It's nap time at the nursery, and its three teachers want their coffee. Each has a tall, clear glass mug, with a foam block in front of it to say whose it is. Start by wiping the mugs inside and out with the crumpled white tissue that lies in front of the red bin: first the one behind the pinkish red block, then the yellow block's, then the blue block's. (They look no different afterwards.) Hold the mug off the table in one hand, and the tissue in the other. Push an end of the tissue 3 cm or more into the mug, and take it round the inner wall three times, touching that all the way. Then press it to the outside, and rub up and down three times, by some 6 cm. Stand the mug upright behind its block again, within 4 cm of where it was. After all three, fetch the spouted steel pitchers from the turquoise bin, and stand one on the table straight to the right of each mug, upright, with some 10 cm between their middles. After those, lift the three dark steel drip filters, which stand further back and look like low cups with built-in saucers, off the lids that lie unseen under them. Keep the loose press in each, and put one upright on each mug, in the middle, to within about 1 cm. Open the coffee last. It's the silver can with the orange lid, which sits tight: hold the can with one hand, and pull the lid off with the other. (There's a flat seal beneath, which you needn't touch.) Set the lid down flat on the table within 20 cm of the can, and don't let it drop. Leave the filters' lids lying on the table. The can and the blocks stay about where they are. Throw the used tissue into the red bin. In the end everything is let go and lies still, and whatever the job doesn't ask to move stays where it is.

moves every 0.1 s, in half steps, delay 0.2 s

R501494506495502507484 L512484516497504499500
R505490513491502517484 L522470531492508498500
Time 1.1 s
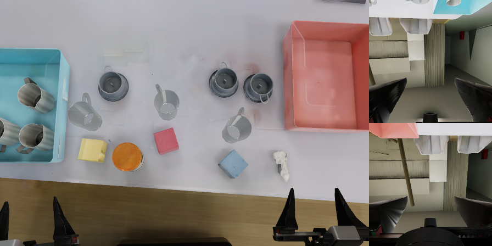C579 R568650248496509599400500496084 L435652244489512599401497490084

R508476518489504525491 L529454550496510498500
R506468522491504528500 L531456561496510498500
R505472520492504526500 L530464559497510499500
R505476520491506524500 L532472560499510498500
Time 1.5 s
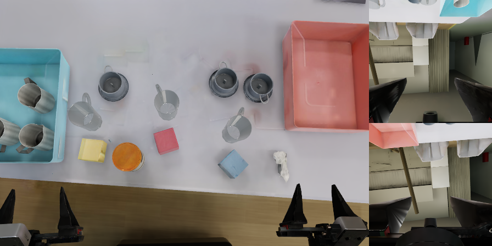C579 R570649251497519598401488499068 L441649252497521598400498497084

R506478522489506525500 L534484563497508499500
R508480521487508526500 L535490565497508499500
R508484521487508526500 L534496563499506498500
R508484521487508526500 L539504563499508498500
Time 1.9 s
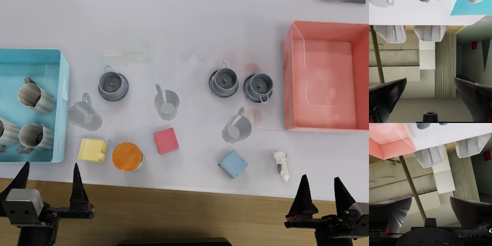C579 R571646255497526596404474504068 L448647263503525597400499504084

R508486521487508526500 L538508561497508499500
R509488523487510526500 L540514558497506499500
R508490526487510526500 L542522557497506499500
R510490525486510524500 L540526553497506499500
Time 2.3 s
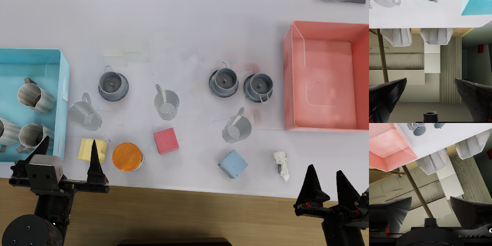C579 R573645259498535594409460512068 L455650274509529595400499509084

R509490523488512523500 L540528549500506500500
R509494523486514524500 L543534547498506501500
R509496523486512524500 L542536545498506501500
R509500523488514523500 L540540541497504499500
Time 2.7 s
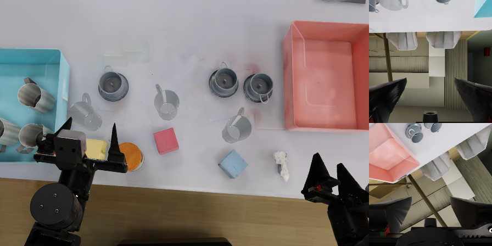C579 R575644263498543590417449522068 L463658283513533594401500514084

R508504521487514521500 L540546537497504499500
R507504519487514521500 L541548534497504499500
R507506517487516521500 L540552530498506501500
R508510514485516522500 L541556527498506501500
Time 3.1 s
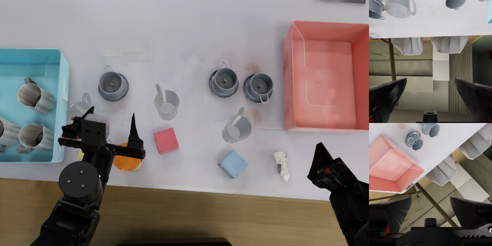C579 R576646267498552586427441534068 L471667290517536592402500518084

R508510514486516520500 L539556524498504501500
R507512512486518520500 L537556520498504501500
R507514512486518520500 L538560517498504501500
R509514511486518520500 L536562514497504502500
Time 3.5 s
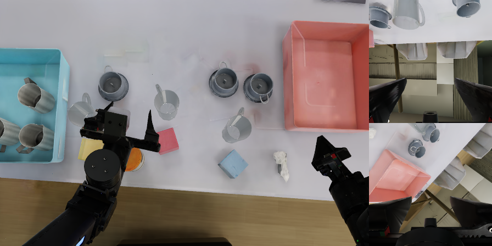C579 R577650269499560580438436546068 L479678294520538590402500522084

R506516510485520518500 L536564509497504502500
R506518510485520518500 L534566506498504501500
R507518508487520517500 L533568502497504502500
R507520508487522517500 L531568498497504502500
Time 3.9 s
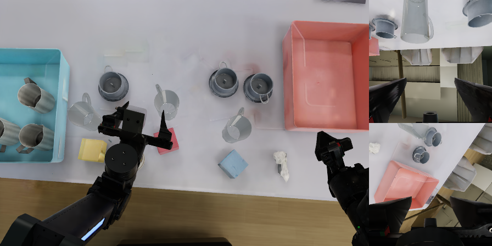C579 R578654271499567574452435559068 L486690296523540589403500525084

R509520508484522516500 L530568496498504501500
R509520508486522515500 L527568494496504500500
R507524508482524517500 L514540496
R507532508479530519500 L504514500
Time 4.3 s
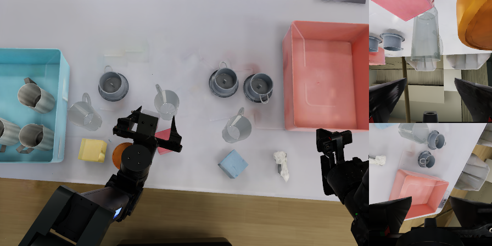C579 R578658272499574567466436569068 L491702295526543587404500528084

R507536505477532520500 L500504500
R507538505476534518500 L499506498
R507538505478536517500 L499508498
R508540502477536516500 L501508497
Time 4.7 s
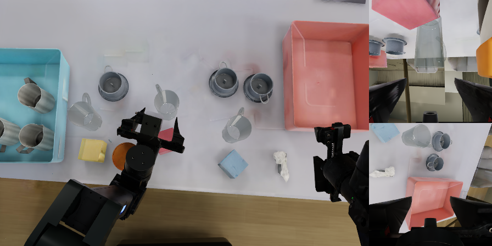C579 R579665273500583556487444582068 L492703295526542587404500529084

R508540502477536516500 L499506498
R508540502476538514500 L499504498
R508540502475538512500
R507542500475538512500
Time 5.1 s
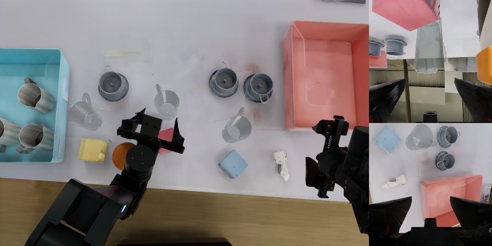C579 R579673273501590544511456589068 L492704295526543587404500529084

R509542499475540510500
R509542499474540508500
R509542499473540506500
R508544498473540506500
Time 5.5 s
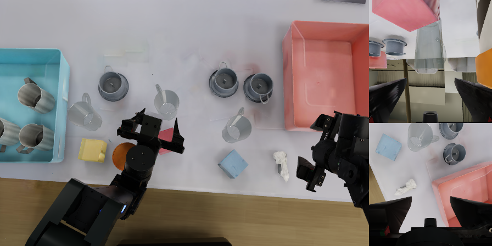C579 R579680273502595530534471589068 L492704295526543587404500529084

R507544496474540503500
R508544493474540503500
R508544493473540502500
R508544493472542500500
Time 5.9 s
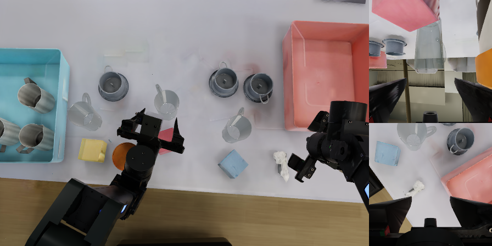C579 R579688274503599517555484582068 L492704295526543587404500528084

R508544493471542498500
R507542492471540498500
R506542490472540495500
R506544487472540495500
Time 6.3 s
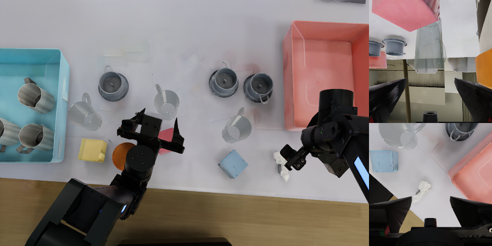C579 R579695275504600501574496568068 L492704295526543587404500528084

R506544487471540494500
R506544487470542492500
R505542485471542489500
R504542484471540489500
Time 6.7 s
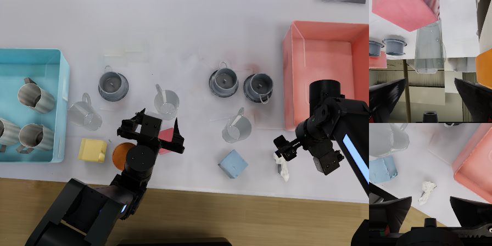C579 R579702276505599487588502548068 L492704295526543587404500528084

R503528482477526492500
R505524481480522493500
R505524485479522491500
R504526484479524491500
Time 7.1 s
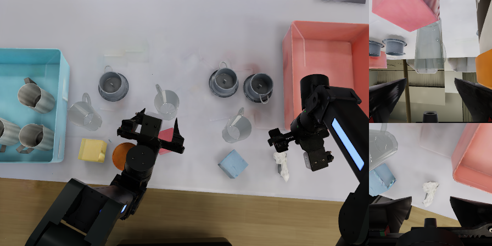C579 R579707276506597476595502531068 L492704295526543587404500528084

R502518480483516494500
R502514480483514494500
R502516483483514494500
R502520480482516492500
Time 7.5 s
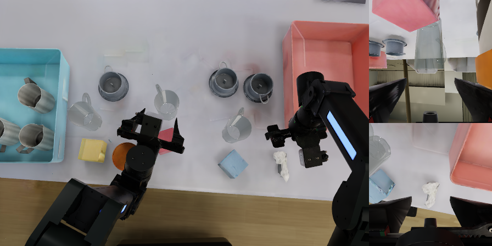C579 R579711277506595470598500521068 L492704295526543587404500528084

R502518480482516492500
R503516482483514494500
R502510480486508496500
R501506478487504498500
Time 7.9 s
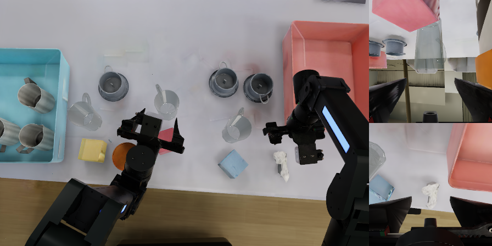C579 R579714277506593464599498512068 L492704295526543587404500528084

R501504481489502497500
R501504481490502499500
R502504480490502499500
R501504481490502499500
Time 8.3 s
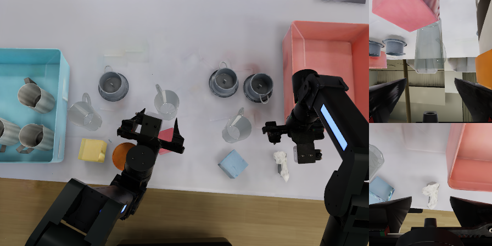C579 R579714277506593463599497511068 L492704295526543587404500528084

R501502486493500500500
R502500492
hold
hold
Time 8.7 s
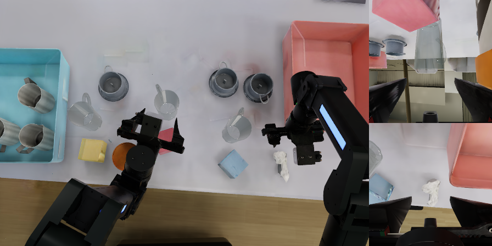C579 R579714275506592460599498510068 L492704295526543587404500528084

R502526487507500500500 L509516523
R502554476514500501500 L516534548
R503546489517500502500 L512530541501500502500
R503542501522500501500 L510526533
R502540499524500502500 L512522532
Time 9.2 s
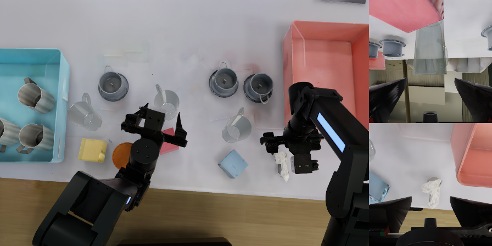C579 R579722269506592462599497510068 L494708301525542587404500528084

R501544495522500501500 L512524532
R501532502520500502500 L509520523
R501524506517500502500 L504512511
R501518506515500503500 L501504506
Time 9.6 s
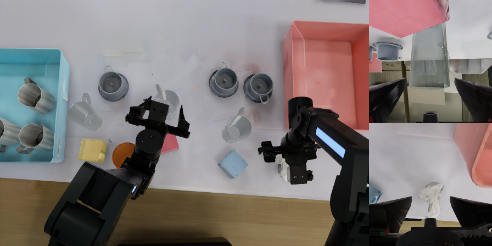C579 R579730266506596472599497510068 L496712307525542587404499528084

R500516504513500502500
R501512506511500503500
R500512507510500501500
R500512504510502501500
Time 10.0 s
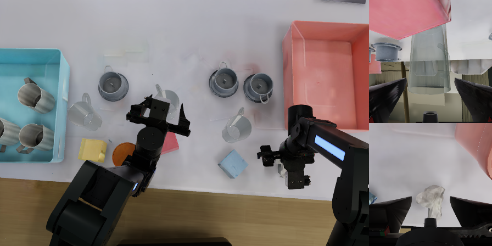C579 R580734265506597477599497510068 L496713307525542587404499527084

R499512503508500502500
R499510503508500502500
R500506504505500501500
R499504505
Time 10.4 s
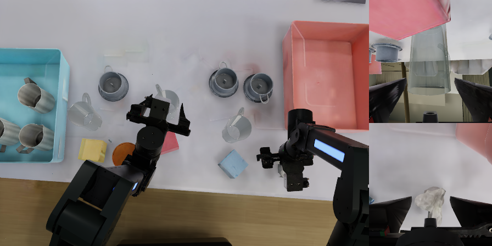C579 R580736264505598481599497510068 L496713307525542587404499528084

R499504505
R499504505
R500504504
R500504504
R499504505
R499504505
R499502503
R499502503
R499502503
R499502503
hold
R499502503503500501460 L500500500502500499460
R501502502503500501460 L502500499502502499460
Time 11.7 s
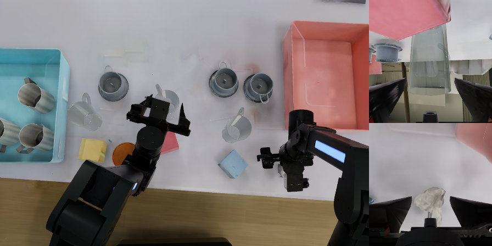C579 R580736264505598481600497509068 L496713307525542587404499528084

R501500502502502499460 L500498500502500499460
R502498499500500500465 L500498500500500500460
R501500497500500500470 L500476500500500500460
R501500497500500500470 L499454498500500500460
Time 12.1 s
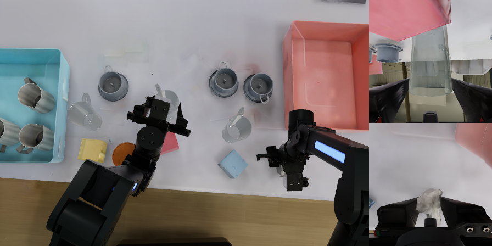C579 R580736265505598483600497509031 L496713307526542587404499529070

R501500497500500500470 L502426496502502496490
L510402501508506491490
L512404505510506490490
R501474497 L518406492509514483490
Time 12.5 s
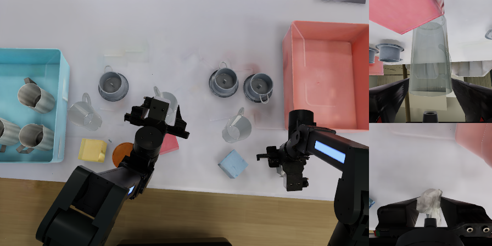C579 R580736265505598483600497509031 L495706305526545585405499530070

R501450497 L521404476509520479490
R497414499 L527402471509528472490
R491394501502498499490 L531404470510530469490
R478400499507494500490 L529418474509526472490
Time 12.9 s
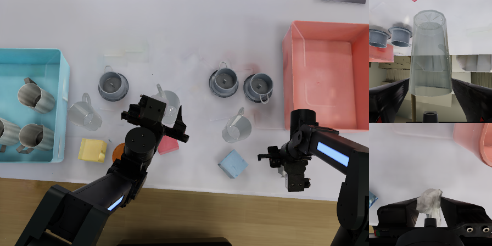C579 R580729266505599484599497509031 L498693300540542582409508540070

R470414501510492501490 L526426478507524475490
R468426505513492502490 L524430482508522477490
R461428509516490504490 L521432481506522478490
R453432511520488507490 L522434478506522478490
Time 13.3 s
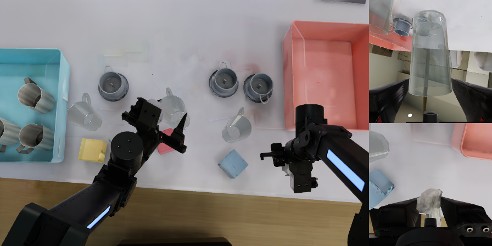C579 R575712267505600492599496514030 L502684294557536574418520553070

R452436514520488507490 L522434478506522478490
R453436518521486509490 L524434477503522477490
R453434518522486510490 L523434475503524477490
R453436518523486512490 L523436475501524478490
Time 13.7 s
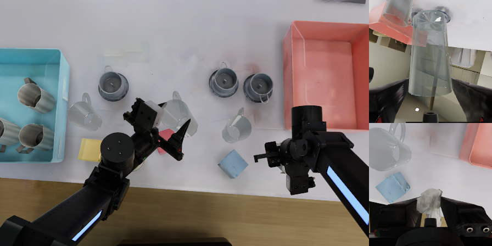C579 R567702269502600505598497521030 L505677290569530566427530562070

R451436519521486513490 L522438474500524479490
R449436520521484516490 L521438472498524480490
R450438517519484517490 L519440473499524482490
R452436516517484518490 L519442473499524482490
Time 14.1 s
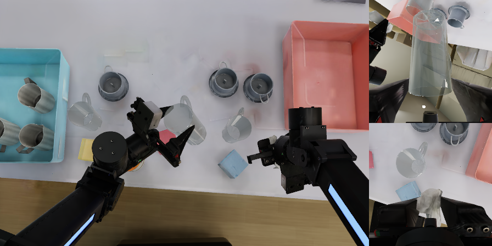C579 R558691273493598519595501530030 L508669285579525556439539569070

R450434517518484520490 L519442473498524480490
R451434519517486518490 L520440475499524482490
R451434519516484521490 L516446484501518486490
R448432518516484523490 L512454489503514489490
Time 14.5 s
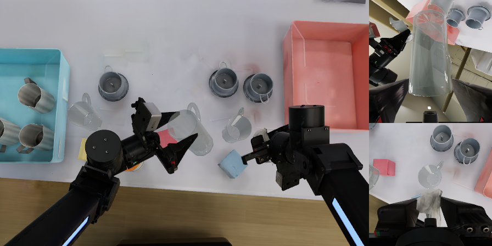C579 R550682276480594527592508539030 L510664279588520544452548574070

R451434515513484523490 L509462492504510491490
R451432515511484524490 L507466496505508493490
R449430516510482525490 L506468499506506494490
R452436514509484523490 L504470500506504494490
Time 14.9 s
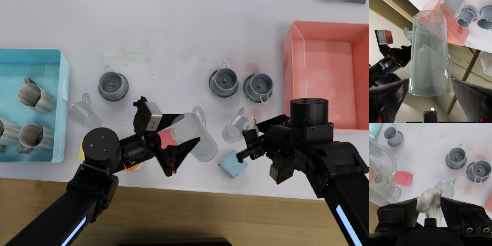C579 R541672279465588531586517548030 L511661278590518539458551575070

R451436512508482526490 L506472499506504494490
R450436510506482527490 L506472499507504496490
R455440510505484525490 L504470500509504495490
R453438511502482524490 L504476500507502496490
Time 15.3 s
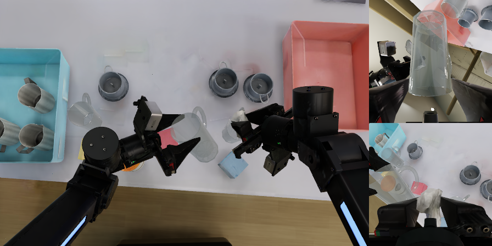C579 R533662283449580531577527557030 L511660278591517539458552575070

R450434510500480528490 L503486498
R456440507501482525490 L502494499
R455440505498482524490
R451436507497480527490
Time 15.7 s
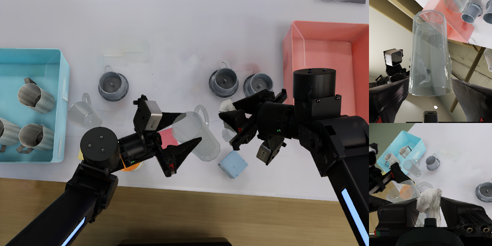C579 R525652286434571525566538565030 L512658278591515538460550577070

R456442504498482524490
R454444504495482524490
R447440505492480526490
R455448503492482523490
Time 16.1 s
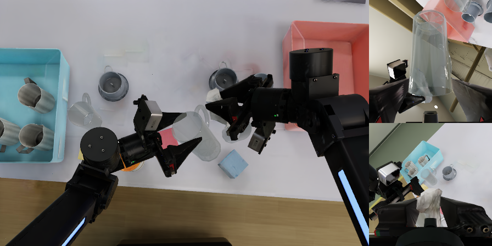C579 R517644289423562516553547570030 L512657278591515538460550577070

R451466496491484521490
R442478496493484520490
R431496493494486517490
R431510493495490515490
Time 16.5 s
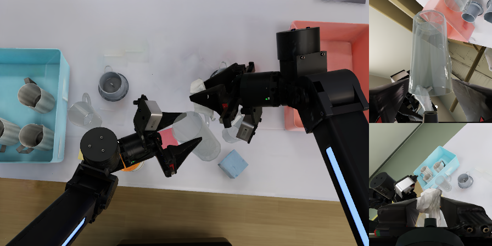C579 R507639290415552505539557573030 L512657278591514538460550577070

R463520484504488500490
R492528474513484486490
R511532468518480476490
R513534467521478472490
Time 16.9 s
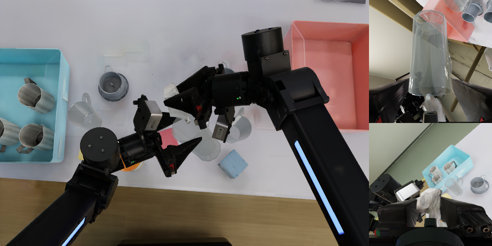C579 R499644288414551498532556577030 L512657278591515538460550577070

R511534463519476473490
R511530468516478477490
R510520478513484483490
R513508486509488488490
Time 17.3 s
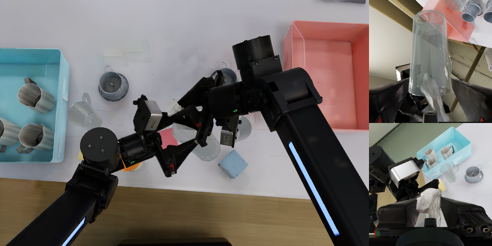C579 R502651282425565493529542586030 L512657278591515538460550577070

R516500488507492492490
R521490492504496495490
R520484495
R520482498
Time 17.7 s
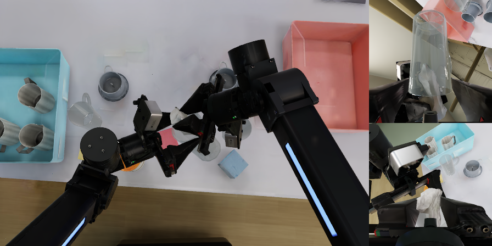C579 R504653280429570492526537590030 L512657278591515538460550577070

R517480497
R517478497
R520478498
R516480500 L497502502
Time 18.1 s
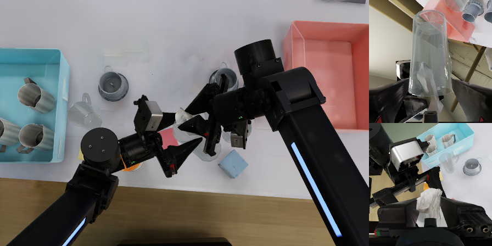C579 R506653280429570491525537590030 L512657277591514538460550577070

R513484502 L497504502
R513486502 L496506505
R513486502 L498506504
R513486502 L497506502
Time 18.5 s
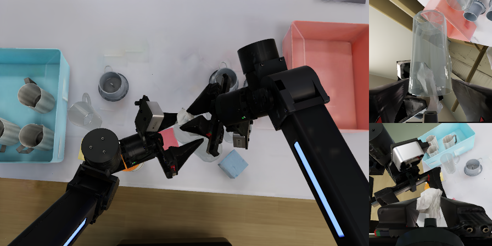C579 R507652280429570491524537590030 L512657277592514537461550578070

R513486502 L498504504
R511488503 L497504502
R507492500 L497506502
R504496500 L497508502
R504496500 L497506502
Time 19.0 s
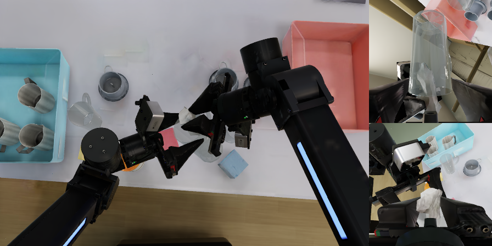C579 R507650280429570492525536590030 L513656277592513537462549578070

R504498500 L496508505
L496508505
L496506505
L496506505
L496506505
L496506505
L496504505
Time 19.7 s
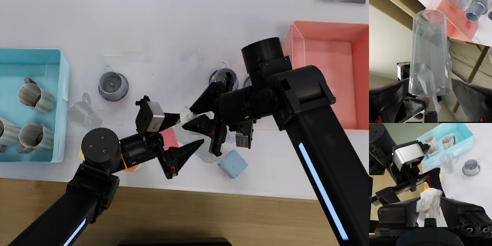C579 R508650280429570492525536590030 L513656277592513536462550578070

R499508514 L496502505
R495516528 L497498506
R483528531 L500496504
R472538528 L506492494
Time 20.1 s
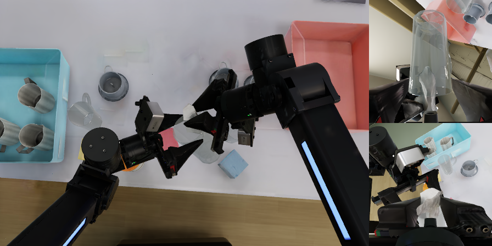C579 R508649283428569493525535590030 L512658278591516539459550576070

R461540516 L509486488505508497490
R450538501 L514482485504512495490
R445526481 L515484487504512495490
R447512468 L514484488505508497490
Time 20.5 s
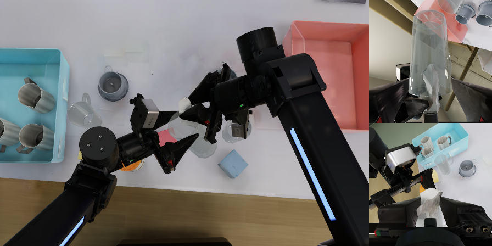C579 R505654285430571493527536589030 L510659279589517541456551574070

R462496462503498505490 L509488495503504498490
R471488457501496506490 L506490499
R484482456500494507490 L505492497
R495478459500494507490 L503492501
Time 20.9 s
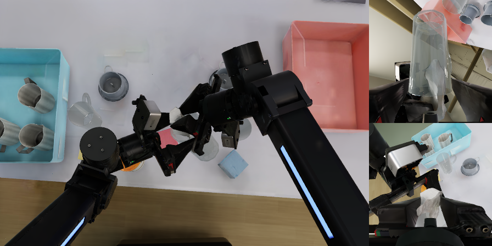C579 R502654279431573494529534589030 L511659278591516539459551576070

R506476471498494508490 L499494505
R515478482495494507490 L496502509
R519486501495494507490 L493506508
R519490517497494506490 L490510510497494502490
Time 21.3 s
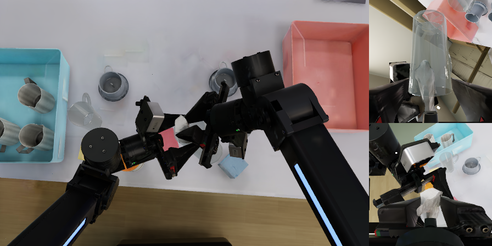C579 R506650276431572495529534590030 L513656276593513535463549579070

R512506528496496505490 L486514512497492502490
R503520533495496503490 L487514510497494502490
R490532538 L492512507497496502490
R482540536 L496508500
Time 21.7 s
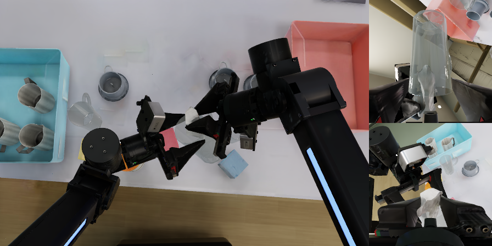C579 R509648281428569493525536590030 L513656277592513537462549578070

R467544526 L501502495
R456544516 L507496489502506499490
R449536500 L513492486503508498490
R442526483 L513492486503508498490
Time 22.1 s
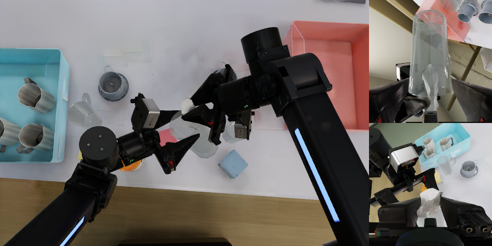C579 R507653285429570492527536589030 L510658280590516541457550575070

R449512467 L510492490502508499490
R457498462503498505490 L508494491502506499490
R467486455501496506490 L508492493
R475480450499494510490 L506492499
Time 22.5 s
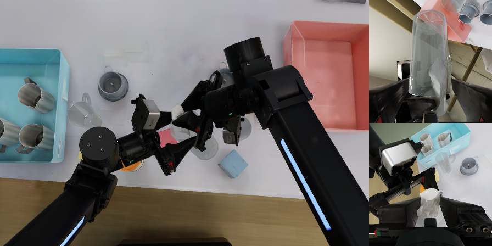C579 R503655281432573494530534589030 L511659278591516539459551576070

R492476458499492510490 L503492501
R503474468496492509490 L497494506
R513478486496492509490 L494498510
R519484501495494507490 L493504511498494501490
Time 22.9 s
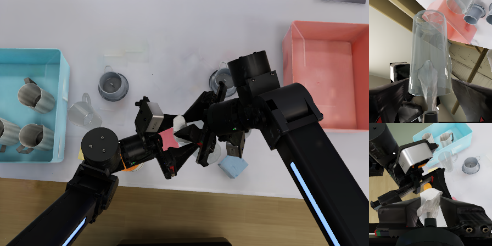C579 R505651276431573495529533590030 L513657276592514536462550578070

R514492517497494506490 L491510512497492502490
R513506527495496503490 L488514511495492503490
R498522533495496503490 L488514511495492503490
R493530539 L491512505496496500490
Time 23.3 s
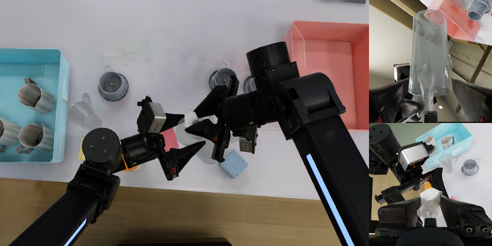C579 R509647279429570493526535590030 L513656277592513536463548579070

R478538534 L497508502
R468542528 L503500494
R456542516 L507494489502506499490
R445536502 L509492488502508499490
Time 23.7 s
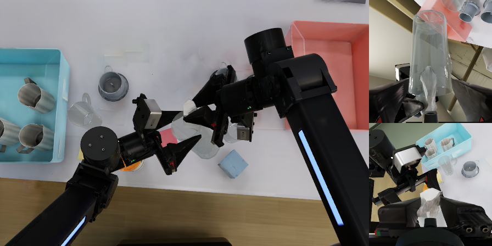C579 R508651285429569491526537589030 L511658279590516541457550575070

R442524480 L509492488502508499490
R447514468 L510494490502506499490
R462496462505498504490 L508492491
R465488451501496506490 L508492493
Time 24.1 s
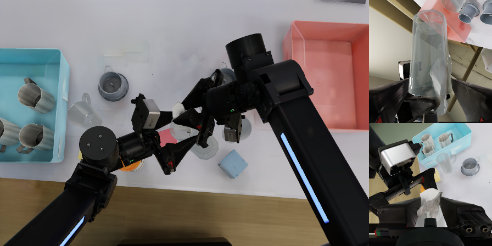C579 R503656283431572493528536589030 L511659279590516540458551575070

R477480453498494508490 L505492497
R489478458499494510490 L503494501
R503476468497492511490 L499496505
R512476481496492509490 L496500509
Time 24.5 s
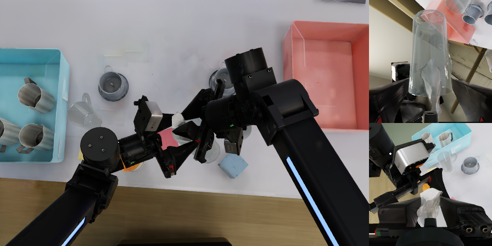C579 R504652277432573496530533589030 L512658277592515536462550577070

R515484503496492509490 L491506512498494501490
R517490518497494506490 L491510512497494502490
R511508531496496505490 L486514512495492503490
R501520534497496502490 L490512510495492503490
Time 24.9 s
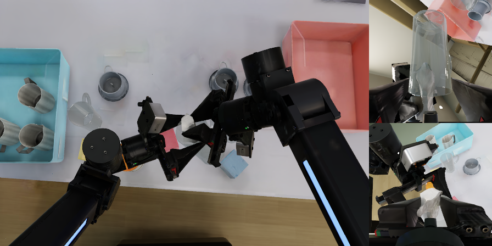C579 R509648278430571495527534590030 L513656276593512535464549580070

R489532537 L491512508495494503490
R480538537 L496508500
R465542527 L501504495
R455542519 L507496489501506497490
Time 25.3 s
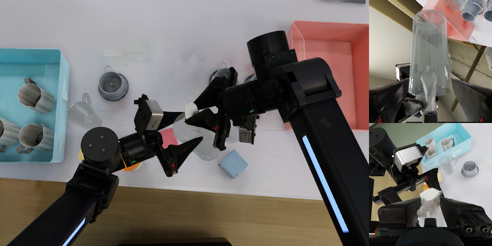C579 R508650284428569491525537589029 L511658279590516541457550576070

R458500503496508509490 L511492487502508496490
R460456491491516524490 L511494487502508496490
R466420506487520533490 L508496491502506499490
R466404529487520538490 L504500495
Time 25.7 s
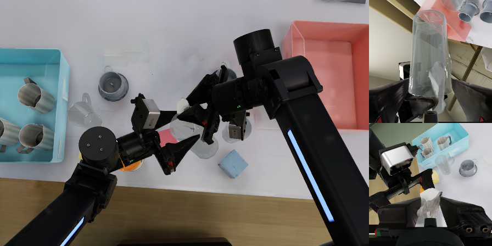C579 R505651284427568494530540586029 L511657278591515539459550576070

R472444523489512525490
R476480507495502515490
R478502499498496508490
R478502499500496507490
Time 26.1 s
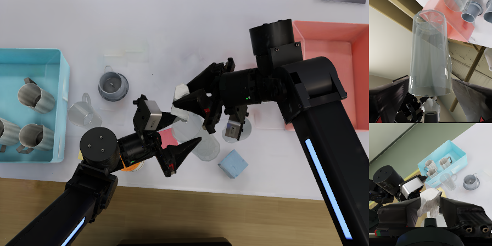C579 R503639288418558499534549581029 L511657278591514538460550577070

R478502499500496507490
R478504499500496507490
R483504498500496504490
R490504499
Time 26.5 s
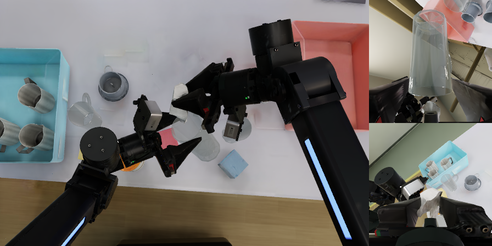C579 R502638288417556499532550581029 L511658278591515538460550577070

R496502500
hold
hold
hold
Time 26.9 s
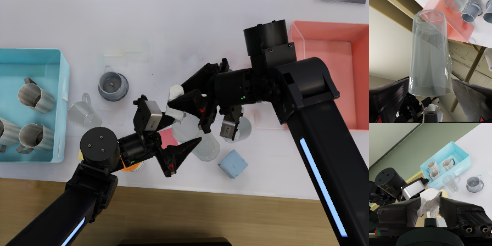C579 R500639288417555498531550581029 L511658278591515538460550577070

hold
R516484479509508504490
R532466459520516507490
R543446454532524507490
R545446462536526507490
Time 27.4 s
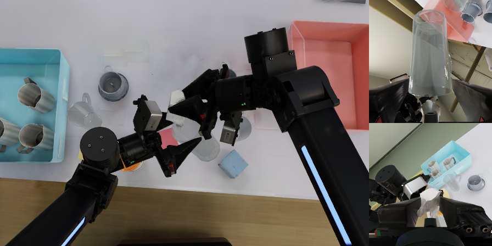C579 R503638282416554502533549581029 L511658278591515538460550577070

R529470483524518505490
R527492487524518502490
R534512478529522502490
R542518476534526503490
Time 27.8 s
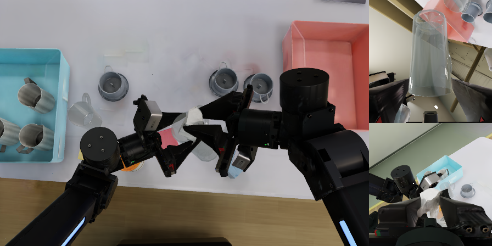C579 R508633275415548520540537584029 L511658278591515538460550577070

R539522484540526505490
R539530487540526502490
R536528486540526502490
R535534489542526501490
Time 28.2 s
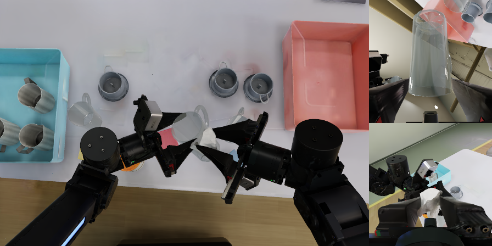C579 R515642268418541540552522583029 L512658278591515538460550577070

R532542491542524501490
R523518500531518501490
R518518503531516501490
R518534499534518499490
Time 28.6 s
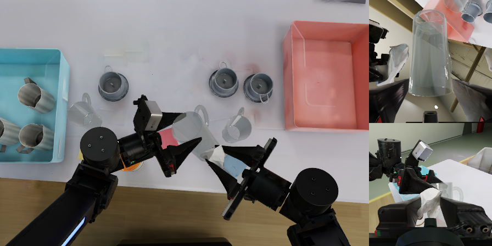C579 R520653264424533556562508578029 L512658278591515538460550577070

R519540496530516499490
R514532508530514499490
R510540517527514498490
R510530517521514497490 L505498493
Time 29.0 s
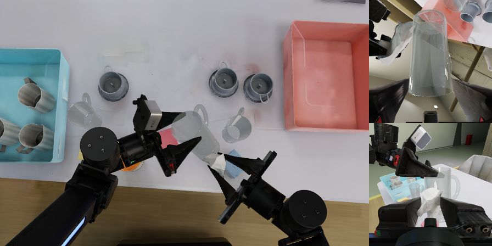C579 R521663262427525564566499575029 L511658279590515540458548577070

R504486523518512499490 L511496487498508497490
R499456531515512498490 L512496484498510497490
R484430537511510498490 L511500482495510496490
R473410541511508498490 L511506482492510498490
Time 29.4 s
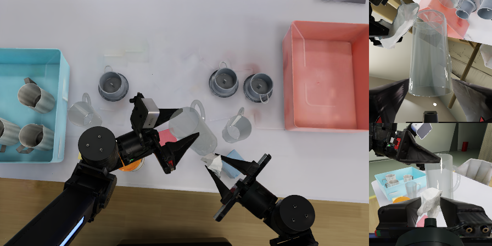C579 R520667263429522567568495574029 L510657280589514543456547577070

R480418542511510498490 L511508482493508500490
R493440536508514498490 L508508486496506500490
R515480526508516498490 L503504494
R531506517511514498490 L501502495
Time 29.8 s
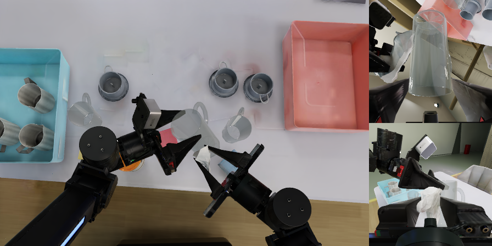C579 R513656266427522565565495576030 L511657279591515540459549577070

R544532509511514498490 L500502496
R554554506507518496490
R551548508506518494490 L499490503
R544538512506518494490 L499490503
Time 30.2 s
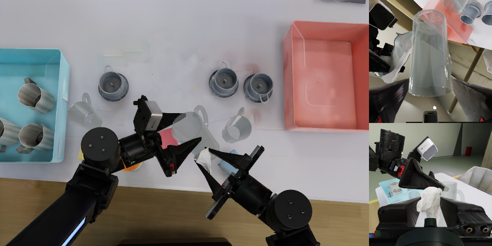C579 R516661263426519564565495576030 L511659278591516539459550576070

R539532512506516494490 L499492503
R525504520506516494490 L501494502
R509472527506514494490 L500494500
R490440538504514495490
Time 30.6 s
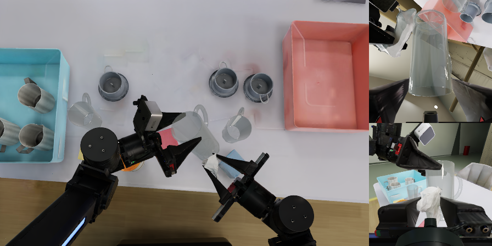C579 R519667262427520565566494575029 L511658278591515539459549577070

R478418545507512496490 L500504500
R484424544508512498490 L502510499
R496444537505514497490 L501510497
R515482526508516498490 L502508499
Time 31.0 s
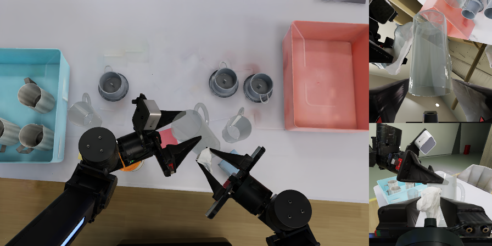C579 R514657265426521564565494576029 L511656278591513539460549577070

R531508517511516498490 L502506499
R544534509511516498490
R554552506507518496490 L498496504
R552550509504518495490 L497492506
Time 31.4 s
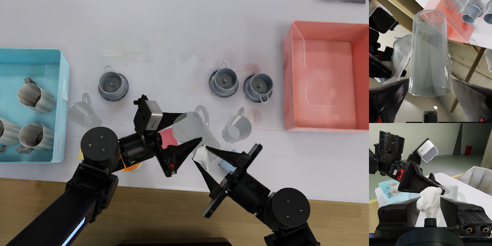C579 R514658264426519564564494576029 L512658277591516538460551576070

R544538512506518494490 L496492505
R541532511506516494490 L496494505
R525504520504516495490 L498496504
R508472530504514495490
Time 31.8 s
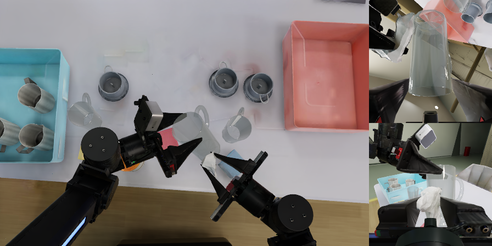C579 R519667262427519565566494575029 L512658278591515538460549577070

R490440538504514495490
R478416543508512498490 L500506500
R482422541508512498490 L502510499
R492444535505512497490 L502508499
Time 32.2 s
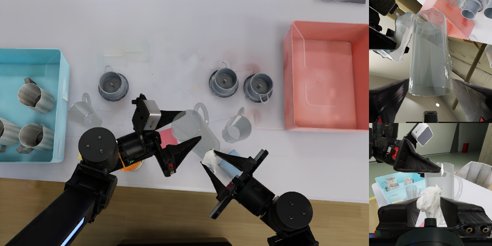C579 R515659265427520566566494575029 L511656278591513539460548578070

R513486523505514497490 L502506499
R529510513508514498490
R542536505509514499490
R549556501505514497490 L499496503
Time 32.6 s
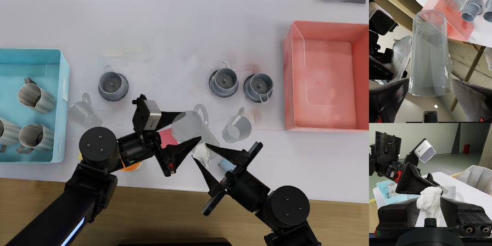C579 R513656266427520565566494575029 L512658278591515538460550576070

R547550505504514495490 L498492504
R539534507507514496490 L498492504
R536530507507514496490 L498494501
R521502516504512495490 L498496501
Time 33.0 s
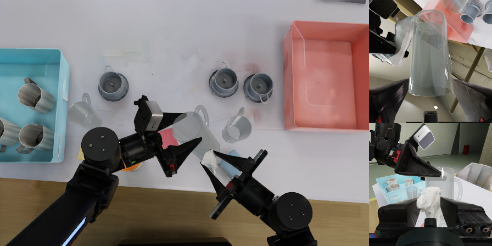C579 R518665263427519566566494575029 L512658278591515538459549577070

R505470525505512497490
R487438533505510497490
R475416540508510498490 L499506498
R481422539508510498490 L501508497
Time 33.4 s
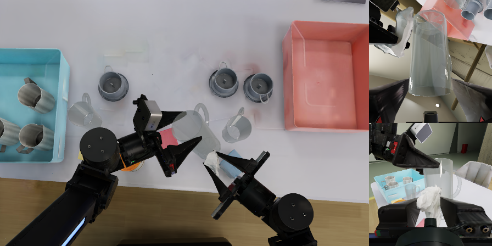C579 R518664264428521567567494574029 L511657278591513539460548578070

R491448533505512497490 L501506497
R514436513503512498490 L502504499
R529408495506512499490
R528430496506510499490 L498502504
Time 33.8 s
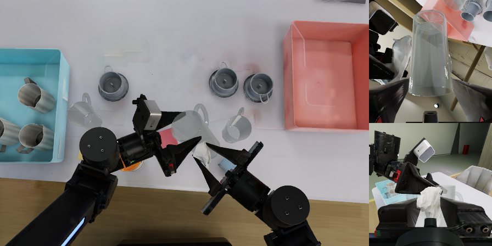C579 R513653267428521566567494574029 L512657277592514537461550577070

R513478499503506498490 L488502519502490503490
R507500505 L485502525502486503490
R506492506504504500490 L489500520504488502490
R506488506506504499490 L495498512504494500490
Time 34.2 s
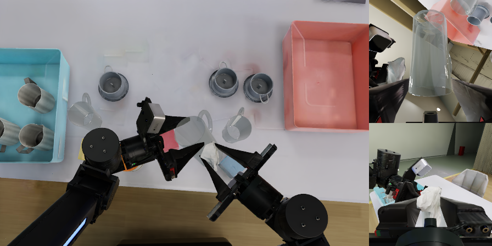C579 R516645265430521569569493572029 L512658276592515536462551577070

R506488506506504499490 L499496505
R505488504 L498498504
R502492503
R502494503
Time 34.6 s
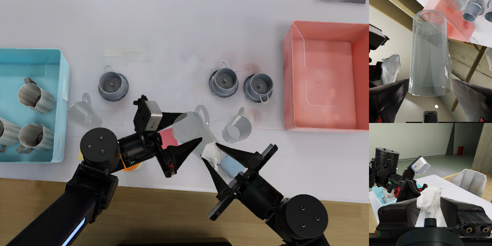C579 R516645266431520570570491571029 L512657278591514538460550577070

R501496502
hold
hold
hold
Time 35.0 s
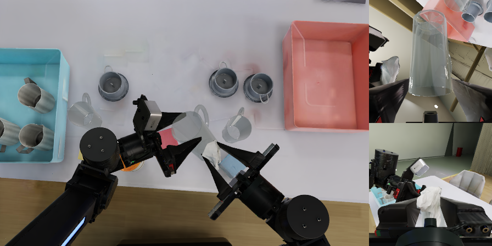C579 R517644266431519570570491571029 L511657278591514538460550577070

R520506507501502497490 L496512509503492505490
R541514511501502495490 L490526519506484510490
R556522514502500492490 L487540529508476514490
R557528511501498490490 L483546531509474516490
R559530510500498488490 L483546531510474517490
R559532510500498488490 L483542531510474517490
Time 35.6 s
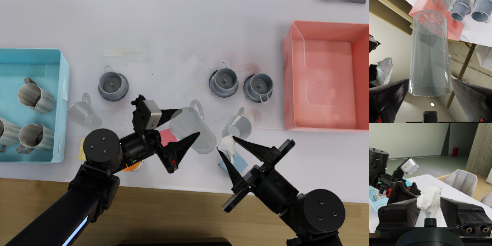C579 R527646270435520573572486568029 L510664282585519549448544573070

R559532510500498488490 L483542531510476517490
R558530513501498490490 L483542531508476518490
R558526513501498490490 L481542532508474518490
R558526513501498490490 L482538533508474518490
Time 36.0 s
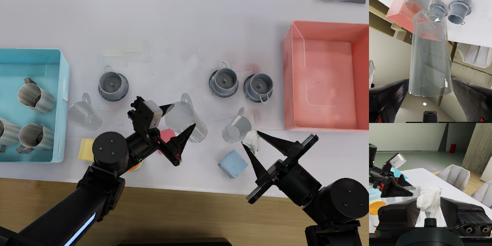C579 R540651274438524574572480567029 L506673288574526562433534566070

R558526513501498490490 L482536536508474518490
R560528512501498490490 L481536539509474520490
R552524509499498491490 L481540539508474521490
R542522508500496493490 L478544538506472522490
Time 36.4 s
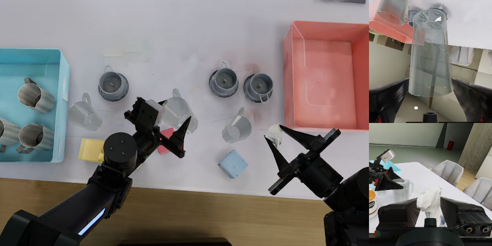C579 R553655277441527576572474565029 L503682294560532573420523556070

R522516501 L476548539504470523490
R505510497 L475554540502470524490
R495504496 L477560536500474521490
R495504496 L479566531499476519490
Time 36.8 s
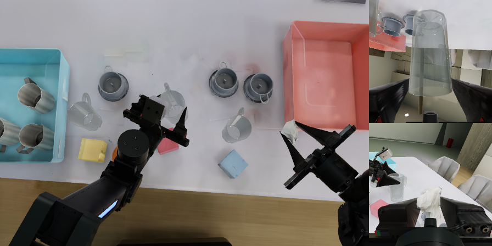C579 R559657279441528576570471565029 L500691301542537582410510542070

R495504496 L484542516498486513490
R495504496 L490534510501490509490
R496504498 L493534511501492506490
R498502497 L490540510501490506490
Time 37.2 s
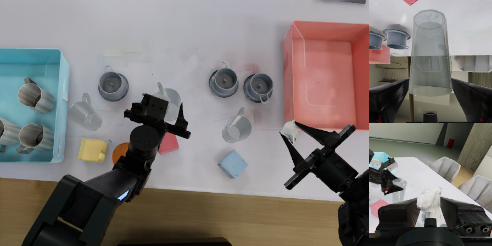C579 R559657279441528575570471566029 L498701305532542585406503534070

L491524505500492504490
L494514506504494502490
L497512506
L496518505
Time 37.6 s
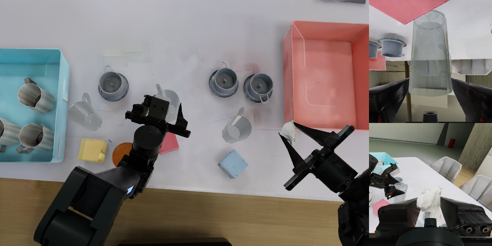C579 R558658278440529575570472566029 L497707306528543586405501531070

L495518503
L495512503
L493510504502496503490
L493512504
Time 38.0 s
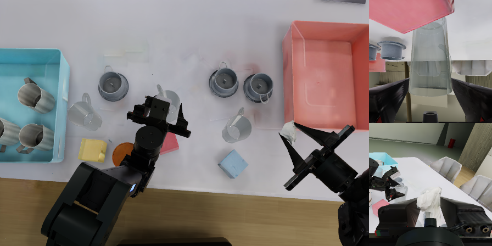C579 R558658278440529575570472566029 L497711306528543586405501531070

L493512504
L493508504
L492504502
L491504501
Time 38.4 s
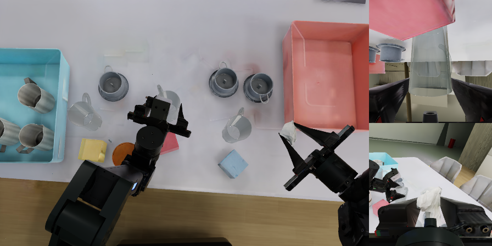C579 R558658278440529575570472566029 L497713307528543586405501531070

L493504500
L493502500
L491504501
L493504500
L496502498
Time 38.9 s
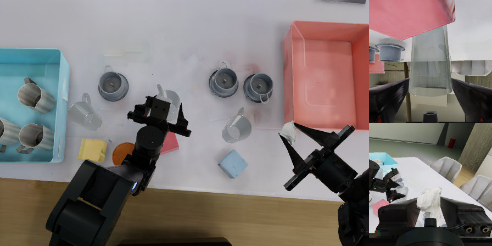C579 R558658278440529575570472566029 L497713307527542586405500530070

L497502499
hold
hold
hold
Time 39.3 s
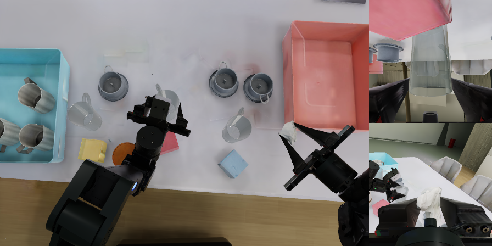C579 R558658278440529575570472566029 L496713307526542587404500529070

L499502498500500500515
L499502498500500500515
L499502498500500500513
L499510494
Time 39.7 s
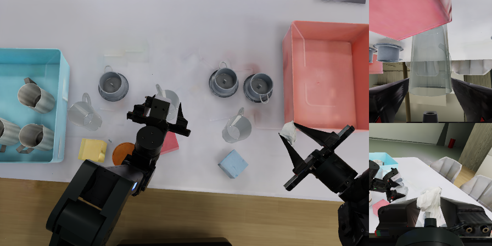C579 R558658278440529575570472566029 L496712308526541588404500529082

L499510494
L499510494
L499508498
L493488476
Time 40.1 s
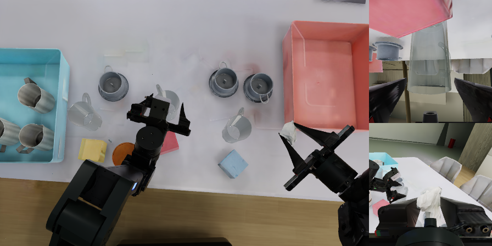C579 R558658278440529575570472566029 L496713307526541587404500529084

L487470457
L473456453502494499500
L462450462503488498500
L449462467501484497500
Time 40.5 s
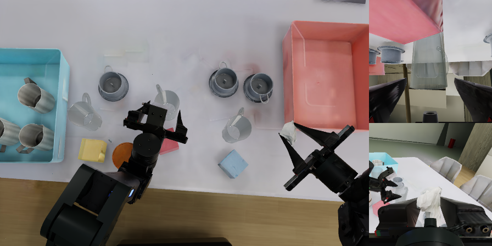C579 R558658278440529575570472566029 L493710300525544586404499529084

L442470471501482497500
L433478481501478497500
L427484486501474497500
L426486492501472497500
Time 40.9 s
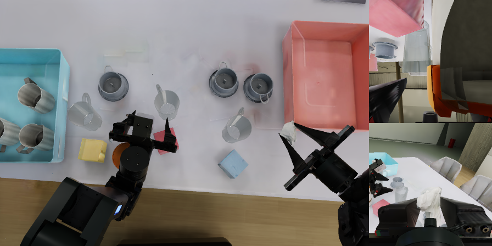C579 R558658278440529575570472566029 L482705293516545588402498518084

L426488492501472497500
L426490492501474497500
L424490493501472497500
L424490493501472497500
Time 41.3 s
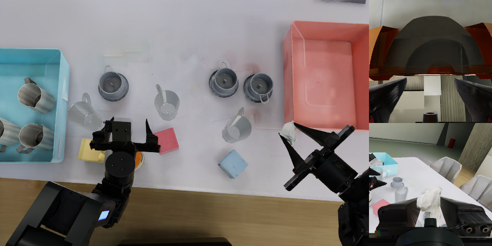C579 R558658278440529575570472566029 L468704291501546589400498502084

L423492491501472497500
L428494491500474496500
L440492493501478497500
L453492495501482497500
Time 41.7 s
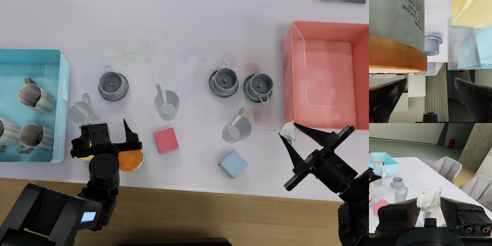C579 R558658278440529575570472566029 L454704289486547587401498485084

L473496497501490497500
L476496498501492497500
L477496497501492497500
L477496497501490497500
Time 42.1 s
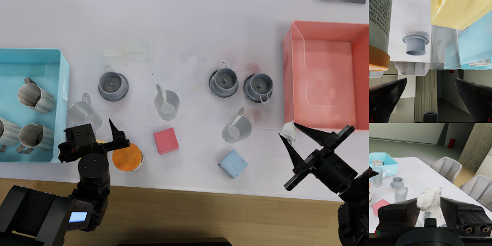C579 R558658278440529575570472566029 L447704289479548586403499477084

L480496498499492498500
L480496498500492500500
L480494498502492499500
L482496497502492499500
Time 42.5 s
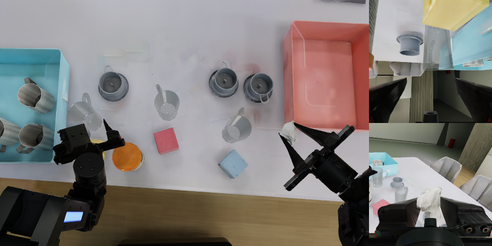C579 R558658278440529575570472566029 L444704288476548584404499473084

L483494498502492499500
L488494500
L493494500
L497496499
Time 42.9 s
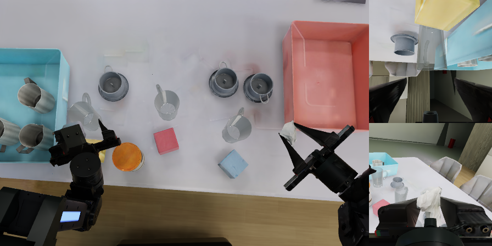C579 R558658278440529575570472566029 L441703288472548583405499469084

L498496501
L498496501
L498496501
L498496501
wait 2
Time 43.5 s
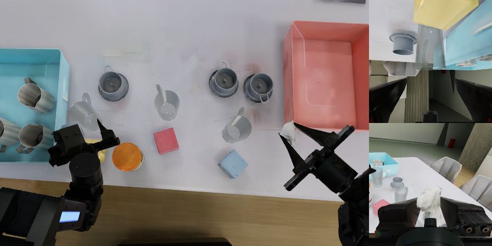C579 R558658278440529575570472566029 L441703288472548583405499469084

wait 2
L494516517
L489528532
L489534537
L496524525
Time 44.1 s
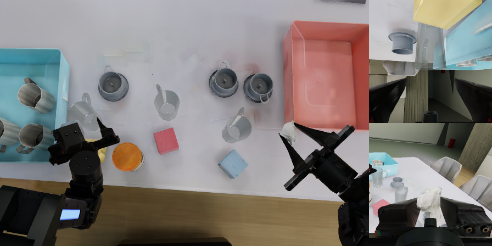C579 R558658278440529575570472566029 L439705291471548583406499467084

L500518521
L500516521
L499518519
L500516516
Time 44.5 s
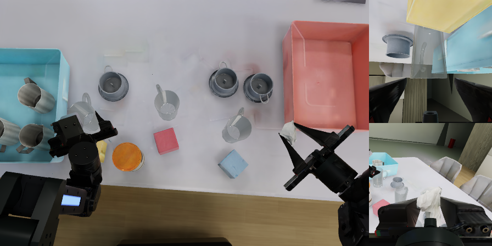C579 R558658278440529575570472566029 L438709295471548583406500467084

L501514513
L501514513
L501516513
L501514513
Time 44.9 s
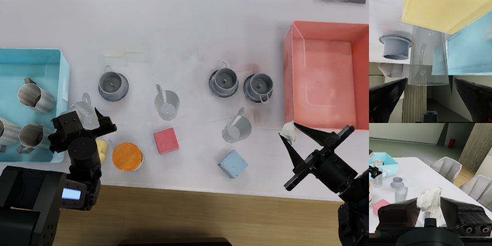C579 R558658278440529575570472566029 L437711297471547583406500467084

L502510508
L504508502
L504508500
L504508500
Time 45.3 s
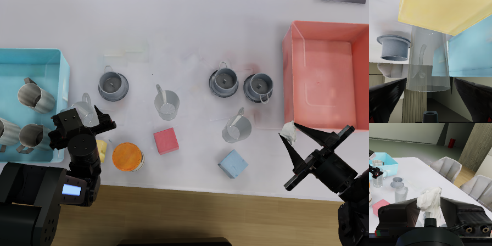C579 R558658278440529575570472566029 L436712299471547583406500467084

L503504501
hold
hold
hold
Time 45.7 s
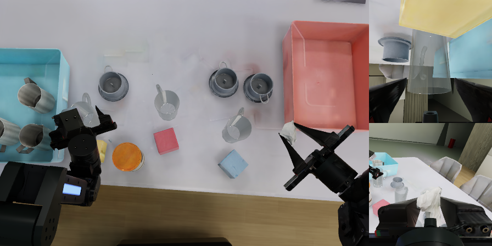C579 R558658278440529575570472566029 L436713299472548583405500468084

hold
L500500500500500500460
L502502499500500500460
L500500500500500500460
L499500498500500500460
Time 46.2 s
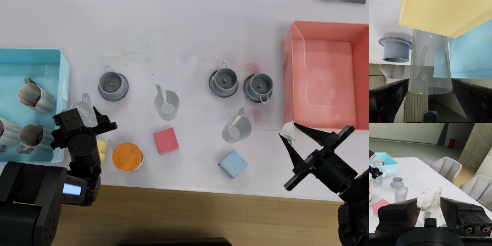C579 R558658278440529575570472566029 L437713299472548583405499469069

L499478498500500500460
L499452498500500500460
L507428500503504498490
L516406507511506496490
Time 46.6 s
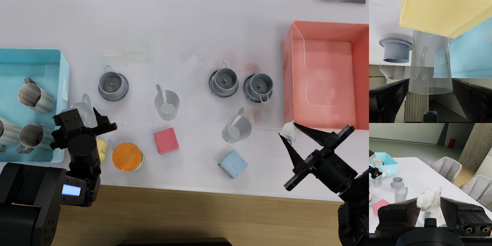C579 R558658278440529575570472566029 L437712297472551581405498469070

L518410508512506497490
L536422502513514495490
L551430496516522491490
L550440499516522491490
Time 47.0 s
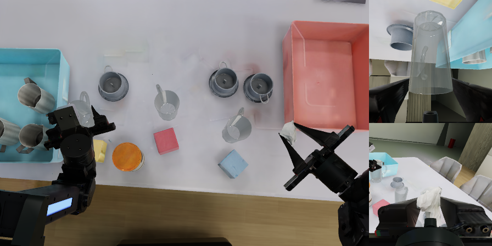C579 R558658278440529575570472566029 L440699296477549584404501474070

L556440500519524489490
L562440499520526486490
R489498518494498501490 L572438497521532484490
R480496533489494504490 L575436498522532483490
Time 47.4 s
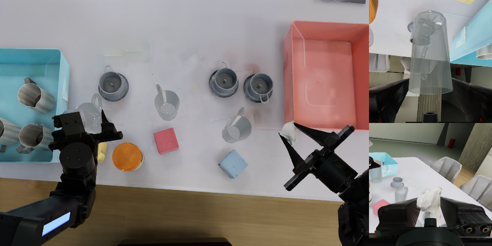C579 R558658278440529575570472566029 L450694293494548588401508489070

R470494548482492506490 L570436497521530484490
R466496552476492507490 L565438497520528482490
R460496555473490506490 L559442498518526483490
R458498555472490507490 L556444497517524481490
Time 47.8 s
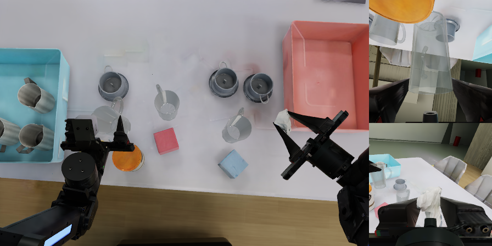C579 R553656286436533569566479572029 L463688290515543589402517508070

R453500550469490506490 L555444498515524482490
R449498548468492505490 L555442498515524482490
R446498543470492504490 L554444497513524483490
R446498538470492504490 L554446494513524483490
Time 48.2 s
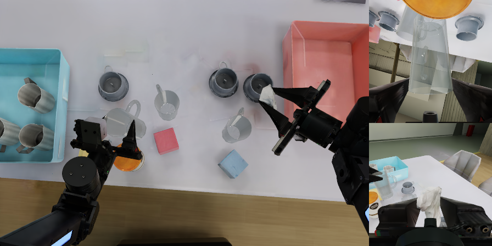C579 R544653297430541558561493579029 L472683288531539587406526522070

R443498533469492502490 L554448494512524481490
R440496532469492502490 L554448494511524482490
R435496524469494499490 L554444494511524482490
R433496516469494499490 L555442496511524482490
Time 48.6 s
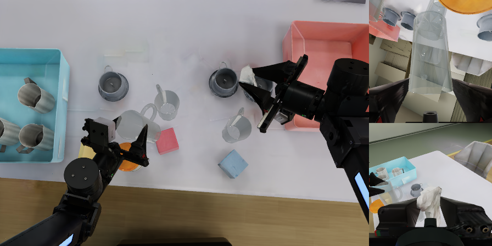C579 R533650304425548546556507583029 L480680285546536582412533535070

R431494508470494496490 L554444497511526482490
R433496504470494496490 L553446495511526482490
R434498497469496495490 L553446492508524482490
R432500491466496494490 L555446491508524482490
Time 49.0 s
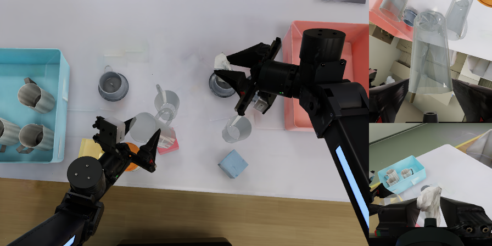C579 R520647307424555535551518584029 L489676283559531574421540546070

R434498478468496493490 L553446492508526482490
R438500469467496491490 L551446492506526483490
R440500461469496490490 L549450493505524485490
R442504455469496490490 L547452489505522485490
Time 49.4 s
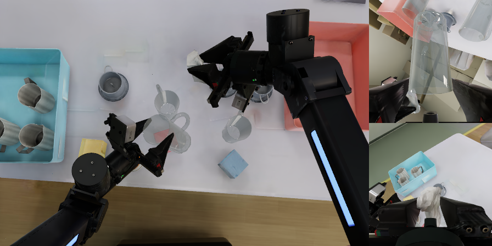C579 R507643305425562522549529582029 L497671280571527565431547555070

R447510448471498489490 L532456495507516489490
R454516444472500488490 L516462500508508491490
R455528450478500490490 L507468505509504492490
R454532457484500493490 L507468505510504494490
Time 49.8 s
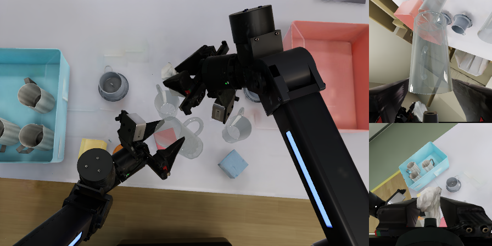C579 R497642296428569510548539579029 L502669278577525559438551560070

R454544469490502494490 L507468505510504494490
R453550479494502497490 L507468505510504494490
R481546479501490497490 L506472503509502495490
R507538473504480500490 L504480502505502497490
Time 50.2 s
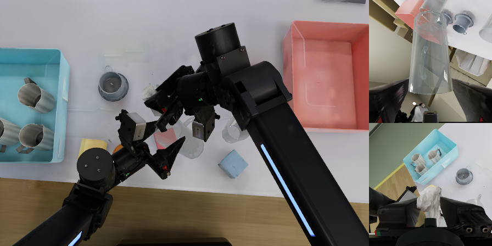C579 R488649289430571505548542577029 L502668279578523558439551561070

R523534468508472502490 L503490501
R523530468511468503490
R519530466512466505490
R518528464509468504490
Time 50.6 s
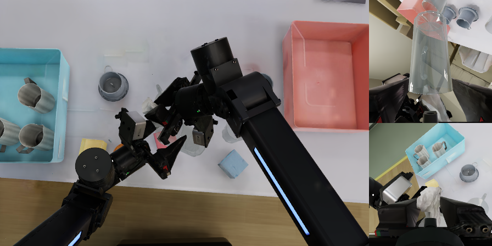C579 R491656285430571498536538585029 L503665279579521558440550563070

R514520473505478504490
R516508484502486503490
R518500487501490502490
R519496489498494501490
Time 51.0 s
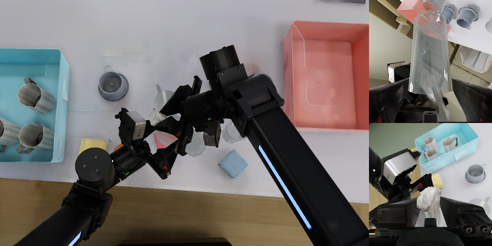C579 R494660281428569492522533592029 L503665279579521558440550563070

R518494492
R515494494
R515494494
R517492497 L497502502
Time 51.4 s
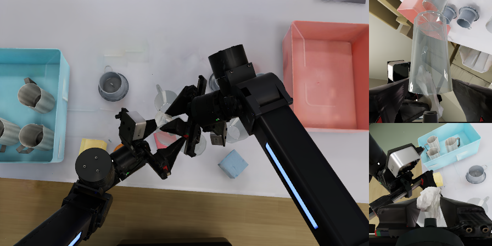C579 R497659280428569490519533593029 L503665279579520558441550563070

R520492498 L496502505
R515494498 L493504504
R512498500 L493508504
R512500500497502495490 L493508504
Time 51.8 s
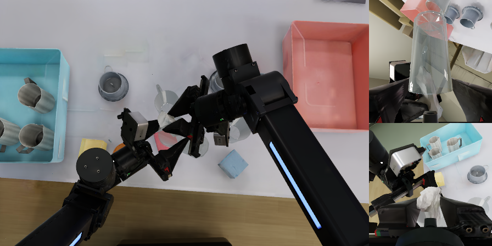C579 R498658280427568489518533593029 L504664278580519556443550565070

R511500498497502495490 L493508504
R511502498497502495490 L493508504
R511504498497504495490 L493508504
R511504498495502496490 L495508503
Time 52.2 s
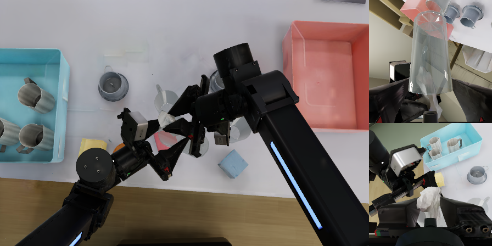C579 R498657280427568490518533593029 L504664278580519556443550565070

R509502499495502496490 L495508503
R508502498495502496490 L493506504
R506504499 L491508505
R504504500 L491508505
R504504500 L491506505
R504504500 L491506505
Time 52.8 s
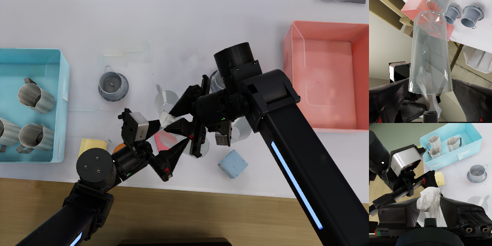C579 R499657280428569489518534592029 L505664278581519556443550565070

R504504500 L492506507498494501490
R504504500 L492506507
R504504500 L492504507
R503502501 L492504507
R503504501 L492504507
R503504501 L492502507
R503502501 L492502507
R503504501 L492502507
R500508516 L492502507
R498512533 L492502507
R487522538 L496500505
R479530535
R467532519508502498490 L508494493502506499490
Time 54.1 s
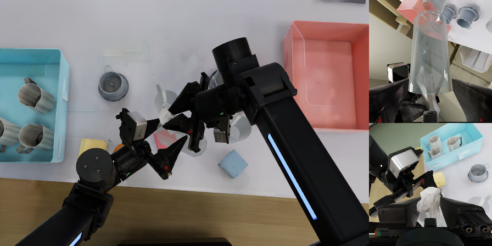C579 R497658283428568487518537591029 L502666280577521560439550562070

R457530502508500498490 L513490490503508498490
R452520481507498500490 L517486490505510497490
R452506465506496506490 L519482489507512496490
R463490457507496508490 L517484490505510497490
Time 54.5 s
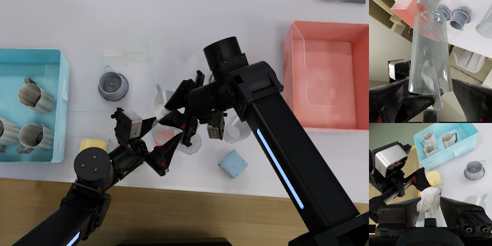C579 R494664283431571489522536591029 L501667280575523561437550559070

R477482456507496508490 L511488496505506497490
R492474463507496508490 L504492500
R502468467505496509490 L501494502
R511468480502494508490 L500498504
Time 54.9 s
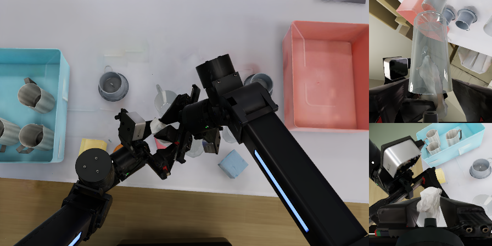C579 R494663276431572491523534591029 L503665278579521558441550563070

R517468490502492508490 L495500507
R515472505501492509490 L492506509499494503490
R514476517500494507490 L487510510498492504490
R504490528497494506490 L485512511496490505490
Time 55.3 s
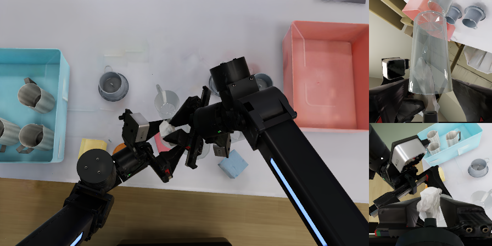C579 R499658276430571492522532592029 L505663277582518555444550567070

R499502538498496504490 L483518507493490504490
R485512539 L487516505493492504490
R479520540 L495512499
R470526531509498499490 L500508493
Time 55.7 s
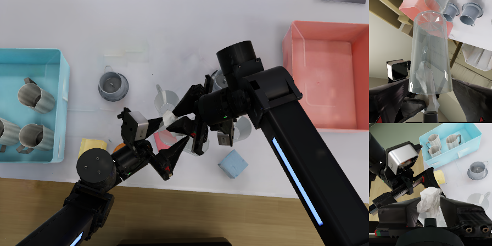C579 R499658281428569487519538591029 L504664280578519559440549564070

R460528519509498499490 L507500492499506498490
R451524499508498502490 L511492491502508496490
R446518483506498503490 L517484490506510494490
R452506465507496505490 L517484490506510494490
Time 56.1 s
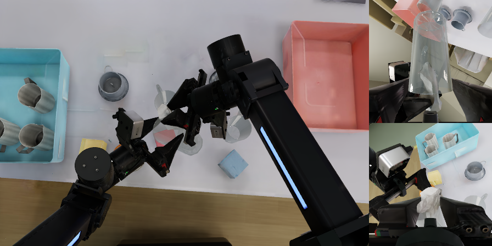C579 R496663285430570488522536591029 L501667280576524561437550559070

R462490458508496507490 L514486492504508495490
R480480458507498508490 L508490498
R489476458505496509490 L504494500
R502470467502494508490 L503494501
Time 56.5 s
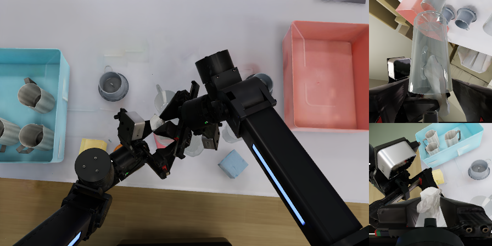C579 R493663278431572490523535591029 L503666279578521558440550562070

R508466474501494509490 L499496505
R516468491501492509490 L495500507
R518470503501492509490 L493504508
R511480519500492507490 L487508510498492504490
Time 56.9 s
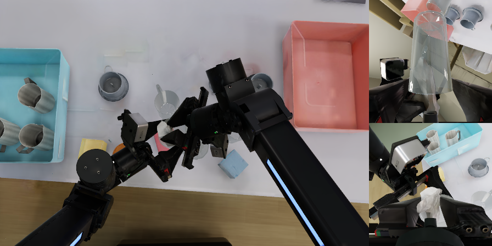C579 R498659275431572492523533591029 L505664277581519555444550566070

R506492527499494505490 L485512511496492505490
R496504537 L484516509496492505490
R487512542 L488514507498492504490
R476522539 L491512501
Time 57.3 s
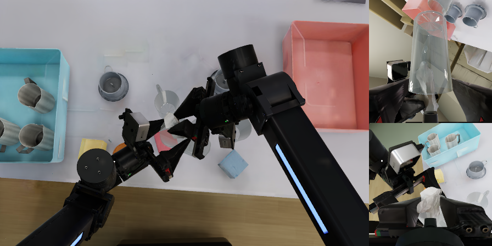C579 R500657280429569488520536591029 L504663278580518557443549565070

R470528531507498500490 L500508493
R460528514507498500490 L507500492499506498490
R450526501507498500490 L513492490501508497490
R449518479506498503490 L517486490502510496490
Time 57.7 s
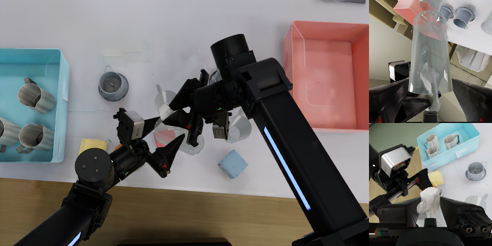C579 R497661285429570488521537591029 L501667280576523561437550560070

R449510465506496506490 L517486490504510495490
R464492458507496508490 L514486492505508497490
R475480457507496508490 L506488499
R490472459505496509490 L504492500
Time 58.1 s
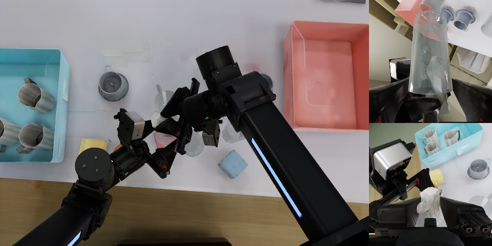C579 R493664279431571489522535591029 L502666279578522559440550562070

R498468464505494509490 L503494501
R508468477502494508490 L500494504
R516468488501492509490 L495498507
R515474505501492509490 L493502508
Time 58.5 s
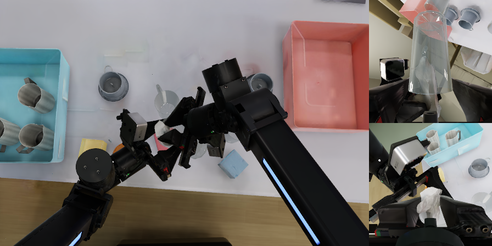C579 R497660275431572492524533591029 L504665278581520556443550565070

R514476517500492507490 L487506510497492502490
R503490529500494507490 L485512511495490503490
R499504538500496504490 L486516508495492503490
R484516540 L487516505495494503490
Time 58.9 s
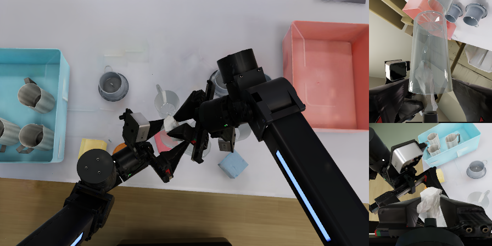C579 R501656279429570490521534592029 L505663278581518556444549567070

R477524541 L493512500494498501490
R469530530506498499490 L501508495
R458530515 L507502492
R455496503495508499490 L513494490502508496490
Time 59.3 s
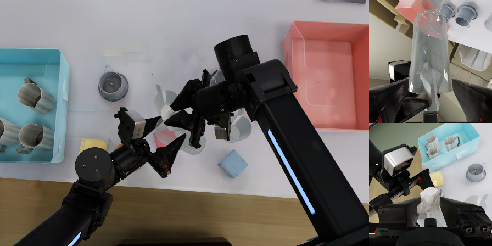C579 R498660284428569488520537591029 L502666280577522560438550561070

R456462496482518501490 L516488491505508497490
R455432510475524501490 L516486491505508497490
R452420525470526501490 L511492491502506499490
R462454515480514502490 L503494498
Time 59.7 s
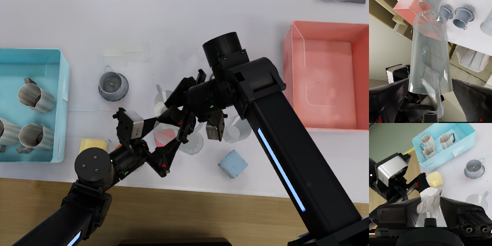C579 R494655286430571490532544584029 L502666279578521559439550562070

R475494493488504503490 L502494499
R477506492
R475500496501496506490
R476496498504494507490
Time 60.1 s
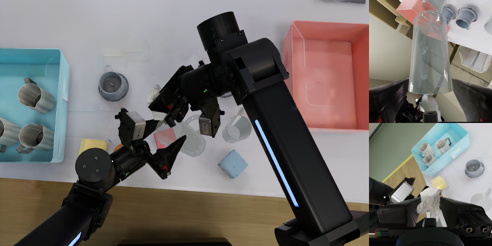C579 R492649288431571489540551576029 L503665279578521559440550563070

R476496498504494507490
R479498496503496505490
R487498498
R495498499
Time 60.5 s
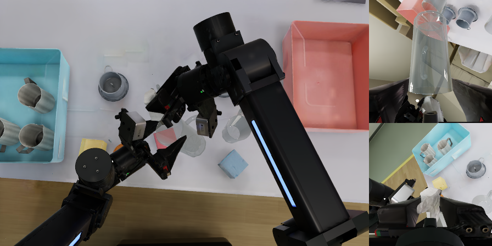C579 R490649288430570488538551577029 L503665279578521558440550563070

R497496499
hold
hold
R521478484510502510490
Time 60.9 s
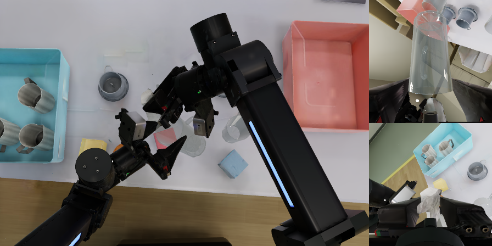C579 R489649288429570488537551578029 L503665279578521558440550563070

R543458466522506518490
R554442466534510522490
R552446474539512524490
R532470488525508515490
R529490490527506514490
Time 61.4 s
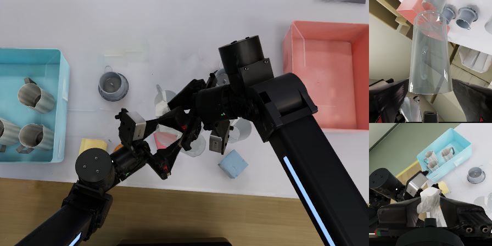C579 R498642279422562502536543583029 L503665279578521558440550563070

R536510482530508515490
R544518479538510517490
R543520487543512519490
R540528489542512517490
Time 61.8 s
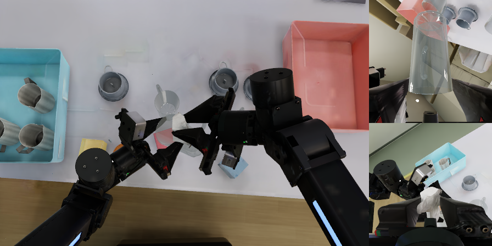C579 R505645274417553515536533587029 L503665279578521558440550563070

R538528490544512516490
R535536489546510515490
R532542491546510515490
R521522500533508509490
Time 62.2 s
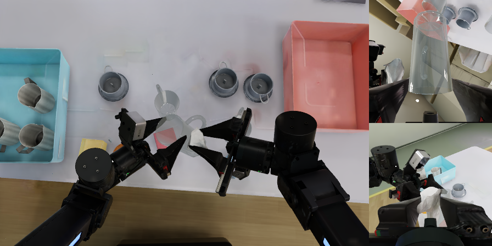C579 R512655270414540531540516590029 L503665279578521558440550563070

R515522503532508507490
R520542498535510508490
R519544496529510506490
R510536506529508506490
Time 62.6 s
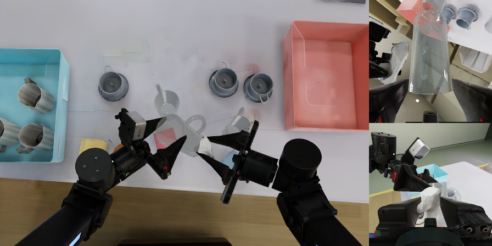C579 R516665268414529541544503590029 L503665279578521558440550563070

R504546511528508505490
R505542509520506502490
R496498514513506502490 L506496494500504496490
R488470516509506499490 L511494491500508496490
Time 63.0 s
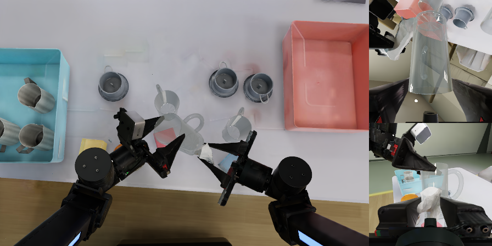C579 R516675268413521546546494589029 L501666280576522561437548561070

R473442520506506499490 L513496490500508496490
R459422521504504500490 L513502486496508498490
R463430519 L511504487496508498490
R475450517503506498490 L511506487496508498490
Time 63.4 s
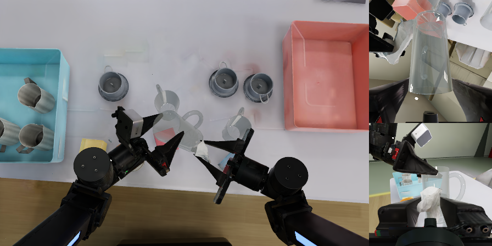C579 R511666270414519547546493588029 L501664281576520562437548562070

R500490512503506498490 L509506488497506499490
R517518509506506499490 L505504493
R534546506506508499490
R545562506505512497490
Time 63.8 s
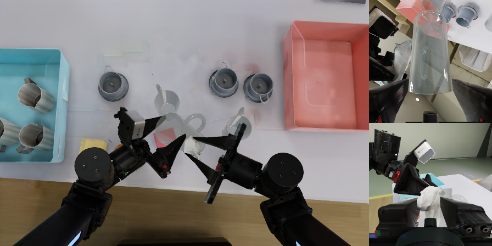C579 R508662269412519544544493590029 L503666279578521559440550562070

R542554508504512495490 L500490504
R533542509504510495490 L500490504
R530536508505508497490 L498492504
R512510514504510495490 L498494504
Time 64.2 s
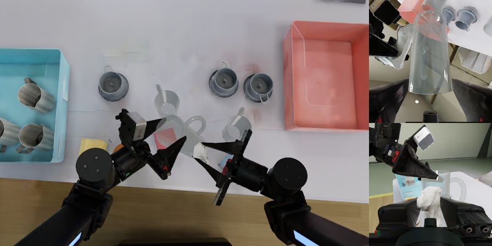C579 R514672268412518545544494589029 L503666279578522558440550563070

R495478519504510495490 L499496503
R475444524505510497490
R461424525506506499490 L498506501
R467430523506506499490 L499508498
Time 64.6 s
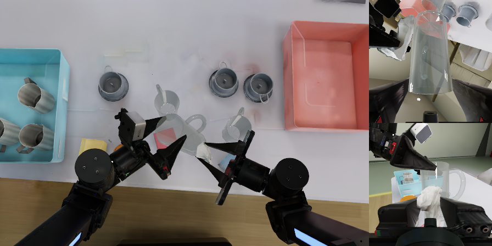C579 R513670269414520546546494589029 L503664279578519559440548564070

R478450522503508498490 L499508498
R502492515503508498490 L501506497
R519520510503508498490
R534546503506508499490
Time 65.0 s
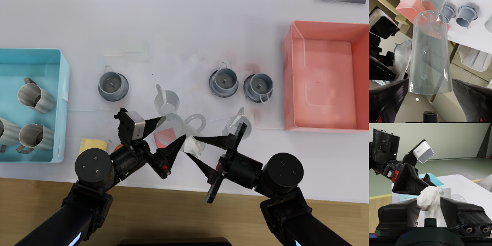C579 R508661270413520545545493589029 L503665279578521559440550562070

R544564504503510498490 L499496503
R538554506504510495490 L498494504
R532540507504508495490 L499494503
R529536506505508497490 L499496503
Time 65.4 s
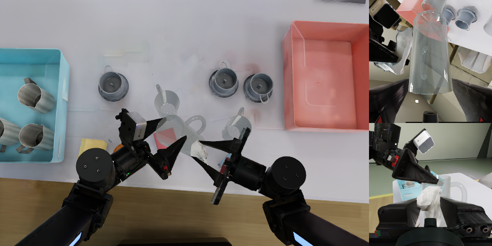C579 R513671268413519545545494589029 L503666279578522559439549562070

R513510511505508497490
R493478516504508495490
R474444522505508497490
R460422523506506499490 L497508499
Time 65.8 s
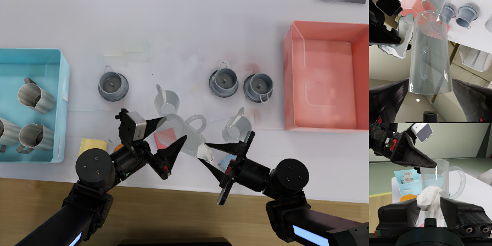C579 R515673269414520546546494589029 L503664279578519559440548564070

R466432522504506500490 L499508498
R479450519502506499490 L501508497
R503494512501508497490 L501506497
R518520508503508498490
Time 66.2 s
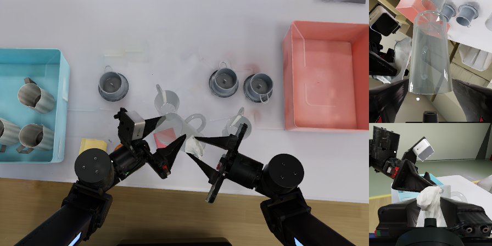C579 R508662270413519546545493589029 L503665279578520559440550563070

R534548503505508497490
R543564503505508497490 L499496503
R537554504505508497490 L499494503
R531538505505508497490 L499494503
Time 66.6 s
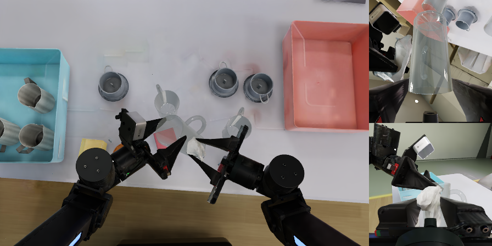C579 R512669269413519545545494589029 L503666279578522558440550562070

R529534506505508497490 L499494503
R512506509505508497490 L499496503
R492476514503506498490
R473442520505506497490
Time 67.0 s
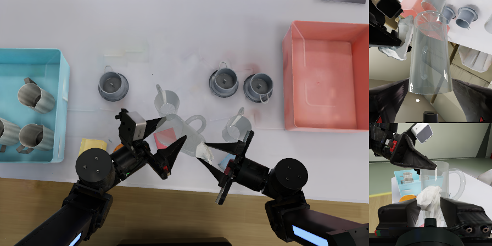C579 R516675268413519546546494589029 L503665279578520559440549563070

R459422521506504499490 L500504500
R464430518504504500490 L499506498
R479452519502506499490 L499504498
R506442506501508497490 L500502500
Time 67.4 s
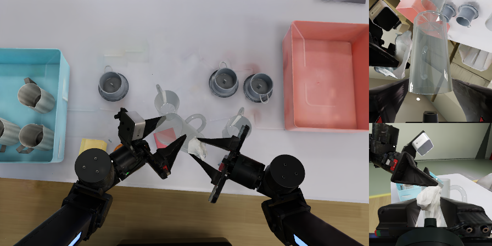C579 R509663270413519546545492589029 L503665279578520559440549563070

R527420491503508498490
R523442491504506500490 L494502506
R511482498 L484504516502490503490
R503502501 L484502516502490503490
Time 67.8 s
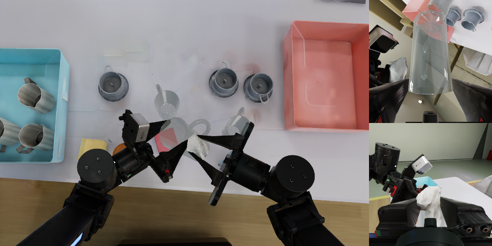C579 R511651269415519549548491587029 L505665277581520555444551565070

L490502510501494502490
R502498503 L496500505
R502498503 L498500504
R502496503
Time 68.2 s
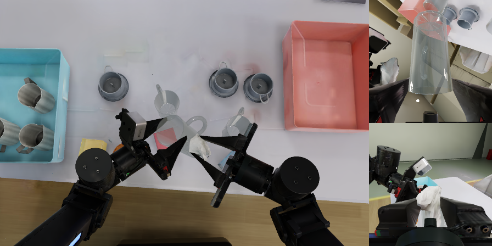C579 R511652269415520548548492588029 L503665279579521558441550563070

R502496503
hold
hold
hold
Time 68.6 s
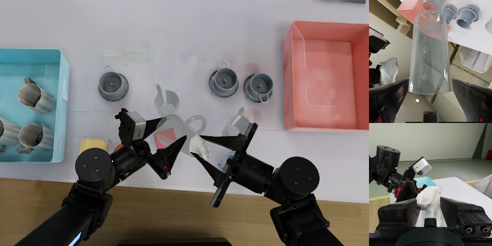C579 R511652269415519549548492587029 L503665279579521558440550563070

hold
R518494494502506496490 L484508505502492503490
R535488489505512493490 L467516510505484509490
R551484484505518488490 L449528516505474513490
R556484481504520486490 L441532518505470516490
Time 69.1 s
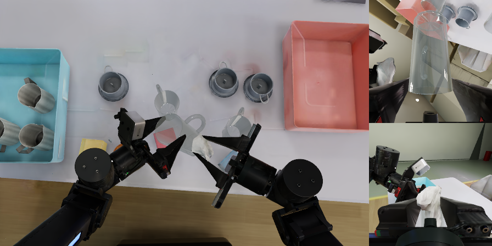C579 R514649269417519553551488585029 L501666280576521562437548561070

R560484479504522486490 L438532517503468517490
R562486480501522486490 L440532516502470515490
R564486479501522486490 L437532515502470515490
R563486477500522484490 L437532515503470517490
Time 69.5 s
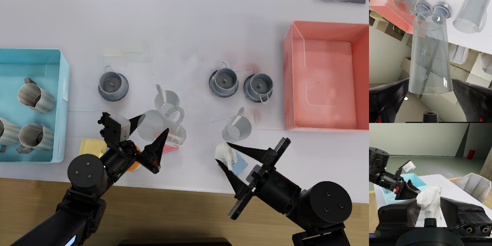C579 R526644265427523565562480576029 L489672284560527575422540548070

R557490479500520484490 L436532516501468518490
R552490482499518487490 L436532516498468517490
R531496489498510492490 L433532516498468517490
R511500496 L433534516497468518490
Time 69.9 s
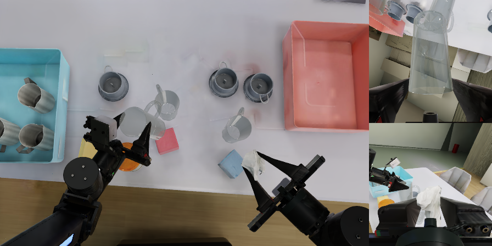C579 R537641261439527575570473566029 L478678288541532585410530532070

L432536514496468516490
L431536517496468516490
R497496499 L429532518494468517490
R497496499 L429530518494468517490
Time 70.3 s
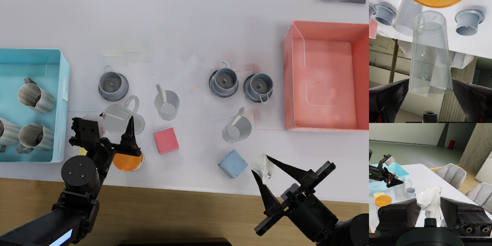C579 R539641260441528576570472565029 L466685291520538590403521513070

L431532517491468517490
L430538515490468515490
L431540512487468514490
L430540511487468514490
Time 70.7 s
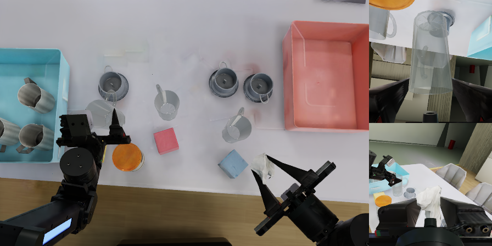C579 R539640260441529576570472565029 L453690295499543590401512494070

L436548509488472511490
L441556506490474510490
L463540500492482507490
L476538498493488504490
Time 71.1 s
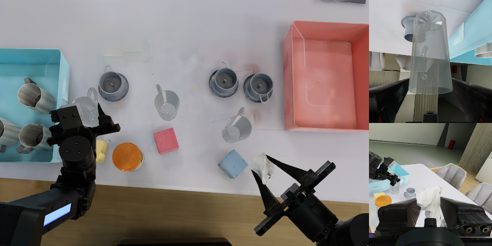C579 R539640260441529575570472565029 L442698298482548586403503477070

L479538500497490502490
L478544499498490504490
L482526497498490504490
L486516496499492503490
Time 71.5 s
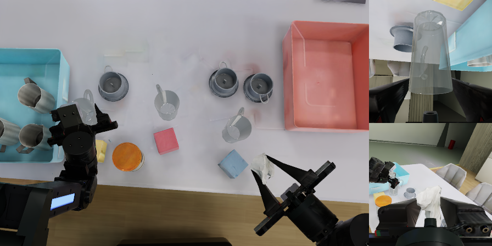C579 R539640260441529576570472565029 L439706299477550583404501473070

L487518498501494502490
L490526494
L492524493
L492516498
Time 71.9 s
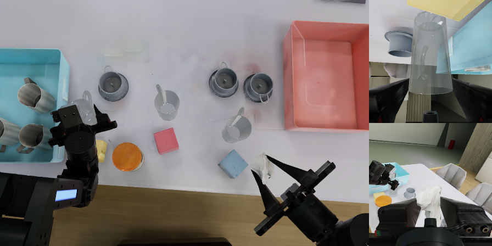C579 R539640260441529575570472565029 L438709299475550583404500472070

L492514498501494502490
L493518495498494501490
L492518493498494501490
L492512493
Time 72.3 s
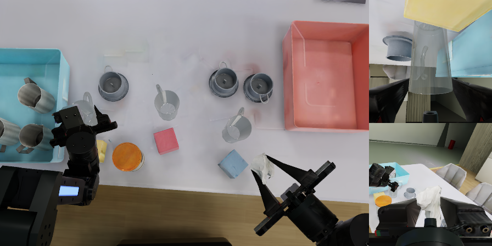C579 R539640260441529575570472565029 L438712299475550583404500471070

L492506493
L493506492
L493506492
L493506492
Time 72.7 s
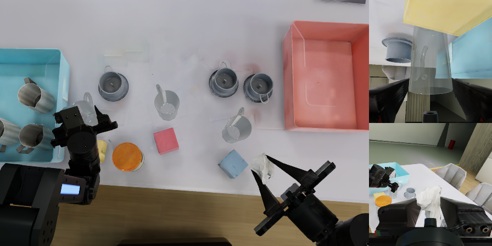C579 R539640260441529575570472565029 L438713300475550583404500471070

L493506492
L496504493
L497504495
L499504494
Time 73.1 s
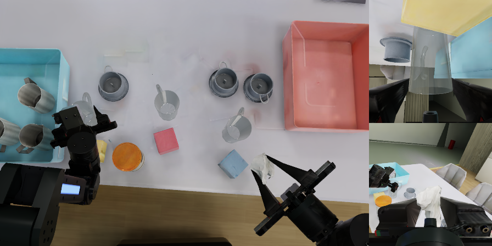C579 R539640260441529575570472565029 L437713299473549583405500469070

L500504496
L500504496
L501504497
L501504497
L499504498
L499504498
L499504498
L501504497
L501504497
L499504498
hold
L501504497498500501516
L502504499498500501516
L499502498498500501514
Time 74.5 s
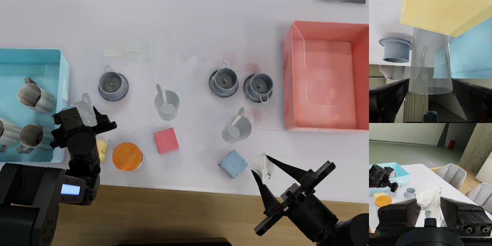C579 R539640260441529575570472565029 L437713299473549583405500468070

L501496502
L502496503
L502496503
L502496503
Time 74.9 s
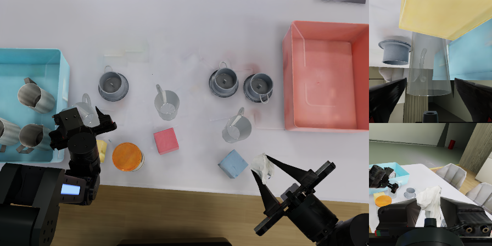C579 R539640260441529575570472565029 L436714298472551582405499468084

L509478483
L516460463
L540440473504510500500
L559434491506520499500
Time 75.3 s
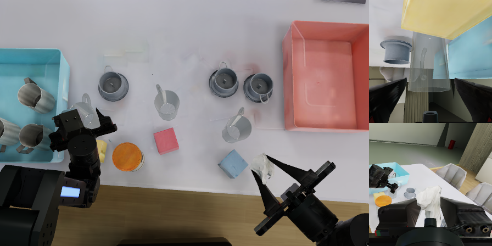C579 R539640260441529575570472565029 L438710295473551582405498469084

L567456517504526500500
L564484535503528501500
L563498542501530502500
L565498541503530501500
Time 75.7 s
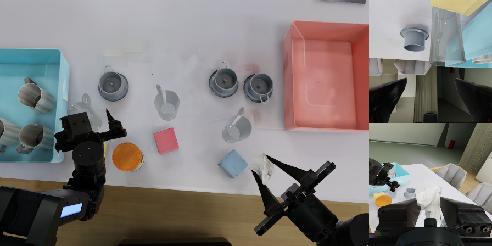C579 R539640260441529575570472565029 L449701297484547587402500482084

L569500536503532501500
L572500532503530501500
L576500523503530501500
L579500517503530501500
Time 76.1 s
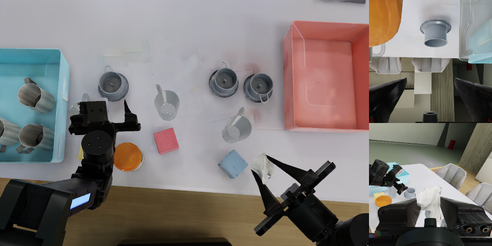C579 R539640260441529575570472565029 L461700304500544590400500500084

L579502512503532501500
L580502511504530500500
L580502507503530498500
L582500501503530498500
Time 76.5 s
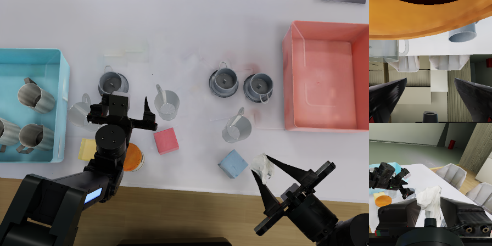C579 R539640260441529575570472565029 L475700307516542589402499518084

L580498498503530498500
L579502493504528500500
L580504491504528500500
L581504488503530498500
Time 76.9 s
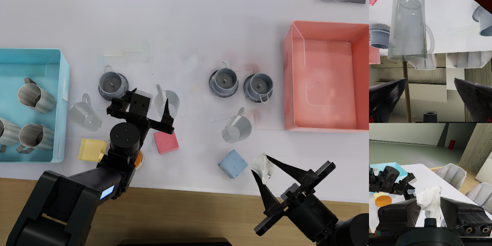C579 R539640260441529575570472565029 L490700307532539586406499535084

L578502483505530497500
L578502478505530497500
L576504472505530497500
L575504470504532495500
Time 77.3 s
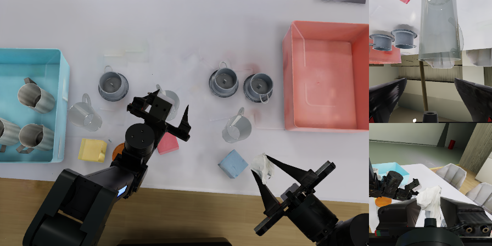C579 R539640260441529575570472565029 L504701304547537580414499551084

L572504465504532495500
L570506462505530497500
L570506457505530497500
L567508452504530495500
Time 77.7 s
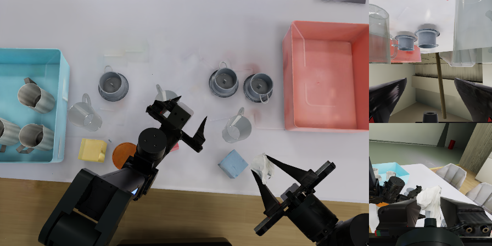C579 R539640260441529575570472565029 L517702297562534571425499566084

L540504470502520496500
L535504473502518496500
L532504472502518496500
L540506465501520497500
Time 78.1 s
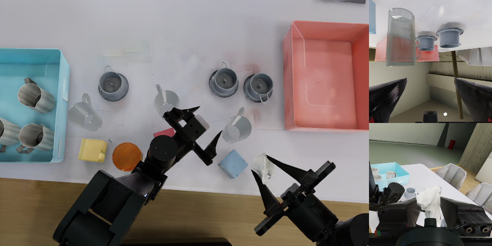C579 R539640260441529575570472565029 L525703291571532563434499575084

L527502475502514499500
L520502482502512499500
L518504483501510497500
L519506480501510497500
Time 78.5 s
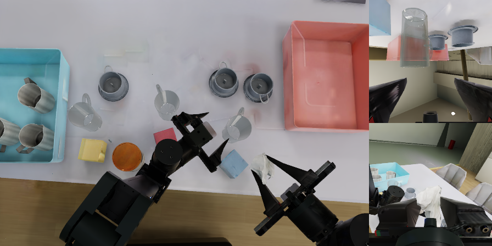C579 R539640260441529575570472565029 L530704286577531557441499581084

L520504482501510497500
L516502484501510497500
L514502485501508497500
L514502485502508499500
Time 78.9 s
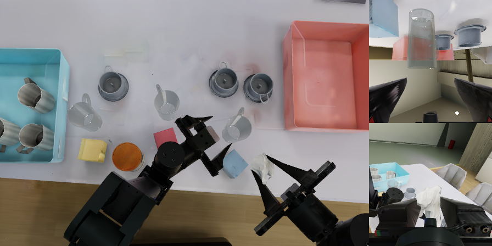C579 R539640260441529575570472565029 L533705284579530553445499583084

L514502485500508500500
L510504490500508500500
L508504493
L504504495
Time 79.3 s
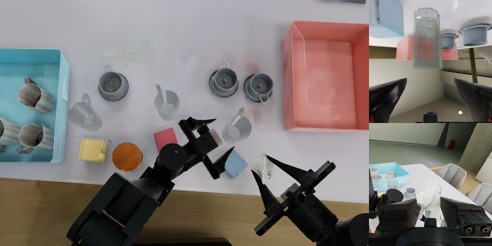C579 R539640260441529575570472565029 L535705282581529551447499585084

L502504496
L502504496
L502504496
L501502497
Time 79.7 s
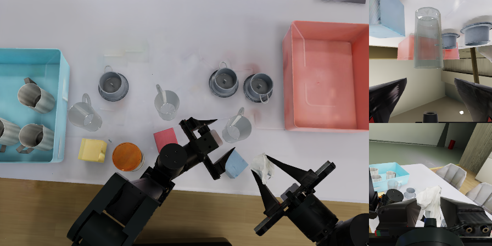C579 R539640260441529575570472565029 L535705281582529550448499585084

hold
hold
hold
L519512512
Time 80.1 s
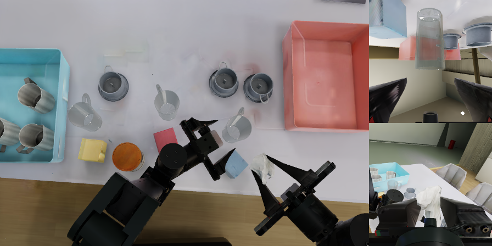C579 R539640260441529575570472565029 L535705281582529549449499586084

L534522519
L538526517
L525518511
L519514512
L518512515
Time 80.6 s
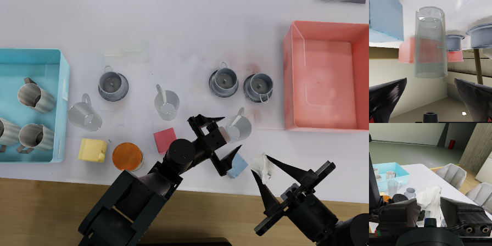C579 R539640260441529575570472565029 L541709284583529548450499587084

L518514511
L514512508
L511510507
L511508507
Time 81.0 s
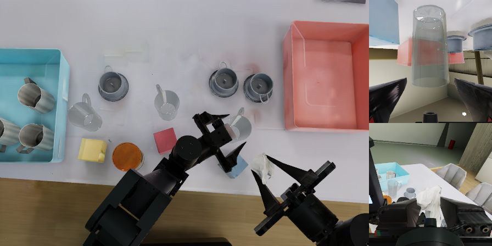C579 R539640260441529575570472565029 L544711286583529549450498586084

L511508507
L511508507
L507506505
L504504502
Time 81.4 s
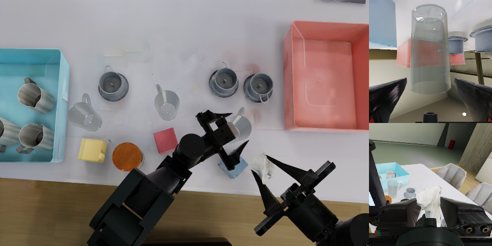C579 R539640260441529575570472565029 L546712288582529549450498586084

hold
hold
hold
L501502502499498498460
L500500500499498498460
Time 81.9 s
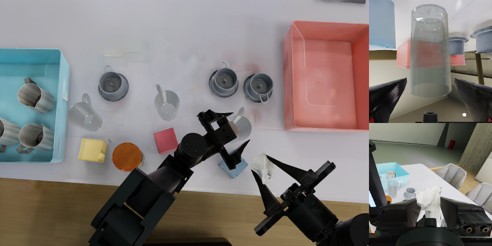C579 R539640260441529575570472565029 L547712288582529549449499586084

L500498500499498498460
L500500500500498500460
L500476500500500500460
L499454498
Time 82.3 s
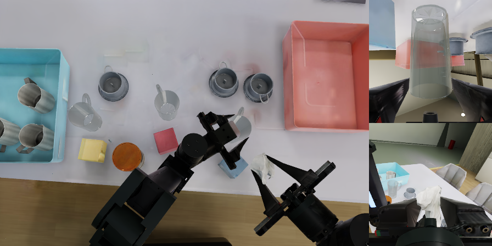C579 R539640260441529575570472565029 L547712288582529549448499586070

R496500509496496505490 L496426500498500497490
R489498518492492507490 L497402506501500490490
R488498519491492508490 L499398510505502485490
R484496523488490511490 L486402508501504481490
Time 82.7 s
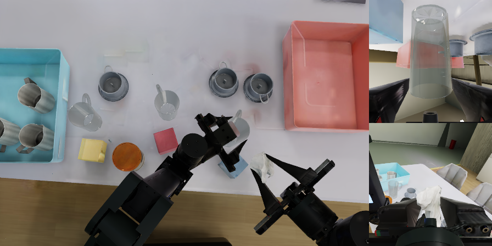C579 R538641262439530573569475568029 L545707286581534548448503585070

R478496534483486514490 L475408501491504477490
R479496531483488514490 L478416501491504477490
R476500535478486515490 L473412502489506474490
R471498542473482518490 L464412498486508469490
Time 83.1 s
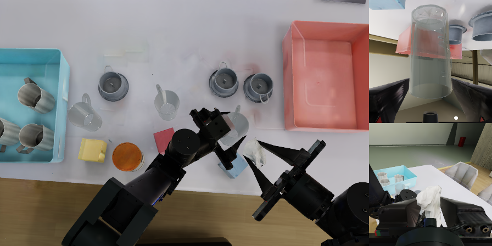C579 R534640268432532566566486574029 L540694287583529547448513584070

R477502527479486512490 L475426501492508474490
R476502526475486512490 L475424501492508474490
R469502539470482515490 L469418495486510471490
R464504549462480515490 L458408495481512467490
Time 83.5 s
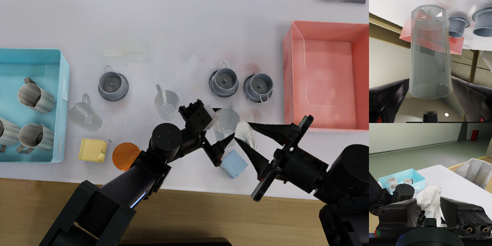C579 R530639275424534556560500580029 L534686286587524543451529582070

R463506547460480514490 L455406498481510467490
R463504544459480512490 L455410494481512467490
R463508544458480511490 L459414489479514468490
R460514542458480508490 L470430492486512476490
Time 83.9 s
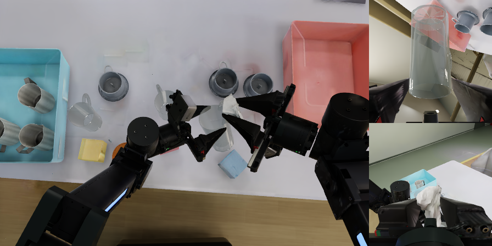C579 R523638286416538539549522584029 L525674286592515537461551577070

R455522538457480506490 L483444494494508482490
R452532525464484505490 L496462493501506490490
R449540516468486505490 L499470494504506495490
R447548508474490503490 L501470497507504496490
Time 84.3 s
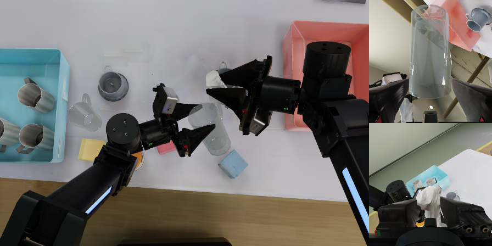C579 R515640295411541521539541583029 L520668285594509533469562572070

R446554503480494502490 L502472499507504496490
R472554488483492491490 L502474499509504495490
R498554480486492480490 L502474499510504497490
R513558471485490474490 L502478499508502498490
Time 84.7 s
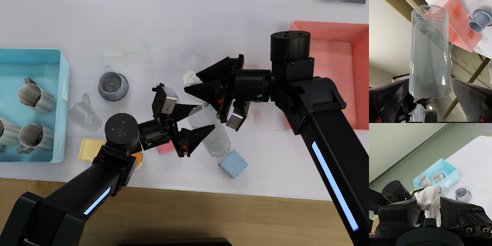C579 R506647296410543511533549581029 L520667285594509532470563572070

R514562469484488472490 L501484502
R515562466484488472490 L501492502
R512558465485488474490
R510542473489492481490
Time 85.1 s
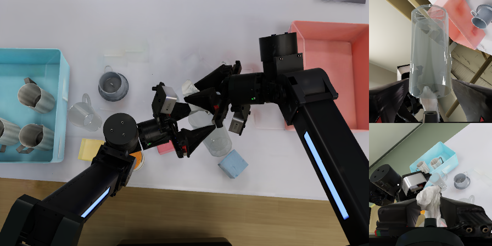C579 R509655292418558503536547580029 L520665285595507531471561574070

R514528480491496489490
R522516485493498492490
R525508488493498495490
R525502490493500495490
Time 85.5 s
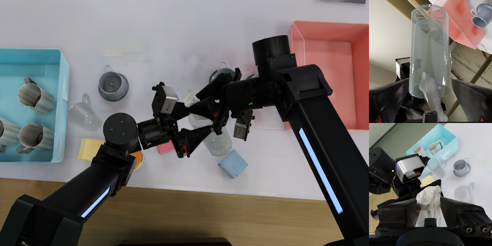C579 R511659289423564498537546581029 L520664285595507532471561574070

R520500491494500497490
R518500492493500500490
R519498493493500500490
R521498492493502500490 L496504505
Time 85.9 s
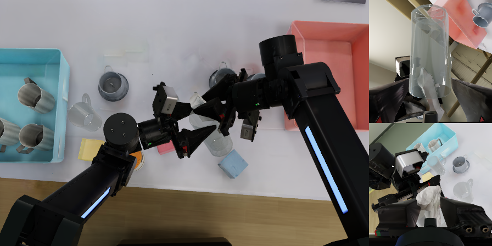C579 R514658289424565497537546581029 L521664284595506530472560575070

R519500493493502500490 L493508504
R518504494494502497490 L493510504
R518506494494502497490 L493510504
R516508495493504495490 L494508506
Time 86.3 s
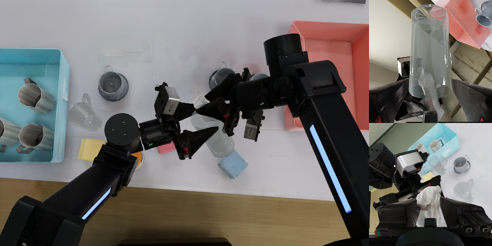C579 R515657289423564497535546581029 L522663284595506529473560576070

R516508495493504495490 L494508506
R516508495491504496490 L494508506
R515508494491504496490 L496506505
R513508495491504496490 L496504505
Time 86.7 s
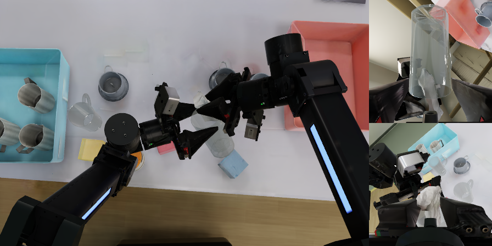C579 R515656289423564497535546582029 L522663284595506529473560575070

R510508494494502497490 L496504505
R506508494495502496490 L495502507
R504506495 L495502507
R504506495 L495500507
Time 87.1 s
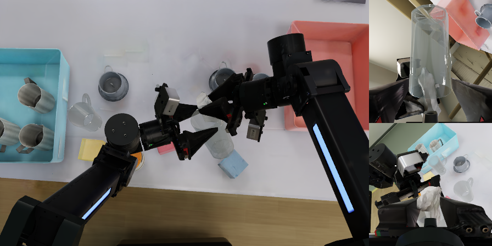C579 R516657288424564497536547580029 L522664283596506529473560575070

R502502496 L497500506
L497500506
L497500506
L497500506
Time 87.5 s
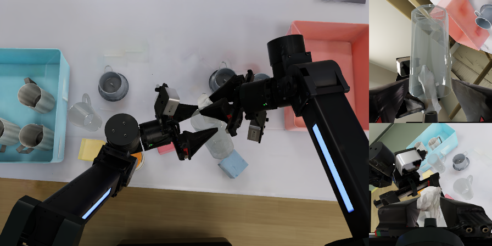C579 R517658288424565496537548579029 L522664283596506529473560575070

L497500506
L497500506
L497500506
R501506513 L497502506
R503514529 L497500506
R492526535 L498502504
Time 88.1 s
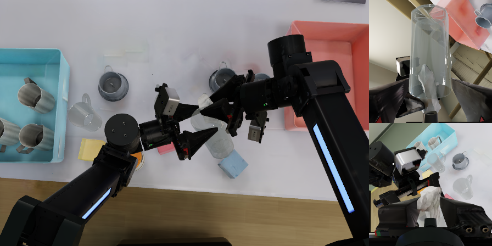C579 R517657288425566496538548579029 L521664284595506530473560575070

R483534535 L501500495
R469534522 L507496489501508497490
R456528512506500499490 L513492483501510497490
R448512493506498503490 L519490477503514498490
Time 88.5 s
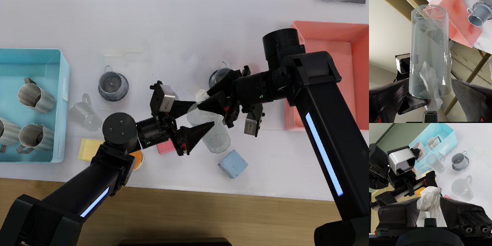C579 R515662292425566495539550577029 L519665287593508536467561572070

R444498479507496505490 L519488477505512497490
R455482470508496507490 L515488482505510497490
R467474471508498507490 L508490491503506498490
R484466472507498508490 L504494495
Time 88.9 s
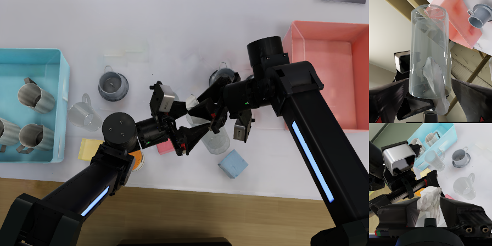C579 R510664287427568495540549577029 L520665285594507533470561573070

R491460473506496510490 L503496498
R503460482504494511490
R514462492504494511490 L497502506
R516472507503494512490 L493506508
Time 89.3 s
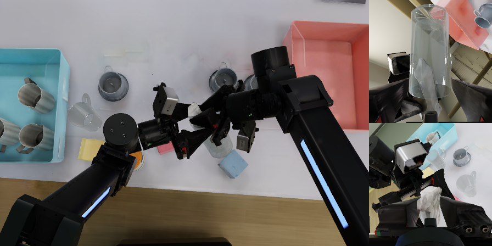C579 R513660283428569498542547578029 L522663283596505528474560576070

R518476520502494511490 L491508512498494501490
R514492531501494509490 L487514514495492503490
R505506536502494508490 L488514511495492503490
R497518543506498506490 L489516509495494503490
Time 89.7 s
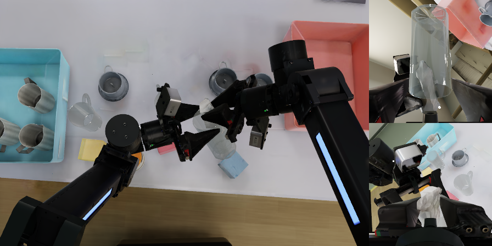C579 R518657286426567495539549578029 L522662283596504528475559577070

R487526545505500504490 L493510504
R474530538507500500490 L498506497
R463530528507500500490 L504498491
R451520512510500501490 L511492487503508498490
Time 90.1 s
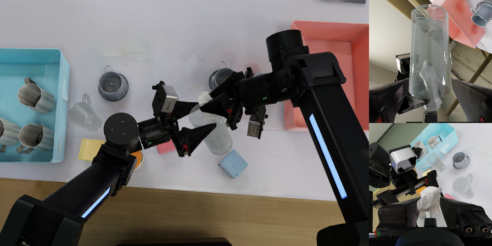C579 R516661291424565493537551577029 L520665286594508534469561573070

R442512496509498504490 L515488487505510497490
R443496482508496507490 L514488485503510498490
R453482474508498507490 L510488490503506498490
R471470473508498507490 L507490496
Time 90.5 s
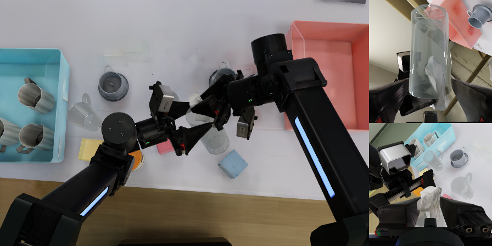C579 R511665289426567494540550577029 L519665285594508533470561573070

R480464473509496508490 L505492497
R493460476506494510490 L503492501
R502458480504494511490 L500494504
R512464493504494511490 L498498508
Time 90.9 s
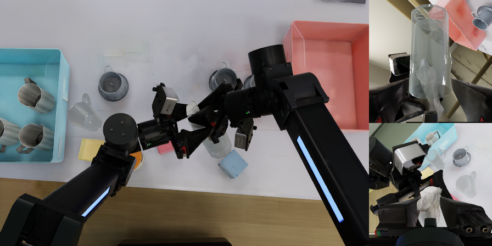C579 R512661284428569497542547578029 L521664283595507529473561574070

R518470503503494512490 L493504508
R516482521502494511490 L489510513497494502490
R515494530502494511490 L487514514495492503490
R502508536502496508490 L488516511495492503490
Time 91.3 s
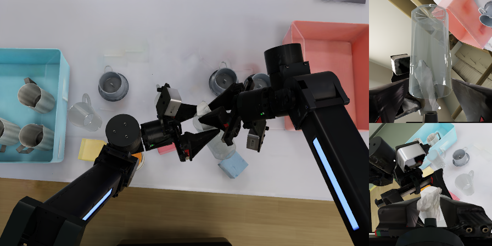C579 R518657285427568497541547578029 L523662283596504527475559577070

R498518545505498504490 L489516509497494502490
R483524542505498504490 L493510504
R474530538508498502490 L497506495
R462528526509500499490 L505498488500506500490
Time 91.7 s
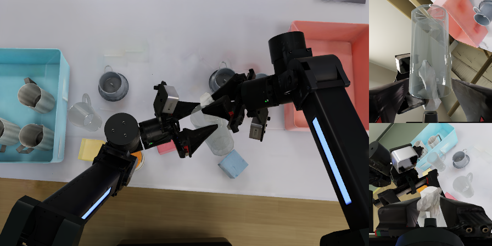C579 R517659290424565493537551577029 L520664286594507533470560574070

R452524516510500501490 L511492487503508498490
R444510495509498504490 L514488485503510498490
R441496481508498507490 L514488485505510497490
R454480473508498507490 L511490491503506498490
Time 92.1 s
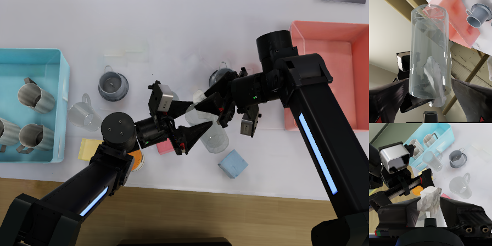C579 R513665291426567494540550577029 L519665286594508534469561572070

R466472473509498508490 L507490496
R482464473508496509490 L506494499
R490458471506494510490 L502494503
R502458480504494511490 L498496508
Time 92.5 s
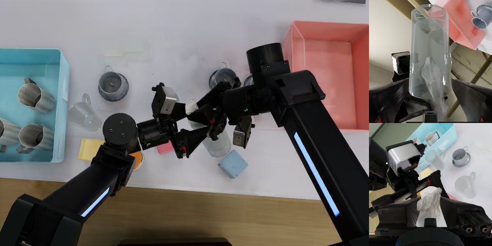C579 R511662285428569497542547577029 L521665283595507529473561574070

R513464490503492512490 L497498506
R516472504500492512490 L493504508
R517478518502494511490 L489508513498494501490
R511494531502496511490 L487514514495492503490
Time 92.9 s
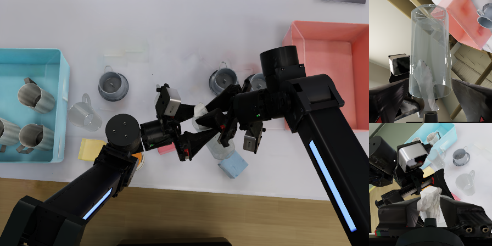C579 R516657284427569497541547578029 L523662282596505527475559577070

R506506538502496508490 L488514511495492503490
R496520544505498504490 L489514509495494503490
R486526543505498504490 L492510502
R472530535508498502490 L498504497
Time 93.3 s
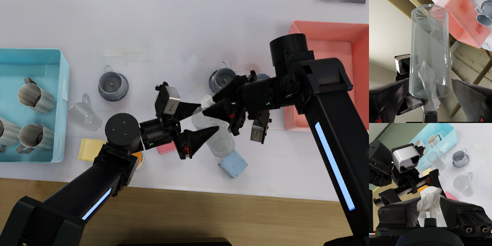C579 R518658289425566494538550578029 L521663285595506531472560575070

R463532528509500499490 L505498488502506499490
R459492517509500499490 L511490487503510498490
R451450503506498503490 L514488485505510497490
R450418513507496508490 L514488485505508497490
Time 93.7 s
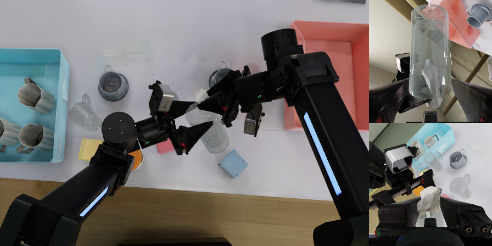C579 R515662292426567495540549577029 L518665287593509535468561572070

R455408530507498508490 L511490491503506498490
R467448523504498507490 L505496497
R476490507500496504490
R477502504503496505490
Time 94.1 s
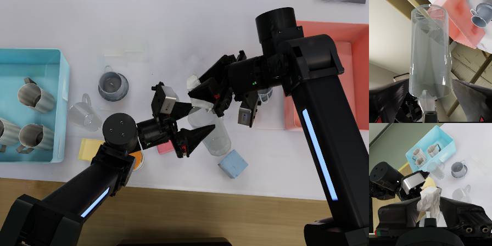C579 R511647295426567497540548578029 L520664285595507531471560574070

R476500507506496506490
R477498509507496508490
R477496509507496508490
R481496507506496506490
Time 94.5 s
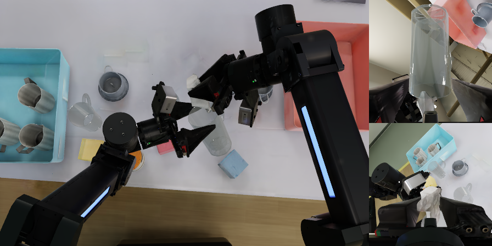C579 R510648295426567496540549578029 L520664285595507531471560574070

R489498504
R494498501
hold
hold
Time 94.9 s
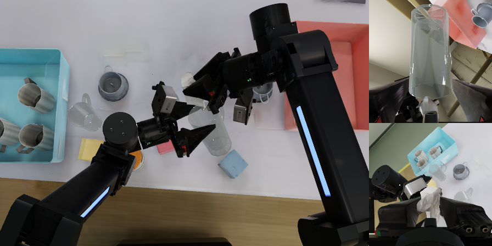C579 R508648296425566496538548579029 L520664285595507531471560574070

hold
hold
R512482481508512502490
R525464463519522505490
R534440462531530505490
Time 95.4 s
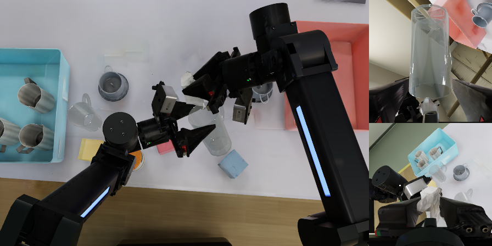C579 R508649294424565497539549578029 L520664285595507531471560574070

R536440470535534505490
R537472472533534504490
R536492475533534504490
R538510478534534503490
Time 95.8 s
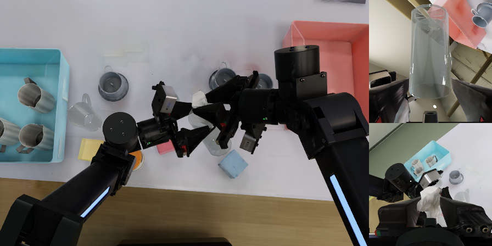C579 R514641283424561521551536578029 L520664285595507531471560574070

R537516481536532502490
R537520481538532501490
R537522481539530500490
R534528483542530501490
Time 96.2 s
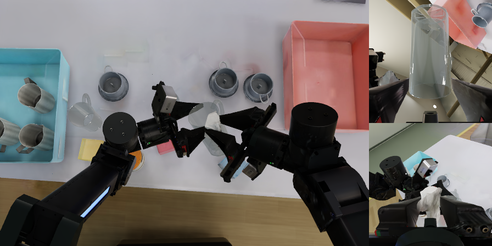C579 R520648275429554545565523573029 L520664285595507531471560574070

R531534482542528501490
R521512497531520501490
R519510501531518501490
R519528493534520499490
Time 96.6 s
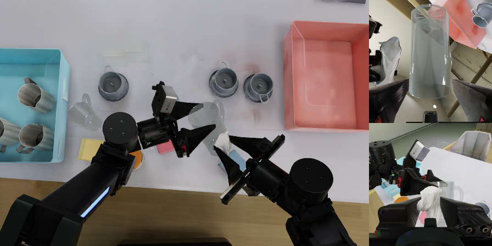C579 R525658270438545564575509566029 L520664285595507531471560574070

R518532492528518500490
R514526504528516500490
R510532510528514500490
R508528507522512501490
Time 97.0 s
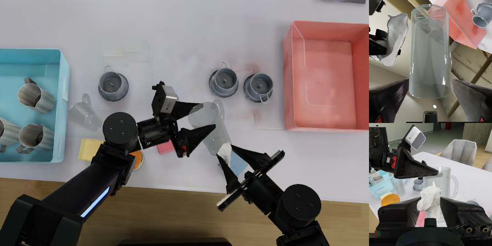C579 R527668267444537574580500560029 L520664285595507531471560574070

R504488519516510500490 L502496496
R498460529512508500490 L507494492
R487434542507508500490 L506496490
R479416551507508500490 L505500488
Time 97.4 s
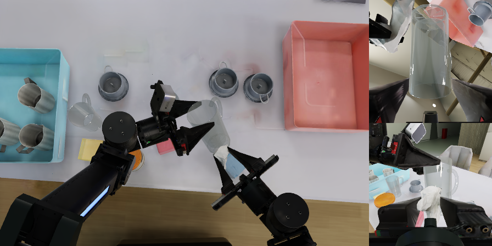C579 R525671268445532577581497559029 L520664286594507533469559575070

R486428547506510499490 L505500488
R494448538503512498490 L505500488
R513486518503512498490 L506500490
R528508505506512499490 L506500490
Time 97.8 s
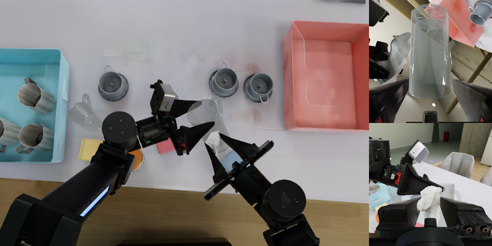C579 R519661273444532576580497560029 L520664286594507533469560574070

R541532490507512500490 L504498491
R548552484505512497490 L501494495
R549550488502514496490 L500490500
R543538494502514496490 L500490500
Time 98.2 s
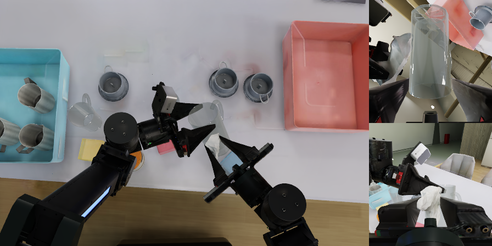C579 R522666270442529576579497561029 L520665285594508532470561573070

R539532496502512496490 L500492500
R525506511501512495490 L500494500
R512478528501514495490
R497448546501514495490
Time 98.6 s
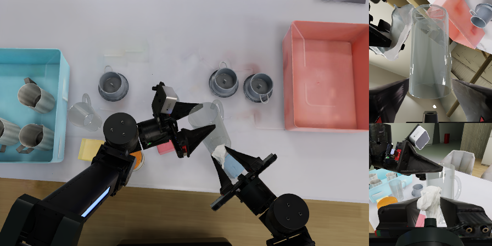C579 R525671267442529576579498561029 L520665285595507531471560575070

R485428555504512495490 L502506496
R490430550505512497490 L503512494
R503444545505516497490 L503514494
R521480525508516498490 L501512495
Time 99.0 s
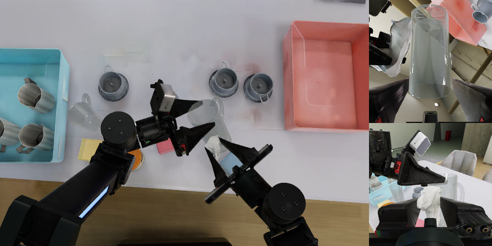C579 R519662272442531575578498562029 L520663286595505532471559575070

R534504510511516498490 L501510497
R546524499511516498490 L501508497
R555544491508516498490
R553544495504516495490 L495494507
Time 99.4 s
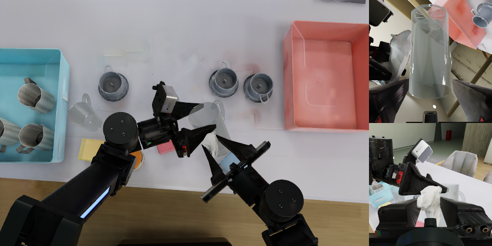C579 R519663271441530575578498562029 L521665284595508530471561574070

R548538500504518495490 L495492507
R544532500506516494490 L497492506
R530504515503516494490 L499494505
R514474529503514494490 L499496503
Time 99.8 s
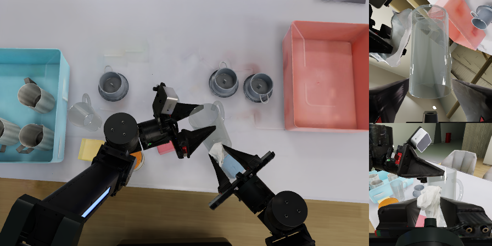C579 R524672267442529576579498561029 L520665284595507531471560575070

R499444547504514495490 L499498503
R486422556505512497490 L500504500
R492426553508514498490 L500506500
R503444545505516497490 L502506499
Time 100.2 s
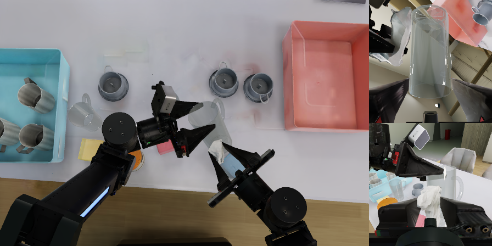C579 R521665271442531575578498562029 L520663285595506531472559576070

R520482523505516497490
R533504509509516499490
R544526496511514498490
R550546487508514498490 L498498504
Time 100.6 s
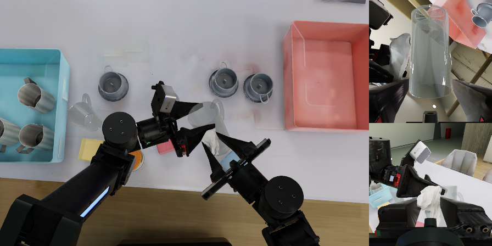C579 R519662272442531576579497561029 L521664285595507531471561574070

R548546491504516495490 L496494505
R543534498504516495490 L496494505
R539526500505514497490 L498496504
R526502513504512495490 L498498504
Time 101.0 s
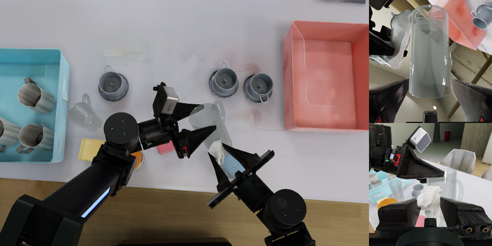C579 R523670268442530576579497561029 L521664284595507531471560575070

R512474528504512495490
R497442546505512497490
R486418556508512498490 L500504500
R491424552508514498490 L502506499
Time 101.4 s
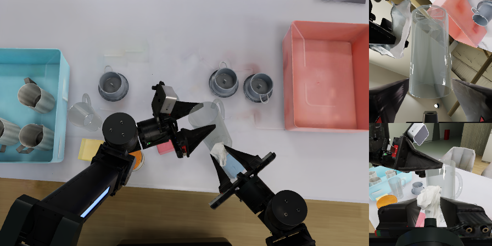C579 R523669269443531576579498561029 L520663285595506531471559575070

R502444543505516497490 L502506499
R517434518503514498490 L502504499
R529402502506514499490
R522424499507510500490
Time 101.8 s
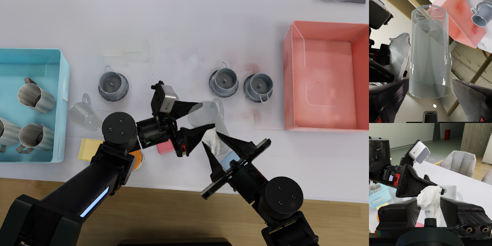C579 R519659274444532576580497560029 L520664285595507531472561574070

R512472500503506501490 L492502514501490502490
R505500501 L489502520503488501490
R505492504 L489502518503490501490
R506490506 L494498510503494501490
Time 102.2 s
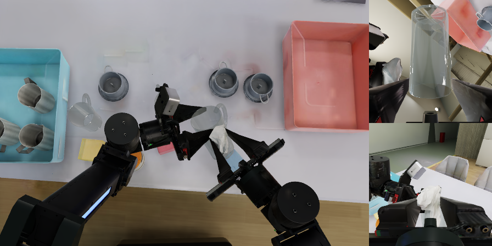C579 R522650273447531579582496557029 L521664283596507529473561574070

R505488504 L499500505
R504488502
R504490502
R501496502
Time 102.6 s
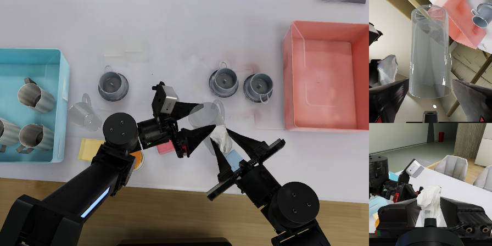C579 R522650274448530580583495556029 L520664285595507531471560574070

hold
hold
hold
hold
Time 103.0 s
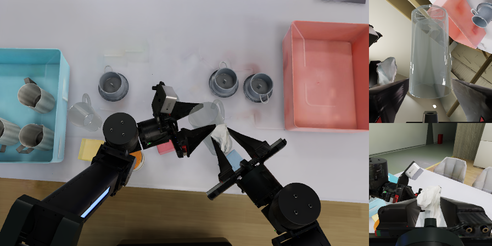C579 R522649274448529580583495556029 L520664285595507531471560574070

R522510510500506496490 L510512501505498504490
R544522521497514490490 L522524501512496509490
R559528526496518489490 L530536504515496514490
R559532526493518488490 L531540505516494516490
R559532526493518488490 L528538509516494516490
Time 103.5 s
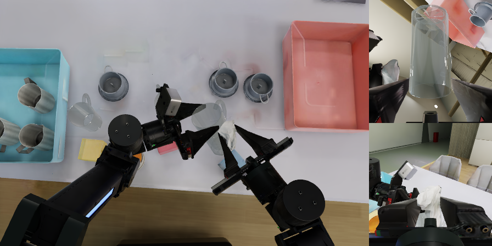C579 R529652277455532583587493550029 L524668284594509533467555577070

R559532526495518487490 L527538507519494517490
R560528528496520489490 L529538506517496518490
R561526529496520489490 L531538505517496518490
R561524529497518490490 L532538507517496518490
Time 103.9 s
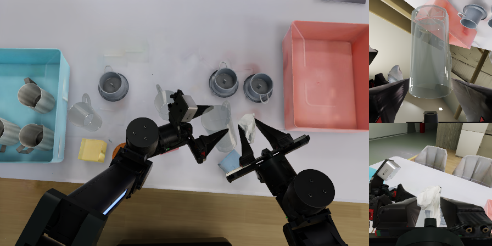C579 R540658281468539586591489539029 L529675285591516538460542581070

R561524529494518490490 L532540507517496518490
R561524529494518490490 L532538507517496518490
R561526529494518490490 L531538505517496518490
R562530527492518491490 L531540505517496518490
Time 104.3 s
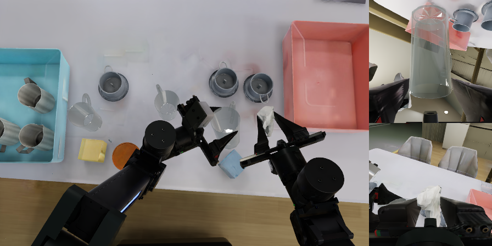C579 R551663287481543588595485528029 L535683286588522541454529584070

R560528528492518491490 L531540505517498518490
R560528528492518491490 L529544506515498519490
R562530527491518492490 L529544506514498517490
R563530526491518492490 L527552507514498517490
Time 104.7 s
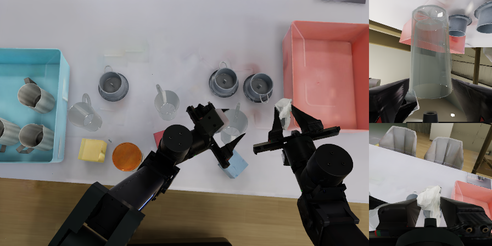C579 R562668292494548588597481517029 L541691287585528545450515585070

R561530525489518493490 L526560506513500515490
R561532525489518493490 L519562505510500513490
R561534525489518493490 L514562504508500509490
R562534524487518494490 L510560506506500506490
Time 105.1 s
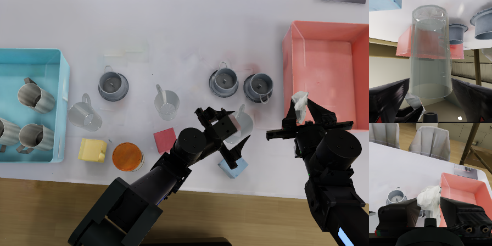C579 R574673297507553585597478506029 L545702287582533547449504586070

R561534522487516494490 L507558505505500501490
R561534522487516494490 L505534504
R561536522487518494490 L504510502
R561536522485518495490 L503504501
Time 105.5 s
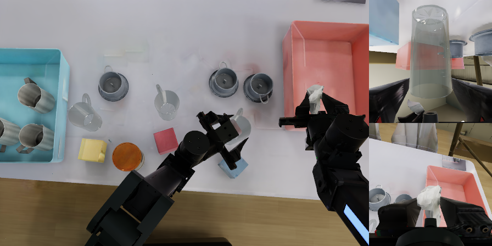C579 R585678302518558580597475496029 L547712288581534548449500586070

R560538521486516496490 L501504502
R557544518487516498490 L501504502
R553550516487516498490 L500504500
R533536509490510499490 L500504500
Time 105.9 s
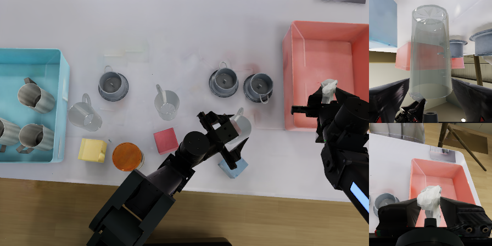C579 R596684307528562573595472488029 L547712288581533548449500586070

R524536505492508498490 L500504500
R519540505493506500490 L500504500
R521544504493506500490 L499504498
R517538502496504500490 L499504498
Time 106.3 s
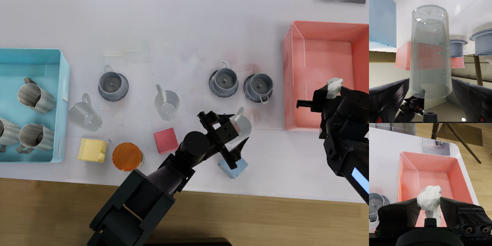C579 R601690309532565569594471484029 L547712288581533549449500586070

R513530502 L499504498
R507526500
R505522501497502499490
R504520502
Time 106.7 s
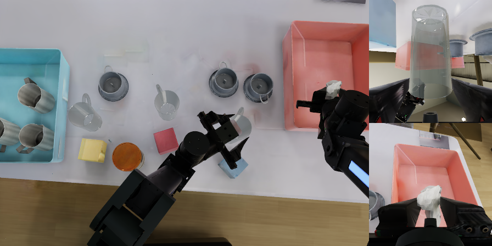C579 R603696309534566567594471482029 L547712288581533549449500586070

R504522500
R504522500
R504520500
R503514498
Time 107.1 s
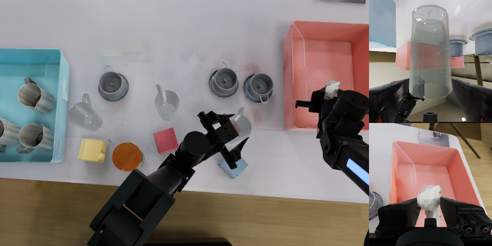C579 R603699310534566567594470482029 L547712288581533549449500586070

R503508498
R502508496
R502508496
R501508497
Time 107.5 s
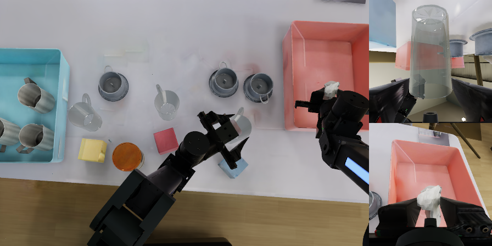C579 R604699310534566567594470481029 L547712288581533549449500586070

R502508496
R501508497
R501504497
hold
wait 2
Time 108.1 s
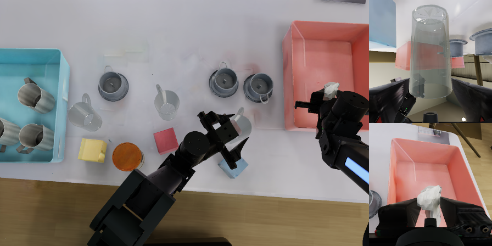C579 R604700310534566567594470482029 L547712288581533549449500586070

hold
R500500500500500500540 L500502500499500503515
R500500500500500500540 L500502500499500503515
R500500500500500500540 L482490489498500501513
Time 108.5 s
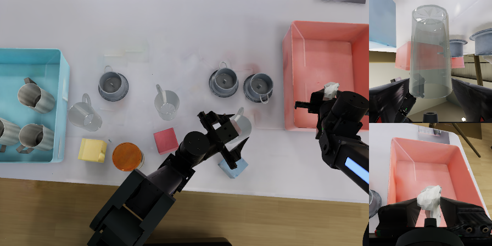C579 R604700310534566566594470482036 L547712288581533549449499586071

R500500500500500500527 L463472480
R500500500500502500513 L448460482502496499500
R500500500500500500505 L443452489504494500500
R498494501 L439458494501494502500
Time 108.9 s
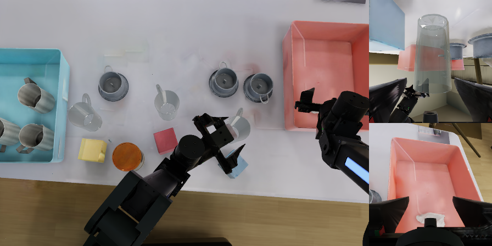C579 R604700310534566566594470481082 L541711284580535548448501586084

R497488499 L435464496500494504500
R496472500499496498500 L432472502499490505500
R494456501500494496500 L432480507497490506500
R491456501496488493500 L428484512495488507500
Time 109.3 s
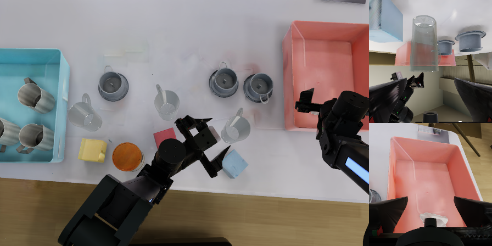C579 R604699309535567566593470482083 L529705282577538552444500583084

R487460498495484491500 L427488514494486510500
R485464497492480491500 L429490513493486511500
R484466496493478488500 L429490513493486511500
R484476496492478486500 L425492514493486511500
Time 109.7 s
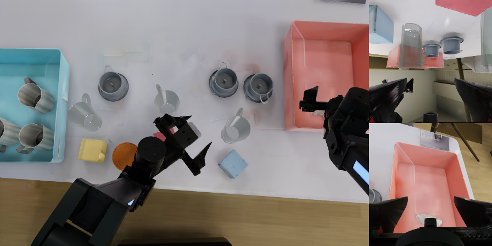C579 R603691309533567567593464490083 L515703284570544556438500578084

R482482497492476486500 L425494514492486509500
R481488495490476487500 L425496514492486509500
R481488495492476486500 L426496513492486509500
R484488496492476486500 L426494513492486509500
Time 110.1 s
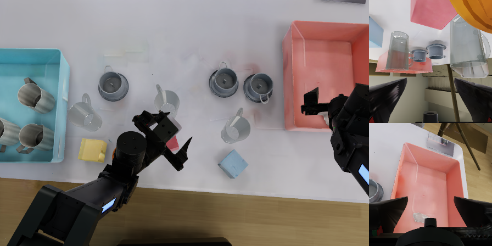C579 R602687308530568567590456505083 L501702287562551559431500573084

R484490496492476486500 L426494513492486509500
R484490496492476486500 L425496511492486509500
R482488497494476485500 L427498510490488510500
R483486498494476485500 L425498511489488509500
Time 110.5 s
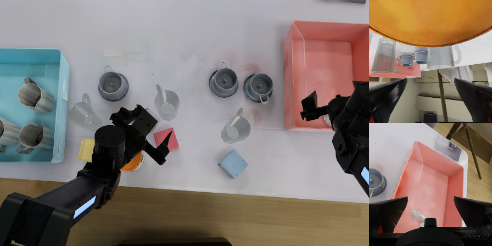C579 R600685307526569568584449519083 L487701289554557562425500566084

R484488496494476485500 L426496513491486508500
R484488496494476485500 L427494514491486508500
R485486497496474486500 L429494513491488508500
R485488497496474486500 L426494513491488508500
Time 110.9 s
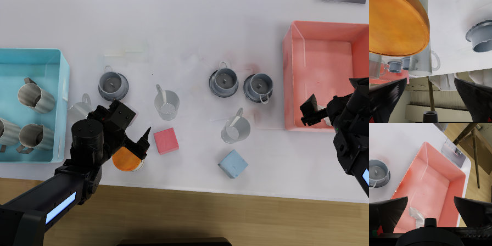C579 R598683307523570568575443533083 L474702291545564562419500559084

R484488496495476484500 L426496513491486508500
R485490495494476485500 L426494513491486508500
R485490495494476485500 L426494513491486508500
R484488496496476486500 L425494514491486508500
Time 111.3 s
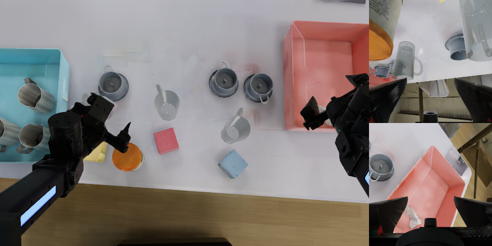C579 R596682306519570569564438545083 L460702293537570561415500552084

R485484497496476486500 L424496512491486508500
R486484499496474486500 L424498512488486507500
R485488497495474484500 L425500511488488507500
R483486498498476485500 L426502508487488505500
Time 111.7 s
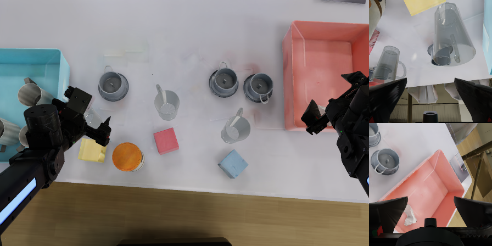C579 R594680306515571569552435556083 L446701296529575559410500544084

R485484497498476485500 L427504505487486505500
R486484499498476485500 L428504507487486505500
R486486499498474485500 L426504508487486505500
R486484499498474485500 L426504508485486506500
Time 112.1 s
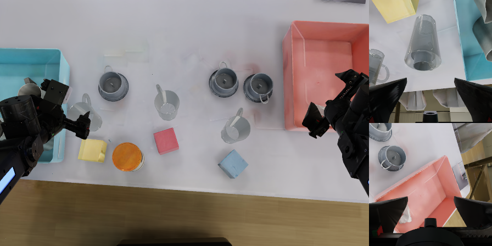C579 R592679305511572569537433564083 L432702298522580556407500536084

R483484498498474485500 L425504506485486506500
R486482499498476485500 L427504505486486504500
R486484499500476484500 L427506505486486504500
R491486501501484490500 L454504501490492503500
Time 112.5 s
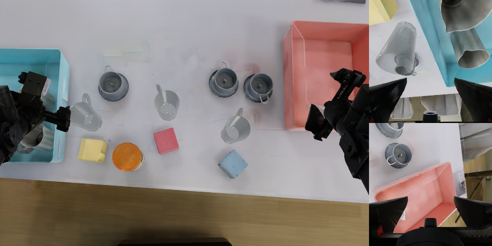C579 R590677305507573568521432570083 L418702301515585551404500528084

R491488501502484492500 L461502500490494503500
R490488499499484491500 L460502502489494502500
R491486501501484490500 L455502503492492502500
R494486501501490495500 L468502497494494501500
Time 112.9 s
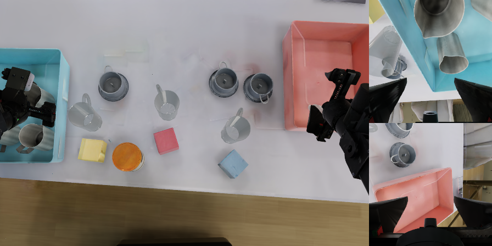C579 R588676305504573568510432573083 L410703302511587547403500523084

R494488501501490495500 L478502499494494501500
R493488504501490495500 L478500501494496501500
R493488504501492495500 L478500501494496501500
R495488503502492496500 L477500500494494501500
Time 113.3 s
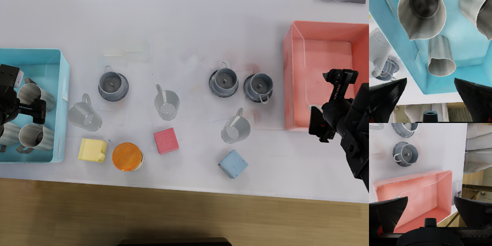C579 R588676304503574567503433574083 L405703302509589545402500520084

R496490500502494496500 L480500498497496502500
R495488503502494496500 L483500498497496502500
R497488502502494496500 L481500499496496500500
R497490502502494496500 L482500501496496500500
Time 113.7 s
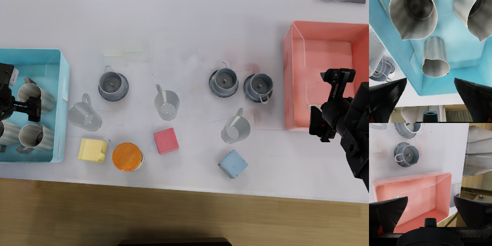C579 R587675304502574567499433574083 L401704303508590544402500518084

R498490504503496498500 L487500498
R498490504 L494498497
R498490504 L499498498
R498490504
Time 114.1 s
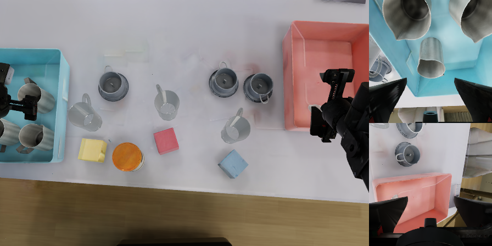C579 R587675304502574567497433574083 L400704303507590542401500517084

R498492504
R499494503
R499496503
hold
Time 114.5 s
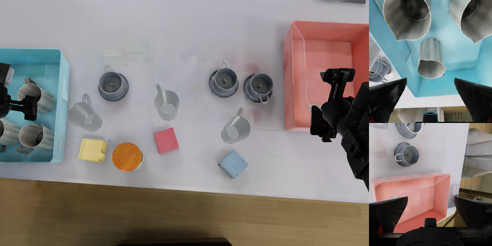C579 R586674304501573568496432573083 L399704303507590542401500516084

hold
hold
L500522512
L502542520
L503550521
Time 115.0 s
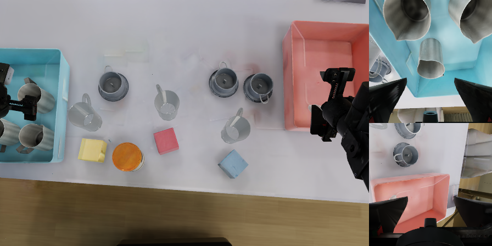C579 R586674305501573568496432573083 L399704303507590542401500516084

L503534517
L501522518
L500520516
L500522512
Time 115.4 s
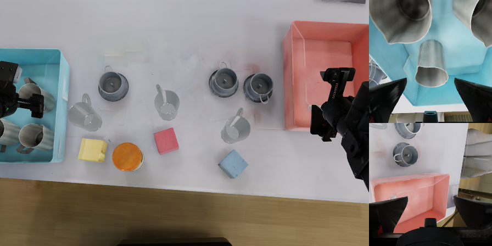C579 R586674305501573568496432573083 L400712306507591541401500516084

L501520509
L501516509
L501516509
L501516509
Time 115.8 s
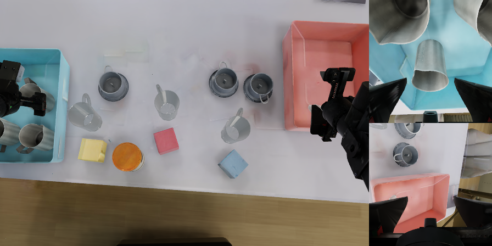C579 R586674305501573568496432573083 L400716308507591541401500516084

L501516509
L500510507
L498506504
L499502503
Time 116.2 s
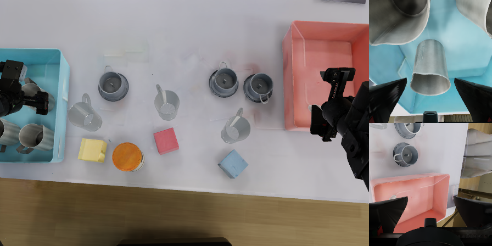C579 R586674305501573568496432573083 L400718309507591541401500516084

hold
hold
L498502501500500500460
L498502501500500500460
L500502500500500500460
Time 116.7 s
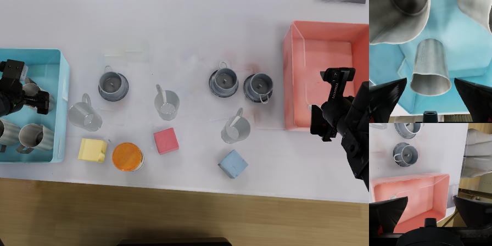C579 R586674305501573568496432573083 L400718310507591542401500516071

L502502499500500500460
L502474499500500500460
L502448499500500500460
L501406497
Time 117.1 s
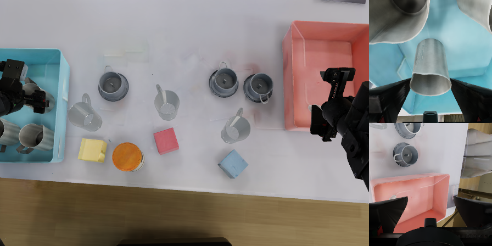C579 R586674305501573568496432573083 L400718309507591541401500516065

L500376504
L505366504
L512368500503504501490
L544388493
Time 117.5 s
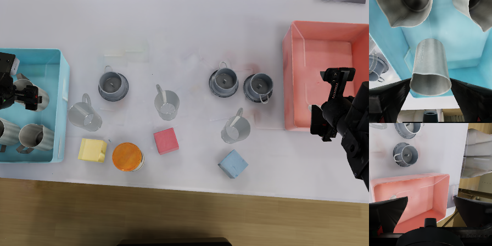C579 R586674305501573568496432573083 L401700309507591541401500516065

L574406487502506499490
L590436487502506499490
L583460487
L571474487502502499490
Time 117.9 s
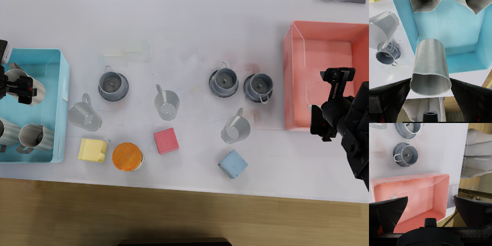C579 R586674305501573568496432573083 L412683308508591541402500520065

L564476491
L567476496
L568480498504500500490
L571482496
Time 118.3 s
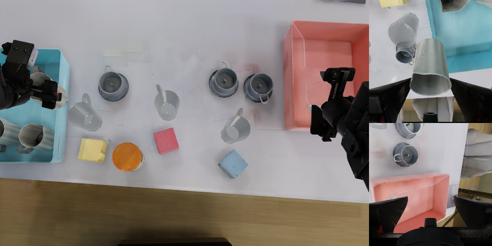C579 R586674305501573568496432573083 L425681305509591540402500521065

L568484493504502500490
L569484495
L569484495505500501490
L569484495505500501490
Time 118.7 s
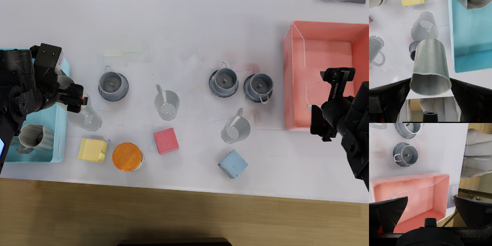C579 R586674305501573568496432573083 L439681303510592539403501523065

L569484495
L569484495506500499490
L570484494
L571484496506500499490
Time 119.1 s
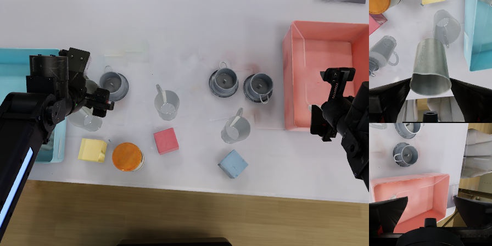C579 R586674305501573568496432573083 L453681300510591539403500524065

L571484496
L569484495504500500490
L566486494
L567486496
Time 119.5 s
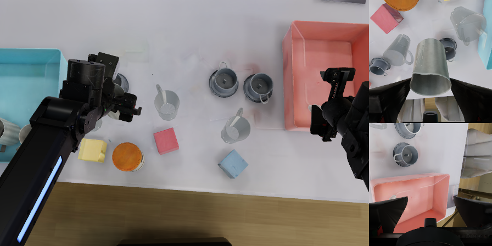C579 R586674305501573568496432573083 L468681298511591539403501526065

L567486496504500500490
L569490495
L567490496
L567490496503500501490
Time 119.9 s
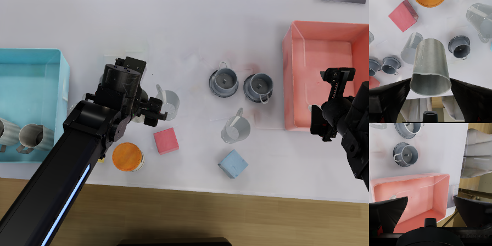C579 R586674305501573568496432573083 L482680296512591540404501528065

L566490494
L566496494
L566500494503500501490
L566506494
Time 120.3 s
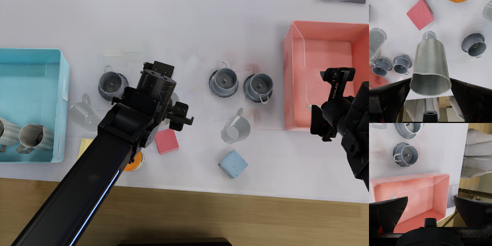C579 R586674305501573568496432573083 L495681294512591540404500529065

L564508495504500500490
L562514496
L560518500504500500490
L550530503
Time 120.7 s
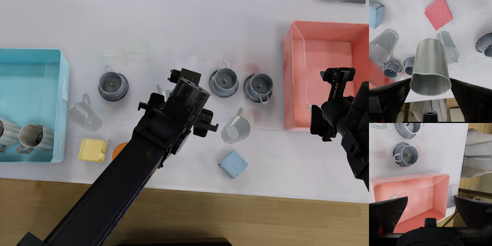C579 R586674305501573568496432573083 L508685291513591539405500531065

L540542505504500500490
L527552507
L524552509506500499490
L516554512506500499490
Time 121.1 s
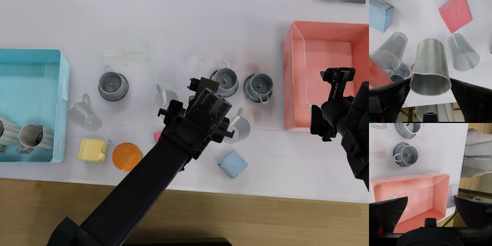C579 R586674305501573568496432573083 L517695290513592538405500532065

L508560509
L501560509
L499550510
L500536512
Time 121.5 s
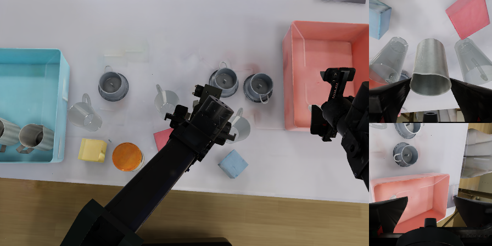C579 R586674305501573568496432573083 L519707290514591538406501533065

L499516510
L498514508
L498514508
L498516508
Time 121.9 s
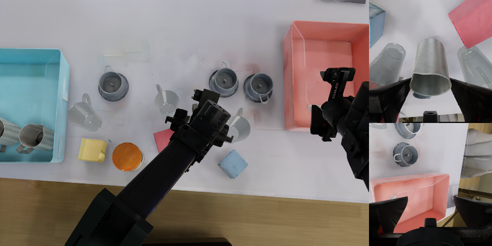C579 R586674305501573568496432573083 L519713290514591539405501533065

L497514506
L498510508
L498508508
L498510508
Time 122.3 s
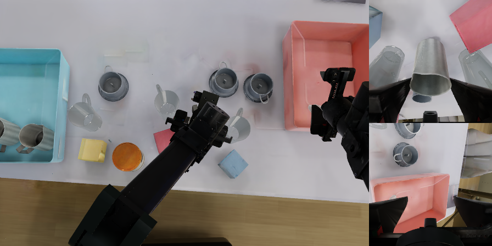C579 R586674305501573568496432573083 L519717290514591539405501532065

L498508508
L498502508
L497500506
L496500505
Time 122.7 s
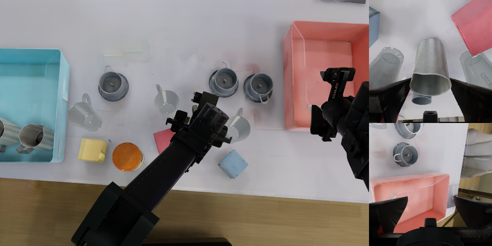C579 R586674305501573568496432573083 L519719291514591539405501532065

L496500505
L496500505
L495500503
L497500502
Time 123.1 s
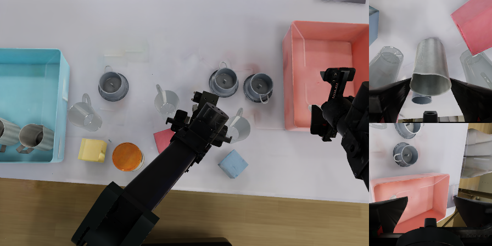C579 R586674305501573568496432573083 L519719291514591540405501532065

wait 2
R486506496496494493500 L498500501501502502520
R471512494492490486500 L497500499500502500520
R452522489485484478500 L496476489500500500517
R444528484482482473500 L495454475
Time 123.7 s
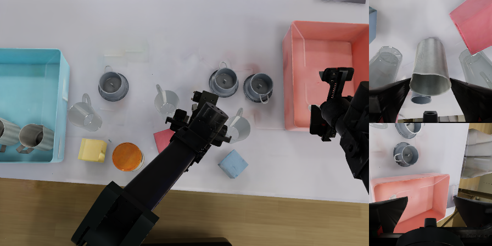C579 R584674305502574567492433574083 L519719292514590541406500533081

R446530483482482476500 L486432471
R453530483481484479500 L480426473501502497500
R464524486483486482500 L473440474
R466526485483486482500 L460452479499504498500
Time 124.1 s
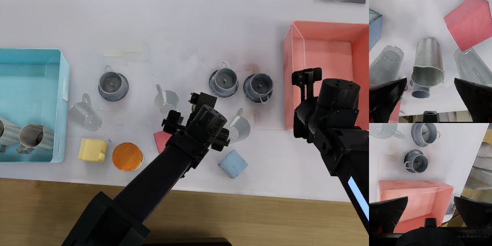C579 R573677303506579561474443578083 L515709287514590541406499533084

R463526484483486482500 L448460482499508498500
R460526484484484484500 L442466487499508498500
R460526484482484485500 L442468492501508497500
R463524484482484485500 L444472491500510496500
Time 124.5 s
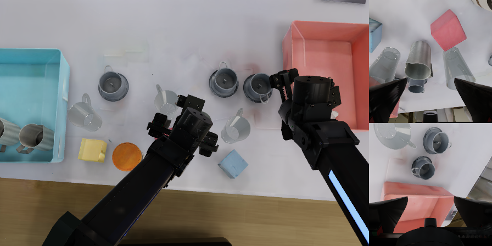C579 R565680302508584554462452579083 L505702284513591540406498534084

R462526483482484485500 L442476492500510496500
R462526483481484488500 L440478493501510497500
R462526483481484488500 L440480493501512497500
R464526482481482488500 L440480493500512496500
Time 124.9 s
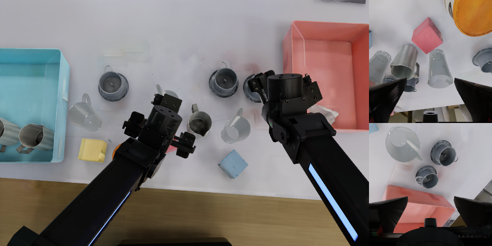C579 R556684301509588547450463578083 L491698283514591540407498537084

R464526482481482488500 L442482492500512496500
R462526483482482489500 L442484492501510497500
R461524481481482490500 L442486492501510497500
R461524481481482490500 L440488493500512496500
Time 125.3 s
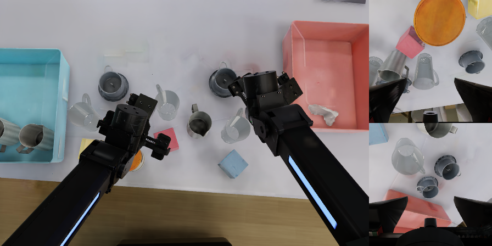C579 R548687299509591540439473575083 L478696282516591539409498541084

R463526480481482490500 L442488492501512495500
R463528480482480492500 L441490490501512495500
R463526480482480492500 L442490492502512496500
R461524481481480495500 L440492493501512497500
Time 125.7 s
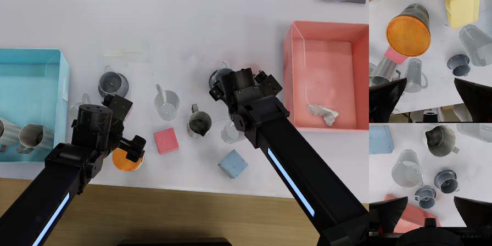C579 R539690298509594533430482569083 L464695281517591538411498545084

R459526477481480495500 L440492493501512497500
R459528477480480498500 L441496490500512496500
R456528477480480498500 L442496487500512496500
R457526478481480499500 L444498486500512496500
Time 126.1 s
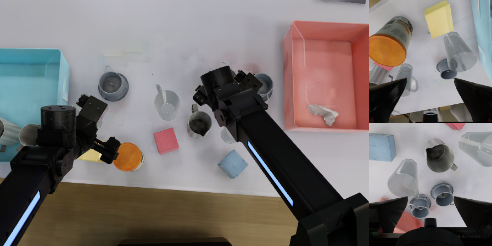C579 R530694297508596526421490561083 L450695280518591538412497548084

R459524477481478499500 L445500488500512496500
R462524478482478501500 L446502490500512493500
R461526476482480501500 L447504492500512493500
R476520482486488499500 L445504493501512495500
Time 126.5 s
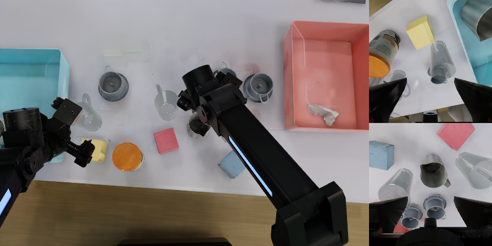C579 R522697295504598518414494551083 L436696278519591536414498551084

R493512483490494499500 L446504494501512495500
R505508488493498500500 L448506493501512495500
R504508491 L448506493501512495500
R506506490 L448508493500512493500
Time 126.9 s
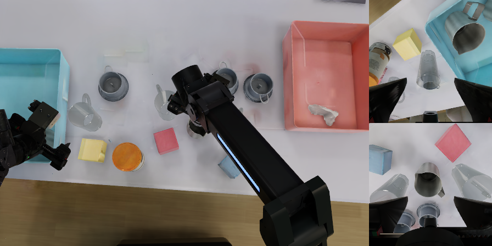C579 R518699294503599515411496546083 L422698277520591535416497555084

R506506490 L449510495500512493500
R503506494 L475504496500510493500
R501506495 L482502497501510495500
R502504496 L481502499502510492500
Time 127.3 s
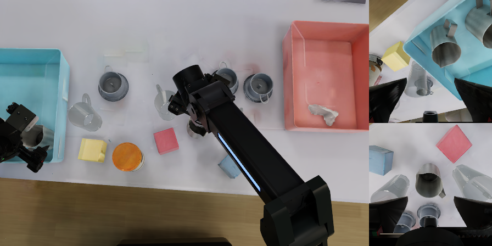C579 R518699294503599513411496546083 L410701276521592534418498558084

L473506497502508492500
L489502497500506493500
L497500499500506493500
L498498501502504492500
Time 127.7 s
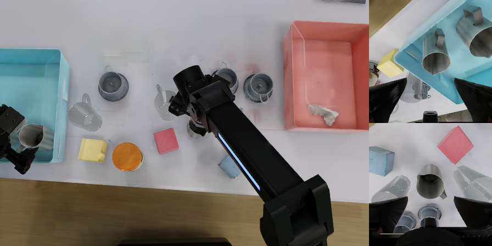C579 R519700294503599513411497546083 L404702275522592533420498560084

L496500500502504492500
L497498499503504494500
L500498500503504494500
L501498502502504492500
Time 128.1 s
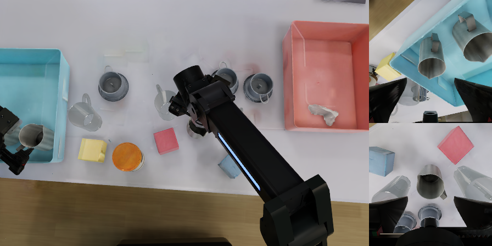C579 R519700293503599512411497546083 L401703275523592532421498561084

L501498502502504492500
L503498501502504492500
L508496502502504492500
L513494502502502492500
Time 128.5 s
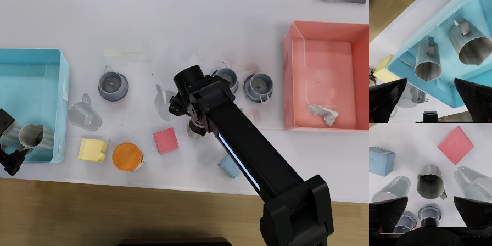C579 R519700293503599512411497546083 L398704275523592532422498562084

L515494503502502492500
L515494503502502492500
L515494503502502492500
L515494503502502492500
L513494502501502495500
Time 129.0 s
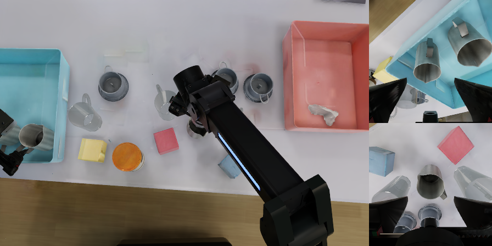C579 R519700293503599512411497546083 L398704275524592532422499563084

L508496502
L503496501
hold
hold
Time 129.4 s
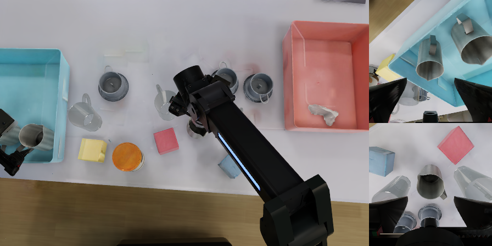C579 R519700293503599512411497546083 L399704275527591532422500563084

hold
R499526503 L506522510
R500548504 L513542518
R500558504 L514552520
R502542503 L510538513
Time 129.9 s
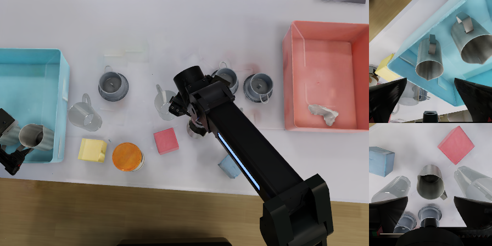C579 R519703294503599512411497546083 L400707276527591533423500564084

R499532505 L503530510
R499530505 L502526511
R499532503 L502528508
R501526502 L503524505
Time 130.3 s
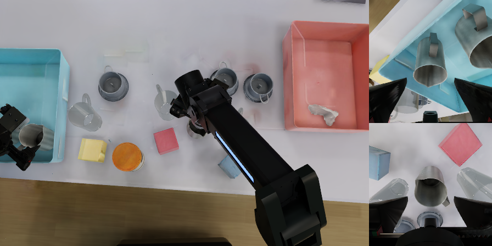C579 R519710294503599512411497546083 L402713279527590533423500564084

R501522502 L501522506
R499522503 L500520504
R499522503 L499520503
R499522503 L499522503
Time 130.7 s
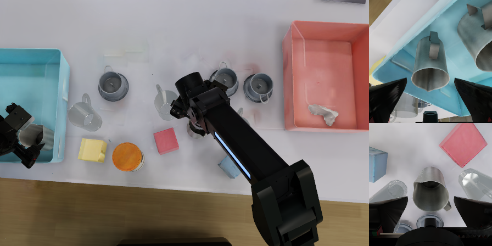C579 R519713294503599512411497546083 L404716280528590533423500564084

R499514503 L499518503
R499508503 L497512499
R498504501 L496508500
R498506501 L495506499
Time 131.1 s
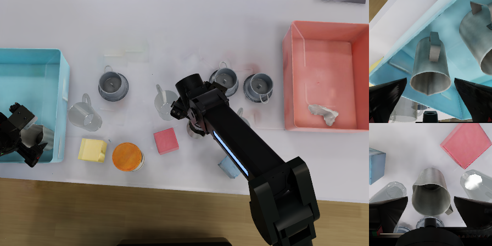C579 R520715294503599512411497546083 L404718281528590533423500564084

R498506501 L496508498
R500504500 L496508498
L498506497
L499504498
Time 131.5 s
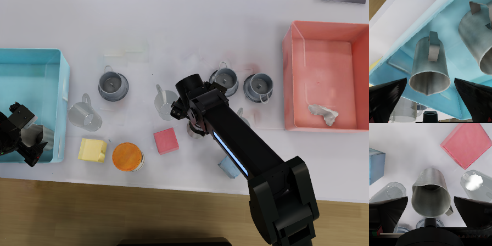C579 R520716294503599512411497546083 L404718281527591533423500564084

hold
hold
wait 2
R500500500500500500460 L500500500500500500460
R500500500500500500460 L499500498500500500460
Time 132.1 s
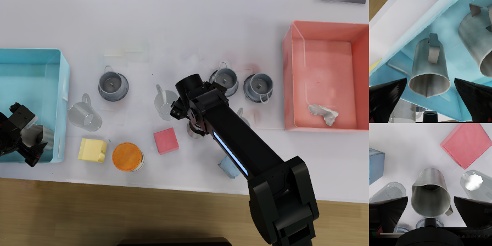C579 R519716294503599512411497546083 L404718281526591533423500563084

R500500500500500500460 L499500498500500500460
R500500500500500500460 L500500500500500500460
R500476500500500500460 L501476497500500500460
R500452500500500500460 L501450497500500500460
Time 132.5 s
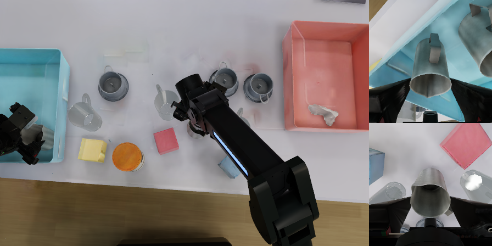C579 R519716294503599512411497546066 L404718281526591533423500563066

R500416500 L500410500
R496392505 L500386504
R498382504503504501490 L500374504503504498490
R502382499502508499490 L502374503503506498490
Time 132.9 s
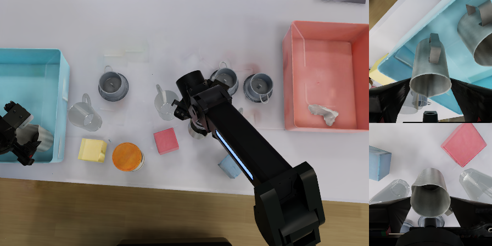C579 R520705294503599512411497546066 L404706280526591532422500563066

R527392491499512498490 L524382502501508497490
R548398491499516498490 L547388505502510496490
R564424491499516498490 L566422510502510496490
R570446494502514499490 L573452514502508496490
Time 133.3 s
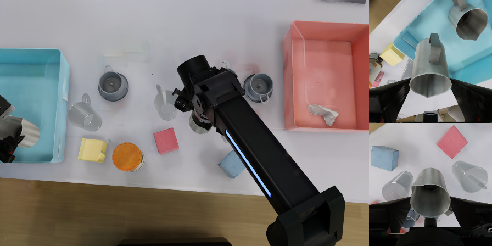C579 R523685294503599512414497551066 L406685280527591531424500565066

R567468491499510498490 L574476515501506497490
R564474491500508500490 L573484514
R563480493502506499490 L572488516502504499490
R564484495503506501490 L569486520
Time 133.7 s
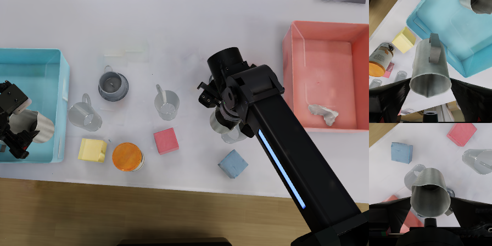C579 R536678292505599511418498558066 L420681282529591529428501569066

R565492497503506501490 L569486520506502499490
R565494497503506501490 L568486518506502499490
R563498498503506501490 L569486520504502500490
R563500498504506500490 L569486520504502500490
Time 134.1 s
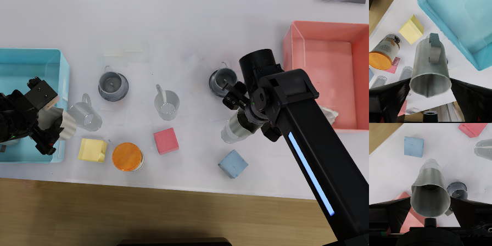C579 R549678291506599510421499562066 L433681285530591528430502571066

R559510498504508500490 L569486520504504500490
R557518499503508501490 L569486523506504499490
R551526500503508501490 L569486523506502499490
R551528500504508500490 L572486525506502499490
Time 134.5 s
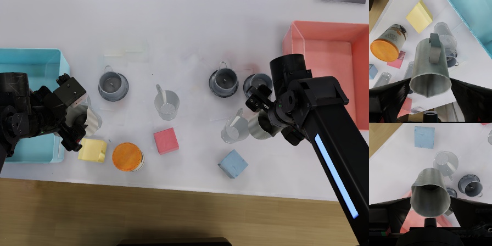C579 R562681289506599509425499566066 L447681287531591526432502574066

R536540502504508500490 L572488525504502500490
R524548505504508500490 L572488525504504500490
R515558505503506501490 L571488523
R512562505503506501490 L570488522505502497490
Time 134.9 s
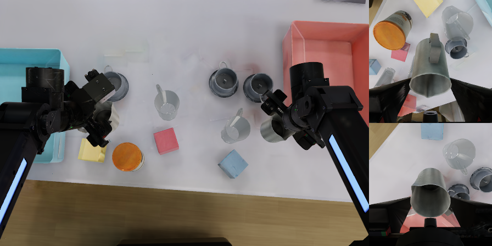C579 R570689289507599510429498570066 L461680290531591526434501576066

R508562507503508501490 L571488523505502497490
R502562508504506500490 L571486523505502497490
R500562507504504500490 L571486523504504500490
R500562507 L573488522
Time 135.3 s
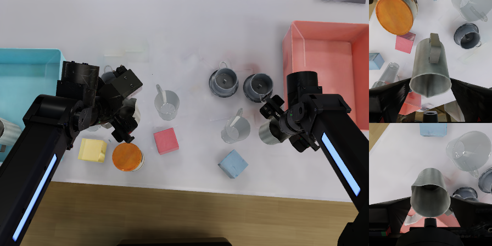C579 R571702288507599509431498572066 L474680292532591526436501577066

R500560507 L572490521503502498490
R501560506503504501490 L571490519503502498490
R501538506 L571488519503502498490
R500514504 L571488519503502498490
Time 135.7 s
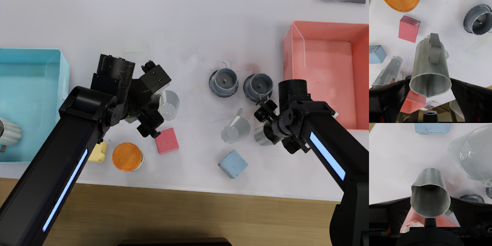C579 R571714288507599510431498573066 L488680295533591525439501579066

R500498504 L571488519502504499490
R500498504 L571488519
L570490517502502499490
L570490517503502498490
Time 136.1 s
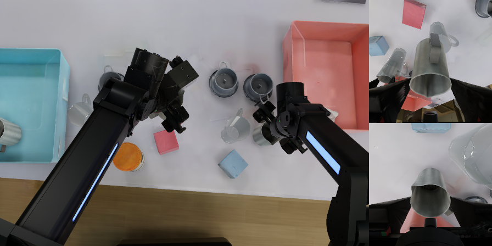C579 R571716289507599510432497573066 L501680298534591524441500581066

L567498517503504498490
L566506518
L563520517502504499490
L562526515502506499490
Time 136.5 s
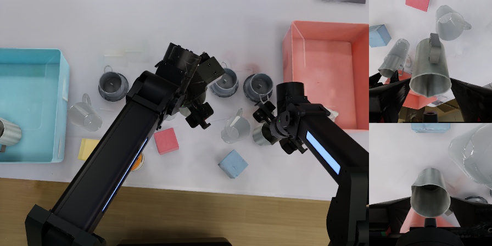C579 R571716289507599510432497574066 L514681301535591524443500582066

L538542510
L517554506502504499490
L505560513
L505564516505504497490
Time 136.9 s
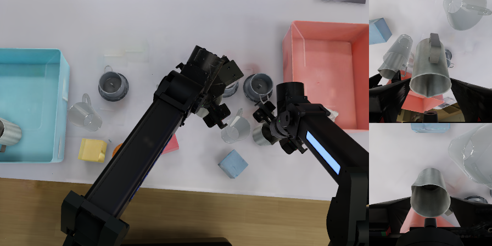C579 R571716289507599510432497574066 L522691301535591521446501584066

L504562514505506497490
L504560514505506497490
L504554514504504495490
L504546514504504495490
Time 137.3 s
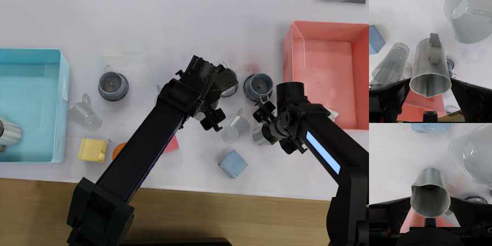C579 R571716289507599510432497574066 L521705302534592521447501585066

L505536513504504495490
L506516510504502495490
L506510510504502495490
L507510512504502495490
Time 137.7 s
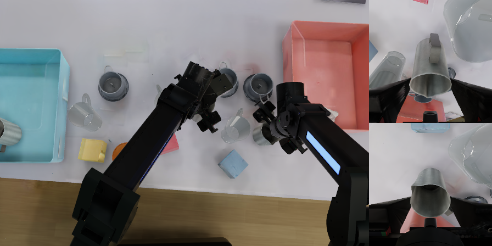C579 R571716289507599510432497574066 L520714302534592520448501585066

L504514511504502495490
L503510510
L505504513504502495490
L506508510504502495490
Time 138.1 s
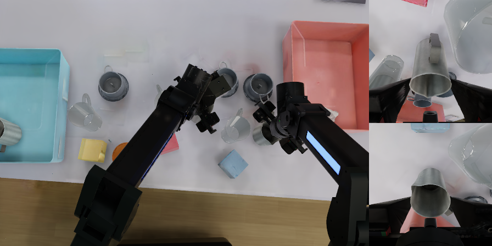C579 R571716289507599510432497574066 L520717303535592521448501585066

L505510509
L506504510504502495490
L505502509
L503502505
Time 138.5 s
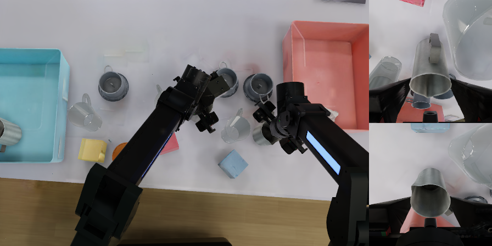C579 R571716289507599510432497574066 L520719304536591521448500585066

L503500505
L503500505
L502500503
L502502503
L502500503
hold
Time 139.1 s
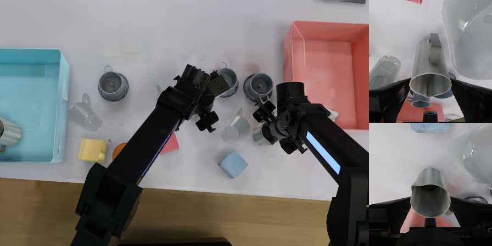C579 R571716289507599510432497574066 L520719304536591522448500585066

hold
hold
R500500500500500500518 L500500500500500500520
R500500500500500500518 L502502499500500500520
R500500500500500500516 L500500500500500500517
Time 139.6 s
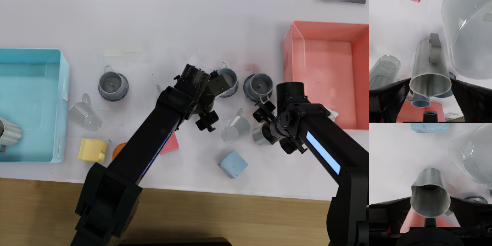C579 R571716289507599510432497574067 L520719305537590522448500586067

hold
R501504497
R499504498
hold
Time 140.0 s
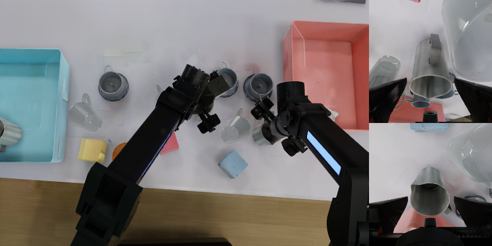C579 R571716289507599511432497574083 L520720305537590522448500586084

R498478497 L490474494
R497454495 L481450488
R488422486502492496500 L473416486
R478406478503484494500 L468398484503498501500
R468418468505472493500 L452408484498484504500
R467438463506466490500 L436424486494470506500
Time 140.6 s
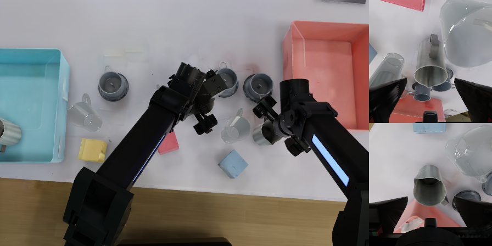C579 R569703288508599514430496571083 L516706302537590522448500585084

R471462466506466490500 L423458487493464508500
R474472476508470491500 L420478489495468507500
R478478482509474492500 L423490491497472506500
R479478484510476494500 L425490495496472505500
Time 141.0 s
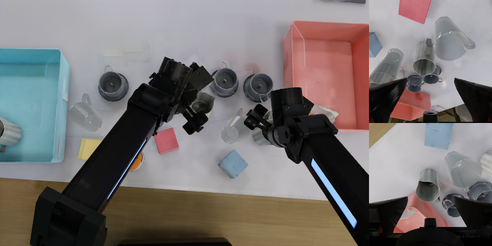C579 R562694282510598520417497555083 L504696299529592525434501575084

R479476484509476495500 L425490495498472504500
R479478484509476495500 L424492493498474504500
R478478482510474494500 L424494493499476505500
R477478484511474496500 L424496496499476505500
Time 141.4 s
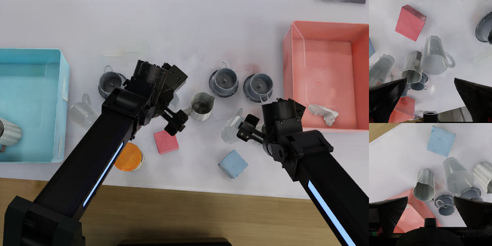C579 R558689278510596526410497543083 L490695297523594526423501564084

R476478486511474496500 L424496496498476504500
R478478485511476496500 L424498493498476504500
R478478485510476497500 L423496491498476504500
R478478485510476497500 L424496493498476504500
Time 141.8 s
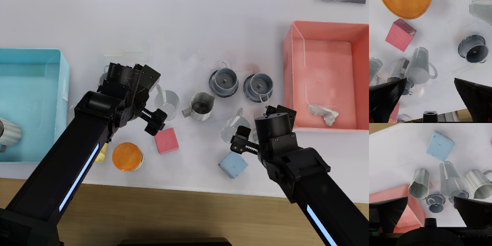C579 R553685274507594533404498528083 L476694296518595527415501552084

R475478485512474497500 L424496493498476504500
R475478485512474497500 L423498491498476504500
R476476486511474498500 L422498489498476504500
R476476486511476498500 L421498490498476504500
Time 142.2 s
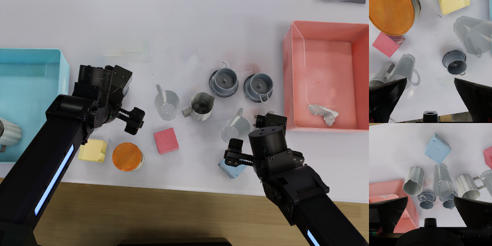C579 R549681271503592540401498513083 L462694294513596526408501539084

R475478485512476500500 L423496491498476504500
R474478483512474500500 L422496489496476505500
R474478483512474500500 L423498487495476503500
R472476484513474502500 L422498485495476503500
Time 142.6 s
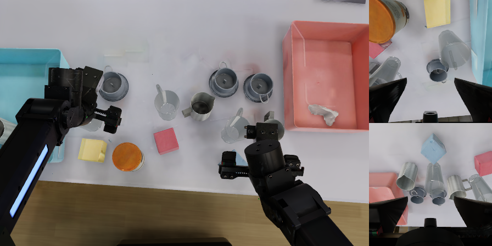C579 R544677267498589545400499498083 L448694293508596526403501526084

R472478484511474503500 L422498485495476503500
R470478485511474503500 L424498484493476504500
R476484491508480502500 L426498485493478504500
R483488494506486503500 L426496487495478503500
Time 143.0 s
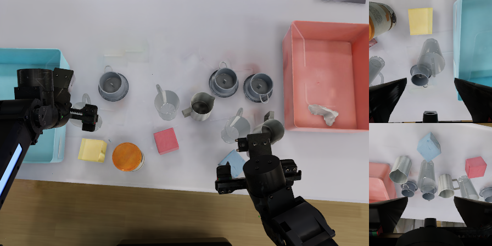C579 R540674263491586550401499483083 L434694291504597524401502512084

R490492499504494502500 L424500488495476503500
R491494501 L423502487494476501500
R494496501 L425502486492476502500
R495496503 L425502486492478502500
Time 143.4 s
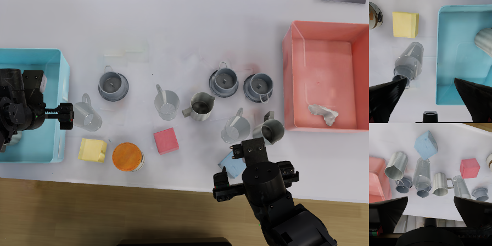C579 R539673262488585551402500478083 L421694289501598522400501498084

R495496503 L426502485494478501500
R495496503 L425502483493476500500
R495496503 L425504483493476500500
R497496502 L428504484491476501500
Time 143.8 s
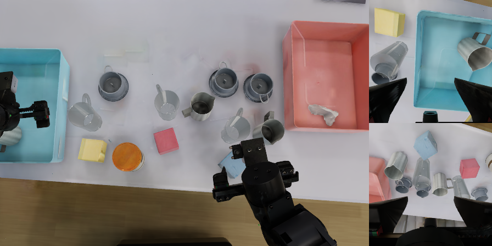C579 R538672262488585551402500478083 L406694287498598519401501483084

R496498500 L428508484491476501500
L428510484493474500500
L455510487493482500500
L462512487493484500500
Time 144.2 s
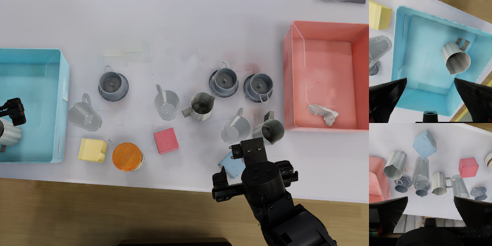C579 R538672263487585552403499478083 L393695286496599515405501469084

L464514491495484499500
L459516489495482499500
L473510490496488500500
L484512493496490500500
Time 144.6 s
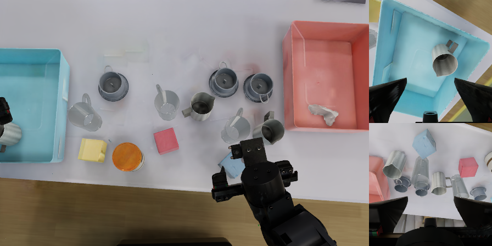C579 R538672263487585552403499478083 L385697285496599512408501460084

L485514495496490500500
L484516493496488500500
L483514491496490500500
L485512495496490500500
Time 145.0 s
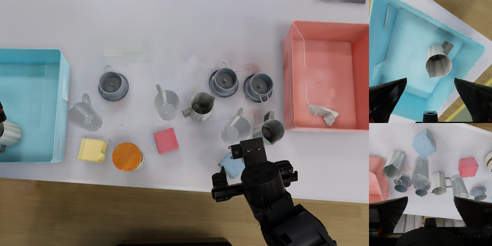C579 R538672263487585552403499478083 L382699284496599511411501455084

L487512494496492500500
L489512493496492500500
L486512492496492500500
L492508493497494502500
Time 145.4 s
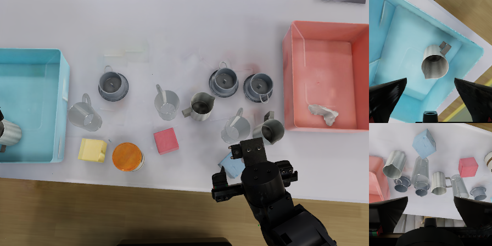C579 R538672263487585552403499478083 L380701284496599510413502451084

L496504493
L499502494
L499502494
L497502495
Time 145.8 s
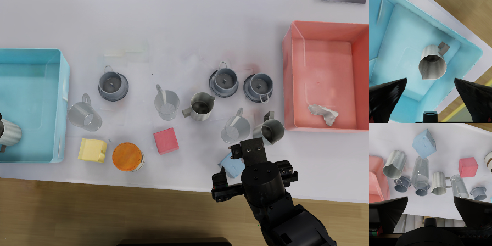C579 R538672263487585552403499478083 L379702284496599510414502450084

hold
hold
hold
hold
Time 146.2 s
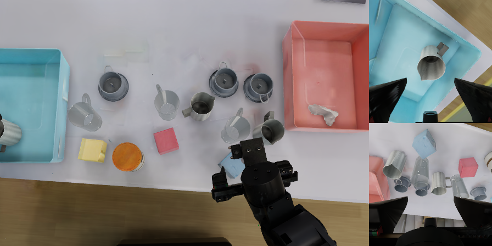C579 R538672263487585552403499478083 L379702284495600509414500449084

L501526502
L499548503
L498558504
L497542502
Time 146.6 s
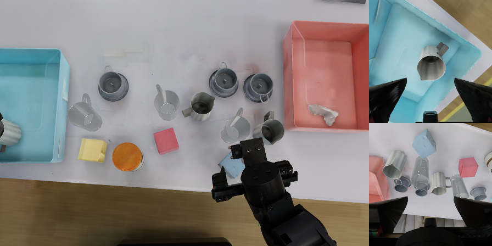C579 R538672263487585552403499478083 L379705284495600508414500449084

L496530505
L496528505
L498528504
L499524503
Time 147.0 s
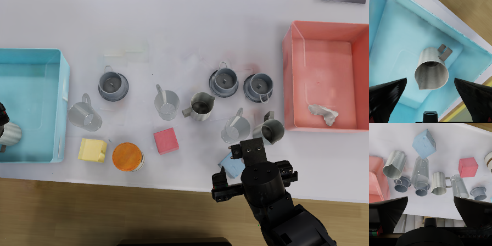C579 R538672263487585552403499478083 L378712284495600508414500449084

L498520504
L498518504
L498518504
L498518504
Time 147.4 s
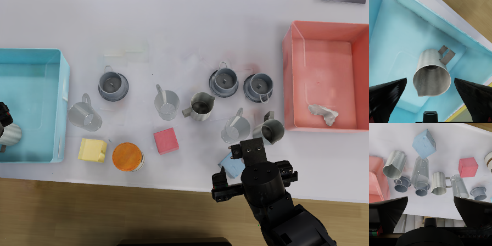C579 R538672263487585552403499478083 L379716284495600508414500449084

L498514504
L498506504
L496502505
L498500504
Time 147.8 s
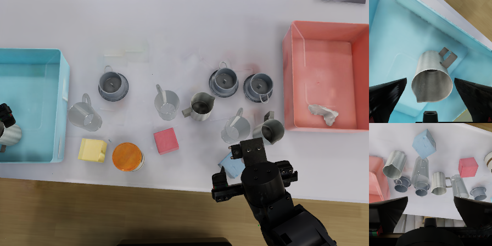C579 R538672263487585552403499478083 L379718284495600508414500449084

L498500504
hold
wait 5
L500502500500500500460
L500502500500500500460
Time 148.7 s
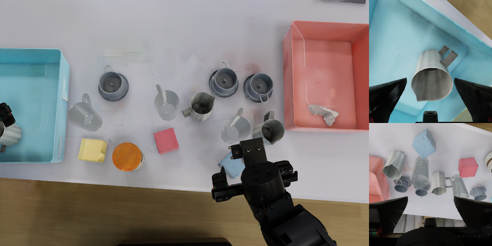C579 R538672263487585552403499478083 L378718285495600508414500449084

L500500500499500498460
L500500500501500497460
L502476499501500497460
L501450497500500500460
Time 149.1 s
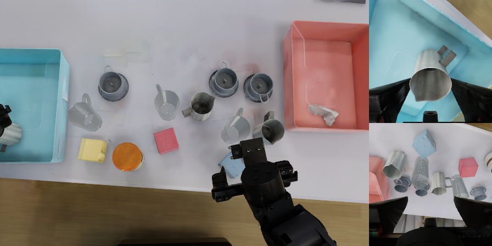C579 R538672263487585552403499478083 L378718285495600508414500449066

L501412497
L499384503
L499372503502498499490
L500372500
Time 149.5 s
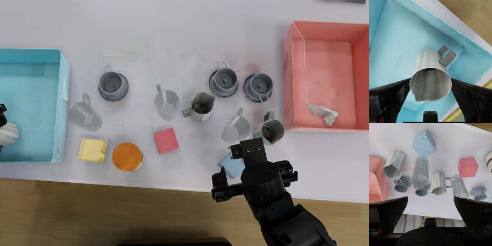C579 R538672263487585552403499478083 L378707284495600508414500448066

L521382497499496498490
L543390498499494498490
L562422503
L570450508502496499490
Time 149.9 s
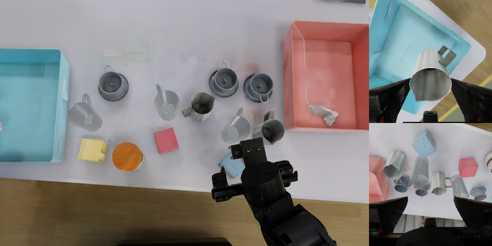C579 R538672263487585552403499478083 L380686285495600507416500446066

L571476507
L569486507501494502490
L566486510502494503490
L565486513502494503490
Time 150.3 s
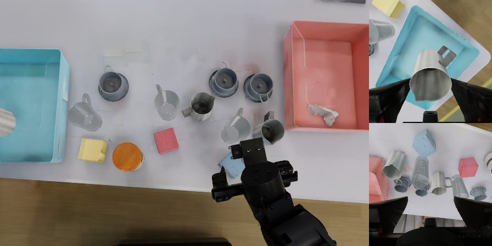C579 R538672263487585552403499478083 L395681287497600507416501445066

L565488513503494501490
L566490510
L566488510
L564488511502494503490
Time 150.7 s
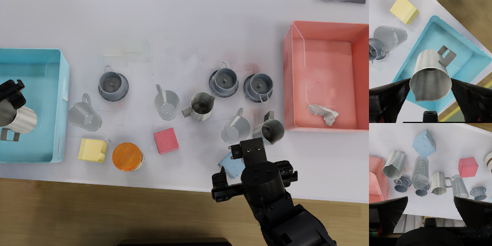C579 R538672263487585552403499478083 L408680289497600507417501444066

L566488510502494503490
L566490510502494503490
L565488509503494501490
L563488510503494501490
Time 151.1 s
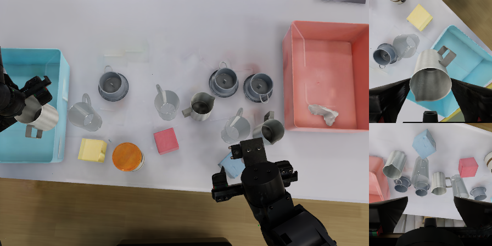C579 R538672263487585552403499478083 L422680291496600507418501442066

L563488510502494503490
L566488510
L566490510
L565494509501496502490
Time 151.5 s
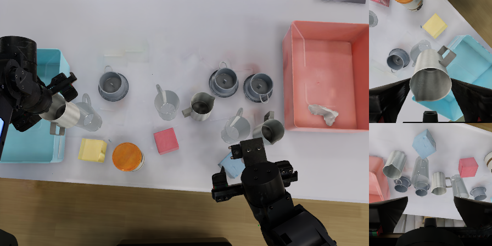C579 R538672263487585552403499478083 L435680293495600508420501441066

L564494507500494500490
L566492510501494502490
L563502510499494503490
L562512508499494503490
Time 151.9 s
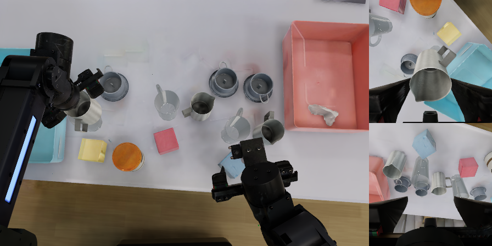C579 R538672263487585552403499478083 L449679295496600508420502439066

L556522505499494503490
L552528507501494502490
L530544508502494503490
L509556508502494503490
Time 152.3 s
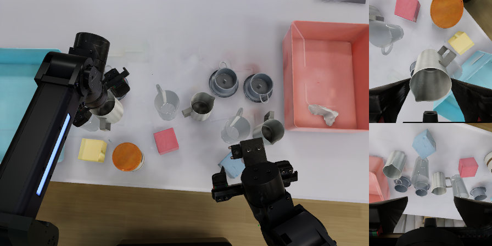C579 R538672263487585552403499478083 L462684296496600506422501438066

L496566505502496503490
L491568505
L492566507502496503490
L495566507
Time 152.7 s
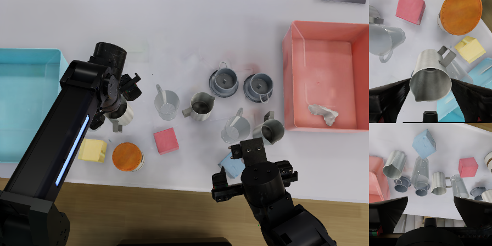C579 R538672263487585552403499478083 L464697297496600506423501436066

L495538503
L495534503
L496534505
L495542503
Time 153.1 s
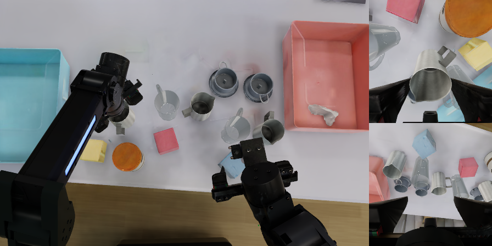C579 R538672263487585552403499478083 L464707297496600507424501435066

L495526499
L494516501
L495516503
L493520500
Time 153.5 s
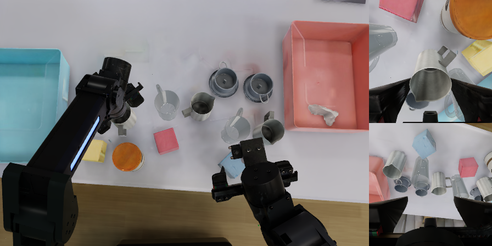C579 R538672263487585552403499478083 L464713297496600507424501435066

L493518500
L494514501
L494514501
L494512501
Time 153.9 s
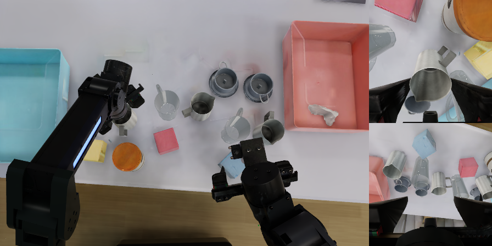C579 R538672263487585552403499478083 L464717297496600507424501435066

L494512501
L493506500
L493502500
L493500500
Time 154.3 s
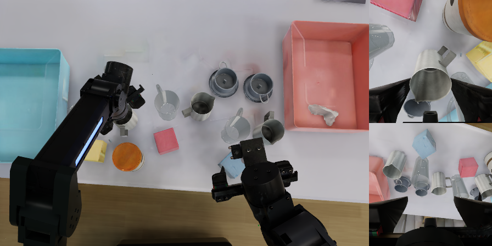C579 R538672263487585552403499478083 L464719297496600507424501435066

L493500500
L493500500
L493500500
L493500500
L493502500
L495500499
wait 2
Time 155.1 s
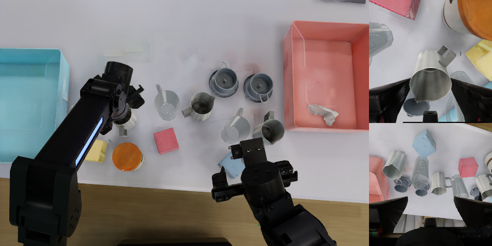C579 R538672263487585552403499478083 L463719298494600508424501435066

R507512519500504500460 L501500497500498500520
R511524540500510500460 L501500497500498500520
R516530555501512502460 L501486497500498500517
R514528561504512502474 L504470500
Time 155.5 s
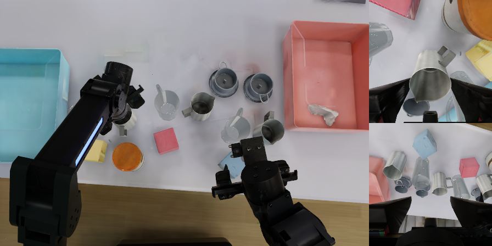C579 R539675265489585551402499481050 L463719297494600507424500435081

R513530562503514501486 L505458501502502499500
R512530560501514502500 L507454505
R514532561501516502500 L507454512504508502500
R516532560503516501500 L509450520507512505500
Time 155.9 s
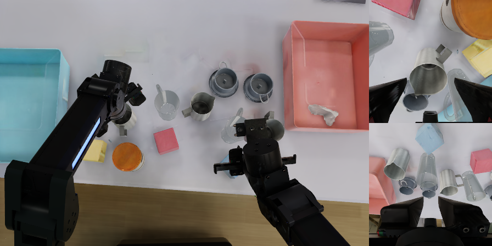C579 R542681276493585552401499489024 L463714297493599508425500434084

R516534560503516501500 L508460530510514506500
R519534561502516499500 L507470535511516507500
R521534560502516499500 L504488539511518507500
R520534558502516499500 L505502541511520507500
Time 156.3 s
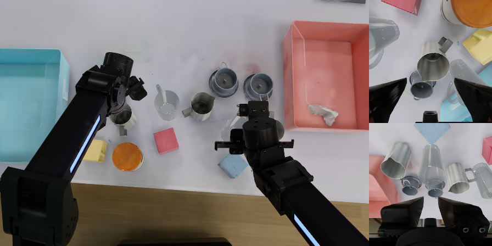C579 R545688287498585553400498498024 L463707302490599514420500440084

R520534558500516500500 L506514543511520507500
R520536558500516500500 L506514547514520508500
R521538557500516500500 L506514547516522507500
R520540555499516498500 L506516547516522507500
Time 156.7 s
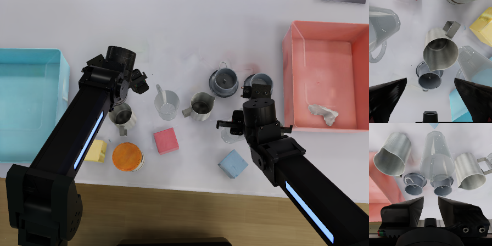C579 R548694298502585553400498508024 L463709309487597521414499449084

R520538555499516498500 L507514549516520504500
R521540552499516498500 L507514549516520504500
R517528529499512498500 L506506534511514503500
R515526526499510498500 L504504523508508502500
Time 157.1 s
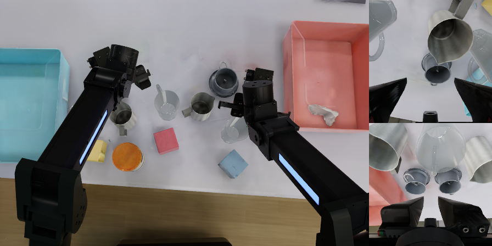C579 R551701309507584553401498517024 L463712316486594531409500460084

R514526531499510498500 L506502518505506501500
R514530531497510499500 L506502518506506499500
R514522513496508498500 L505502513504506500500
R510518510496508498500 L506500510
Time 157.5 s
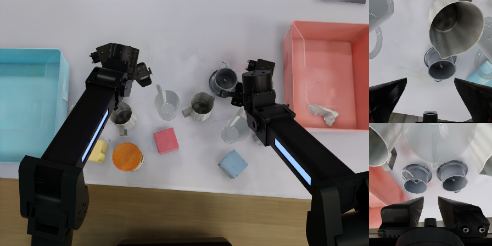C579 R553705315510584553403497522024 L463713319486593534407499463084

R510518513497506499500 L506502506
R510520513497506499500 L506500506
R510520510497506499500 L506500506
R508518509 L506500506
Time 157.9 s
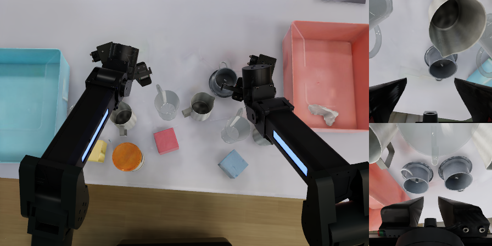C579 R554706318512584552403498525024 L463713319486593535407499464084

R508518509498504497500 L506500506
R509518508496506498500 L506500503
R510516506496506498500 L505500501
R509514499 L504500500
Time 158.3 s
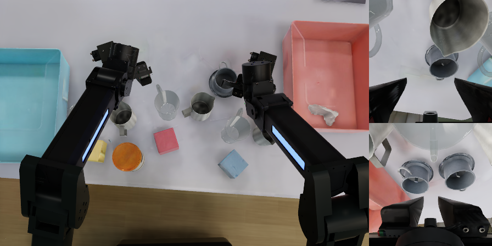C579 R554708321513584552404497527024 L463713320486592536407499464084

R507512496
R505510497
R505510497
R505510497
R505508497
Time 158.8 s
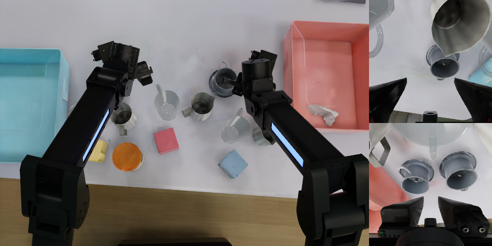C579 R555709321514585552404498529024 L464713320486592536406500465084

R503504498
hold
hold
hold
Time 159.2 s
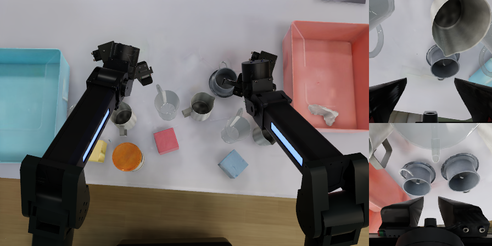C579 R556710321514585551404499529024 L464713320487592536406500465084

R504526514 L500500500500500500460
R509548527 L500500500500500500460
R514562531 L500500500500500500460
R513562534 L500500500500500500473
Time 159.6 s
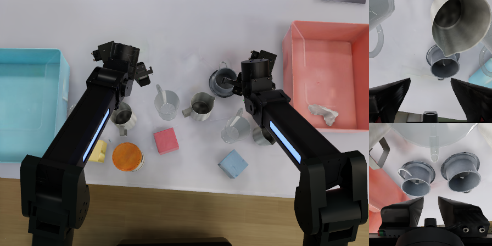C579 R556714323515585551405499530024 L464713320487592536406500465051

R505546532 L499512505500500500486
R502536524 L496526509
R498516513 L492542514
R496506505 L489546518
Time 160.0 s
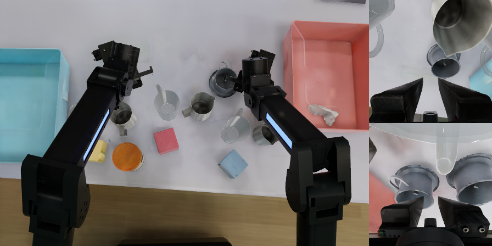C579 R559724328516585550405500531024 L464715321487592536406500465026

R495500503 L489542518
R495498503 L493522511
R495500503 L496518509
R497500502 L497516511
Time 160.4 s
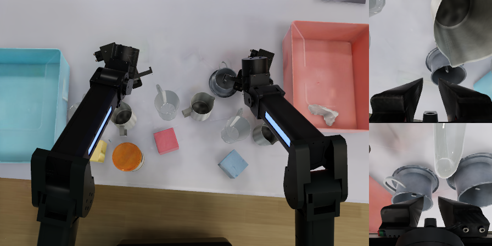C579 R559725329516585550405500530024 L462723323487593535406500465026

L494522506
L492522502
L494516506
L494514506
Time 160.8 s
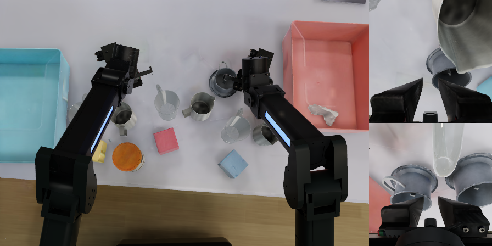C579 R559725329515585551404499529024 L462726325487592536406500465026

L495516503
L495516503
L496510500
L495504499
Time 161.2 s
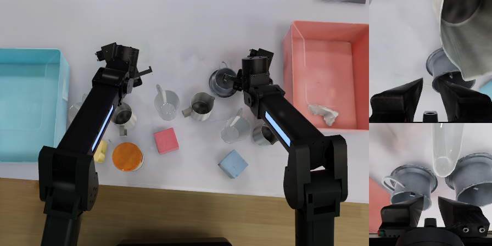C579 R558725329514585551404499529024 L462729327487592536406500465026

L495500499
L495500499
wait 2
R500500500500500500476 L497500499500498500475
R500500500500500500476 L499500498500498500475
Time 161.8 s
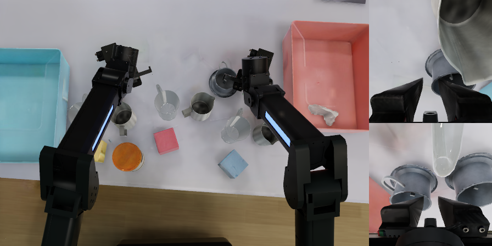C579 R558725329514585551404499529024 L461729326487592536406500465026

R500500500500500500489 L500500500500500500488
hold
hold
hold
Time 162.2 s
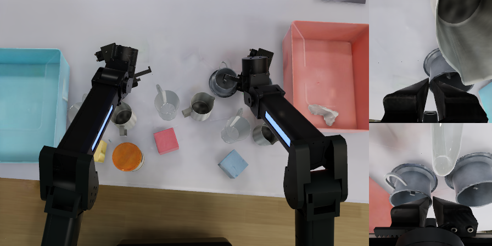C579 R558725329514585551404499529004 L461729326487592536406500465005

R499484498 L500480500
R499466498 L499460498
R499436498 L500428500
R499408503 L501402506
R493396495 L500388504
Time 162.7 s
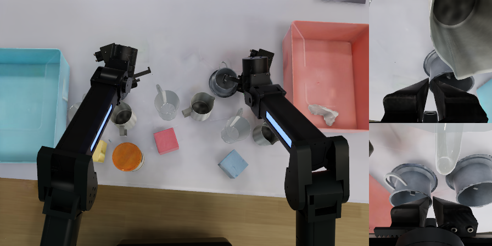C579 R559721328514586549404500529004 L461724325487593534406500465005

R486396483 L500386500
R476406466 L499386494
R471410454 L496382493
R469428451 L492394486
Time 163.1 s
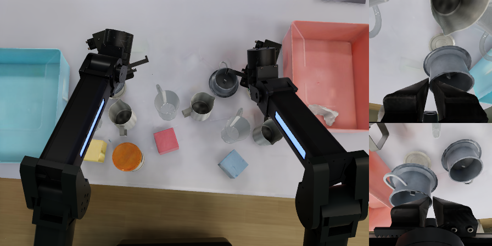C579 R556703325513585550404498528004 L461704326487593535406500465005

R471444450 L488410479
R482464464 L489440481
R481470463 L485450474
R475472457 L480448465
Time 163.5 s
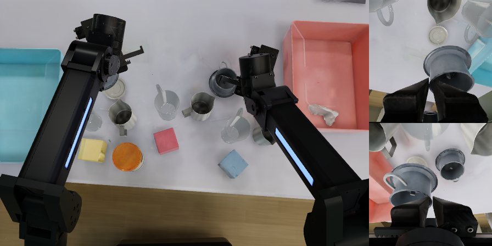C579 R550693316513586550404499528004 L459687323487592536407500464005

R469476451 L473454458
R466482453507502500496 L467466455
R470490453506502499496 L466486453
R470490455506504499496 L466492453
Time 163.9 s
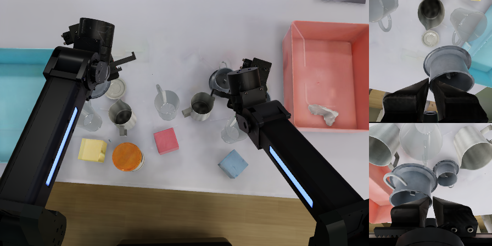C579 R544692305513586549404499528004 L455681313487593534406500465005

R468490456506504499496 L469504458
R471490457506504499496 L474516462
R484490477506504499496 L486512483
R494488490506504499496 L491514492
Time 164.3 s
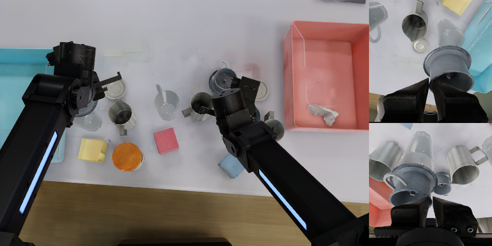C579 R538693295513586549404499527004 L448684302486593533407499464005

R499488494506504499496 L493518495506500499497
R498488492504504500496 L491522492
R496488498 L494520497
R500486504 L495514503
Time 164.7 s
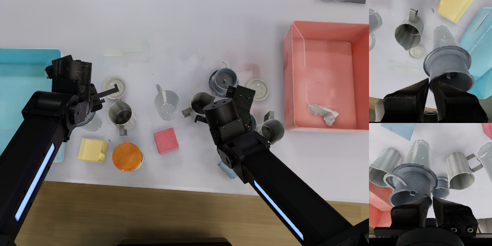C579 R536693292514586549404499528004 L447690299487593533407500464005

R503488505 L497510506
R502488503 L499508505
R502488503 L499510503
R503488505 L498514501
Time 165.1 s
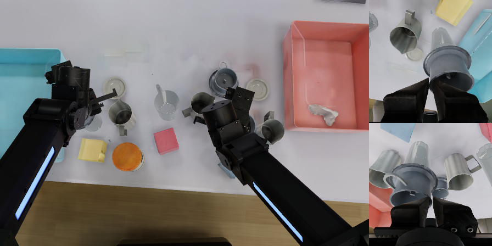C579 R536693292513586550404499528004 L446692299487593535407500464005

R502490503 L498514501
R501494502 L499512503
L499504505
L499500505
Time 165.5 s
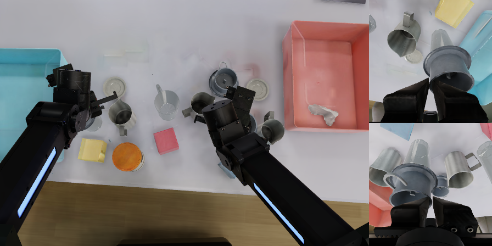C579 R536691292514585551404498529004 L445695298487593535407500464005

L500498504
L500498504
L500498504
hold
hold
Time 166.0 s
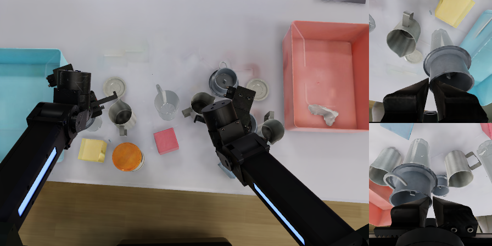C579 R536691293514585551404498529004 L445695298487593535407501464005

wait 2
R500508500 L498508501
R501516502 L498514501
R499520503 L498518501
R500524500 L500518500
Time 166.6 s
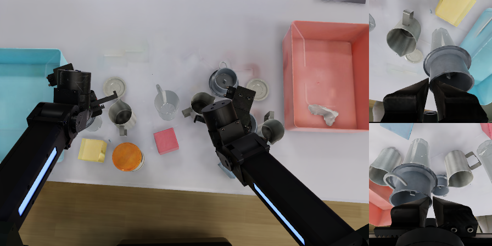C579 R536691293514585551404498529004 L445696299487592536407501464005

R501522502 L499516503
R501522502 L498516501
R503518501 L498512501
R503514501 L500508500
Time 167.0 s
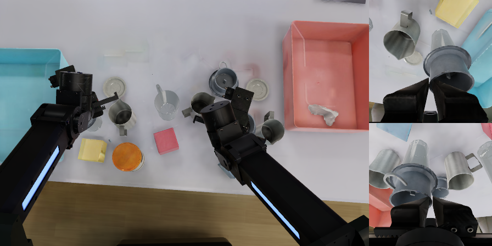C579 R536695293514585551404498529004 L445700299487592536407501464005

R502510499
R502508499
R502506499
R502506499
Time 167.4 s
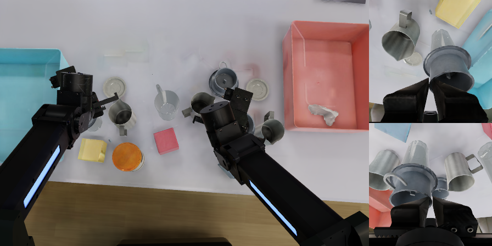C579 R536696293514585551404498529004 L445700299487592536407501464005

R503506498
R502506499
R500504500
hold
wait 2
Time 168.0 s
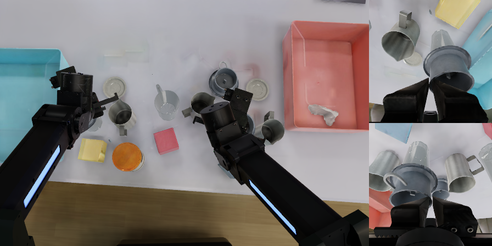C579 R536696293514585551404499529004 L445700299487593536407501464005

R500500500500500500520 L500500500500500500521
R500500500500500500520 L500500500500500500521
R500500500500500500514 L500500500500500500515
hold
hold
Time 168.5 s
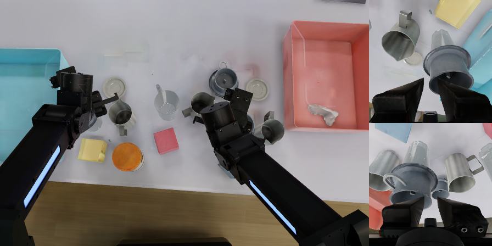C579 R536696293514585551404498529023 L445700299487592536407501464024

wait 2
R496482489 L502480492
R492462479 L506460483
R489448485498500501500 L505432469501506502500
R489448497497500502500 L505416460504510502500
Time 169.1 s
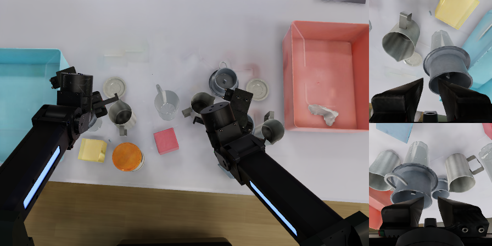C579 R536693292514585551404499529023 L446698297487593535407501465024

R498484520492500502500 L497432458504518502500
R500516537492500502500 L493450460504522502500
R504542546490500503500 L491468464505524501500
R505548548490500503500 L487468470508526502500
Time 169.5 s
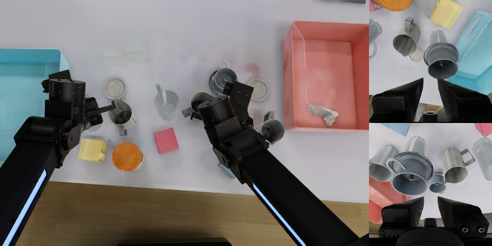C579 R535689296514586550404498529023 L446685290490592539404500473024

R502544552493498504500 L489472476510526501500
R501544550493498504500 L490476478510528501500
R501544550492498502500 L490478478510528501500
R501546550490498503500 L488478479510528501500
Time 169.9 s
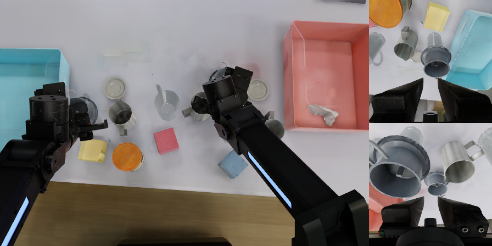C579 R536698307513588546405499530023 L443681283495590543401500488024

R502530527492498502500 L494484490507518500500
R500528521493498504500 L498486492506516499500
R498526529495498503500 L496486489506516499500
R498530529495498503500 L493484488506516499500
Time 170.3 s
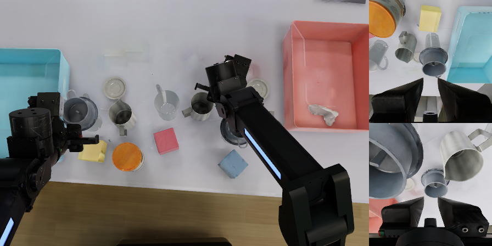C579 R537704315512589543405499530023 L441680280500589546400500500024

R501522513494498501500 L497486495504512500500
R499518510 L501488497504510500500
R497516511 L500490496506510499500
R498518513 L499490494506510499500
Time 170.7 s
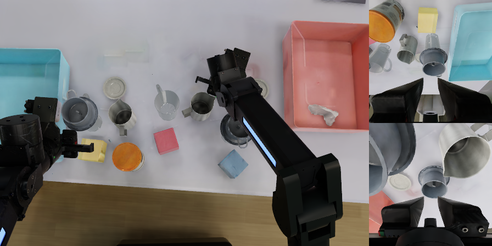C579 R538707320512590542405499530023 L440678277503588548400499507024

R499516510495498503500 L498488497504508500500
R500514507 L499488498504508500500
R499514505 L501490497503508498500
R500516507 L501490495503508498500
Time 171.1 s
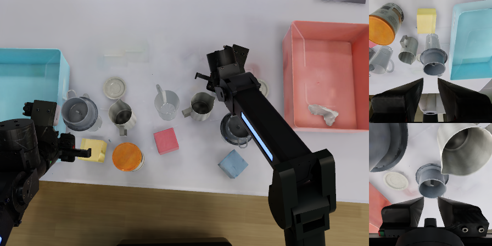C579 R538710323511590541404499529023 L439677276505587549401499512024

R497514506 L500490496503506498500
R497510502 L501492497
R496506498 L503494501
R495506496 L503494501
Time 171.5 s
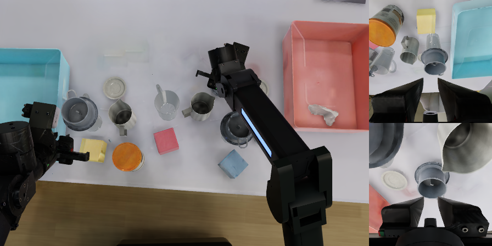C579 R538711324511591541404499529023 L439677275507587549401499515024

R495506496 L501492502
R495506496 L504492502
R495506496 L503494501
R496504498 L501496502
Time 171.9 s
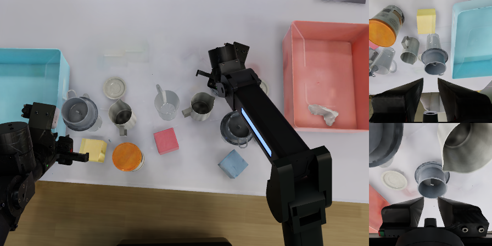C579 R538712324511591541404499529023 L439677275507587549401500515024

hold
hold
hold
R499500498498500501540
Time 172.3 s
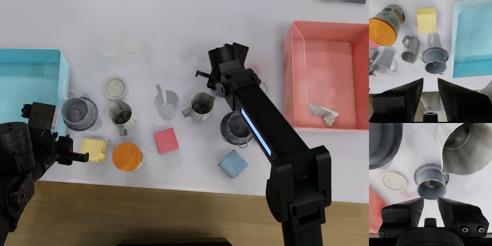C579 R538712324510591540404498529023 L439676275508586550401500516024

R500500500498500501540
R500500500500500500540
R502500499500500500527
R502500499500502500515
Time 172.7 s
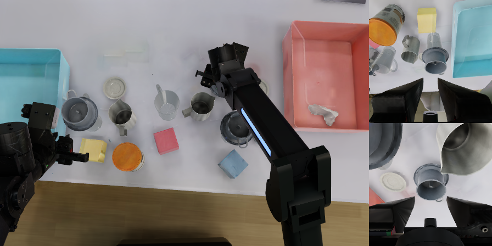C579 R537712324510591539404498529068 L439676275508586550401500516024

R500500500500502500505
R501498502
hold
hold
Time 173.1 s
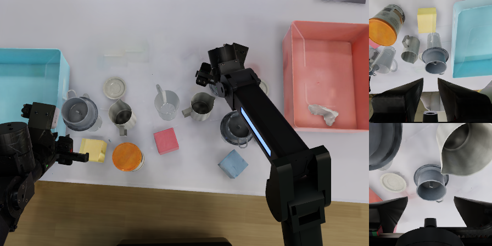C579 R538712324510591539404498529083 L439676275508586550401500516024

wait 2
R504518507
R505536513
R507548517
R508544518
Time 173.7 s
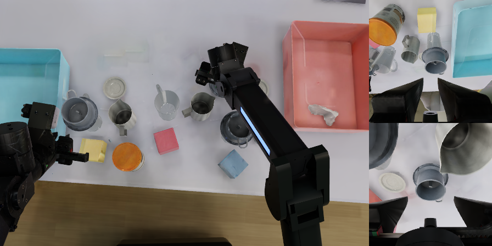C579 R537715325510591539405498530083 L439676275508586550401500516024

R506534518
R503520512
R499516510
R500516512
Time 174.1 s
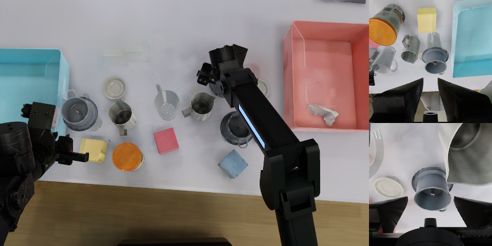C579 R539723327511592539405499531083 L439676275508586550401500516024

R501518509
R501518506
R502514508
R500514507
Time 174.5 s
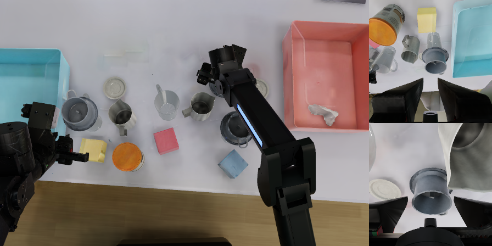C579 R540726329511591539405499530083 L439676275508586550401500516024

R500514507
R499512505
R498506501
hold
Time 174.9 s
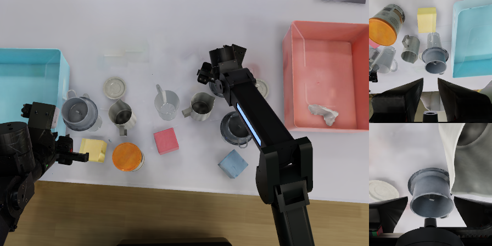C579 R540728330511591539405498530083 L439676275508586550401500516024

hold
hold
R499502498500498500460
R500502500500498500460
R500500500500498500460
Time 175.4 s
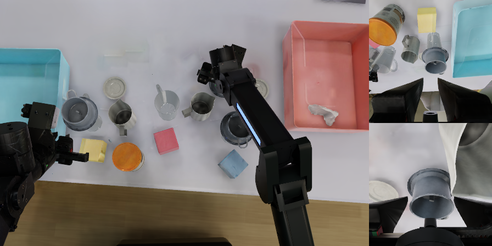C579 R540728330511591539405498530069 L439676275508586550401500516024

R500500500500498500460
R500480500500500500460
R500460500500500500460
R501430502
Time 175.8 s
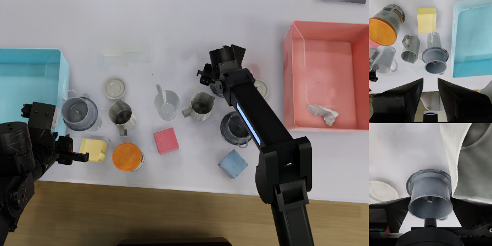C579 R540728330511591539404499529068 L439676275508586550401500516024

R500406507503498501490
R496394505503490501490
R496394500500484500490
R483410491500478500490
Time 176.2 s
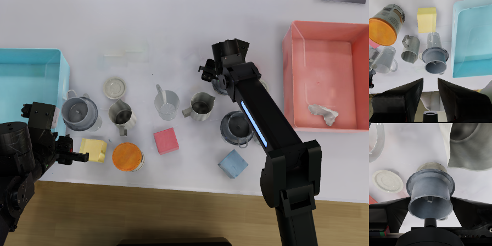C579 R540714330509591539404498527068 L439676275508586550401500516024

R471426487500474500490
R453446479502470499490
R441460474500470500490
R434474474503472501490
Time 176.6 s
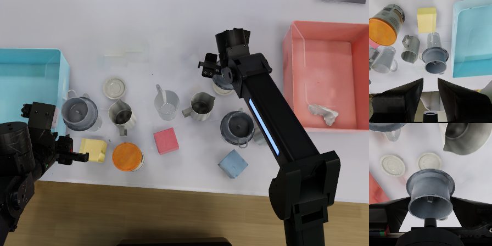C579 R536701327504592539401499513068 L439676275508586550401500516024

R435480475503474501490
R435484475503476501490
R435482475504478502490
R433482476505478501490
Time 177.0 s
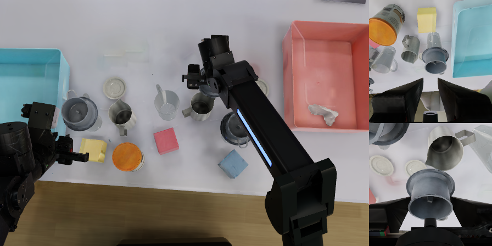C579 R523699321497592538400499496068 L439676275508586550401500516024

R434482478505476501490
R434482478505476501490
R435482475504478502490
R439482478504480502490
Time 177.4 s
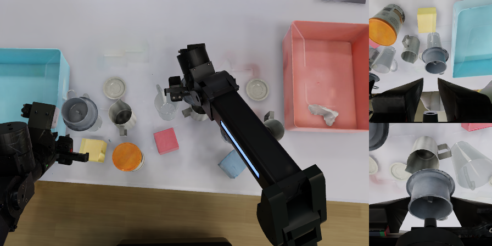C579 R511698315491592538402499481068 L439676275508586550401500516024

R445484481504482502490
R455484487504484502490
R475486496504492502490
R478486499504494502490
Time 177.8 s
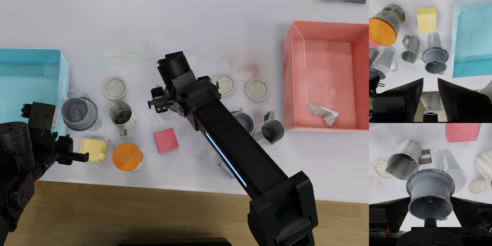C579 R501697310487592536405498469068 L439676275508586550401500516024

R478486499503494501490
R475484496504492502490
R476486495504492502490
R479490496503494501490
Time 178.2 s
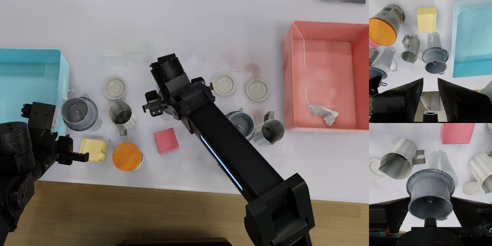C579 R498696309485592536406498466068 L439676275508586550401500516024

R480488498503494501490
R480486498504494502490
R485490497
R489490502
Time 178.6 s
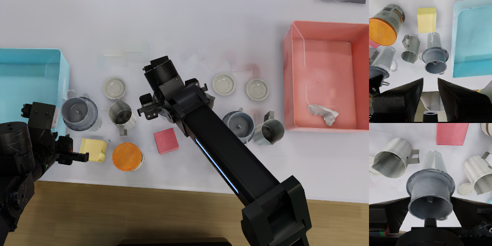C579 R495696307484592536407498462068 L439676275508586550401500516024

R491488505
R493488504
R494488506
R494488506
R493490504
R495492503
R497494502
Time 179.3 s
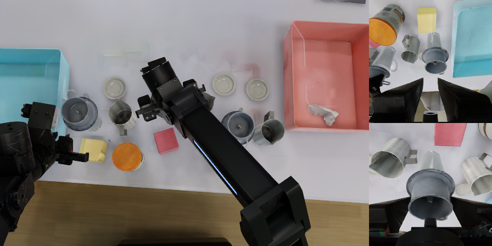C579 R494696307483592536408498462068 L439676275508586550401500516024

R499496503
hold
hold
hold
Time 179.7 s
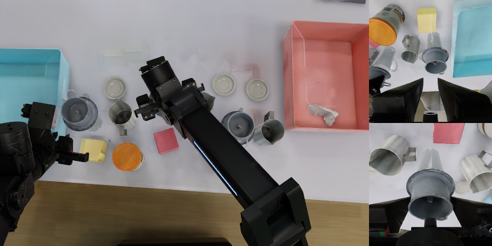C579 R494695307482591537408498461068 L439676275508586550401500516024

hold
R500510500
R500518500
R500522500
R502528499
R502530496
R501528497
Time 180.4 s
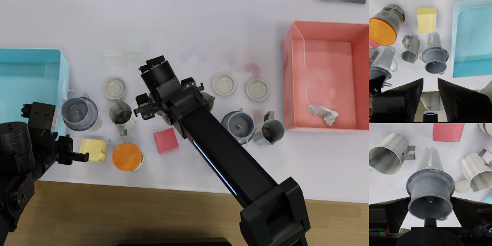C579 R493696308482591537408498461068 L439676275508586550401500516024

R502524499
R502518499
R503514498
R503512498
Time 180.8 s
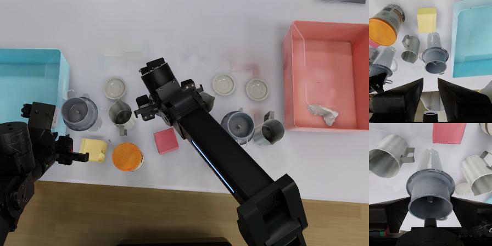C579 R493698308482591537408498461068 L439676275508586550401500516024

R503512498
R502512496
R502512496
R501510497
R502506499
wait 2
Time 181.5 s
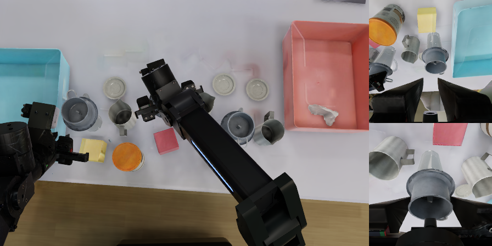C579 R493700307482591537408498461068 L439676275508586550401500516024

hold
hold
R500500500500500500516 L505510497506508499540
R500500500500500500516 L509518495511516498540
R504476491500500500513 L515528489517526497540
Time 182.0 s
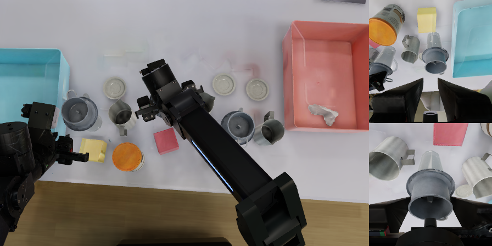C579 R493700308482591537408498461069 L439677275509586551401500517038

R507452480 L520530491523532496528
R504430467500494500500 L521528492524530493515
R500426461500490500500 L520522495522528494505
R500436456499486498500 L519522496520526495500
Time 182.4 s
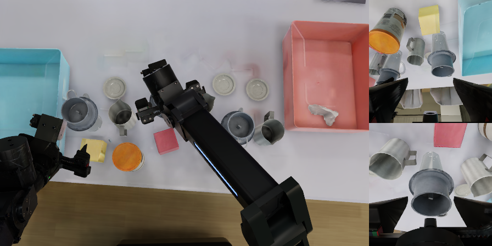C579 R494693305482591537408498461083 L442683272520580557405500532083

R497446446499476498500 L519526493519528493500
R492452438500468500500 L522530490520530491500
R489466453500474500500 L518522492517524493500
R485470453503470501500 L520522491517526493500
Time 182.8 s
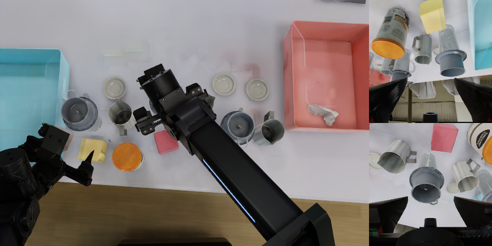C579 R494682296478591534414498449083 L445688271533571562412500547084

R485474446503464501500 L522528490519532489500
R477468437501458502500 L527536482520536486500
R474464439502456503500 L528534481522538485500
R479468436502456503500 L528532481522538483500
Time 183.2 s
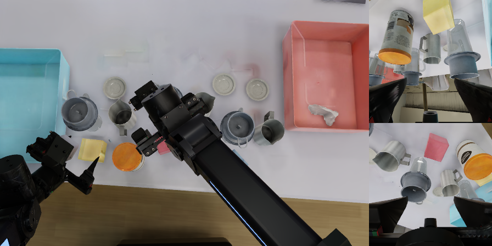C579 R491677286470591530427498432083 L448694269548563561421500561084

R481468435501456502500 L528534481521538481500
R478468434501456502500 L528532481521538481500
R479470436501458502500 L527528482520536482500
R487480454499472503500 L521518484513526486500
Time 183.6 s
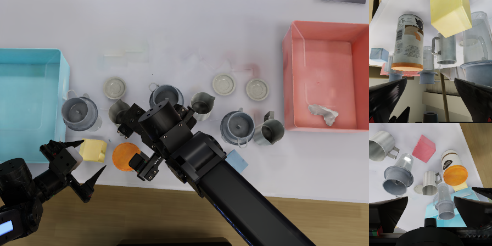C579 R487671274462590522447499415083 L452702267567549555436500577084

R492482463499476503500 L519516485509522488500
R493484465499478503500 L518518483506520487500
R490482462498478501500 L518520478504520486500
R490484467498480501500 L516514479502518487500
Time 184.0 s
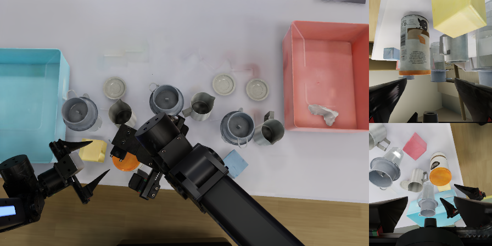C579 R485668267458589516462499407083 L454706266578540548448497586084

R496490477498488501500 L512508484501510490500
R497490488499494503500 L512508484499510491500
R499494494 L512510484501512490500
R499494494 L513512483500514488500
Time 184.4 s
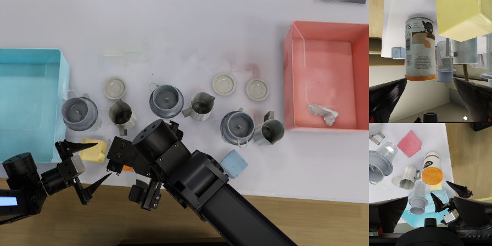C579 R484667263457589512470499405083 L456708265583535543455497589084

R499494494 L514512480499514487500
R497494495 L514512480499512487500
R498496497 L514508480498510489500
L512504484498506492500
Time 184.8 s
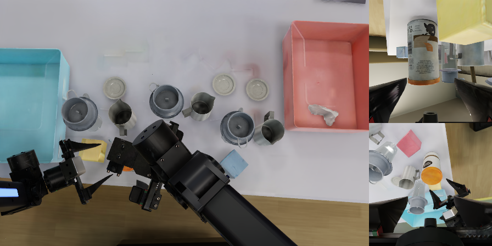C579 R484666263456589512470498405083 L457710264588530537462497592084

L508498486497504495500
L506498487497502495500
L506498490494502494500
L506498490497500495500
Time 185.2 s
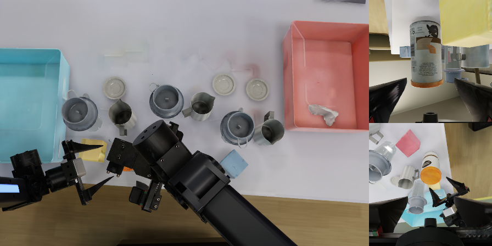C579 R484666262456589511471498404083 L457711263589529535464497593084

L507498489496500493500
L504500491
L502500496
hold
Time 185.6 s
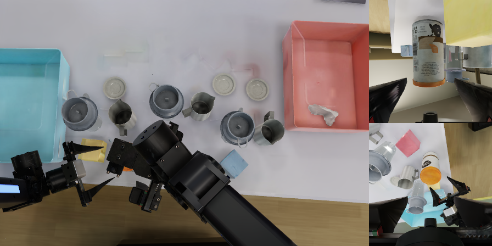C579 R484666262456589511471498404083 L458711262590527535464498593084

hold
hold
R494514501 L523510508
R486530504 L544522516
R477548509 L553528525
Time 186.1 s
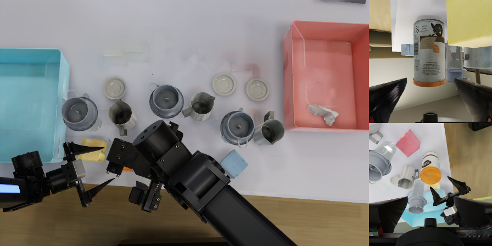C579 R483666262456589512471498404083 L459711262590527535464500593084

R475560510 L548528530
R474562511 L538522526
R472566512 L532520523
R472568512 L515512519
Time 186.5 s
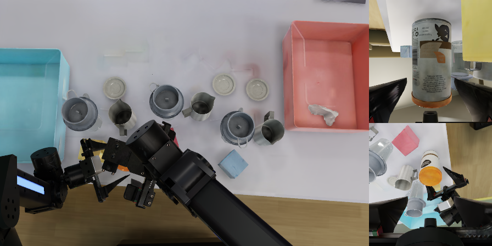C579 R479675264456589511472498404083 L470716265591526533466500594084

R473568513 L503506512
R471564514 L498502508
R472564516 L497504506
R476562514 L497504506
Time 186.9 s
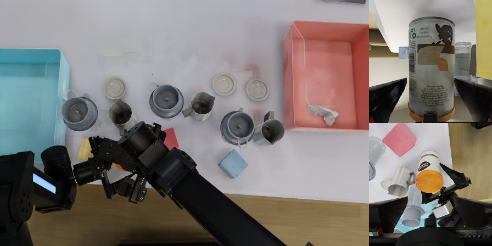C579 R473687265456589510472497404083 L472717266591526533465500594084

R482554513 L495504507
R485544511 L496502505
R491528508
R494526506
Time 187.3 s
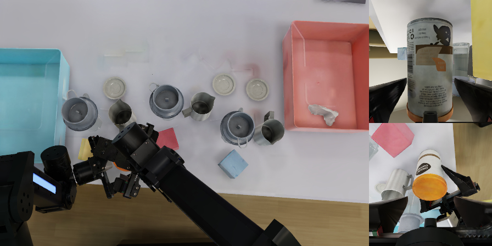C579 R469697267455589511472497404083 L472718267590527534464500593084

R494526506
R496528505
R498526504
R497524506
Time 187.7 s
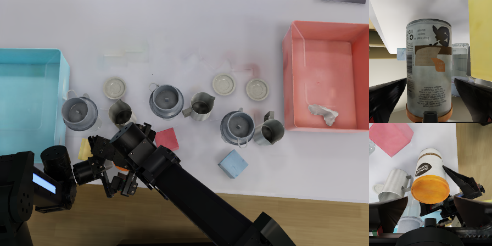C579 R468700267455589511472497404083 L472718267590527535464500593084

R496524505
R498524504
R499520503
R501516502
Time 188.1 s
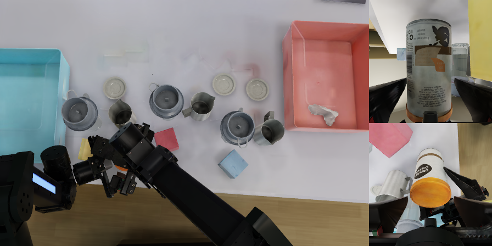C579 R466703268455589511472497404083 L472718267590527535464499593084

R504512502
R504510502
R504510502
R504510502
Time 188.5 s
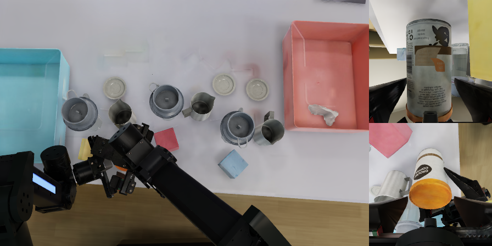C579 R466703268455589511472497404083 L472718267590527535464499593084

R503510501
R503508501
R503504501
hold
hold
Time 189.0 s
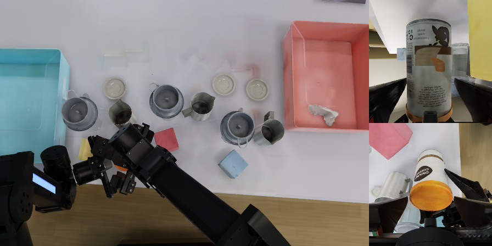C579 R466704268456589511471498404083 L472718267590527535464499593084

hold
R502502499499500498460 L502500499500500500460
R502502499499500498460 L502500499500500500460
R501502497499500498460 L500500500500500500460
R501502497499500498460 L500500500500500500460
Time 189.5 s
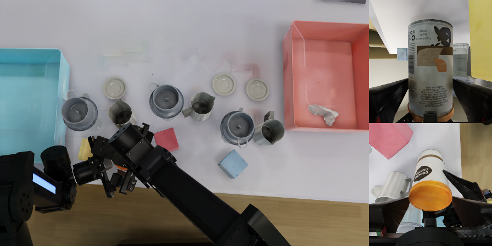C579 R466704268456589512471498404075 L472718267590527535464499593072

R501498497499500498460 L500500500500500500460
R502492499
R502486499
R501480497
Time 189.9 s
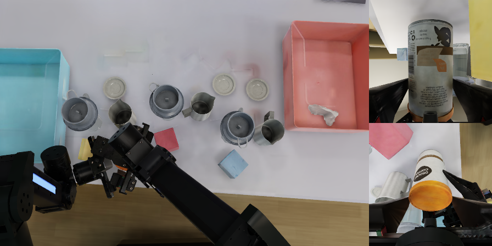C579 R467704268456589512470498404075 L472718267590527535464499593072

R499480498
R500474500
R498472501 L496504505
R497468502 L496504505
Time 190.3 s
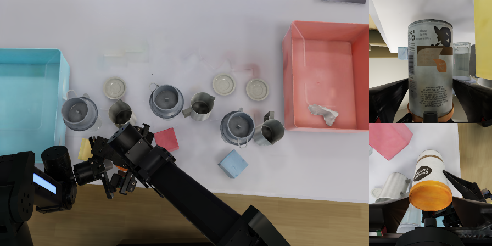C579 R467704268457590511470498405075 L473717266591526533465500594072

R498466504 L496506505
R498466504 L496508505
R497482499
R496490500 L503498498
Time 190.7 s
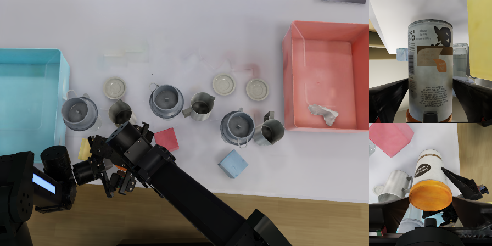C579 R467700268458590511470498405075 L472718267589528535463499593072

R495488503 L503500498
R495488503
R494490501
R495490503
R494492501
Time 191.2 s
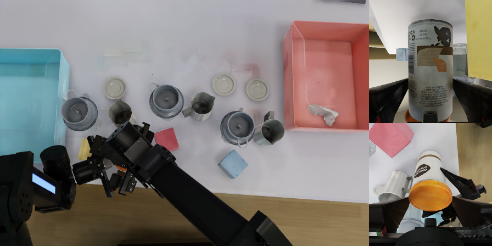C579 R467699268458590511470498405075 L472718267589528535463499593072

R497496502
hold
hold
hold
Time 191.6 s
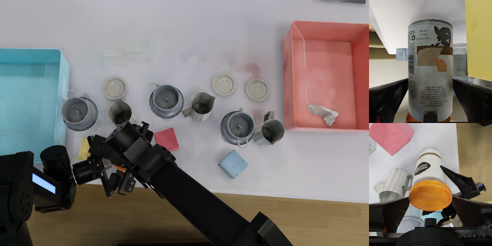C579 R467699268457590511470498404075 L472718267589528535463499593072

hold
R520492495 L501498497500502500514
R540484489 L501498497500502500513
R555490487 L501500497500500500512
R560502488
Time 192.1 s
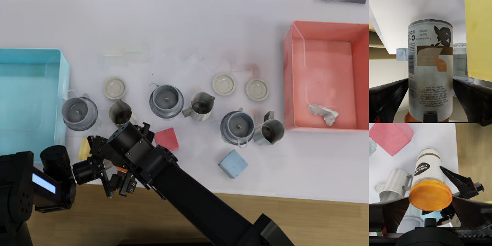C579 R470697267457589511471498404075 L472718267590528535464499593082

R564512486 L498496501
R564514486
R560520488 L488494495
R557526488 L479488491
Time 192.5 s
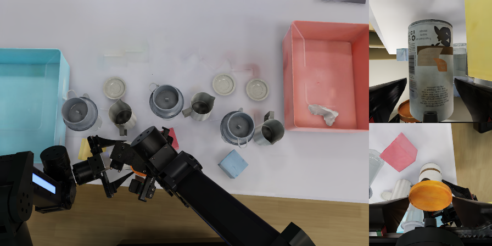C579 R482698264457590511470498405075 L472718267590528535464499593084

R553534488 L472482488
R549536488 L473478486
R541546490 L471474482
R533554493 L468472481
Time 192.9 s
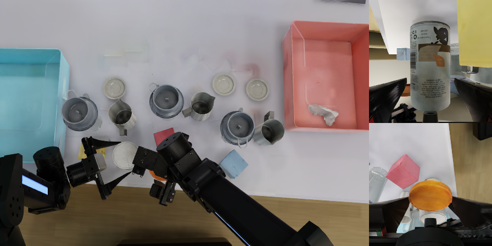C579 R493704262457590511470497405075 L467716266589528536463499593084

R527562494 L467468480
R526566492 L468466481
R522566494 L469460483
R520568495 L471456482
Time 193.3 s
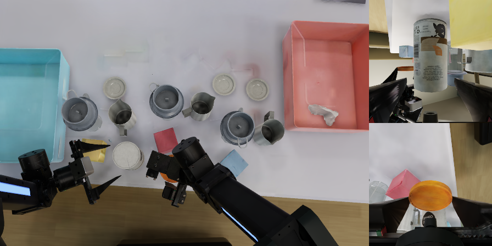C579 R498714261457589512470498405075 L460711263589529536463499593084

R513544495 L486468487
R509538495 L490472490
R504540495 L489470493
R508546493 L487464494
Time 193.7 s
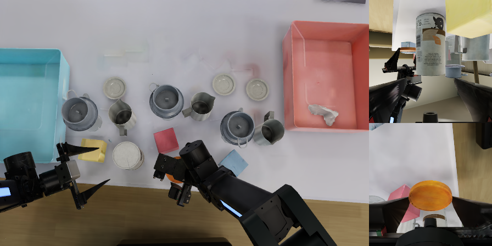C579 R500722261456589512470499404075 L456706261589529535464499593084

R505528497 L494474497
R503522498 L496478498
R503524498 L495480499
R506528494 L493478500
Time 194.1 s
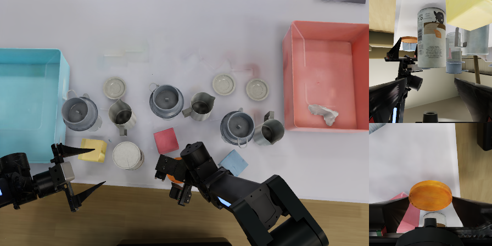C579 R501728260456589512470499404075 L454702259589529534464499593084

R506524494 L495480499
R504520495 L495480499
R503520494 L496480500
R503522494 L496480500
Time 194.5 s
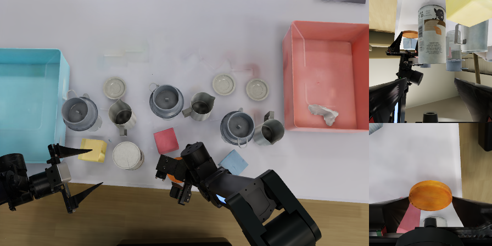C579 R501732260456589512470499404075 L453700259589529534465499594084

R505518493 L496482500
R506512494 L498488501
R504508495 L499490503
R505508493 L499492503
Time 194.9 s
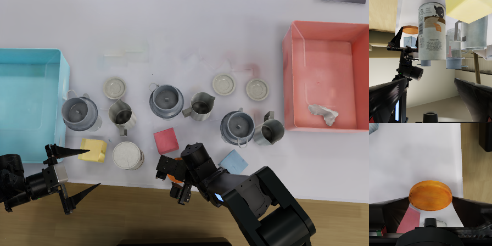C579 R501734260456589512470499404075 L452698259590529534465499594084

R505506493 L501492502
R505506493 L501492502
R505506493 L501492502
R505506493 L501496502
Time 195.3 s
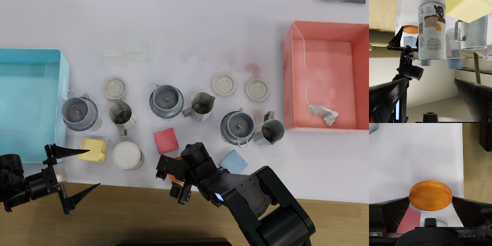C579 R501734260456589512470499404075 L452697259590528534465499594084

R501502495
R502502496
R502502496
R502502496
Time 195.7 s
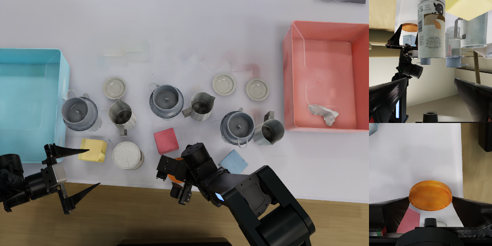C579 R501735260456589512471498404075 L452697259590527535464499593084

R502502496
R502502496
R502502496
R502502496
hold
R502502499500500500514
R502502499500500500510
R502502499500500500508
hold
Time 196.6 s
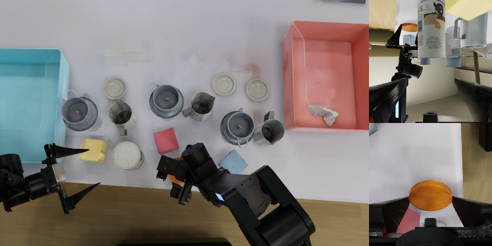C579 R501734260455589512471498404082 L452697259590527535464499593084

hold
hold
R502470499
R502440499
R494404506
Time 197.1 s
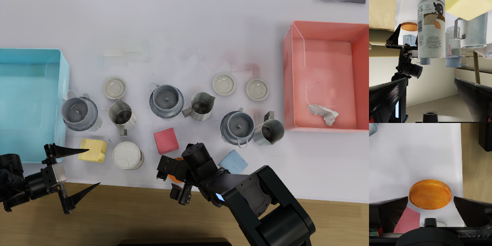C579 R502734258457590511471497404082 L452697259590527535464499593084

R488386519506500503500
R491388512
R495394507
R497412506
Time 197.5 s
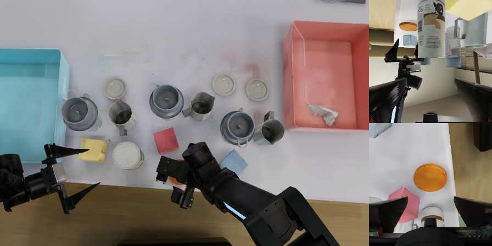C579 R502716259457590511472498404082 L452697259590527535464499593084

R495424507
R493452511
R490472515503502505500
R490484515505504504500
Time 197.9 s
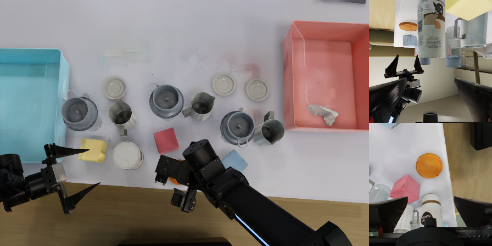C579 R503704258458590509472497404082 L452697259590527535464499593084

R490484515506502506500
R491484517506502506500
R488484516506502506500
R490486515506502506500
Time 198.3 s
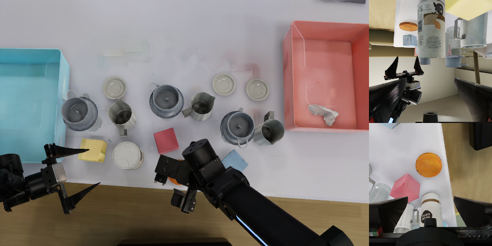C579 R503704258458590509471497404082 L452697259590527535464499593084

R492490509
R496494505
hold
hold
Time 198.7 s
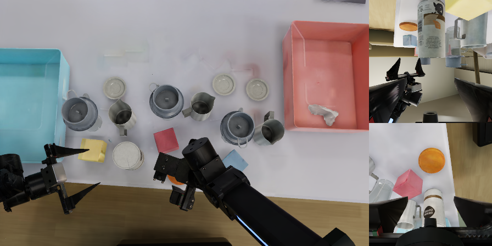C579 R502703259457589512471498404082 L452697259590527535464499593084

hold
hold
hold
hold
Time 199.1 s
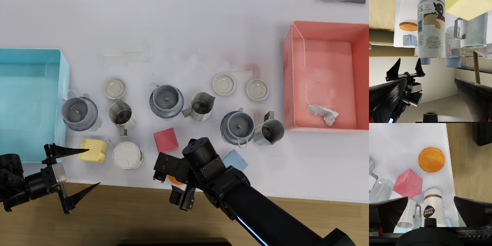C579 R502703259456589512471498404082 L452697259590527535464499593084

hold
hold
hold
hold
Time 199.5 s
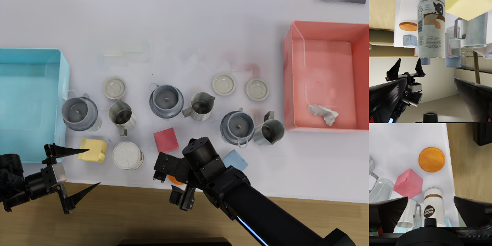C579 R502702259456589512471498404082 L452697259590527535464499593084

hold
hold
hold
hold
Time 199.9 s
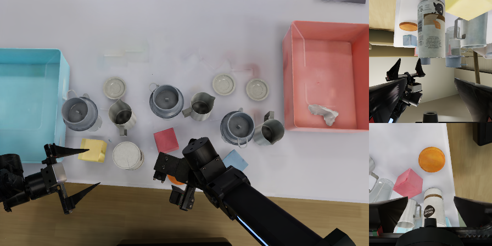C579 R502702259456589512471498404082 L452697259590527535464499593084

done
